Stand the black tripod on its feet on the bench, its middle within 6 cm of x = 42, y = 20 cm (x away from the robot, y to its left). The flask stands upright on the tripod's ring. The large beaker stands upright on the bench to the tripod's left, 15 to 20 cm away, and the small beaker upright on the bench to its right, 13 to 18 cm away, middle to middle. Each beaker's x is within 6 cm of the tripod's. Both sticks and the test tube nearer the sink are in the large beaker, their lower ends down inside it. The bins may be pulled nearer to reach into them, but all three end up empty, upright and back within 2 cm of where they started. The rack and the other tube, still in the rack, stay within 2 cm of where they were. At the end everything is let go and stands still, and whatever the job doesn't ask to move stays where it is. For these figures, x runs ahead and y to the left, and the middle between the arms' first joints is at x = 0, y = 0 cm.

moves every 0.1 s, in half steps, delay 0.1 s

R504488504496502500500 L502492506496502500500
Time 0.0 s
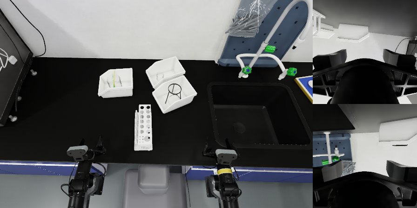C558 R574700324505516599400496506086 L420706328496524597401510494086

R507478510492504501500 L505486510494502500500
R516450523484508499500 L508464526488506501500
R522420535482510499500 L513436539486508503500
R527412548482512497500 L516426553486510503486
R532420556480512497500 L518430561488510503486
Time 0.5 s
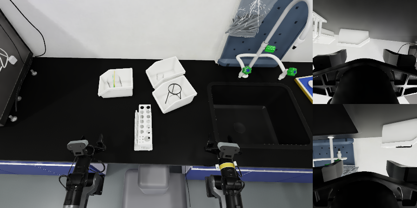C558 R576694328509527596401496510086 L421704331498535593401509494083

R530436552482510497500 L518444555490508503493
R532446556482510499500 L518450561490508503481
R532450562482508499500 L519454569488508503482
R532454562484508499500 L519458571488508501491
R535460566486506499500 L521460577490508501484
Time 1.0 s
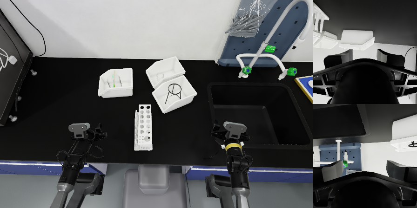C558 R582684339516542590402498518086 L424696343502547588400507499056

R537466568486508499500 L522462581490508503485
R539468570486508499500 L524464583490508501493
R539474566486508501500 L524464583490506501495
R540478561488506501500 L524466583490506503495
R538482560488506499500 L524462583490506503500
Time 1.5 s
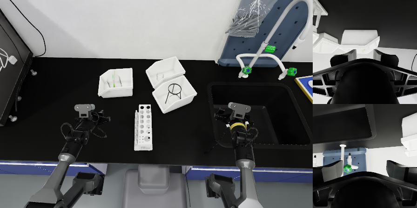C558 R591681355520555581403499525086 L428693362505559581400505502037

R525480538494504498500 L518468555496504500500
R518478525 L518466553496506500500
R517478517500502498500 L520464555496506500500
R515478517 L520460559496506500500
R511476513502502498500 L517462547498504500500
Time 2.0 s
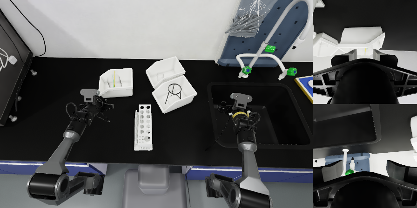C558 R595683362521560577404500527086 L430691375506565576400504504037

R506474506 L517462537500504500500
R502472502 L516462529500504500500
R502470498 L514460523
R502470496506500496500 L513460515
R502470496504498496500 L513460511504504500500
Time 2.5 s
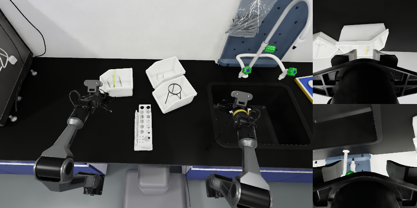C558 R596684364521561576404499528086 L431691384506569572400504505037

R502470496506498496500 L513458509504504500500
R500472496506500498500 L512458505506504498500
R500472496506500498500 L512458503506504498500
R500472496506500498500 L510458505506504498500
R500472496506500498500 L510458503506502500500
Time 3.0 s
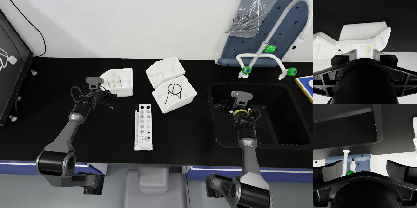C558 R596684363521562576404500527086 L433691387507571571400504507037

R500472498506500498500 L508458497508502499500
R500472498506500498500 L506458494508502497500
R500472496506500498500 L505456492508502497500
R500470496506500498500 L505456492508502499500
R500470496506500498500 L503456492508500499500
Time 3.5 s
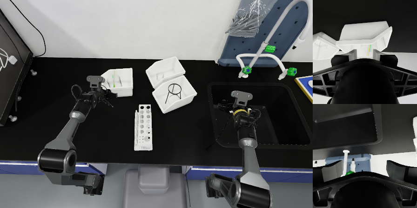C558 R596684364521562576404500527086 L433691388508571570400504507037

R500470496506500498500 L503456492508500497500
R500470496506500498500 L503456492510500497500
R500470496506500498500 L505456492510500499500
R500474496506500498500 L503456492510500499500
R500480496 L505456492510500497500
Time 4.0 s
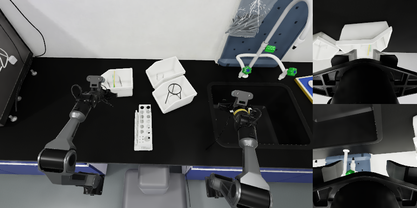C558 R596682363521561576404500527086 L433691388507571570400504507037

R500488498 L505456492510502497500
R500492498 L505456492510502497500
R500492498 L505456492510502499500
R500492498 L503456492510500499500
R500492498 L503456492510500499500
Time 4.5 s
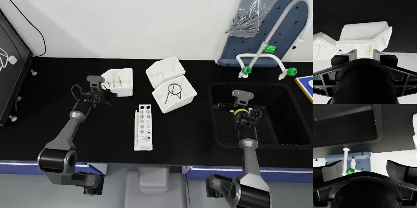C558 R596681363522561577404500527086 L433691388508571570400504507037

R500492498 L505456492510502497500
R500494500 L505456492510502497500
R500494500 L503456492510502499500
R500494500 L503456492510500499500
R502494500 L503456492510500497500
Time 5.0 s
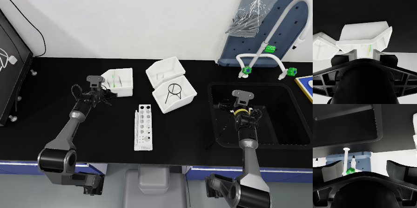C558 R596681363522560577404500528086 L433691388508571570400504507037

R502494500 L503456492510500497500
R500496498 L503456492510500499500
L503456492510502499500
L503456492510500497500
L505456492510502497500
L503456492510500499500
L503456492510502499500
L503456492510502499500
L503456492510502499500
L503456492510500497500
L503456492510500497500
L503456492510500497500
L503456492510502499500
L503456492510502499500
L503460492508500499500
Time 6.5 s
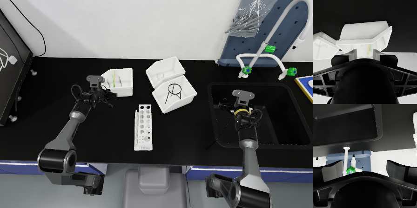C558 R596680363522560577404500528086 L433691388508571570400504507037

L503462492508500497500
L503462492508500499500
L503462492508502499500
L503464492508502499500
L503464492508502499500
L503464492508500499500
L503464492508500499500
L503464492508502499500
L503464492508502499500
L503464492508502499500
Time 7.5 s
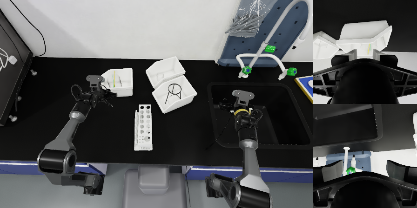C558 R596680363522560577404500528086 L433690388508571570400504507037

L503464492508500497500
L503464492508500497500
L503464492508500499500
L503466492508502499500
L504466494506502500500
L504466494506502500500
L503464492508500499500
L503466492508500497500
L503468492506502498500
L503468492506502500500
L503468492506500500500
L501466492508500499500
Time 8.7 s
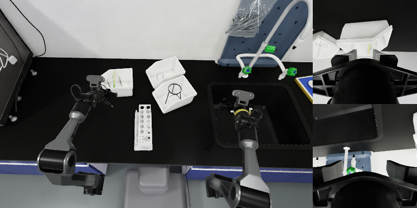C558 R596680363522560577404500528086 L433690388508571570400504507037

L503466492508500499500
L504466494508500499500
L503466492508500499500
L503466492508502499500
L503466492508502499500
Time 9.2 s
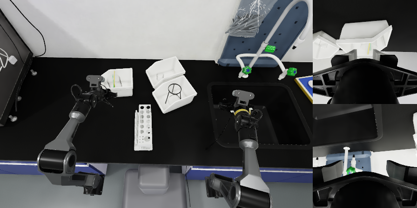C558 R596680363522560577404500528086 L433690388507571570400504507037

L503466492508502499500
L504466494508502499500
L503466492508502499500
L503466492508500497500
L503468492508500497500
L503466492508500497500
L503466492508500497500
L504466494508500497500
L503468492506500500500
L503466492508500499500
L503466492508500497500
L504468494508502497500
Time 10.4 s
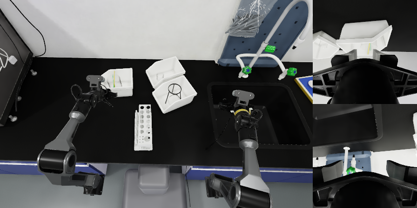C558 R596680363522560577404500528086 L433690388507571570400504507037

L503468492506502500500
L501468492506502500500
L502466494508500499500
L502466494508500499500
L501466492508500499500
L502466494508500497500
L502468494508500497500
L501466492508500499500
L504464504506502500500
L505462516
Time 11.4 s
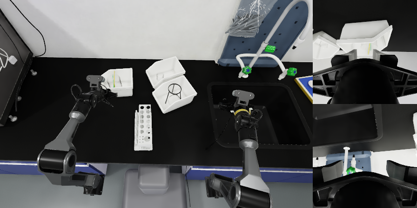C558 R596680363522560577404500528086 L433690388508571570400504507037

L511460541502506502500
L516464561498508504500
L519468571496508504500
L519470567496508504500
L517470549498508502500
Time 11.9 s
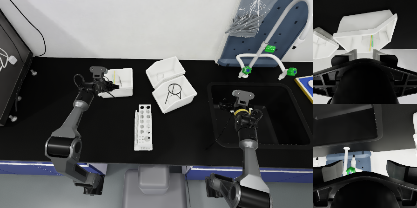C558 R596680363522560577404500528086 L435689401508573568401501510037

L518468535500508502500
L518466527502508500500
L515464521502508500500
L515460515502506500500
L513458509504504500500
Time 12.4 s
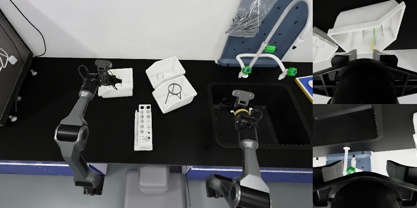C558 R596680363522560577404500528086 L437692412510577564401500515037

L510454503506504500500
L512454499506504500500
L512452499506504500500
L512452501506504500500
L512452501506506500500
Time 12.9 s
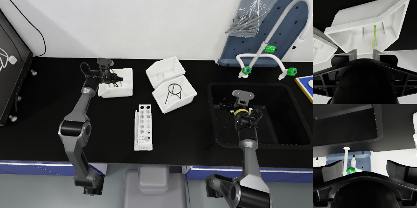C558 R596680363522560577404500528086 L438693415510578562401500516037

L512452495506504498500
L509448489508504497500
L509446485508502497500
L507444485508502497500
L507444485508502497500
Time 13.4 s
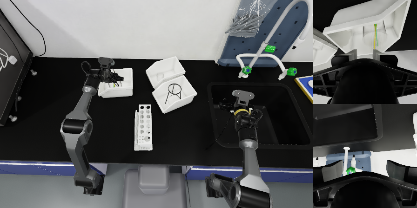C558 R596680363522560577404500528086 L438694416510578561401499517037

L507444485508502497500
L507444485508502497500
L507444485508502497500
L507444485510502497500
L507444485510502497500
L507444485510502497500
L507444485510502497500
L507444485510502497500
L507444485510502497500
L507450485508502497500
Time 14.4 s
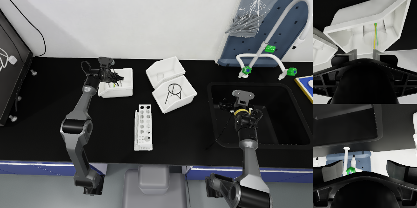C558 R596680363522560577404500528086 L439693416510578562402499517037

L505466490
L504484494
L504492496
L502492496
L502492496
L502492496
L502492496
L502492498
L502492496
L502492496
L504502504496500500500
L505512510494500500500
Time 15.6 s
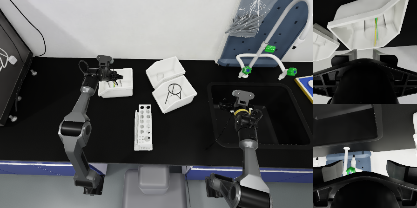C558 R596680363522560577404500528086 L439688415511576564402499518037

L507530522488500503500
L508548530482500503500
L508556534478500504500
L506558534478498504500
L504556530482498505500
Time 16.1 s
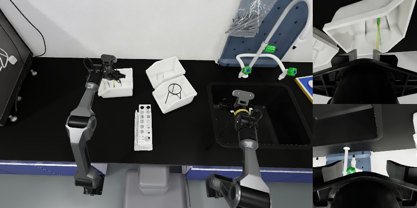C558 R596680363522560577404500528086 L441696421511582557402500519037

L504554526486498505500
L503550520492498503500
L501548518
L501542516
L501536518
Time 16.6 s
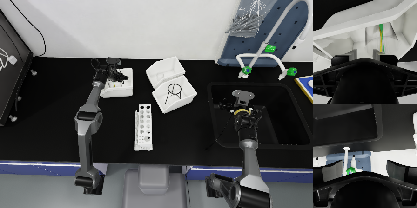C558 R596680363522560577404500528086 L442710427510586550402500519037

L499526512
L499516508
L498502504
L498494502
L498490500
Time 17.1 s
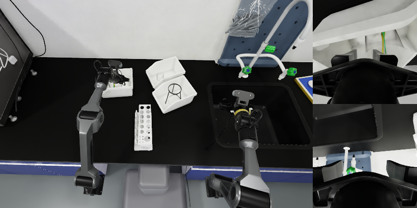C558 R596680363522560577404500528086 L442716429510586550402500519037

L498488500
L498486500502498502494
L498488500502498502494
L498486500502498500489
L498486500502498500489
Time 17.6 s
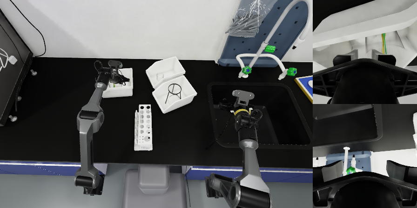C558 R596680363522560577404500528086 L443717429510586549402500519027

L498486500502498500489
L496484500502498502489
L496484500502498502490
L496484498502498502492
L498484498502498500494
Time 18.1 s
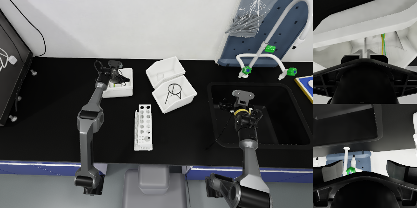C558 R596680363522560577404500528086 L443717429510586550402500519009

L498484498502498500495
L498484498502498500495
L496484498502498502495
L496474500504498500504
L498464502506498500500
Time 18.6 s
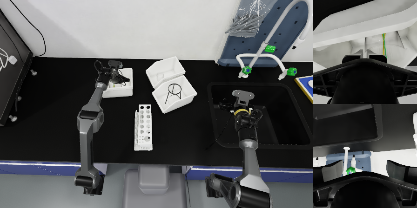C558 R596680363522560577404500528086 L443717429510586550402500519007

L496448500508498499500
L494432498510500501500
L491416489510502501500
L487404481510504501500
L482392475512506503500
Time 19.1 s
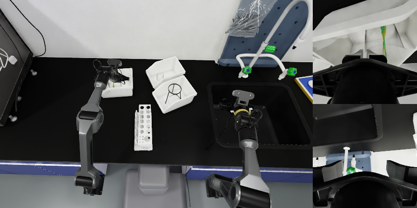C558 R596680363522560577404500528086 L443712428510585551402500519007

L476386472516506505500
L473378464518508505500
L473374458520510505500
L482382443518512503500
L489394427514512503500
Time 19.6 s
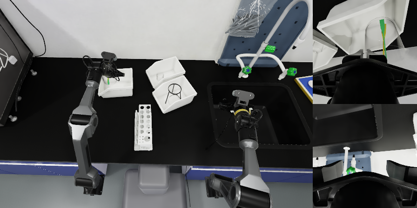C558 R596680363522560577404500528086 L439691422511581558403495525007

L502430418506510502500
L510460415498508500500
L515482423494506498500
L523500424490508497500
L527514422488508497500
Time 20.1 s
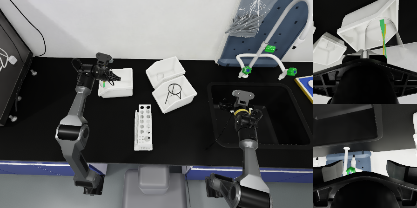C558 R596680363522560577404500528086 L440680405513580558405494530007

L529522420486508499500
L529536424488508499500
L529546432490510499500
L530552438492510499500
L524536464496506498500
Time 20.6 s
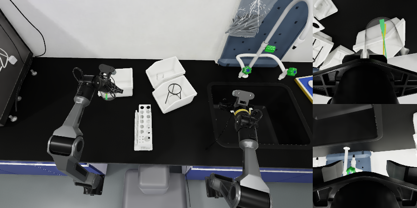C558 R596680363522560577404500528086 L445686388517585550407498535007

L524542470498506498500
L524554470500506498500
L527570462498508498500
L522552474498508500500
L521550479498506500500
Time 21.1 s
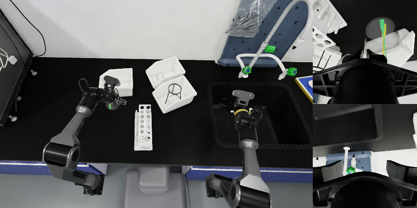C558 R596680363522560577404500528086 L449696379519586547408499540007

L519550481498506498500
L519556479498506498500
L517552481498506498500
L513534491
L512528495
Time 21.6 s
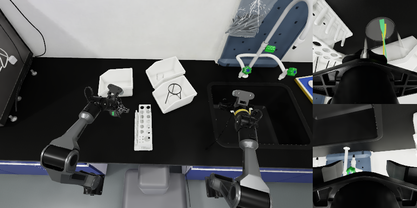C558 R596680363522560577404500528086 L452705373522586546410499543007

L510528495
L510530493
L510530493496502500500
L510528493
L508526493
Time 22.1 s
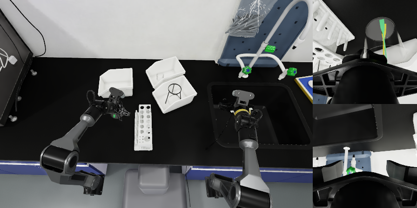C558 R596680363522560577404500528086 L453708371522586547410499544007

L508526493
L508524495498502500500
L506520498
L504516500
L504514502
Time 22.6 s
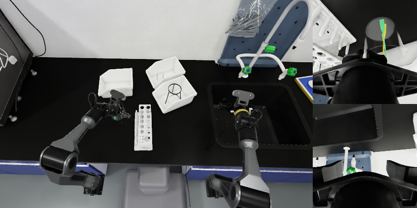C558 R596680363522560577404500528086 L453710370522586547411499545007

L504514504
L504514502
L504514502
L504514502
L504514502
L504514502
L504514504
L504514502
L502512502
L502512502
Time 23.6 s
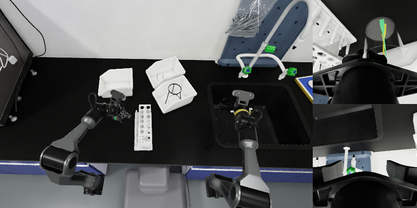C558 R596680363522560577404500528086 L454710370523585547411499545007

L500512502
L500512502
L500512502
L500512502
L500512502
L500508502
L500506502
L500506502
L500506502
L500506502
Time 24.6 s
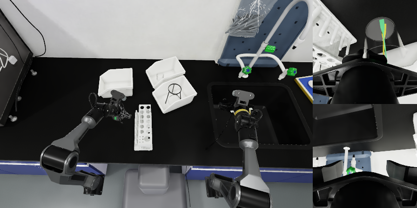C558 R596680363522560577404500528086 L454711370523586546411499545007

L500504502
hold
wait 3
L498506500
L498512500500502500500
R500500502 L496522498
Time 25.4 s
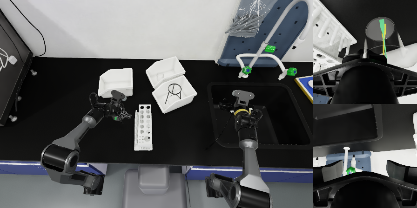C558 R596680363522560577404500528086 L454712370523586546411499546007

L494530496
L494532496
L494530496
L494524496
L494518496
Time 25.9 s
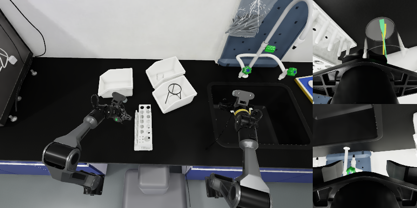C558 R596680363522560577404500528086 L454716370523586546412499547007

L493520490494500500500
L493522486492500501500
L493520486492500501500
L493518488494498500500
L493518488494498502525
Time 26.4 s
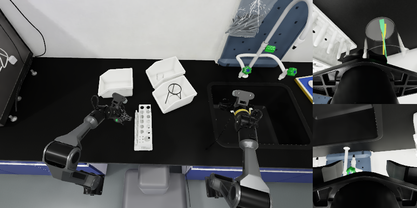C558 R596680363522560577404500528086 L454718370524586545412500547007

L493518486492498503525
L493518486492500503515
L495516486494500502500
L493516486494500502500
L495516486494500502500
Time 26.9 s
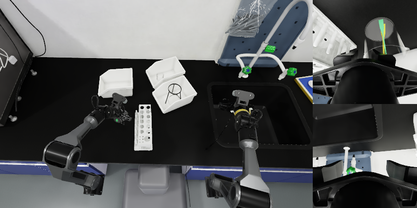C558 R596680363522560577404500528086 L454718370524586545412500547031

L495514488494500502500
L495514488494500502500
L495514488494500502500
L495514488494500502500
L495514488494500502500
L493508488
L495500488
R484500501500494500500 L493480486
R468502502500488500500 L491462485
R440504506502480500500 L483448485500496498500
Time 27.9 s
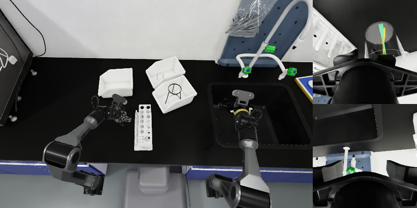C558 R595680363521560577403501526086 L453718368523588542412500548031

R420506507502472502500 L475442490502492498500
R420506503502472502500 L475450490502490498500
R416504502502472502494 L459458493504484500500
R410504502504470502494 L445462494506478500500
R408504502504470502500 L437464494508476497500
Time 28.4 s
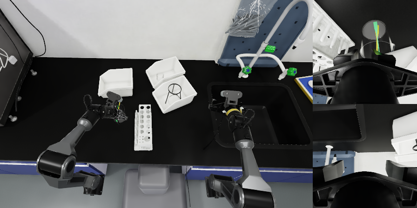C558 R581682366507559580400500509082 L449709366521587546409500542031

R406506502502468504486 L429472493506474498500
R406506502502468504486 L425478493506472500500
R406510502500468504493 L423480493506472500500
R406516502498470502483 L423480493508470499500
R406520500496470502483 L423480493510470499500
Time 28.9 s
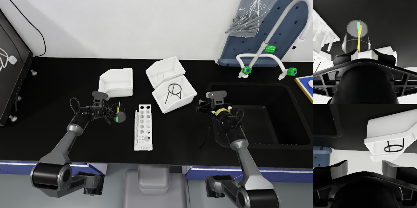C558 R562682367488558581401500486064 L434704366512584554403499524031

R406518500496470502492 L423480495510470501500
R436510500498480502500 L448484500508480501500
R436506500498478504484 L448482500510480501500
R426506501498476504484 L440480500512478501500
R410508500498470504492 L430478499512474501500
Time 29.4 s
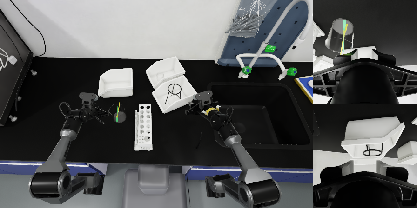C558 R547685367474560576405499469041 L422700364503581559400498508031

R434506497498480504500 L446484502510480501500
R433504495498478504491 L446484500510480501500
R423504493498476504491 L440482500512478501500
R409506492498470502495 L430476499514474501500
R431504493498478504500 L446480502510480501500
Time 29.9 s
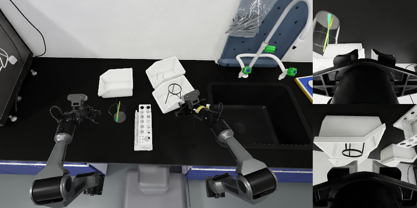C558 R531688368461561569412498452029 L410697363493577563400498492031

R431504491498478504500 L446480500510480501500
R423504487498476504500 L440480498512478503500
R409504484498470504500 L428474497514474503500
R429502485498478504500 L444478500512480503500
R429500483496476504500 L442478500512480503500
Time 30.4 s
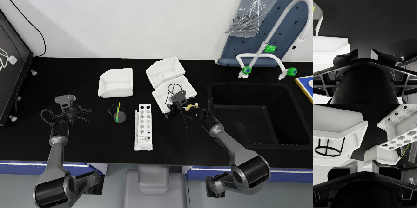C558 R516690368450561562421499438028 L398694361483574565403498476031

R420500479496474506500 L434474499514476503500
R412500478496470506500 L426472497516474503500
R432500475496476506500 L444474500514480503500
R446498472494480504500 L448474502512482505500
R452496471494482504500 L450472501512484505500
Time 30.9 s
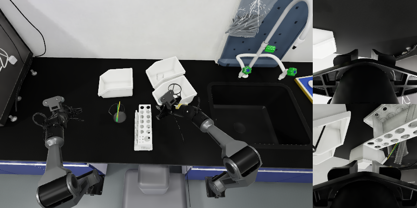C558 R503693368442560555431499428028 L387692359473571565408500462031

R454494471494482506500 L448472502512484505500
R460494471494482506500 L452472503512486505500
R464492470494484506500 L460474505512488503500
R470488470494486506500 L468478508510490503500
R476488470492488507500 L472480508510492503500
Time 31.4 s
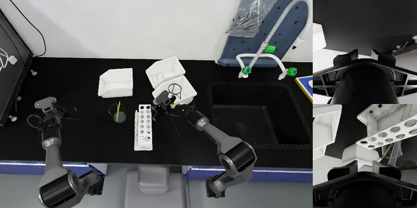C558 R497694368438560551436500423028 L379690357465568565412501452031

R478488471492490507500 L473480510510492503500
R478488469492490507500 L472482508508492503500
R478488469492490507500 L472482508508492503500
R480486471492490507500 L472482508508492503500
R484486471494490506500 L477484510506496504500
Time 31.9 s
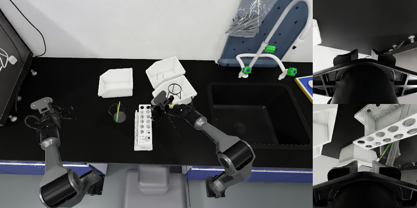C558 R495695368438560550437500422028 L376689356463566565414502449031

R486486471494490506500 L483486511506498504500
R486486471492490507500 L487486511504498506500
R488486471492492507500 L489488511504500504500
R488486471492492507500 L489488513506500504500
R488486471492492507500 L491488513504500506500
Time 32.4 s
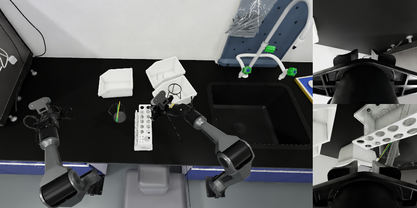C558 R494695368437560549438500421028 L375688356462566565415503447031

R488486471492492507500 L491488513504500504500
R488486471492492507500 L491490513504500504500
R488484471492492507500 L491490513504500504500
R490484475494494506500 L491488511504500506500
R495484480498496504500 L491488511504500506500
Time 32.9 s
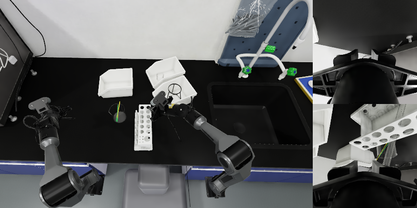C558 R494695366436561547439497420028 L375688356462566565415503447031

R497484486 L491488513504500504500
R497486486 L493488513506500504500
R497488488 L493488513506500504500
R497488488 L493490511504500504500
R497488488 L493490511504500504500
R497488488 L493490511504500504500
R497488488 L493490511504500504500
R499490488 L493490513504500504500
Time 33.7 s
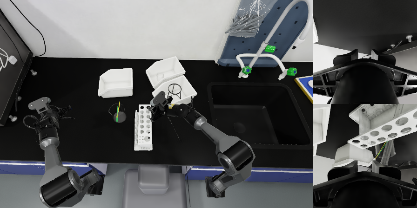C558 R493694366435560547440497420028 L375688356461566565415502447031

R499492490 L493490513504500504500
R499494490 L493490511504500504500
R499494490 L495490510504502504500
R499494490 L495490510504502504500
R499494490 L495490508
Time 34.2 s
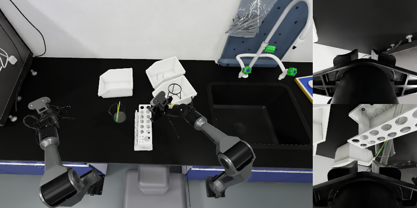C558 R493693365435560547440497420028 L375688357461566565415502447031

R499496490 L495490508
R492504495 L495490508
R486516499 L495490508
R474532506496498502500 L495490508
R467548514 L495490508
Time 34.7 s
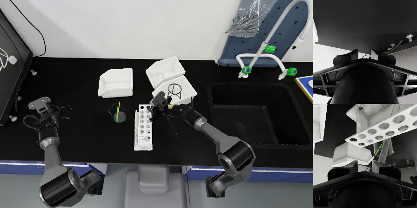C558 R492694365434559546441496419028 L375688357461565565415502447031

R467550518 L495490508
R469542520 L495490508
R475528516 L494492506
R481520511 L496496504
R488510505 L498498502
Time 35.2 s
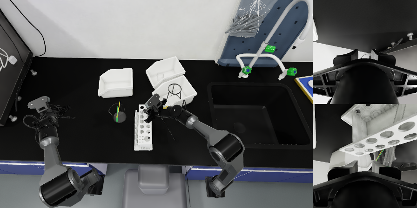C558 R486704368434560545440495420028 L374687357461564566415502448031

R492502503
R494498500
R496498498
R496498498498498502495
R496498498498498502495
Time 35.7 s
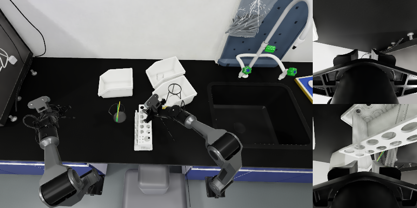C558 R485704369434560546440495420027 L374687358461564566415502448031

R496498498498498500492
R498498496500496500492
R498498496500496500492
R498500494498496500492
R498500494498498500493
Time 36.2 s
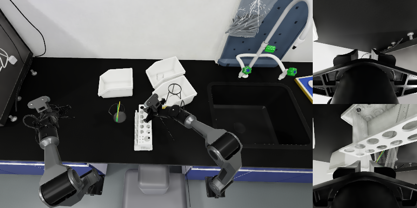C558 R485704369434559546440495420016 L374687358461564566415502448031

R498500494498498500494
R498502494498498500494
R497502492498498500495
R497502492498496500495
R498498494498498500506
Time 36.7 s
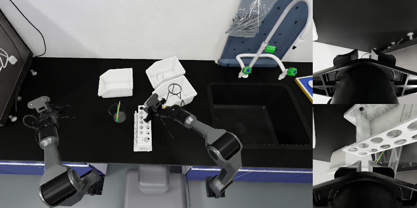C558 R485704369434559546440496420013 L374687358461564566415502447031

R500492494
R500480496
R500468498500500502500
R500448500
R498434502502500502500
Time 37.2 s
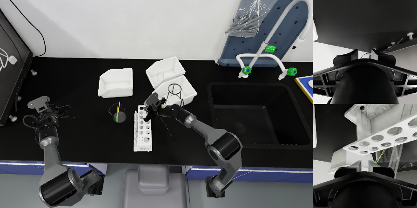C558 R485702370435560546439495421013 L374687358461564566415502447031

R498418504504502502500
R498410506
R499404508504506502500
R499400508504508504500
R497400508506510506500
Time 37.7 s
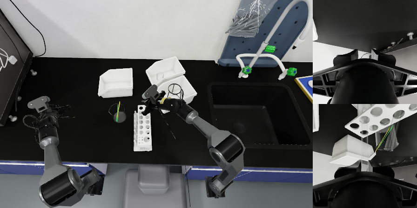C558 R484686372436560548438495422013 L374687358461564566415502447031

R495398508508510505500
R475408510513508509500
R455416511519506511500
R434440509519502513500
R420458509519500511500
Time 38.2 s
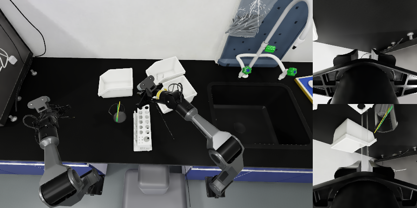C558 R478672372435556552435496424013 L374687358461564566415502447031

R415464512519500513500
R414462510519500513500
R416460506517500513500
R424458503517500513500
R442458504515500513500
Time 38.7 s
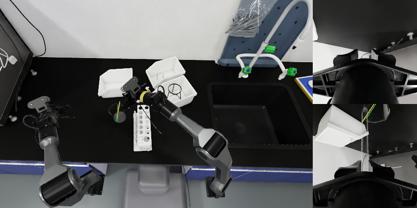C558 R460672372433552552438498422013 L374687358461564566415502447031

R454458503515500511500
R462458503513500511500
R468458502513500509500
R476458502513502509500
R480458501513500507500
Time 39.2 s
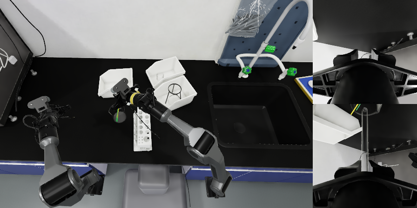C558 R451672371431550552438497421013 L374687358461564566415502447031

R482456501513500509500
R488456503513500509500
R488456503515500509500
R486454503515502509500
R488454503513502509500
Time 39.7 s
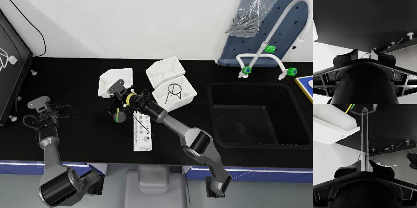C558 R447673370431550552439497421013 L374687358461564566415502447031

R494454502513500509500
R500452504513500509500
R500452504515500509500
R500450504515500509500
R502450506515500509500
R502450506515500509500
R502450506515500509500
R502450506515500509500
R502450506515500509500
R500454504513500509500
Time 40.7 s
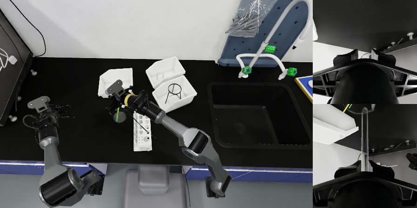C558 R445673370431550552439497421013 L374687358461564566415502447031

R502458502511500507500
R502468502506502506500
R502476502506502504500
R502482500
R502484500
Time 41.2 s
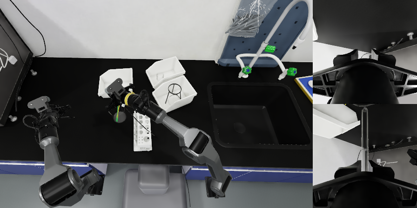C558 R445670371430547554439500421013 L374687358461564566415502447031

R500484498
R500484498
R500484498
R502484500
R502484500
R502486500
R500488500
R500490500
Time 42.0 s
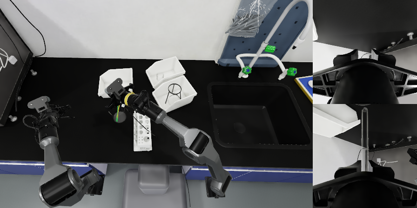C558 R445669370430546555438500421013 L374687358461564566415502447031

R500490500
R500490500
R500498502500500500500
R500504504498500498500
R503524510493500492500
R503548514489500487500
R501572514487500485500
R503582518485500485500
R503584520485500489500
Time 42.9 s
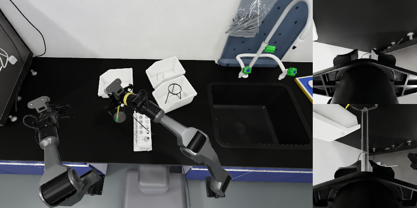C558 R445674371432551553439500421013 L374687358461564566415502447031

R503584520485500491500
R503582520483500493500
R501580520484502495500
R501574520484502495500
R501570518484500497500
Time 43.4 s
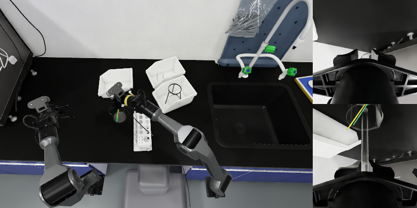C558 R445689374435559548439496421013 L374687358461564566415502447031

R501560516486500497500
R501548514488500499500
R501534510492500499500
R503528508492500499500
R502520506494500500500
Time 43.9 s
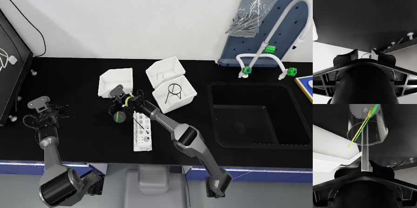C558 R444700377436563543439492421013 L374687358461564566415502447031

R504516504494500500500
R504512502
R506510502
R506510502
R506512502
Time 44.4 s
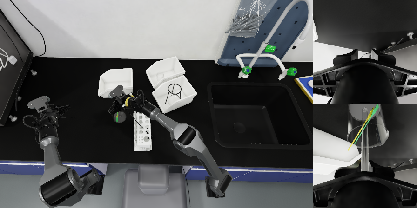C558 R444701377436564542439491421013 L374687358461564566415502447031

R506510502496502498537
R506508502496502498537
R506508502496502500523
R506508500496500500505
R506508500
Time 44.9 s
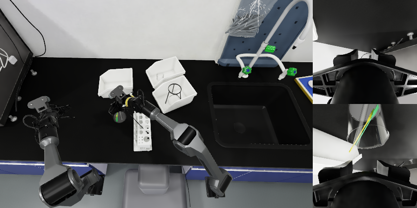C558 R444702377436564542439491421049 L374687358461564566415502447031

R506506502
R506506502
R508502499
R510500499
R516490495
R520478493496502498500
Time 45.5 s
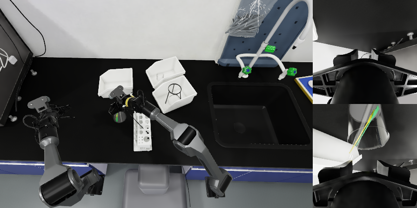C558 R444702377436564542439491421049 L374687358461564566415502447031

R523460490
R527450488
R529446486
R529442488
R525452490
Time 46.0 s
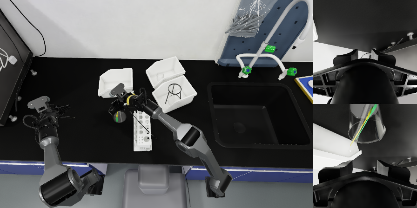C558 R447694375436564542439491421049 L374687358461564566415502447031

R522464493
R518482495
R514494497494502496500
R512500497496502498500
R510500499
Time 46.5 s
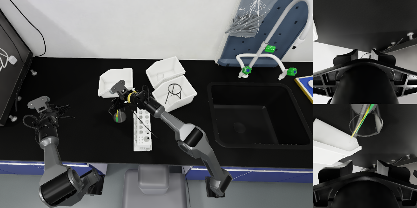C558 R449688374436564542439491421049 L374687358461564566415502447031

R510504499
R508502499
R508504499
R508502499
R508504499
R508504499
R508502499
R508502499
R508502499
R508504499
R508502499
R508502499
R508504499
R508502499
R506504502
R506502502
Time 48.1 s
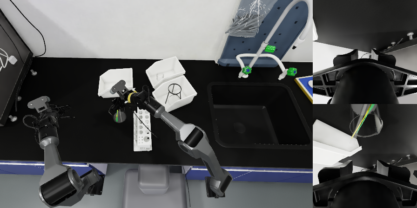C558 R449688374436564542439491421049 L374687358461564566415502447031

R506502502
R506502500
R506502500
R506502500
R506502500
R506502500
R506502500
R504504500
R502504500
R500504498
hold
R514502501496502496500 L510502503498504500500
R528500502496506496500 L520504505496508502500
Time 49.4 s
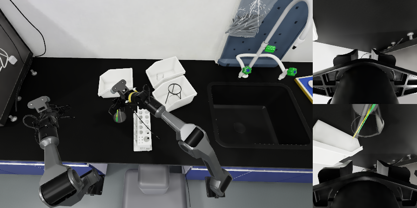C558 R450688374437565542438491422049 L374687358461564566415502447031

R555498506494512494500 L539508507492518503500
R575494507493516492500 L553510510488524505500
R575494509495516492500 L555512506486526505500
R579496509495518492500 L559512506486526503500
R581502508495518492500 L558510504486526503500
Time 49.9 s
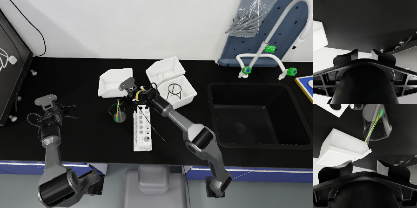C558 R462685376443568546431490428049 L381688360467566567409498458031

R585504508495520492500 L562508504486528503500
R561506508496514494500 L546504501490520501500
R561506508498514496500 L546506501490520501500
R569510505498516494500 L550506503490522501500
R581512506497518492500 L558508504488528501500
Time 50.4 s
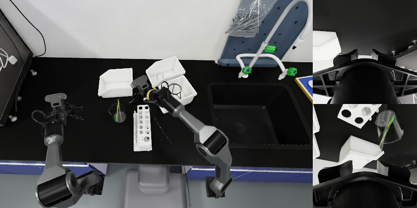C558 R478683376450571550423490437049 L390690362476571567404493473031

R559510510500514494500 L544508501490520501500
R559512510500514496500 L544512499488520501500
R567518507498514494500 L548516499486522499500
R581522506498518494500 L556520500484528501500
R559520508498512494500 L544518499486522499500
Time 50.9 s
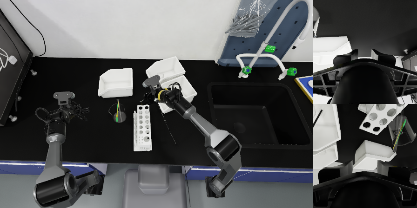C558 R493682376458572555416492447049 L399690363485574566401490489031

R559522506498514494500 L544518499486520499500
R567524505498514494500 L548520497484522499500
R580528504497518492500 L556522496482526499500
R559526506498512494500 L544520495486520499500
R561526506498512494500 L544520493486522499500
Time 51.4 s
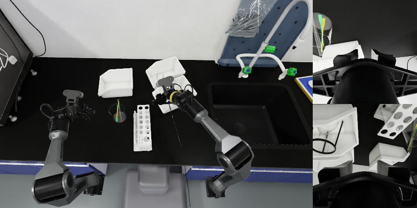C558 R510682375466573559410492458049 L407693364494578562401488507031

R567530505498514494500 L548520493484524497500
R580532504497518492500 L556522494482528499500
R559530506497512492500 L546520493484522499500
R561528506498514494500 L545520491486520497500
R568528503498514494500 L549522489484522497500
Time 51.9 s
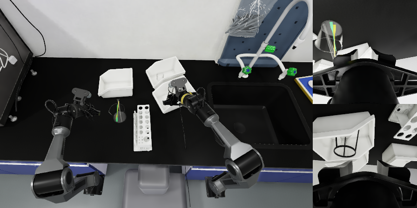C558 R523682374472573563406493467049 L414695365501582557403487521031

R580530502498516494500 L555522488482528497500
R558530504497512492500 L545520487484522497500
R558530504497512492500 L545520487486522497505
R568530503499514492500 L549520487484524497505
R582530502500518494500 L555522486482528499500
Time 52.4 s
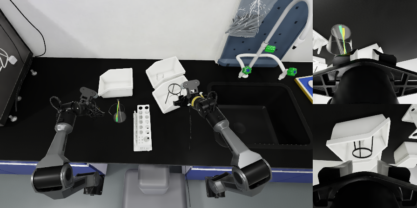C558 R538682372480571568403494478049 L422697366509585551408488537035

R561530506498514494500 L545518483484522499500
R561530506498514494500 L545520481484522497500
R568532503497514492500 L547520481484524497500
R582532502497518492500 L555522480482528497500
R561532506495512492500 L545518479484522497500
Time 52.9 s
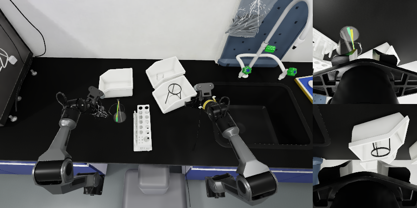C558 R554681369490569572401494491049 L429700366515588545415489552036

R563532506495512492500 L545520477484522497500
R570532503497514492500 L549520477482526497500
R582532502497518492500 L554522476482530497500
R559532506496514494500 L544518475484524495500
R561532506496514494500 L544518473484522495500
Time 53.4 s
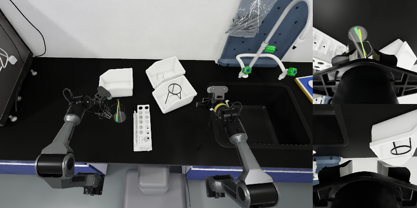C558 R568681367500567575400497502049 L435702367520590538423490564036

R570532503496516494500 L548520473482524497500
R584532500498518494500 L554522472480530497500
R563532506496512496500 L544518471482524497500
R555532506496512496500 L540516469484522495500
R553532508496512496500 L536516469484520495500
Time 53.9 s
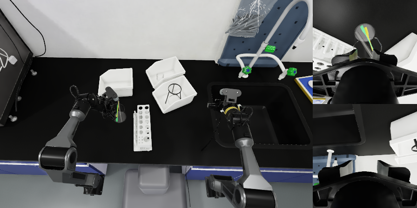C558 R582681364510564576401498515049 L442705367525592531434493575036

R553532506496512496500 L536514469484518495500
R549532509494510496500 L534512468484516497500
R539530511494508496500 L532510466486514497500
R529532512492504499500 L526508466486512495500
R523532512494504498500 L522508468486510495500
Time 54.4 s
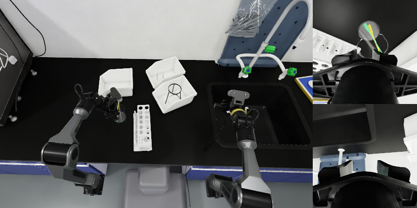C558 R591681363518562577403500523049 L446708367527593526441494580036

R521532513494504498500 L520506469486510495500
R519530515494504500500 L520506469486508497500
R521530515494504500500 L522504466486508497500
R523530514494504500500 L522506466486508495500
R519530515492502501500 L518504467488508495500
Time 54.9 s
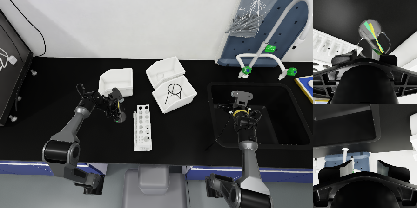C558 R595680362522560577404500527049 L447709367528593525444495582036

R513530515492500501500 L516504467488508497500
R507530516492498501500 L516502467488506497500
R505532518492498501500 L514502467486504495500
R503532518492498501500 L514502467486504495500
R503532518492500501500 L514500467488504495500
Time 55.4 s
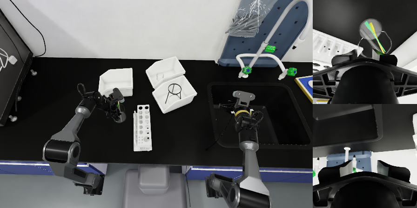C558 R596680362522560577404500528049 L448709368528593524445495583036

R503532518490500501500 L512500465488504495500
R503532518492498501500 L512500465488504495500
R503532518492498501500 L512500465488502497500
R503532518490498501500 L512500465488502497500
R503532518490498501500 L512500465488502495500
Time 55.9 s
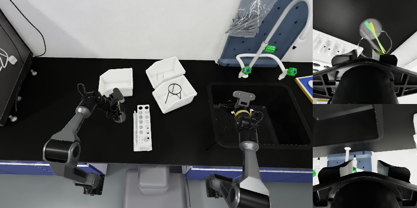C558 R596680361523560577404500528049 L448709368528593524445495584036

R503532518490498501500 L512500465488502495500
R501532518492498501500 L512500465488502497500
R501532518490498501500 L512500465488502497500
R501532518490498501500 L512500465488502495500
R503534518492498501500 L510500467488502495500
R503532518492498501500 L510500467488502497500
R503532518490498501500 L510500467488502497500
R503532518490498501500 L510500467488502495500
R503532518490498501500 L510500465488502497500
R501532518490498501500 L510500465488502497500
R501532518490498501500 L510500467488502495500
R503532518492498503500 L510500467488502497500
R503532518490500503500 L510500467488502497500
R503532518490498501500 L510500467488502495500
R501532518492498503500 L510500467488502495500
R503532518490498501500 L510500467488502497500
R503532518490498501500 L513506455484506495500
R503532518490498501500 L516510443478508494500
R503532518490500501500 L520526440478510494500
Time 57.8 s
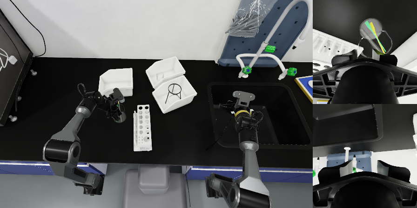C558 R596680362522560577404500528049 L448709367528593523446496584036

R503532518490498501500 L522540440476510494500
R503532518490500501500 L523546450479508493500
R503532518490498503500 L523548462484506495500
R503532518492498503500 L520538469486504495500
R501532518492498503500 L518528469488504495500
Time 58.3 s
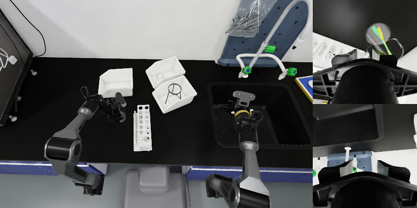C558 R596680361522560577404500528049 L450717364530594517449500586036

R503532518490498501500 L516516467488504495500
R503532518490500501500 L516510465488504495500
R503532518490500501500 L515506463486502495500
R503532518490500501500 L515506463486502495500
R503532518490498501500 L515506463486504495494
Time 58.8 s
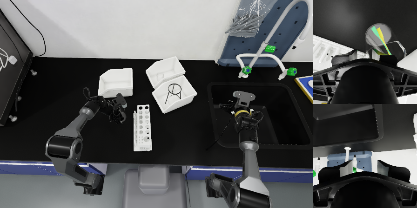C558 R596680361523560577404500529049 L450719365530594518449500586036

R503532518490498501500 L513506463486502495494
R501532518490498501500 L513504461486502495489
R501532518490498501500 L513504461486504495489
R501532518490498501500 L513504463486504495489
R501532518490498501500 L513504463486502495489
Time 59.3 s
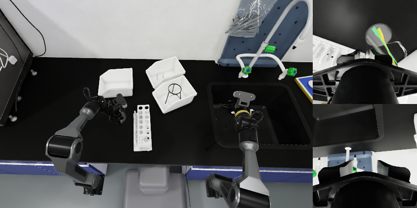C558 R597680361523560577404500529049 L450719364530594518449500586020

R501532518490498501500 L513504463486502495490
R501532518490498501500 L513502463486502495493
R501532518490498501500 L513504461486504495495
R501532518490498501500 L513504461486504495495
R503528518492498501500 L513504461486504495495
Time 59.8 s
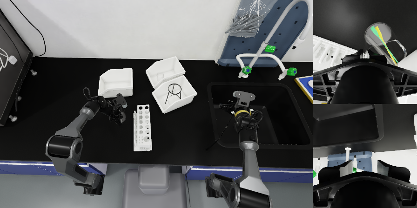C558 R596681362523561576404500528049 L450719365530594518448500586007

R503520514 L513504461486502495495
R501508508 L513496463488502495504
R500504506 L512490467490502495500
R500504506 L508476471490500497500
R500504506 L504464476490498497500
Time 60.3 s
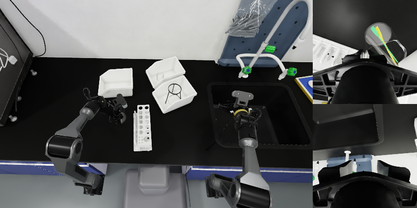C558 R597684363522563575404500528049 L451719364531594517449501586007

R500504506 L491456489492488497500
R500504506 L476454502496480498500
R500504506 L457458513496468498500
R500504506 L441462522496462500500
R500502504 L434466527496456500500
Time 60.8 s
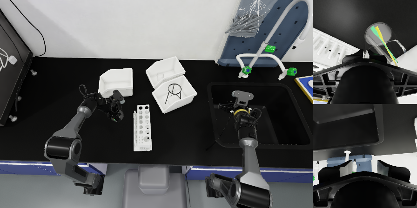C558 R597684363522563574404500528049 L445713368528594521436502577007

L430470529496454500500
L426478529496454498500
L426482527496454498500
L424488529496452498500
L422490531498452498500
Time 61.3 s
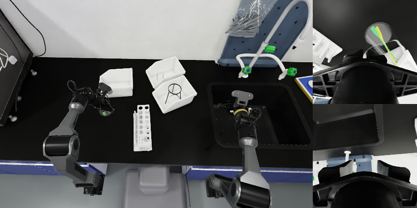C558 R597684363522563575404501528049 L430710377519594529414502552007

L426492529500454500500
L434490527502460500500
L445488522502468502500
L455488517504474502500
L463488513504478502500
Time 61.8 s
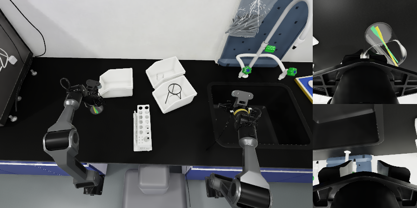C558 R597684363522563575404501528049 L418712383512594532404502529007

L469486510504482502500
L472484508504484502500
L476482506504486502500
L480482503502490502500
L480482503504490502500
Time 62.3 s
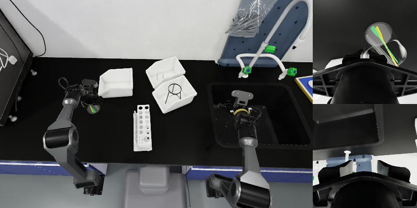C558 R597684363522563575404501528049 L413713385508594533402502518007

L478482504504490502500
L480482503504490502500
L484480501502494502500
L490478499
L492478497
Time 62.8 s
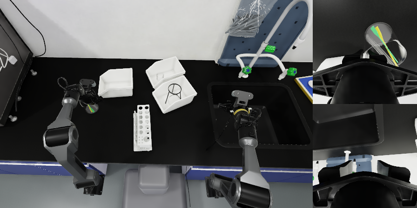C558 R597684363522563575404501528049 L411714386506594534401502514007

L494480494
L494480494
L496478494
L496478494
L495478492
L495478492
L495478492
L495478492
L495478492
L495478492
L495480492
L498484494
L498490498
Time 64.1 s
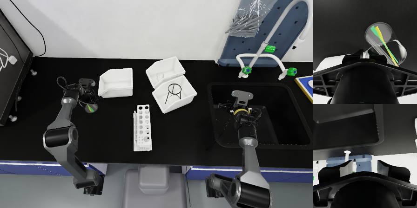C558 R597684363522563575404501528049 L410712386506594534401501513007

L498494498
L498494498
L498494498
L500494498
L500494498
L500496498
L500496498
L500496498
L500496498
L496504500
L494514504502498502500
L492524507
L491534509
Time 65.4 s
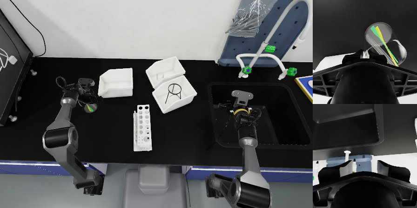C558 R597684363522563575404501528049 L409712386505593535401500513007

L492538507
L496540504
L500534504
L500526504
L502524500
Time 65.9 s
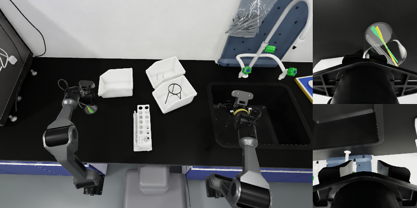C558 R597684363522563575404501528049 L408716387504593535401500511007

L504526496496502500500
L504524496
L502520500
L502516500498502500525
L502516500498502500525
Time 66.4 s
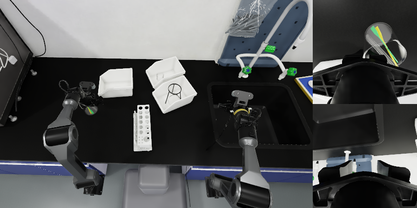C558 R597684363522563575404501528049 L408718386504594535401500511017

L502514500500502500515
L502514500
L502514498
L504514498
L504514496
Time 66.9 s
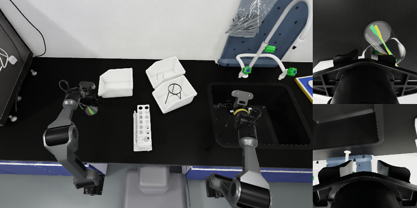C558 R597684363522563575404501528049 L408718387504593535401500511031

L504510496
L504504496
L503486492
L503470488
L513458487498504498500
L525452488500508498500
L552462494502514498500
L576474501504518496500
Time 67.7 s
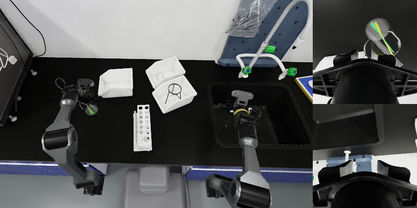C558 R597684363522563575404501528049 L410710385505593537401500513031

L579486505504520496500
L585490508504520494500
L589492510504520494500
L595492512506522494500
L569496507504516494500
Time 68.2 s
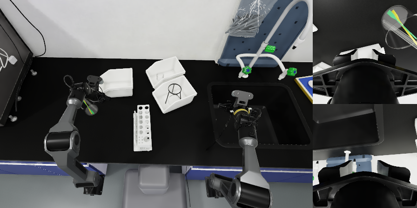C558 R597684363522563575404501528049 L427705387512591539404501527031

L569498509504516494514
L577496515506518494514
L593496518508522493507
L571502513506516494500
L571506515506516494514
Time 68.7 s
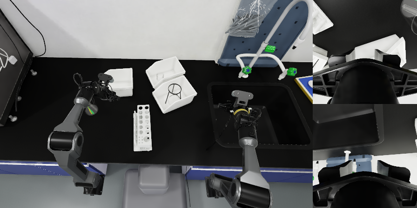C558 R597684363522563575404501528049 L440702389519589541407502538045

L579506517505518492513
L594504520507522491506
L571504515505516492500
L573504515505516492514
L581504518507518491514
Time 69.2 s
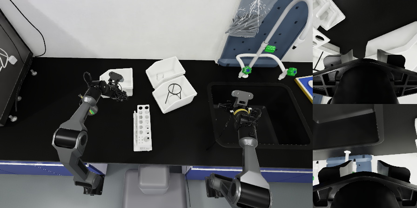C558 R597684363522563575404501528049 L453702391527587542412504548064

L596502519509522491507
L573502515507516491500
L573502513507516491512
L581500516509516489512
L595500518511520489506
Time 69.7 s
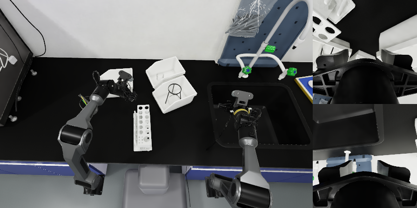C558 R597684363522563575404501528049 L466702393534584542418505557079

L573500513507516491500
L573498511509516491500
L581496512511516489500
L597496513513520487500
L605494513515522487500
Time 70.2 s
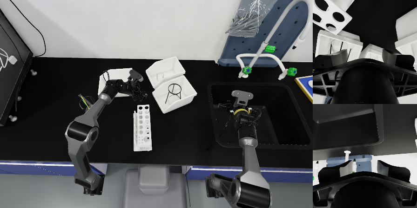C558 R597684363522563575404501528049 L480702395542580541426505567082

L605492511515522487500
L605490509515520485500
L603488507515520485500
L595486506515518485500
L584484504515516487500
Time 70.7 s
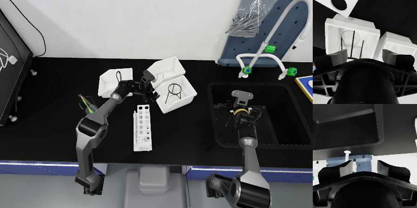C558 R597684363522563575404501528049 L499703397553575540437503578082

L568482503513512487500
L556482502511508487500
L548480503509506487500
L544480501509506489500
L540480501509506489500
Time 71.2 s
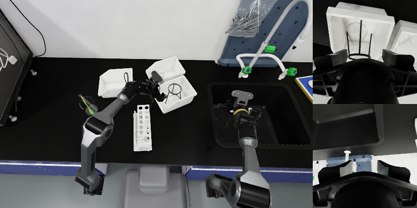C558 R597684363522563575404501528049 L510703397560570539445501583082

L536480502507504489500
L534478502507504489500
L526478502507502491500
L526478500507502491500
L530478500507502489500
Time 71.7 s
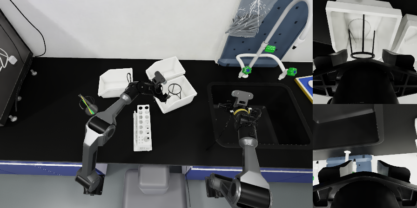C558 R597684363522563575404501528049 L514704397562569538447500585082

L526480500505502490500
L520478501505500492500
L516478501505500492500
L514478501505498492500
L514478501505498492500
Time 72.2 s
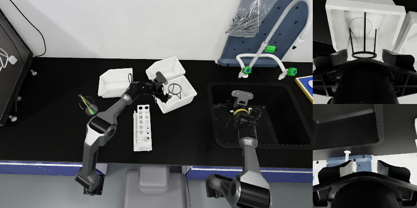C558 R597684363522563575404501528049 L515704397563568538448500586082

L514478501503498492500
L514480499503500492500
L514480499503500492500
L512480499504500494500
L512480499504500494500
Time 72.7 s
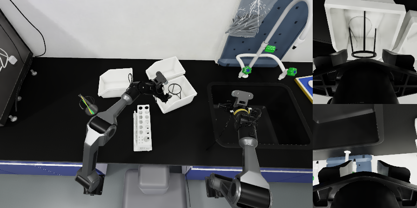C558 R597684363522563575404501528049 L516703397563567539448499585082

L512480499504500494500
L512480499504500494500
L512482499504500494500
L512482497504500494500
L512482497504500494500
L512482497504500494500
L512482497504500494500
L512482497502500494500
L510482499502498494500
L506484500
L506484502
L504486502
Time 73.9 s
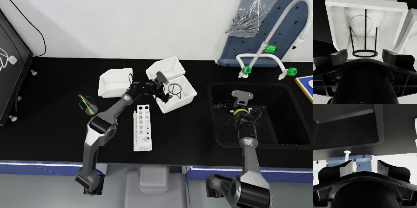C558 R597684363522563575404501528049 L517703397564567539448499586082

L504484502
L504484502
L504484502
L504486502
L515488507502500494495
L523490510502500494495
L535496520502500494506
L546506523502500494508
L544510523500500496505
L539510519
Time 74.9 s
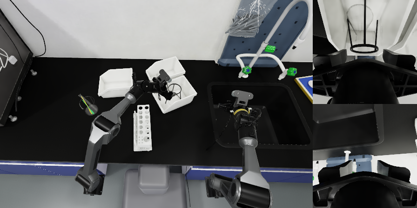C558 R597684363522563575404501528049 L523702401566563540448500585085

L535506516
L531500514500500500500
L525498510
L521494509
L510492505
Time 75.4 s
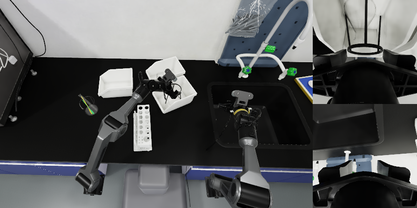C558 R597684363522563575404501528049 L530705405566563540448500586085

L504490502
L502488502
L502486502
L502486500504500498495
L500486500504500498495
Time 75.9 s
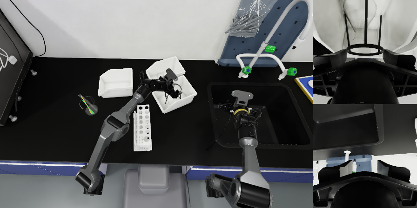C558 R597684363522563575404501528049 L531706405566564540448500586084

L500486500504500498491
L502478500504498496491
L502478500504498496491
L502478500504500498495
L502478500504500498495
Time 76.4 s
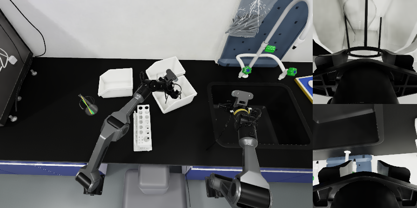C558 R597684363522563575404501528049 L530707405566564539448500586079

L502462502508498493495
L502448504509498491505
L500430504511498491500
L500412502513498489500
L496392500513498485500
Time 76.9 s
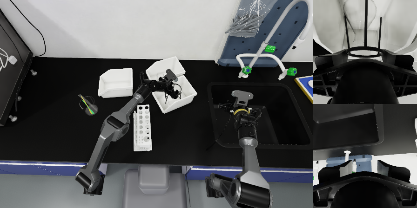C558 R597684363522563575404501528049 L530707405566564540448500586079

L492378499515498483500
L486360495515496481500
L480348495517496479500
L467342490517490479500
L459340485515488479500
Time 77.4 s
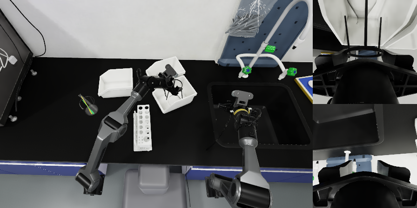C558 R597684363522563575404501528049 L529690403569559542449499586079

L437356480511478481500
L416374478509470485500
L405408482507464491500
L401432491508464493500
L410448498508466493500
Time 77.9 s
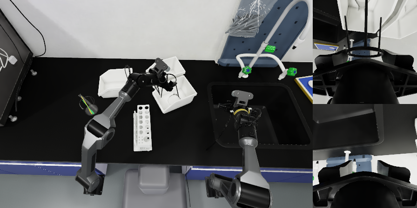C558 R597684363522563575404501528049 L517675396565557551437502578079

L410460504508466495500
L406466506508466495500
L408468506510468495500
L408472508510468495500
L406476508510466497500
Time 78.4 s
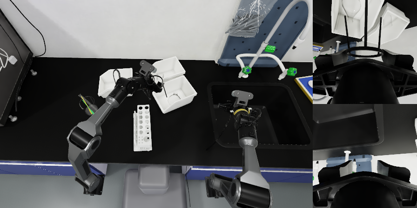C558 R597684363522563575404501528049 L499674393552560561423503563079

L415480512510468497500
L415486512510468499500
L413492512508468499500
L419494514508470499500
L419498514508470501500
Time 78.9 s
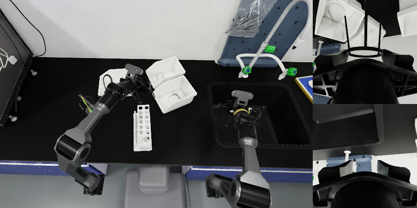C558 R597684363522563575404501528049 L482676391537563569411504545079

L415500514508470501500
L421500513508472501500
L421506515508472503500
L417512518508472503500
L419516520506472504500
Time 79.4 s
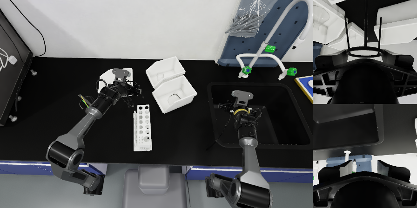C558 R597684363522563575404501528049 L466680389521565573403504524079

L421524521506474506500
L424532525506476506500
L428536525506478506500
L442544526506482506500
L453544523507488508500
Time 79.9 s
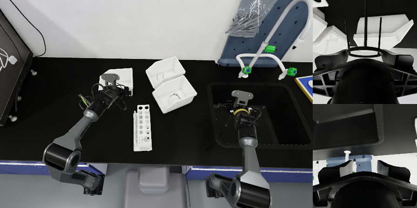C558 R597684363522563575404501528049 L450688390506567574400504504079

L466542524507492508500
L474534524507496508500
L483534521505500508500
L489532519505502508500
L491532517503504508500
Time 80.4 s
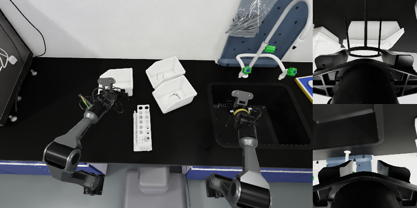C558 R597684363522563575404501528049 L444695391501567575400505497079

L491528517503504510500
L493526517503504510500
L493522517503504510500
L495522514503504508500
L495524512503504508500
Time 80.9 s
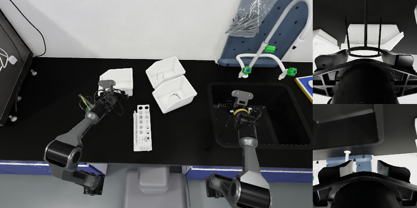C558 R597684363522563575404501528049 L444699391500567575400505496079

L495522512503504508500
L495518512503504510500
L495512512503504510500
L495510512501504510500
L497510512501506510500
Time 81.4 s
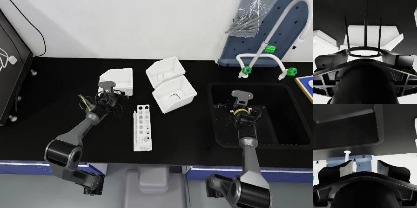C558 R597684363522563575404501528049 L443701391500566575400505495079

L497510512501506510500
L497508512501506508500
L497510512501506508500
L497508512501506510500
L497508512501504510500
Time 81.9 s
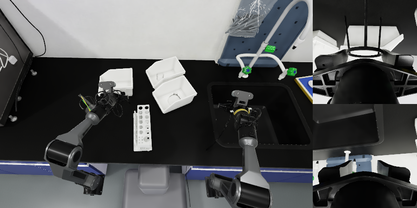C558 R597684363522563575404501528049 L443701391500566575400505495079

L497508512501504510500
L497508512501504510500
L497508512501504510500
L497508512501504510500
L497508512501504510500
L497506512501506510500
L497506512501506510500
L497504510503504508500
L497500510503504508500
L497500510502504506500
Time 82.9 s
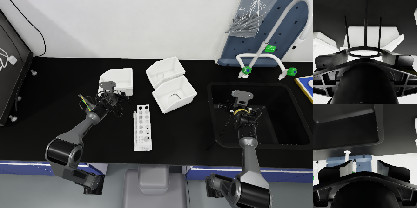C558 R597684363522563575404501528049 L443702391499567575400504496079

L497502510502504506500
L497502510502504506500
L497502508502504506500
L497502508502504506500
L497502508502502506500
L497502508502502506500
L497502508500504506500
L499504508500504506500
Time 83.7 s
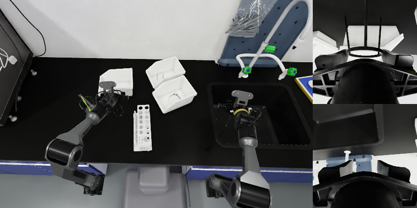C558 R597684363522563575404501528049 L443702391499566575400504496079

L499504508500504506500
L497502508500502506500
L497502508502502506500
L493508513503504508500
L489516517501506510500
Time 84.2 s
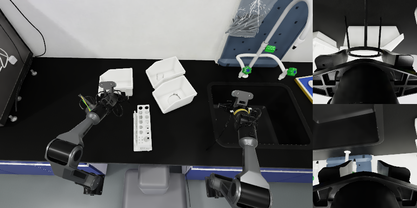C558 R597684363522563575404501528049 L443702391499566575400503496079

L487526519501506512500
L487534519501508512500
L489534513501506512500
L490534507499504508500
L492528505498502506500
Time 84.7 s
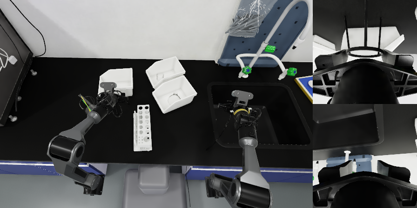C558 R597684363522563575404501528049 L442707393499566575400500499079

L492522505498502506500
L488524501497500508500
L484532497493498511500
L484532495493500511500
L484532495493500511500
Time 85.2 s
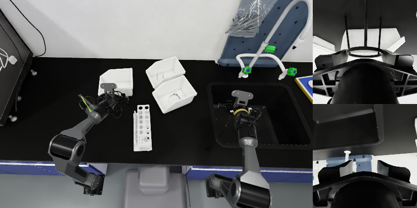C558 R597684363522563575404501528049 L442708394499566576400501498079

L484532495493500511514
L484532495493500511500
L486532495493500511500
L486528495493500511500
L486528497493500509500
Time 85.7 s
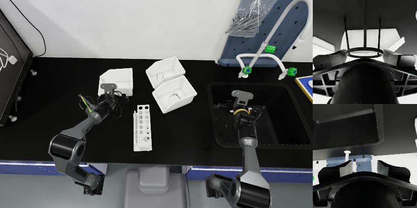C558 R597684363522563575404501528049 L442708394499566575400500498085

L486528497493500509500
L488522495493500509500
L488516495495500508500
L490500495495500508500
L490482495497500508500
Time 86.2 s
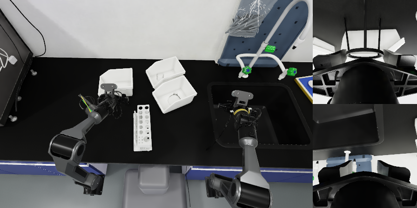C558 R597684363522563575404501528049 L442708393499566575400500499085

L489460493497502508500
L491446491497502508500
L508450493495506508500
L524458498495510508500
L552478504493518509500
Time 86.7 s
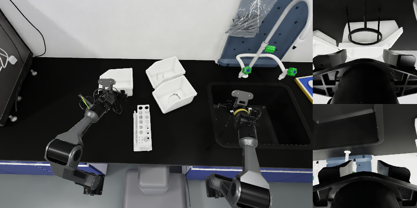C558 R597684363522563575404501528049 L443697393500566575400500500085

L571492511493526509500
L573506513491526511500
L575518515491528511500
L579520517491528511500
L581518516493530509500
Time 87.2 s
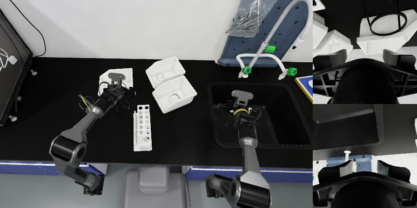C558 R597684363522563575404501528049 L457693395510568572401499515085

L585516516493532509495
L587516514492532507495
L583514512494530506491
L583514510496532506491
L585514510496534504491
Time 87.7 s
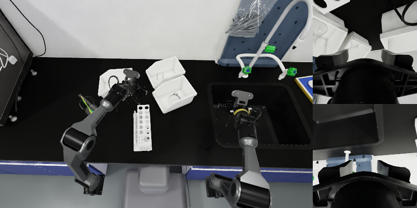C558 R597684363522563575404501528049 L477694399525572565407497538074

L579512509496530504491
L580512504498532502491
L584512504498532502491
L576510503500530500491
L578510499500532500491
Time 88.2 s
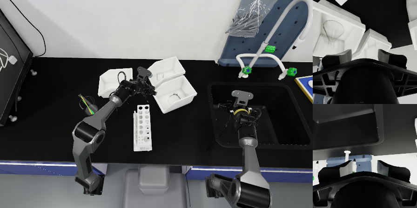C558 R597684363522563575404501528049 L492696400536573558417498555060

L582510496500534498491
L570506497500530498492
L574508493502532498495
L580508491502536496500
L568504491502530496500
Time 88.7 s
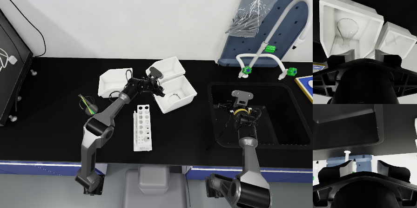C558 R597684363522563575404501528049 L507699401549573548431499572047

L563506490504530496500
L557504490504528494500
L556502492503526492500
L541498491502520494500
L536496492502518494500
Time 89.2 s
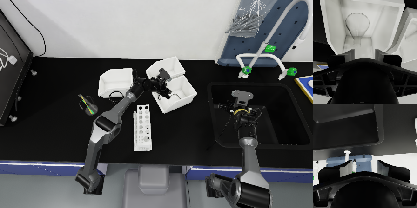C558 R597684363522563575404501528049 L519703400559571538447498585047

L532494492503516492500
L530494494503516492500
L526492494503514492500
L524490494501512492500
L520486493501510492500
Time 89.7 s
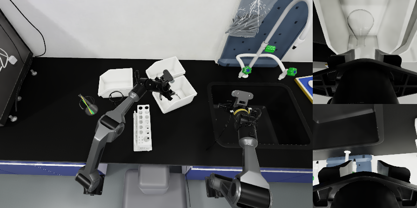C558 R597684363522563575404501528049 L524706401563570534455497589047

L520488493501510492500
L518488495501510492500
L516486495499508492500
L512482493500506494500
L507480491498504494500
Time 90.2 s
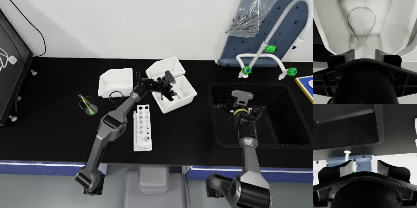C558 R597684363522563575404501528049 L526708401566568532459497591047

L505478492500502494500
L503478492500502494500
L503478492500502494500
L503478492498500494500
L503478492497500492500
L503478492497500492500
L504478494500502494500
L504474494500500494500
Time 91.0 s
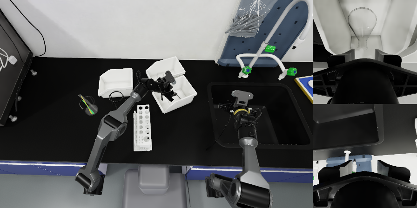C558 R597684363522563575404501528049 L527708401566569531460497592047

L504474494499500492500
L504474494499502492500
L504474494500502494500
L504474494500500494500
L504474494500500494500
L502476494500500494500
L502476494500500494500
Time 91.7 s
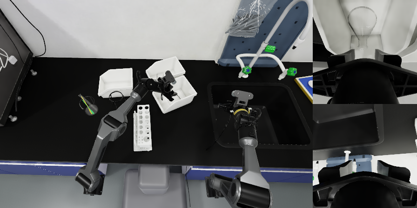C558 R597684363522563575404501528049 L527708401566568531460497592047

L502476494500500494500
L502476494500500494500
L502476494500500494500
L502478496
L502480498
L502490500
L500494500
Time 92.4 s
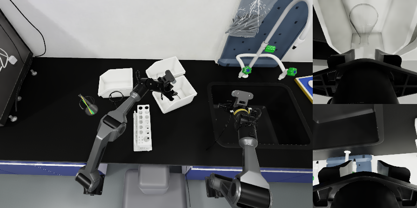C558 R597684363522563575404501528049 L527706400567567531460498592047

L500494500
L504502502
L506512504
L512526505498500498500
L519544507
L522550506498502498500
L524542506
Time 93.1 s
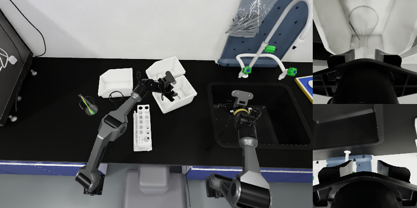C558 R597684363522563575404501528049 L528710401567567530459499591047

L522526504
L518514505
L514504503
L510500501
L508498499
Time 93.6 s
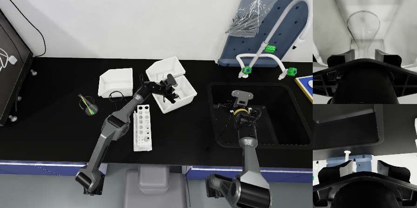C558 R597684363522563575404501528049 L530716402568567530460500592047

L508498499
L508498497500500498495
L508498497500500498495
L508498497500500498490
L508498497500500498490
L508498497500500498490
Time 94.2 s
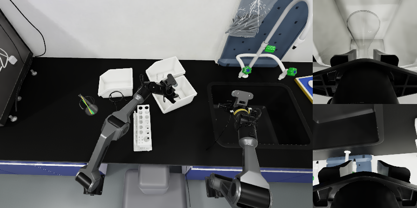C558 R597684363522563575404501528049 L531716402568567530460500592037

L508498497500500498490
L506498498500500498490
L504498500500500498490
L504498500500500498490
L504498500500500498495
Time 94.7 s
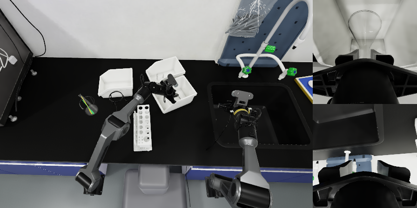C558 R597684363522563575404501528049 L531716402568567530460500592026

L504498502500500498495
L504490502502500496495
L504480504504498496505
L500462506504496496500
L498446506506496494500
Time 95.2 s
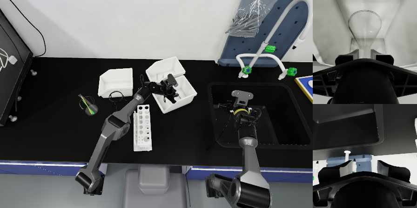C558 R597684363522563575404501528049 L531715402569566530460500591026

L492426507505492492500
L486414507505490492500
L476400504505484492500
L468392502505482490500
L454388495503478492500
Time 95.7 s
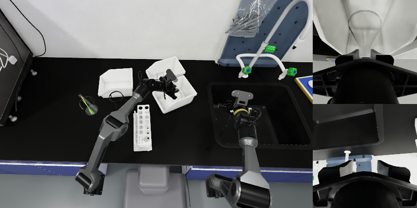C558 R597684363522563575404501528049 L530701403569562536453501588026

L441390494503476492500
L419402492502472496500
L401414493502468500500
L394440501502468504500
L396460507502470504500
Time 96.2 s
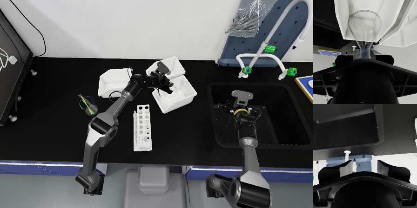C558 R597684363522563575404501528049 L518684398565561545441503581026

L404476511502474506500
L407486512500474506500
L405490513503474508500
L405492513503474508500
L403496513502472506500
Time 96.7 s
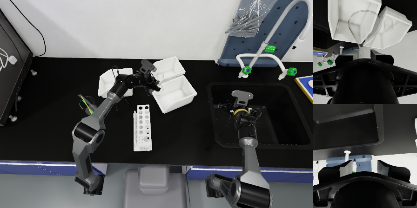C558 R597684363522563575404501528049 L499679397554565554428502569026

L403498513502472506500
L403502513502472506500
L403506511502472506500
L400508509502470506500
L400510509502470506500
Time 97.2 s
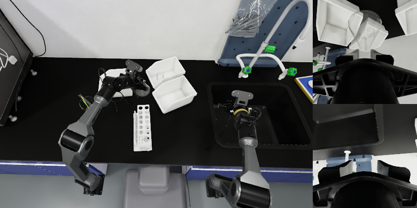C558 R597684363522563575404501528049 L478677395541567562416501554026

L431510513502480504500
L431512515502480504500
L423516515502478504500
L407518514502474504500
L429516517504482506500
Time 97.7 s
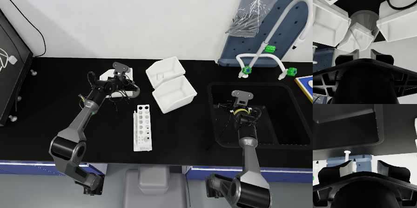C558 R597684363522563575404501528049 L466677393533567566410503543026

L433516519504484506500
L435516518504484506500
L433516517504484506500
L439516518502486506500
L447514518503488508500
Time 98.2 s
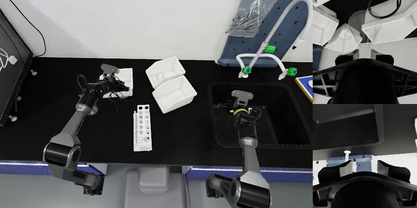C558 R597684363522563575404501528049 L453677393526566570405503532026

L455516517503492508500
L463516515502492506500
L465516516502494506500
L471516516502494506500
L475516518502496506500
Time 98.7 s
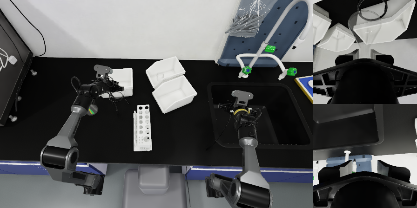C558 R597684363522563575404501528049 L446677392522566572404503527026

L475516516500496506500
L473514516500496506500
L477514516500496506500
L485518515501498508500
L489520515499498508500
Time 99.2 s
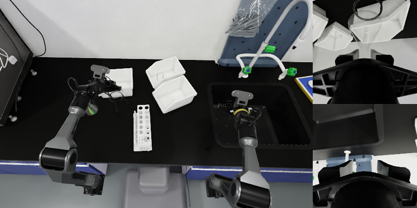C558 R597684363522563575404501528049 L443676392521565573403503525026

L489520517498500506500
L489520517501500508500
L489520517501500508500
L489520517498498506500
L489518519500498506500
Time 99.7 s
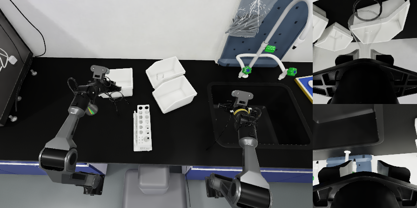C558 R597684363522563575404501528049 L443676392521565573403503525026

L489518519500498506500
L489518519501500508500
L489518519501500508500
L489518519500498506500
L489518519500498506500
L489518519500498506500
L489518519500498506500
L489518519500498506500
L491518519500498506500
L489518519500498506500
L489518519500498506500
L489518519500498506500
L489518519500498506500
L489518519500498506500
L491518517498500506500
L493516513
L496510506
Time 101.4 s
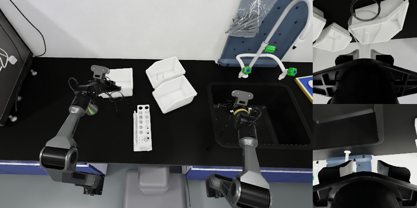C558 R597684363522563575404501528049 L442678393520566573403502525026

L498502504
L498502504
L498502504
L496510502500500504500
L494518502500498506500
L496524500498498506500
L498526500
L502524500
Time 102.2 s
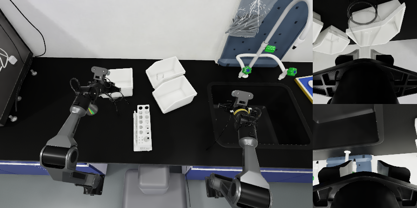C558 R597684363522563575404501528049 L441681393517566573403499524026

L504522502
L506522502
L506522502
L506518502
L508516501
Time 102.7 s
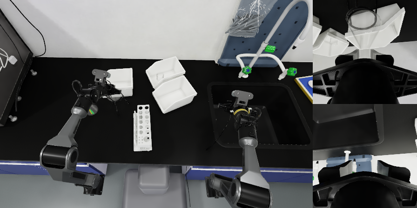C558 R597684363522563575404501528049 L441685393516567573403499523026

L508520499498504502500
L508526495494504502500
L508526493492504503500
L508528493492502503500
L508528493492502503518
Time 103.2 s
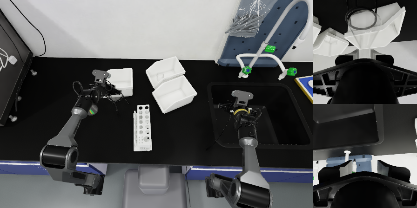C558 R597684363522563575404501528049 L441685393516566574403499523026

L508526493492502503518
L506524494492502503511
L506518496494502502500
L506518496494502502500
L506518496494502502500
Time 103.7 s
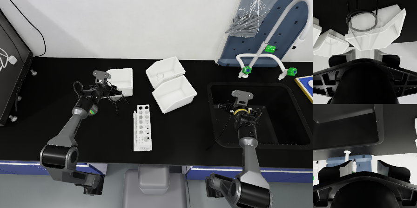C558 R597684363522563575404501528049 L441687393517567573403499523043

L506518498494502502500
L506518498494502502500
L506518498494502502500
L504512494494502502500
L503508492494502502500
L501492486494502502500
L499478480
R492504505498502506500 L496456474
R483506509497504510500 L496442470
R463512519491508521500 L507446481498506502500
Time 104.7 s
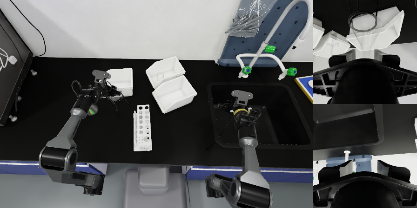C558 R596684364522563575404500528049 L441683390517568571403499524043

R447518524486512529500 L522456493498510502500
R441522522484516531495 L545476513498518504500
R443522518482518531495 L566496530498524506500
R453520513484518525500 L569510535498524506500
R455520511483516521500 L573518537498524506500
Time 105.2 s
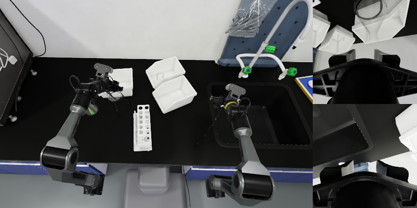C558 R585687370514572568409482538045 L447675393521567571405496532043

R455522511483516519500 L575518539500526506500
R455522509483518519500 L577516541500528506500
R452522507483518519495 L579516541502528506495
R452522507481520519495 L581516539504528504495
R452522507481518519493 L581516535504528504495
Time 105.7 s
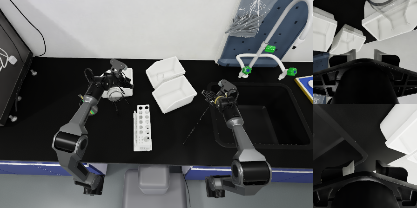C558 R574691374509579560418471550042 L462680402530568567413492548041

R452520505481520517495 L581514535506528504500
R450520503481520517500 L581512535508528503500
R448520504481520517500 L580510533508528501500
R448520502481520517500 L582510530510528501500
R448518502481522517500 L582508528510528501500
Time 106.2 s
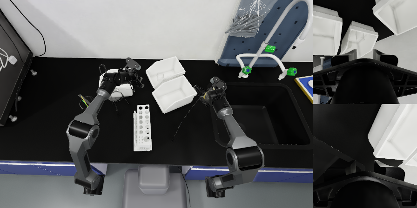C558 R562695379504586551430466563037 L477688411540568562424487563037

R448516500481522517500 L582506524512528501500
R446516500481522517500 L584504522512528499500
R450514497481520517500 L579502517512528499500
R458512495483518513500 L571496511512524497500
R469506490485514509500 L554488502510520497500
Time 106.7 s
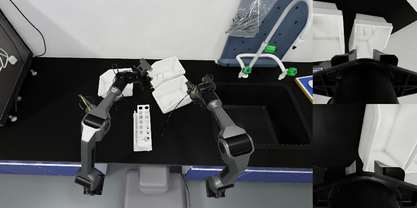C558 R549699384498590543446463575037 L492696419549565558437480575037

R475504488486512507500 L546482499510516495500
R479500485488510507500 L540474497510514495500
R483500483488510505500 L536470498508512493500
R487498483490508503500 L532466496508510493500
R491496481490506503500 L530464494508510493500
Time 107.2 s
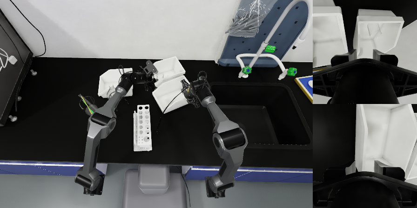C558 R542702387494592539455463581037 L499701421553564556444477580037

R493494480490506503500 L528464492508510493500
R496492478492504501500 L523462488506508494500
R496492478492504499500 L521460489506508494500
R497492480492504501500 L521458491506508494500
R497492480492504501500 L521458491506506494500
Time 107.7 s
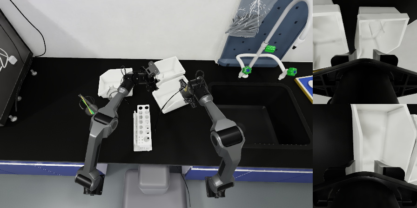C558 R539703388493593537460463584037 L502703422555563555447475581037

R502490478492502499500 L517458487504506494500
R504488476492500497500 L515456485504506494500
R506486474494500496500 L511454485504504494500
R508486473494500496500 L511454485504504494500
R508486473494500496500 L511454485503504492500
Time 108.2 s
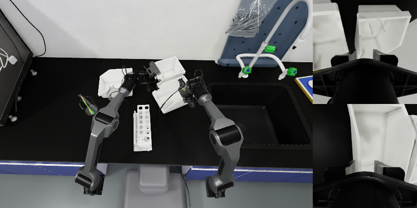C558 R538704388492593536461464585037 L503704423556562555448474581037

R508488473494498496500 L511454485503504492500
R510488475494498496500 L511454485504504494500
R510486473494498496500 L509452485504502494500
R510486475494498494500 L509454485502502494500
R510488475494498494500 L509454485502502494500
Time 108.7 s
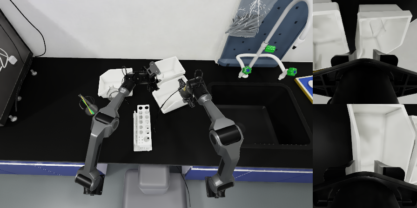C558 R538704388492593536462464585037 L504704423556562555448475582037

R510486475494498494500 L507454485504502494500
R510486475496498494500 L507454485504504494500
R510486475496498494500 L507454485504504494500
R510488473494498494500 L507452487504504494500
R512488475494498494500 L507452487504502494500
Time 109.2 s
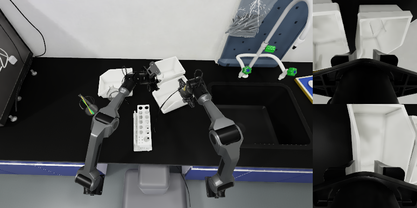C558 R538704388492593536462464585037 L504704423556562555448475582037

R512486475496498494500 L507450487503502492500
R512486475496498494500 L509452487503502492500
R512488475494498494500 L507452487504502494500
R512486475496498494500 L507452487504502494500
R512486475496498494500 L507452487503502492500
R512486475496498494500 L507452487503502492500
R512486475496498494500 L507452487504502494500
R512486475496498494500 L507452487504502494500
R510488477496498496500 L507450487503502492500
R507490483 L507450487503502492500
R505496490 L507452487504502494500
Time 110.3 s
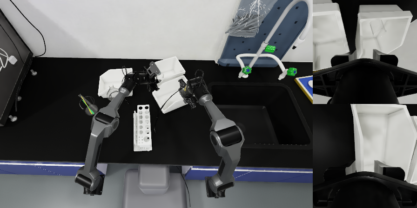C558 R539702386493594535461465585037 L504704423556562555448475582037

R504500494 L507450487504502494500
R504500494 L507450487503502492500
R504498494 L507450487503502492500
R504508496 L507450487504502494500
R504518498 L507450487504502494500
R502534504498500498500 L507450487503502492500
R501546510498500498500 L507450487503502492500
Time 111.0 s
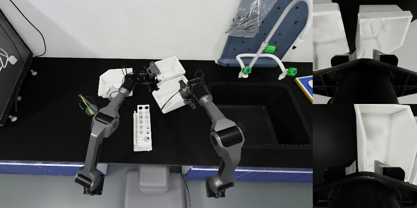C558 R539704385493594533460467586037 L504704423556562555448475582037

R499550514 L507450487504502494500
R499552512 L507450487504502494500
R501540510 L507450487503502492500
R501530510 L507452487504502494500
R501520508 L507452487504502494500
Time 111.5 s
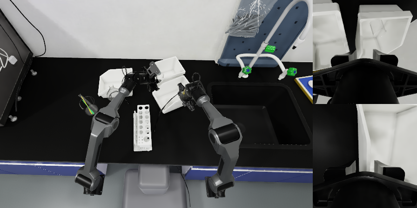C558 R539712387493594532460468586037 L504704423556562555448475582037

R500514504 L507450487503502492500
R502510502 L507450487504502494500
R502508502 L507452487504502494500
R502508502500500498463 L507450487503502492500
R502506502500500498463 L507450487504502494500
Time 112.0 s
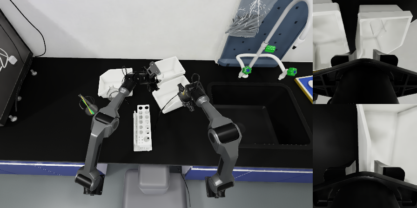C558 R539714387493594532460468586029 L504704423556562555448475582037

R500506502500500498478 L507450487504502494500
R502506502500500498489 L507452487503502492500
R502508502500500500489 L507452487504502494500
R500508502500500500489 L507452487504502494500
R504506498 L507452487504502494500
R506506494 L507450487504502494500
R513506481 L509452487504502494500
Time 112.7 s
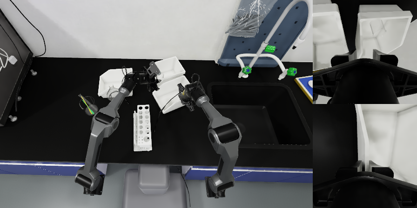C558 R539713387493594533460467586012 L504704423556562555448475582037

R518508471498500498490 L507452487504502494500
R527508454 L507452487504502494500
R532508444496502498490 L507452487504502494500
R542508437 L507452487504502494500
R545510433498504498490 L507452487504502494500
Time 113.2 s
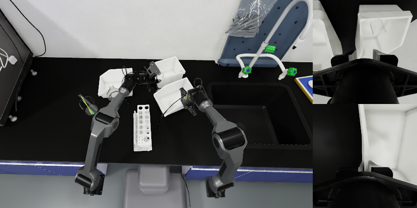C558 R542714379494595532459468586010 L504704423556562555448475582037

R547512431498504498490 L507454487504502494500
R545514429496504500490 L507464489502502494500
R547516429496504498491 L505480492
R547518429496504498491 L504492494
R545518429494504500491 L504494496
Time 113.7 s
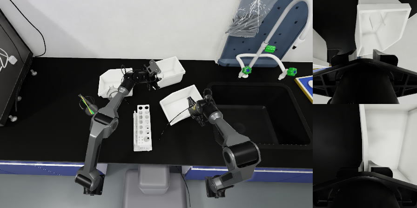C558 R551714364495595532461469587010 L504699422557560556448474582037

R543518429494504500491 L502494496
R538518435494504500491 L502494496
R532520444494504500491 L502494496
R523518460494504500491 L502494496
R518518471494504500491 L502494496
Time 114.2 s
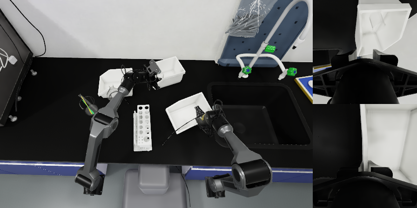C558 R559715350496595532462469587010 L504699422558560555448474582037

R511518483494502500491 L502494496
R505518490494502500491 L502494496
R504518496494502500527 L502494496
R502518496494502500527 L502496498
R502518496494502500519
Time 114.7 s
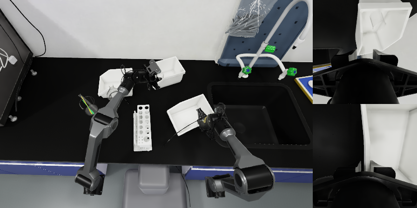C558 R560715348496595532463469587024 L505698421558560555448475582037

R504520496492502501500
R502518496492502501500
R502518496492502501500
R502518496492502501500
R502504498494502502500
R502492498496502502500
R502468496498502502500
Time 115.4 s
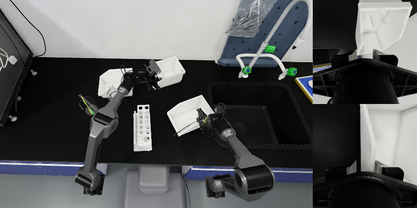C558 R560715348496595532463469588035 L505698421558560555448475582037

R500446496500502502500
R500446496502502502500
R500456496
R500478498
R500494500
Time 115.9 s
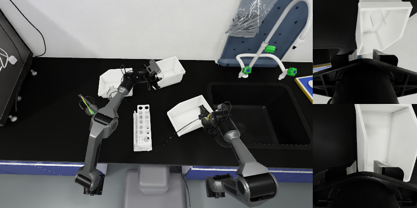C558 R560704348495594535463466586035 L505698421558560555448475582037

hold
R500504500
R500504502
R500504502
R500504502
R500506502
R500506502
R500506502
R498506502
R498506502
R500504502
R500506502
R500506502
R498506502
R498506502
R498506500
R498508500
R498508500
R498508502
R498508502
R500508500
R498508500
R498508502
R498508500 L500514502
R498508500 L498526504498500498500
R498508502 L503546510
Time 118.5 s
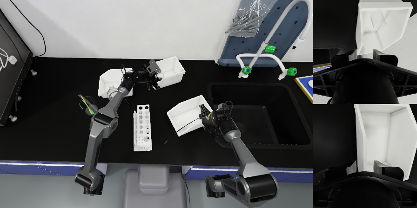C558 R560703348495594535464466587035 L505698421559560555448476582037

R500508502 L505560516
R498508500 L510562523
R498508502 L516558525
R498508502 L518546525
R498508500 L520534523
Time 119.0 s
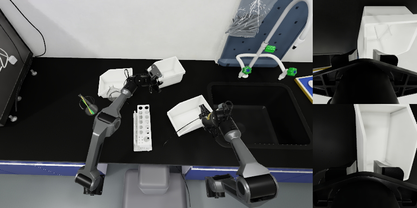C558 R560703348495594535464466587035 L507711424559561553448478583037

R498508500 L513518517
R498508502 L509510513
R498508502 L503500510
R498508500 L501492510
R498508500 L499488508
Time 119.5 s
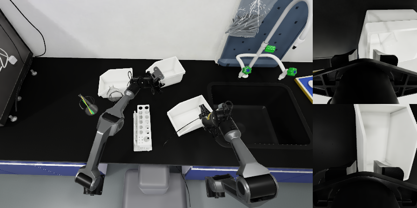C558 R560703348495594535464466587035 L510717426559561553449478583037

R500508500 L498488506
R500508502 L498490504504498500463
R498508502 L498492504504498500463
R498508500 L496492504504498500479
R498508500 L494492504504498502491
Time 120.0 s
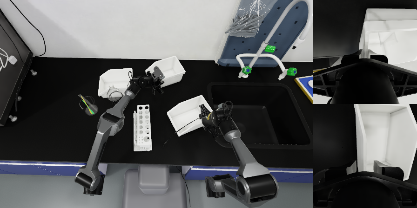C558 R560703348495594535464466587035 L511717426559560553448478583010

R498508500 L492490507504498502492
R498508502 L492490507504498502492
R500508502 L494490502
R500506500 L496490498
R498506500 L503490486504502502492
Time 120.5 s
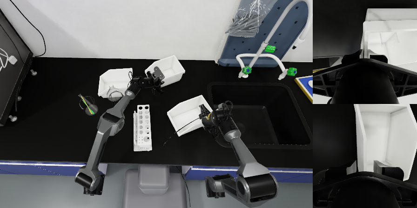C558 R560703348495594535464466587035 L511717426559560553448479582009

R498506500 L508490475504506502492
R500506500 L519492457502510502492
R500506502 L530494444502512502492
R500506500 L542496433502514502492
R498506500 L547498425502516504492
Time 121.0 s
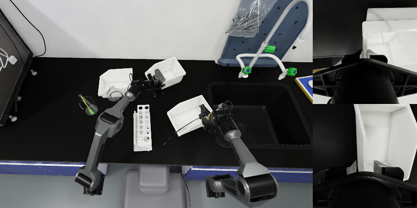C558 R560703348495594535464466587035 L514717419561561551450479584009

R498506500 L549500420502518504492
R500506500 L549500420502518502492
R500506502 L547502423500518502492
R498506500 L545504423500518502492
R498506500 L539504429500516502492
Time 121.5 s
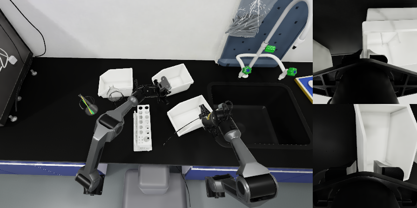C558 R560703348495594535464466587035 L522717406565561546458479588009

R498506502 L536504437500514502492
R500506500 L527504452500512502492
R500506500 L519504463500510504492
R500506500 L510504473500508504492
R500506500 L507504481500506502492
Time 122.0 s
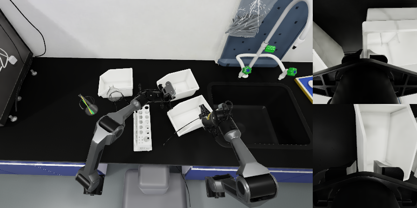C558 R560703348495594535464466587035 L527717397568561542463478591009

R498506500 L503504484500506502528
R498506500 L503504486498504502528
R500506500 L503504486498504502520
R500506502 L501504488
R498506500 L497504490
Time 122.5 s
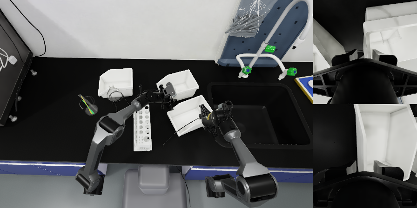C558 R560703348495594535464466587035 L529717396568560541464478591035

R498506500 L497504492
R500506500 L497504492
R500506500 L491494491
R498506502 L487484491
R500506500 L479466487500500502500
R498506500 L471454484
R498506500 L471456486
R500506500 L473464488500500502500
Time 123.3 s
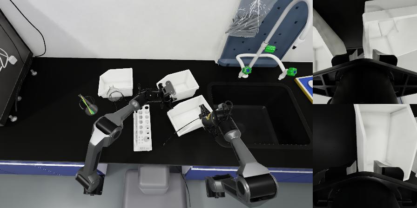C558 R560703348495594535464466587035 L527709394569559542464477590036

R500506502 L477486492
R500506500 L482502497
R500506500 L486510499
R498506502 L488512501
R498506500 L488512501
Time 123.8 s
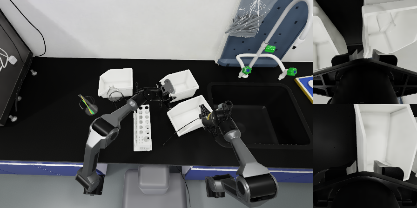C558 R560703348495594535464466587035 L526706393569559543463477590036

R500506500 L488510501
R500506502 L488510501
R500506502 L488510501
R498506500 L488510499
R498506500 L488510499
R500506500 L490508499
R500506502 L492506499
R498506502 L492506499
R500506500 L492506499
R498506500 L492506499
R500506500 L494506498
R500506500 L494506498
R498506500 L494506498
R498506500 L496504498
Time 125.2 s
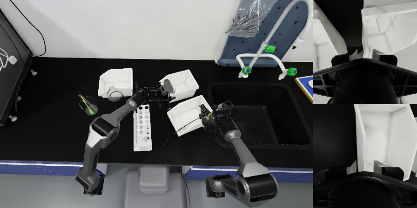C558 R560703348495594535464466587035 L525707393568559543463477590036

R500506502 L496504498
R500506502 L496504498
R498506500 L496504498
R500506500 L496504498
R500506502 L494504498
R500506500 L494504498
R498506500 L496502498
R498506500
R500506500 L496502500
R499498508500496500500 L486494503500498502500
R495492514500490498500 L476486504498494500500
R490482529502480494500 L456470507498486498500
R487478539501474490500 L439458510496478496500
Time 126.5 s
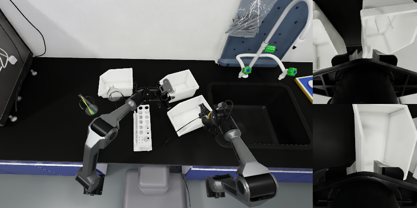C558 R560701350494593535460465585035 L522704393567559544461478589036

R487480537501474490500 L441462512496478496500
R487484539501474490500 L437458514498476494500
R483486541503472490500 L431458515498474494500
R481484547505470490500 L427456517500472494500
R479486550505468490500 L423454515500472494500
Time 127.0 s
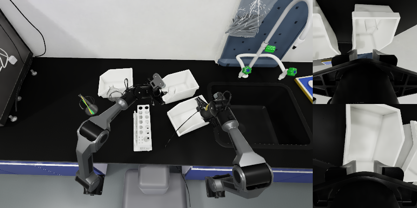C558 R558697358494593537446466577035 L510695394562559552448482583036

R477486552505468490500 L421458515500470494500
R475488552507468491500 L419460514500470496500
R473488552507468491500 L419464512500470496500
R473486552509468491500 L416466510500470494500
R474486554510468493500 L416468508500472494500
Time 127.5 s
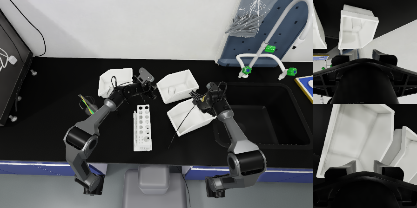C558 R554696368492592538429468562035 L495684395554557562431486572036

R472486552512468493491 L416470506500472496500
R472484552512468493491 L418472504500472496500
R472482552513468491495 L418474502500472496500
R472480554513468491500 L418478502500472496500
R472480552514470493500 L418478500500474496500
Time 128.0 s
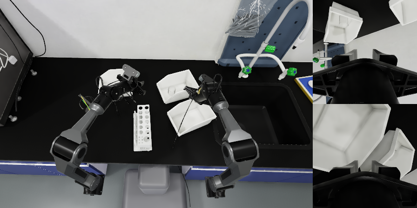C558 R550695379489591540415471544027 L478674394544554572418491557036

R471480550514470493500 L418480500502474498500
R478480532512478497500 L442492506502482500500
R476478530512478497500 L444494506502482500500
R474476536514476495500 L436492502500480500500
R473474542516472493500 L424486499500474498500
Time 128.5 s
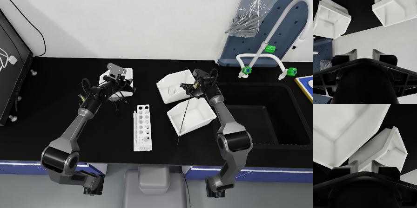C558 R547696388487590542408474528027 L464667391535552578410495544036

R478474530514480497500 L442494506500480500500
R478474528514480497500 L440496506500480500500
R474472534516476497500 L434496505500480500500
R471470540518472495500 L424490501502476498500
R476470530516478497500 L442496506502482502500
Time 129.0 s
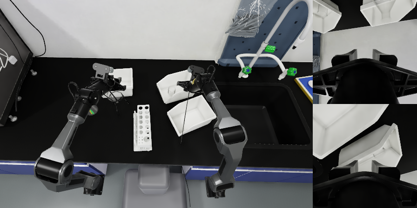C558 R544696396485589544403478512027 L451660387525550583405499530036

R476470530516478497500 L440496508500482502500
R474470534516476497500 L434496507500480500500
R471468538518472495500 L428492505500478500500
R467472546520466493500 L434490507500478500500
R464474553524462492500 L442494508500482502500
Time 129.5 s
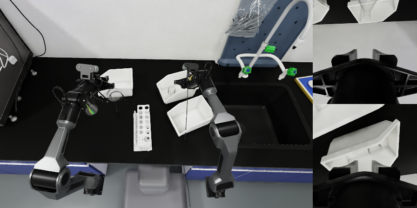C558 R540698404481587545402484491027 L437654382514548586401504514036

R462480555523458490500 L465500514500488504500
R462482555523458490500 L479506521500494506500
R470472536520470497500 L490512527500496506500
R474472528520472497500 L492516529500498506500
R476470524518472497500 L492516529500498506500
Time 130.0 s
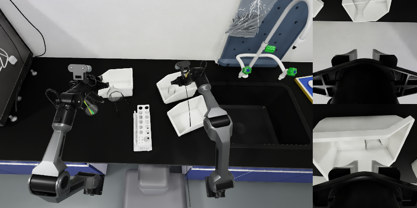C558 R535705414477586545406492466027 L433652381511548587401505510036

R476468526520472497500 L492516529500498506500
R479460517516482501500 L492516529501498508500
R481460511514484501500 L492516529501498508500
R483456509514484503500 L494516528500500506500
R483456509514484501500 L494516528500500506500
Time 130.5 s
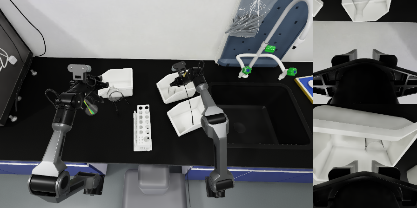C558 R533709417474586544412498453027 L433652381511548587401505510036

R483456509514484503500 L494516528501498508500
R485456509514486503500 L496516528499498508500
R484456507512486503500 L496516528498500506500
R488454507512486503500 L498516528500500506500
R490448505512490503500 L498516530501500508500
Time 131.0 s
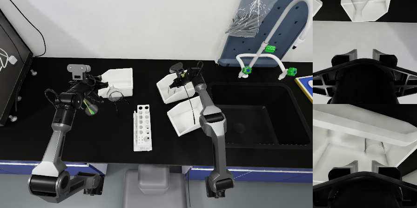C558 R531713419472587541418501443027 L432652381510548587401505509036

R492444503512496505500 L498516530500500506500
R492440503513498507500 L498516530501500508500
R490438503513500507500 L498516530501500508500
R492438503513500507500 L498518530501500508500
R492438503513500509500 L498516530500500506500
R492438501513500509500 L498516530500500506500
R492438503513500507500 L498516530501500508500
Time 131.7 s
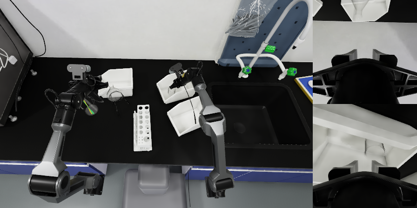C558 R531714419472587541419502441027 L432652381510548587401505509036

R490438503513500507500 L498516530501500508500
R490436503513500509500 L498518530501500508500
R492436503513500509500 L498516530500500506500
R492438503513500507500 L498516530500500506500
R492438503513500507500 L498516530501500508500
R492438503513500509500 L498516530501500508500
R490438503513500509500 L498516530501500508500
R492438503513500507500 L498516530500500506500
R492438503513500507500 L498516530500500506500
R490438503513502507500 L498516530501500508500
R492438503513502507500 L498516530501500508500
R492438503513500509500 L498518530501500508500
R492438503513500507500 L498518530500500506500
R492438503513502507500 L498516530500500506500
R490438503513502509500 L498516530501500508500
R490438503513502509500 L498516530501500508500
R492438503513500507500 L498518530501500508500
R490448503511500509500 L498518530500500506500
R488458505511498509500 L498516530500500506500
R487478511511496509500 L498516530501500508500
R483494515511494509500 L498516530501500508500
R483498519513496509500 L498518530501500508500
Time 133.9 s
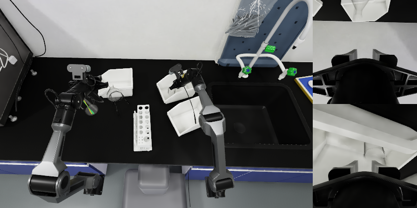C558 R531717419471587539421501439027 L432652381510548587401505509036

R483494519513498509500 L498516530500500506500
R483478519513500509500 L498516530500500506500
R485464517515500509500 L498516530501500508500
R485450515515500509500 L498516530501500508500
R485440513515500509500 L498516530501500508500
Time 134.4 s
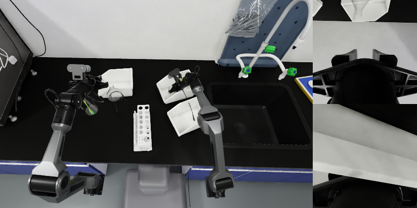C558 R530727421470588538422500438027 L432652381510548587401505509036

R487438511515502509500 L498518530500500506500
R487438511515502509500 L498516530500500506500
R487436511515502509495 L498518530501500508500
R487436509513500509495 L498516530501500508500
R487436509513500509492 L498516530501500508500
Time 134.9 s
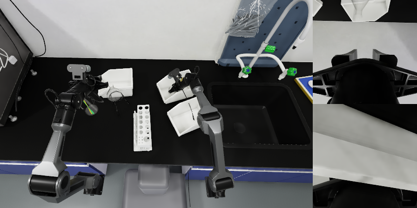C558 R530727421470587538422501438024 L432652381510548587401505509036

R486436507513500509492 L498516530500500506500
R486436507513500509492 L498518530500500506500
R486436507513500509493 L498518530501500508500
R486436507513502509494 L498516530501500508500
R486436507513502509495 L498516530501500508500
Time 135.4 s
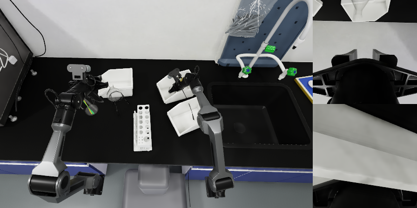C558 R530728421469587538422500437012 L432652381510548587401505509036

R488436507513502509495 L498518530500500506500
R488436507513502509495 L498518530500500506500
R488434507513502509506 L498516530501500508500
R489430509513502509500 L498516530501500508500
R489426509515502509500 L498516530501500508500
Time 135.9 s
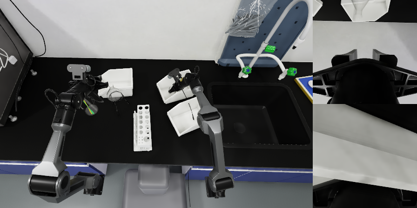C558 R530728421469587538422500437012 L432652381510548587401505509036

R489422509515502509500 L498516530500500506500
R488418507515502509500 L498518530500500506500
R488412507515502509500 L498516530501500508500
R486402505515502509500 L498516530501500508500
R486392505515502509500 L498516530501500508500
R482380501517506509500 L498518530500500506500
R478370498519508509500 L498516530500500506500
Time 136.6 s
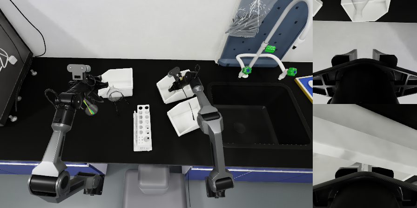C558 R530724422469587539422500438012 L432652381510548587401505509036

R473360490519512509500 L498518530501500508500
R461348481521512511500 L498518530501500508500
R442348466519514513500 L498516530501500508500
R425354455517514515500 L498516530500500506500
R414382452513512513500 L498516530500500506500
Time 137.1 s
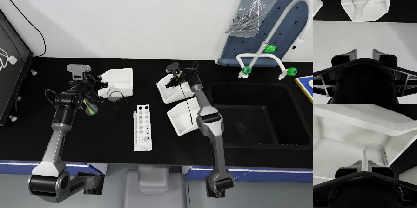C558 R524710419472585545417502444012 L432652381510548587401505509036

R411408454511510511500 L498516530501500508500
R413424458509510511500 L498518530501500508500
R442430472511508509500 L498516530501500508500
R444440476511506509500 L498516530500500506500
R436450478511506509500 L498516530500500506500
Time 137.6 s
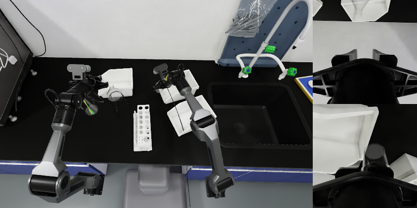C558 R507706410473585545414499449012 L432652381510548587401505509036

R426458477511508509500 L498516530501500508500
R441454484511506509500 L498516530501500508500
R441464488513504509500 L498516530501500508500
R443468492513504509500 L498516530500500506500
R448470496513506509500 L498516530500500506500
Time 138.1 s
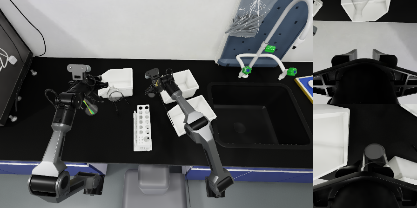C558 R497711406475587543412499452012 L432652381510548587401505509036

R454466499513504509500 L498518530501500508500
R456458501515504511500 L498518530501500508500
R462448505517502511500 L498516530501500508500
R468444508517502511500 L498516530500500506500
R472442508517502511500 L498516530500500506500
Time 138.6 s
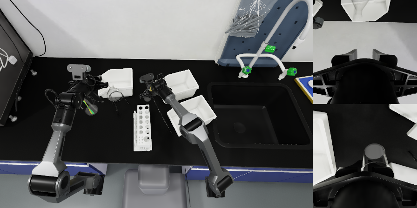C558 R490719403478588542411499455012 L432652381510548587401505509036

R474440508517502511500 L498516530501500508500
R474438508517502511500 L498516530501500508500
R479434509517502511500 L498516530501500508500
R479434509519500511500 L498516530500500506500
R479434509519500511500 L498516530500500506500
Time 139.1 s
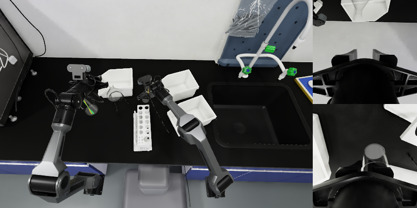C558 R488721403478588542410499456012 L432652381510548587401505509036

R479434509517500511500 L498518530501500508500
R482434507515500511500 L498516530501500508500
R487432509515500511500 L498516530501500508500
R489428509517500511500 L498516530500500506500
R489426509517500511500 L498516530500500506500
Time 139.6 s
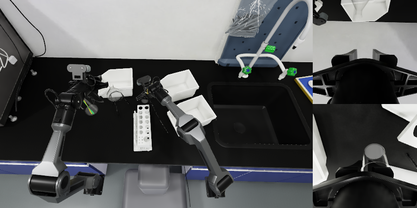C558 R487722403478588543410499456012 L432652381510548587401505509036

R489426509517500511500 L498518530501500508500
R489424509517500511500 L498516530501500508500
R489424509517500511500 L498516530501500508500
R489424509517500511500 L498516530500500506500
R489424509517500511500 L498516530500500506500
R490432507515500509500 L498516530501500508500
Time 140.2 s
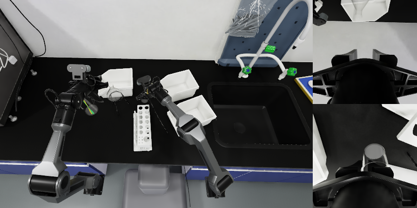C558 R486721403477587544410499456012 L432652381510548587401505509036

R494450504510500505500 L498518530501500508500
R496474502 L498516530501500508500
R498486502 L498516530500500506500
R498488502 L498518530500500506500
R498488502 L498518530501500508500
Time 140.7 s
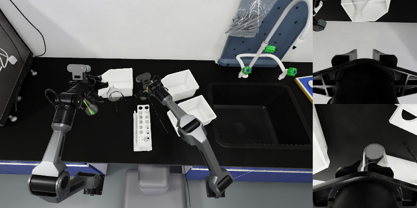C558 R485715404475584548410499456012 L432652381510548587401505509036

R498488502 L498516530501500508500
R500490502 L498516530501500508500
R500492500 L498516530500500506500
R500492500 L498516530500500506500
R500492500 L498516530501500508500
R500492500 L498516530501500508500
R500492500 L498518530501500508500
R500492500 L498516530500500506500
R500492502 L498516530500500506500
R500492500 L498516530501500508500
R500490502 L498516530501500508500
R500500500500502500500 L498516530501500508500
R500510498498504500500 L498518530500500506500
R500530496496506496500 L498518530500500506500
R500548494496508494500 L498518530501500508500
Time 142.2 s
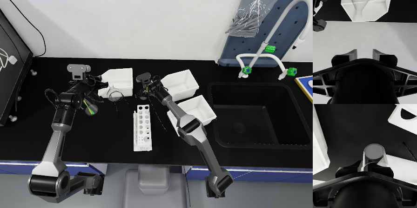C558 R485715404476584548410498457012 L432652381510548587401505509036

R500554494496508494500 L498516530501500508500
R498554496496508496500 L498518530501500508500
R498542500 L498516530500500506500
R500532502 L498518530500500506500
R500522504 L498518530501500508500
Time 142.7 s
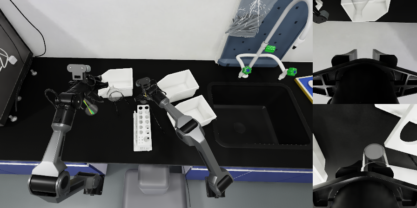C558 R485725402481586546407499462012 L432652381510548587401505509036

R500516504 L498516530501500508500
R502514502 L498516530501500508500
R504516500500500496500 L498516530500500506500
R504512500 L498516530500500506500
R502506502 L498518530501500508500
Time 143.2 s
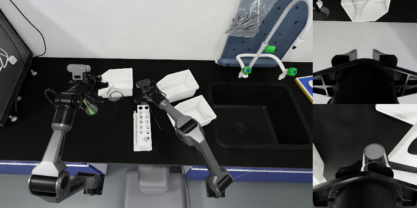C558 R485727402481587546407500462012 L432652381510548587401505509036

R502506502500500498517 L498518530501500508500
R502504500500500498517 L498516530501500508500
R502502500500500498510 L498516530500500506500
L498518530500500506500
L498516530501500508500
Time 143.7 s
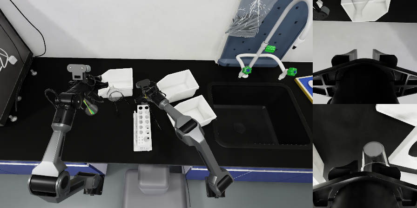C558 R485728402481587546407500462027 L432652381510548587401505509036

L498518530501500508500
R502496502 L498518530501500508500
R502490500 L498516530500500506500
R504474498 L498516530500500506500
R506460496 L498516530501500508500
R511444489496502500500 L498518530501500508500
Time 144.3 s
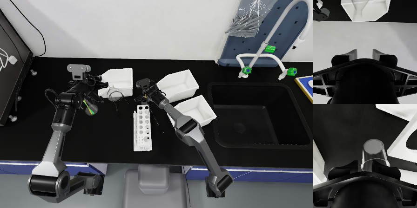C558 R485726403481586547407500462027 L432652381510548587401505509036

R515434485496504500500 L498518530501500508500
R530440474490514503500 L498516530500500506500
R542444467488522505500 L498516530500500506500
R555456460485532509500 L498518530501500508500
R569472457481540509500 L498518530501500508500
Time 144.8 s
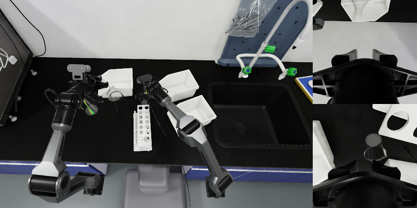C558 R488714399483588545405498469027 L432652381510548587401505509036

R579482454479542509500 L514524533501506508500
R581484452479544509500 L531528538501510510500
R575488455480540507500 L555538544501518512500
R565492457482536507500 L574548551501522512500
R559498458484530505500 L578556553501524514500
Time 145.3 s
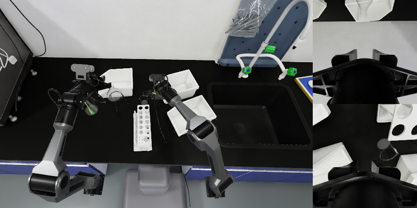C558 R502707391489591540401489497027 L438653381515548587401504515036

R557502458484528505508 L582558553501524514500
R555504460486528505508 L586556552501526514500
R555506460486528505500 L588556550501526514500
R542510471488522505500 L567546544503520512500
R542510473488522505500 L567544544503518510500
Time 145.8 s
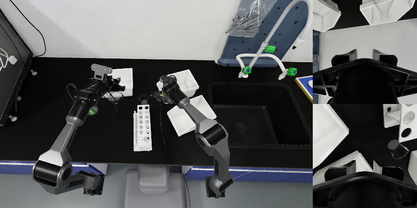C558 R513704382492593537403485519035 L455661386527550582406498533036

R546512469488524505500 L573544543503520510500
R552512464486526505500 L583550544503524512500
R538514473488520503500 L565542540505518510500
R540514471490520505500 L565542538505518510500
R546516465488524505500 L571544537505520510500
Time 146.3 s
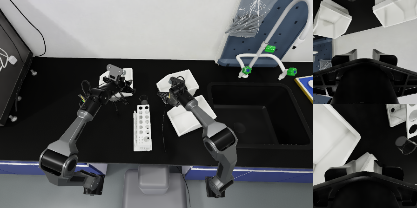C558 R520702377493593535407481533035 L467668389536552577411495545036

R553514460488528505500 L583550538505524512500
R540516473488520503500 L564542534505518510500
R540518471488520505500 L564542532505516510500
R546520467488522505500 L568544531505518510500
R553520460486528505500 L580550531505522510500
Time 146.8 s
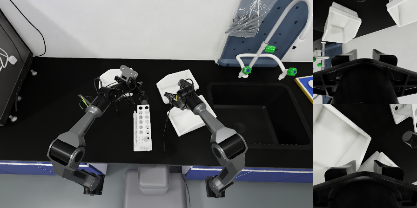C558 R528699371494594534414478546035 L479674392543555572418491556036

R538520471488522503500 L562544526505518508500
R538522471488522505500 L562544524507518508500
R544524465488522505500 L568544523507518508500
R553524458486526505500 L580550525507522510500
R540526471488520503500 L562542520507516508500
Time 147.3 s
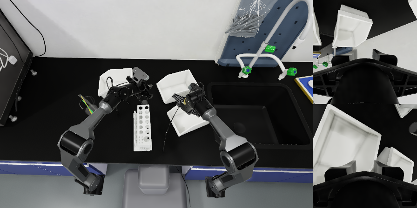C558 R537697365494594535424474559035 L492682394550557565427488567036

R538528471488520505500 L561544518507516508500
R542530467486522505500 L565544516509518507500
R550530463486526507500 L577552515509522507500
R536530471486520505500 L559542514506516506500
R536534471488522505500 L559542510506516506500
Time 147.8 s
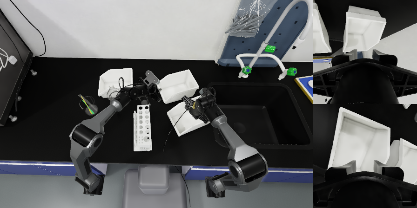C558 R546696358494593535435470570035 L504691395556559558438484577036

R538538471488524505500 L561540510508516505500
R540538469486524505500 L563542508508518505500
R532538476486520505500 L555538506508516505500
R529540478486518505500 L545532507506512504500
R527544480488518505500 L539526507506510502500
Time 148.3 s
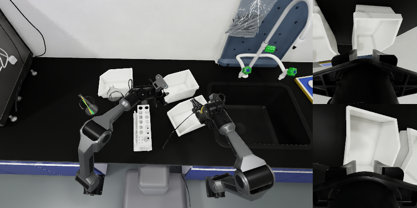C558 R553696353495593537449466579035 L516700395561560551449481584036

R525544484488516505500 L532522506506508502500
R521542487488514505500 L528518504506506502500
R517540489486512505500 L524514504506506502500
R513540489486510503500 L522512504506504502500
R513542491486510503500 L520512505504504502500
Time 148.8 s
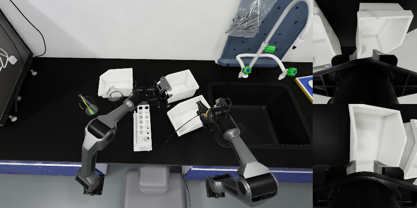C558 R557697350495592538457464582035 L520703394563560549453479586036

R513542491488510505500 L520512505
R513542491488510505500 L518510505504504500500
R508540493488508503500 L514508503
R504538498486504501500 L508506503
R500536498486502501500 L506504504
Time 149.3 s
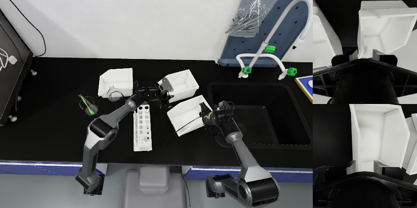C558 R560698348495592540462461584035 L522704394564560548455479587036

R500536498486502501500 L506504504
R500536500486502501500 L506504504
R500536500484502501500 L506504504
R500536500484502499500 L506504504
R500538498484500499500 L504504504
R500538498484500499500 L506504504
R500536500484500499500 L504502504
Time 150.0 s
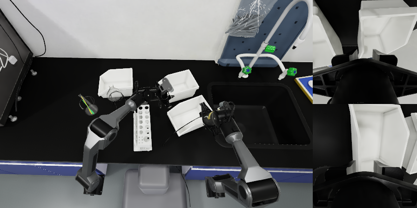C558 R560698348495591540463461584035 L522705394564560548455478587036

R500536498484500499500 L504502504
R500538498484500499500 L504502504
R500536498484500499500 L504502504
R500536498484500499500 L504502504
R500538498484500499500 L504500504
R500538498484500499500 L504500504
R500536498484500499500 L504500504
R500536498484500499500
R500536498484500499500
R500538498484500499500
R500536498484500499500
R500534498486500499500
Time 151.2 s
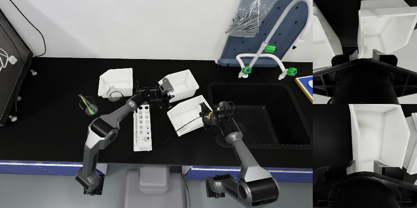C558 R560698349495592540463461585035 L523705395564559548455478587036

R500532498488500499500
R500532498488500499500
R500532498486500499500
R500530498488500499500 L502508502
R500530498488500499500 L506518504498498500500
R500530498488500499500 L512534505
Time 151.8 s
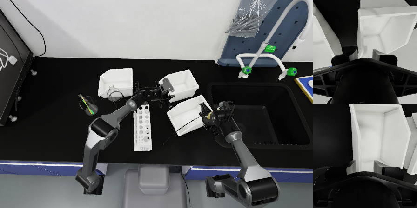C558 R560699349495592539463462585035 L523706395564559549455477587036

R500530498488500499500 L519544507494496498500
R500530498488500499500 L519542509494498498500
R500526498488500501500 L517538509
R500518498492500501500 L513524507
R500510498 L510514505
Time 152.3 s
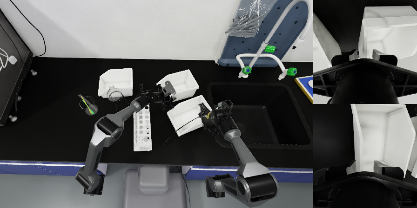C558 R560702349495593536463465586035 L526715397564561548454480587036

R502504496 L506504504
R502504496
R502504496 L502496500
R500504496 L500496500
R500504496 L500496500500500498464
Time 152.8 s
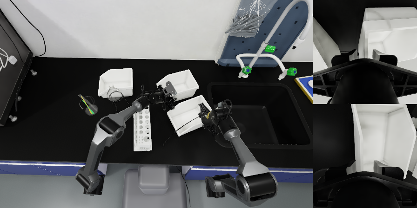C558 R560702349495593535463465586035 L527716397564561548454480587036

R500504496 L500496498500500500464
R500504496 L500496498500500500480
R500504496 L498496500500498500491
R500504498 L498494500500500500492
R500504498 L498496500500500500492
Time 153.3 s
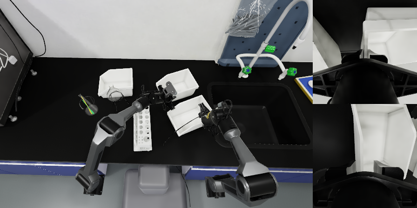C558 R560702349495593535463466586035 L528717397564560548454480587009

L494494504
L492492507
L485490517502498500492
L478488528502496500492
L469484544502494500492
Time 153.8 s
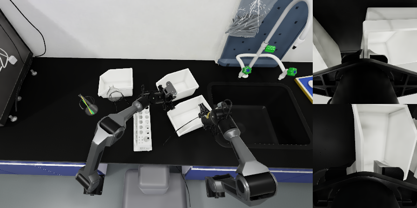C558 R560702349495594534463466587035 L528717398564560547454481587009

L458482559502490500492
L447482572504488500492
L443480578504488500492
L443478580504488500492
L445474578506490500492
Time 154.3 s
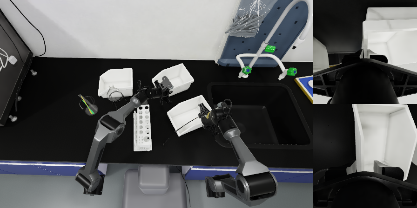C558 R560702348495594534463466587035 L521717410561560551449482584009

L447474576506490500492
L447470574506490500492
L451470568506490500492
L454468559506490500492
L463468545506492500492
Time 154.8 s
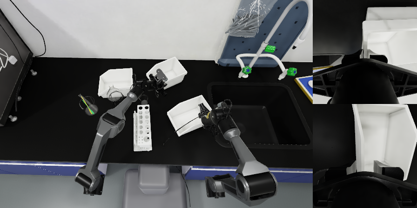C558 R560702348495594534463466587035 L514717423559560554444481581009

L470468534506494500492
L478468524506496500492
L481468515506496500492
L483468511506496500528
L485468511506496500528
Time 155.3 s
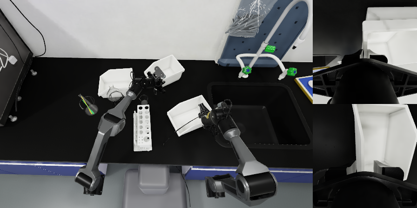C558 R560702348495594534463466587035 L512717426558560555443482580012

L485468511506498500520
L487470509506498498500
L488476505
L490480503
L488478505
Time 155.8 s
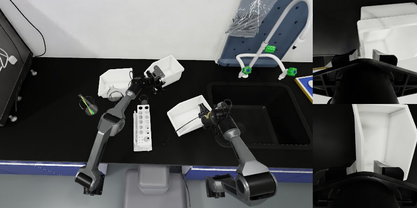C558 R560702348495594534463466587035 L511716427557560556443479580036

L486468501
L482464497
L475448492502496498500
L469432488
L471432488
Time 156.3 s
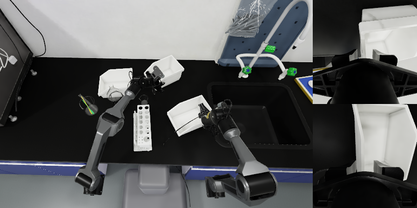C558 R560702348495594534463466587035 L509713426557560556443480580036

L473442488500498496500
L479462493
L484476495
L488482497
L490484497
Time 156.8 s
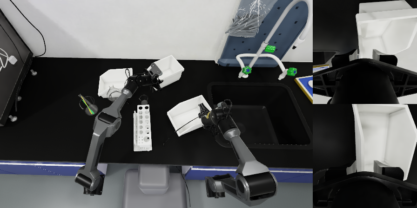C558 R560702348495594534463466587035 L507708425557560557442480579036

L490482497
L490482499
L490482499
L490480499
L490480499
L490480499
L490480499
L490480499
L492482499
L496488498
L496494498
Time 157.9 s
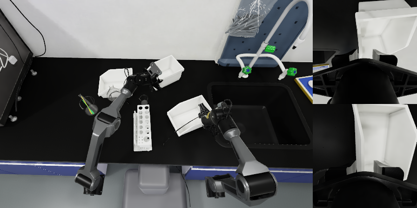C558 R560702348495594534463466587035 L506706425557559557442480579036

L498496498
L498496498
L498496498
L498496498
L498496498
L498496498
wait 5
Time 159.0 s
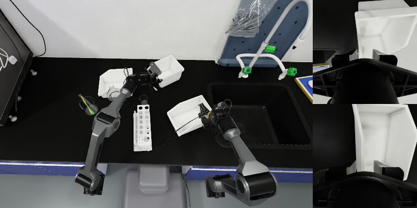C558 R560702348495594534463466587035 L506706424557559557442480579036

hold
R500510502 L504510500502504500500
R500520502 L510518499504510498500
R500538506 L518530501508520497500
R499550514 L524540504512524497500
R499550516 L525548508510520497500
R499546516 L523546512506512498500
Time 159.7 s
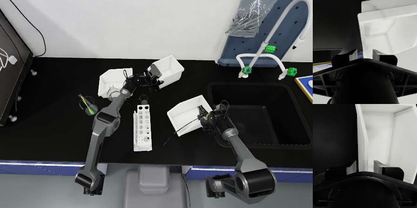C558 R560709349496594532463468587035 L509710424564556552450480584036

R499532514 L519532513504506498500
R499524512 L515520511
R499512508 L513510507
R498506506 L510504503
R498502506 L508502501
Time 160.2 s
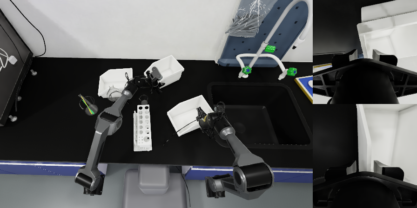C558 R560715350496594533463468587035 L511716426566555551453479585036

R498502504 L508502501
R498502504504500500465 L508502501502500500464
R498500504504500500465 L508504499502500500464
R498500504504500502480 L508504499500500500480
R500500504502500500489 L510504497502504502492
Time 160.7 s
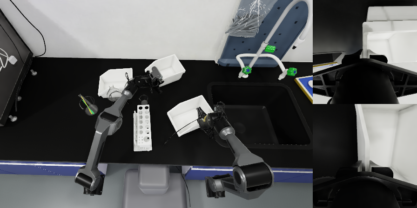C558 R560715350496594533463468587011 L511715426566555551451479585009

R498500502502500500489 L510502497502504502492
R498500502502500500489 L508502497502504502492
L508502495
L508502495
R498498506 L502502494502510502492
R497498510 L493500492502514502492
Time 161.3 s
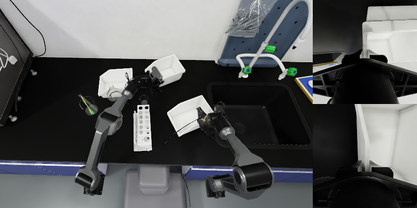C558 R560715350496594533463468587011 L511715426566554551451480585009

R489494521 L495500490502514502492
R484492531504500502490 L499500492502512502492
R473488548 L504500494502508502528
R466486558506498502490 L506500494502506502528
R461482571506498502490 L503496492500506502520
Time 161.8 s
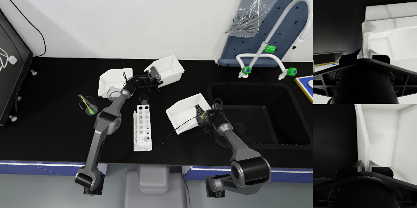C558 R558715355495594532463468587011 L509715426568554549455479586024

R457480575508498501490 L501492488
R455478579508498501490 L493474480
R455474579510498501490 L482458477
R457472577510498501490 L470444468498498500500
R457470575510498501490 L463436462496494498500
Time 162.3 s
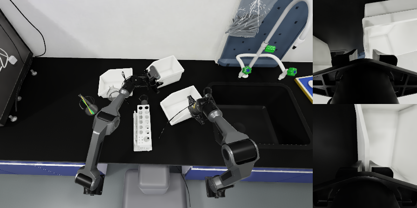C558 R549715369495595532462468587011 L507711424568555549455478587036

R470470554510498501490 L472452472496494496500
R472466552510498501490 L468454474494486494500
R470462554510498501490 L462456469489476493500
R471462550512498501490 L468464470489478493500
R473460544512498501490 L466458470489476493500
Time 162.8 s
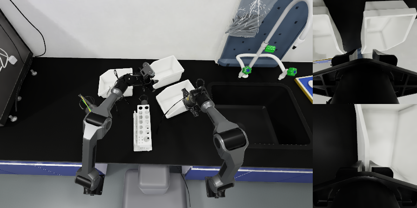C558 R543715381494595532461469587011 L499698418564555554446483582036

R475458542512498503490 L464456466489474493500
R479458538512498503490 L468464470490476495500
R482458531512498503490 L468460470489474493500
R484456523512500503490 L468460466489474493500
R485456519512500501490 L472466470492476495500
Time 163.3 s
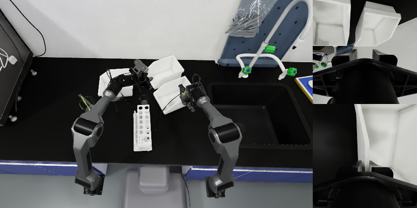C558 R540715387494595532461468586011 L491686411557555562431492572036

R487458515512500503490 L470464470492476495500
R491458511512498503490 L468462470492474495500
R493458509512498503490 L474474478492478497500
R493458509512498503525 L481484483492484499500
R493458509512498503525 L487494487492488501500
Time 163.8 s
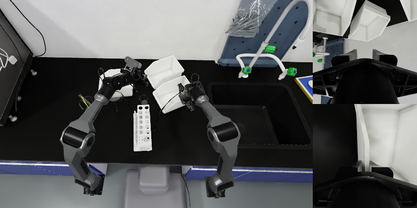C558 R539715388494595532461469586014 L483673403549554569418500558036

R492456507512498501519 L494508494494494502500
R494454504512498501500 L502518502496498504500
R496444500510500501500 L507526508498500506500
R500434496508500501500 L507528510499500508500
R500440494508500501500 L507528510499500508500
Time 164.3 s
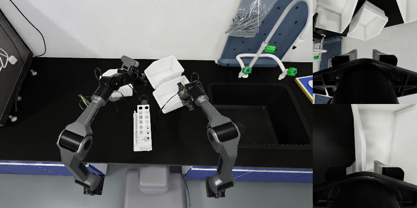C558 R538713389494594534461467586035 L481670401547555570416503554036

R501442490506500502500 L507526510498502506500
R501446490 L507524512498502506500
R501444490 L507524512500502506500
R501446490506500500500 L507524512500502506500
R501448490506500500500 L507522514500502506500
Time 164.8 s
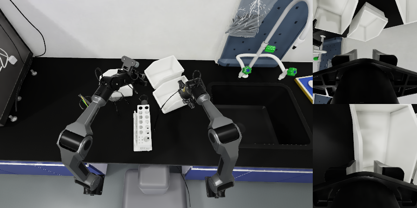C558 R539707388494594534461466586035 L481670401546556569416503554036

R501456490 L507522514
R501456492506500502500 L507522514
R501454492 L507522514
R501454492 L507522514
R501458492 L507522514
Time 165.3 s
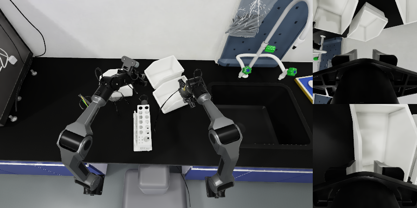C558 R539704388494594534461467586035 L481670401546556569416503554036

R502464494 L507520512
R502468494 L507514510
R502468494 L505506508
R502468494 L502500506
R502470494 L500500506
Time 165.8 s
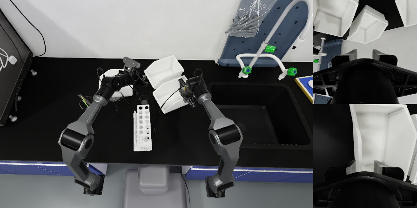C558 R539703387494594534461467586035 L482673401546557568416503554036

R502470494 L500500506
R502476496 L500500506
R500482496 L500500506
R500484498 L502500506
R500482498 L500500506
R500482498 L500500504
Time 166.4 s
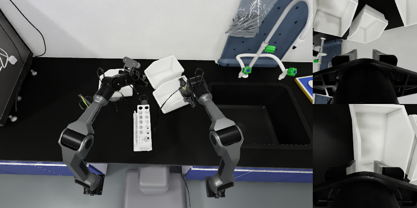C558 R539701387493593535461465585035 L482673402546557568416502554036

R500482498 L502500504
R500484498 L502500504
R500484498 L500500504
R500486498
R500486498 L500500504
R500486498 L500500504
R500490498
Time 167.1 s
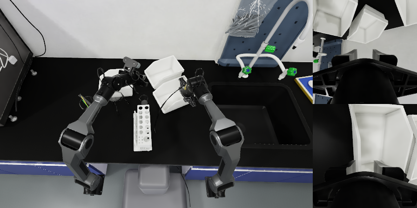C558 R539700387493593536461465585035 L482673402546557568416502554036

R500492498
R500492498
R500494498
R500494498
R500494500
R500494500
R507492491504496496500 L489498493500496500500
R515490485506494494500 L475496484500494500500
R528486472511488489500 L452494469500488498500
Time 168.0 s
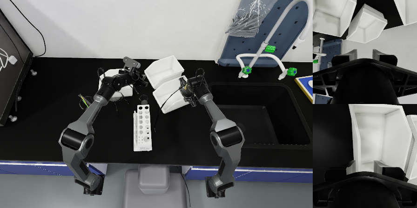C558 R539700386493593536460465585035 L481673402545557569416500554036

R540482465515484487500 L433488456500482496500
R540484469517482487500 L431486461500480496500
R544484467519482487500 L427490461502480496500
R550486463521482487500 L423496459502480496500
R551486460521480485500 L423500457500480496500
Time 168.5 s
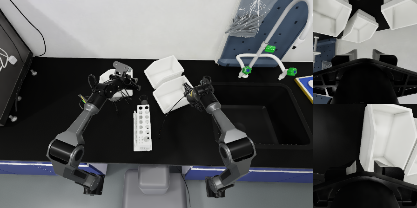C558 R546696377496590543449461577035 L470670393539555574411500546036

R551488458523480484500 L421504455500478496500
R551490456523480482500 L421508453498478498500
R551494456523480482500 L421512453498478498500
R549494457523480482500 L423514453498478498500
R547496457523482482500 L423518453498478498500
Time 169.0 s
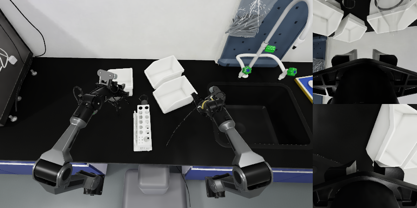C558 R556692364497584554435457563035 L455669382529553579406502534036

R545496459523482482500 L423520453498478498500
R543496459523484480500 L423522453500478500500
R541496459523484480500 L425522453500478500500
R539496459523484480500 L425524453498478500500
R527500482517488487500 L448524473496484500500
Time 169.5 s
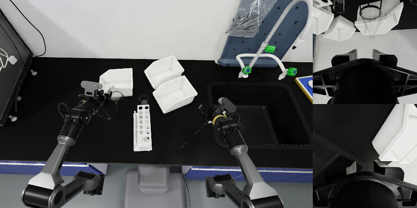C558 R567690350500574567423458547035 L439668369518550585402502519036

R521500485515490487500 L450526471496484500500
R523498480517492487500 L443532464496480500500
R526498472519492485500 L433534455496476500500
R517500489515494489500 L448532472494482500500
R510502499512494493500 L454532475492484501500
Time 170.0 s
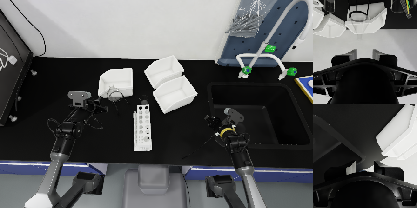C558 R571688342502567574417460539035 L430667361509546589400502509036

R507500508510496495500 L456534475492484501500
R507502510508498495500 L456536473490484501500
R507502512506498496500 L460536479490486501500
R505502514506498498500 L467538484490488501500
R505502516 L476538494488490501500
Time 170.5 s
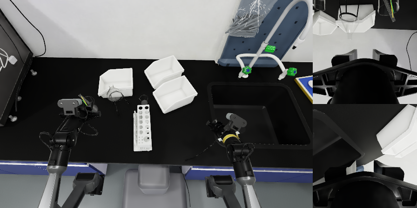C558 R573687338503563577414462534035 L422667353500543590400502499036

R501504520 L482536497488492501500
R502504522 L482536499488492499500
R502506522 L480536497488492501500
R502506524 L480536499488492501500
R500506524 L480536499488492501500
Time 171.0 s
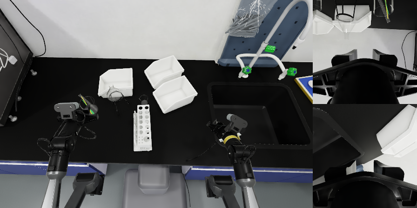C558 R573687337503563578413462533035 L419667350496542591400502495036

R500506524 L480536501488492499500
R500506524 L484536505488494499500
R502506524 L491536509488496499500
R502506524 L493536513486498499500
R502506524 L495534512486498499500
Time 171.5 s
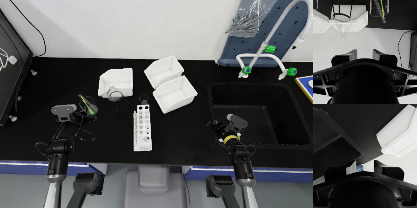C558 R573687337503563578414462533035 L417667348494541591400502492036

R502506524 L495534512486498501500
R502506524 L495534514488498499500
R502506524 L495532514488498499500
R502506524 L495532514488498499500
R500506524 L495532514488498501500
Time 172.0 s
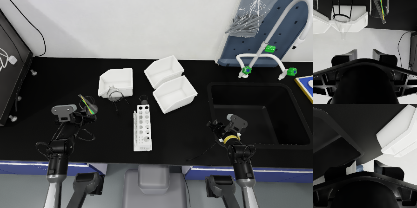C558 R573687337503563578414462533035 L417667348494541591400502492036

R500506524 L495532514488498501500
R502506524 L495532514488500499500
R502506524 L495532514488500499500
R502506524 L497532514488500499500
R500506524 L495532514488498499500
R500506524 L495532514488498499500
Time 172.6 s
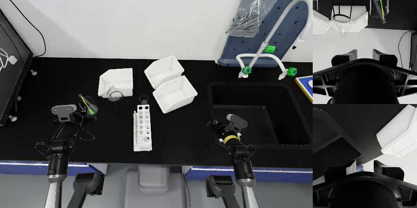C558 R573687337503563578414462533035 L417667348494541591400501493036

R500506524 L495534514488498499500
R502506524 L495532514488498499500
R502506524 L497532514488498499500
R502506524 L497532514488498499500
R502506524 L497532514488498499500
R502506524 L495532514488498499500
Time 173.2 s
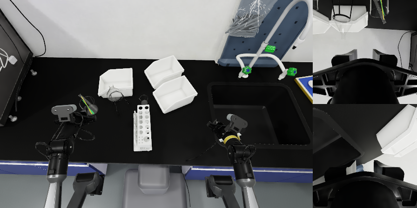C558 R573687338503562578414462533035 L417667348494541591400502493036

R501506520 L495532514488498499500
R499508518 L495532514488498499500
R499508518 L495532514488498501500
R501508518 L495532514488498499500
R501506518 L495532514488498499500
R501506518 L497532514488500499500
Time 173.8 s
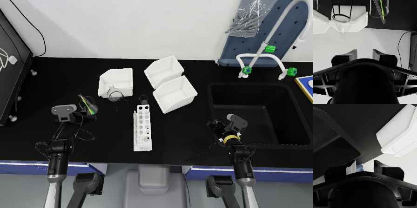C558 R573687338503562578414462533035 L417667348494541591400502492036

R499506518 L495532514488498499500
R501506518 L495532514488498501500
R501506518 L495532514488498499500
R501506518 L495532514488498499500
R499506518 L495532514488498499500
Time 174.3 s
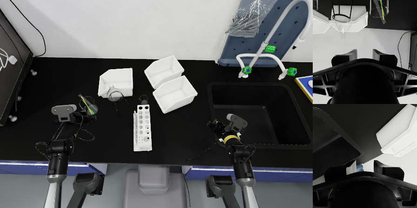C558 R573687338503562578414462533035 L417667348494541591400502492036

R499506518 L495532514488498499500
R499504516 L495532514488498499500
R501504512 L495532514488498501500
R501504512 L495532514488498499500
R501504512 L497532514488500499500
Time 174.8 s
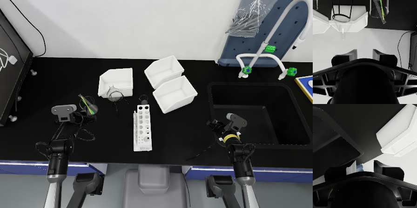C558 R573687339503562578414462533035 L417667348494541591400502492036

done
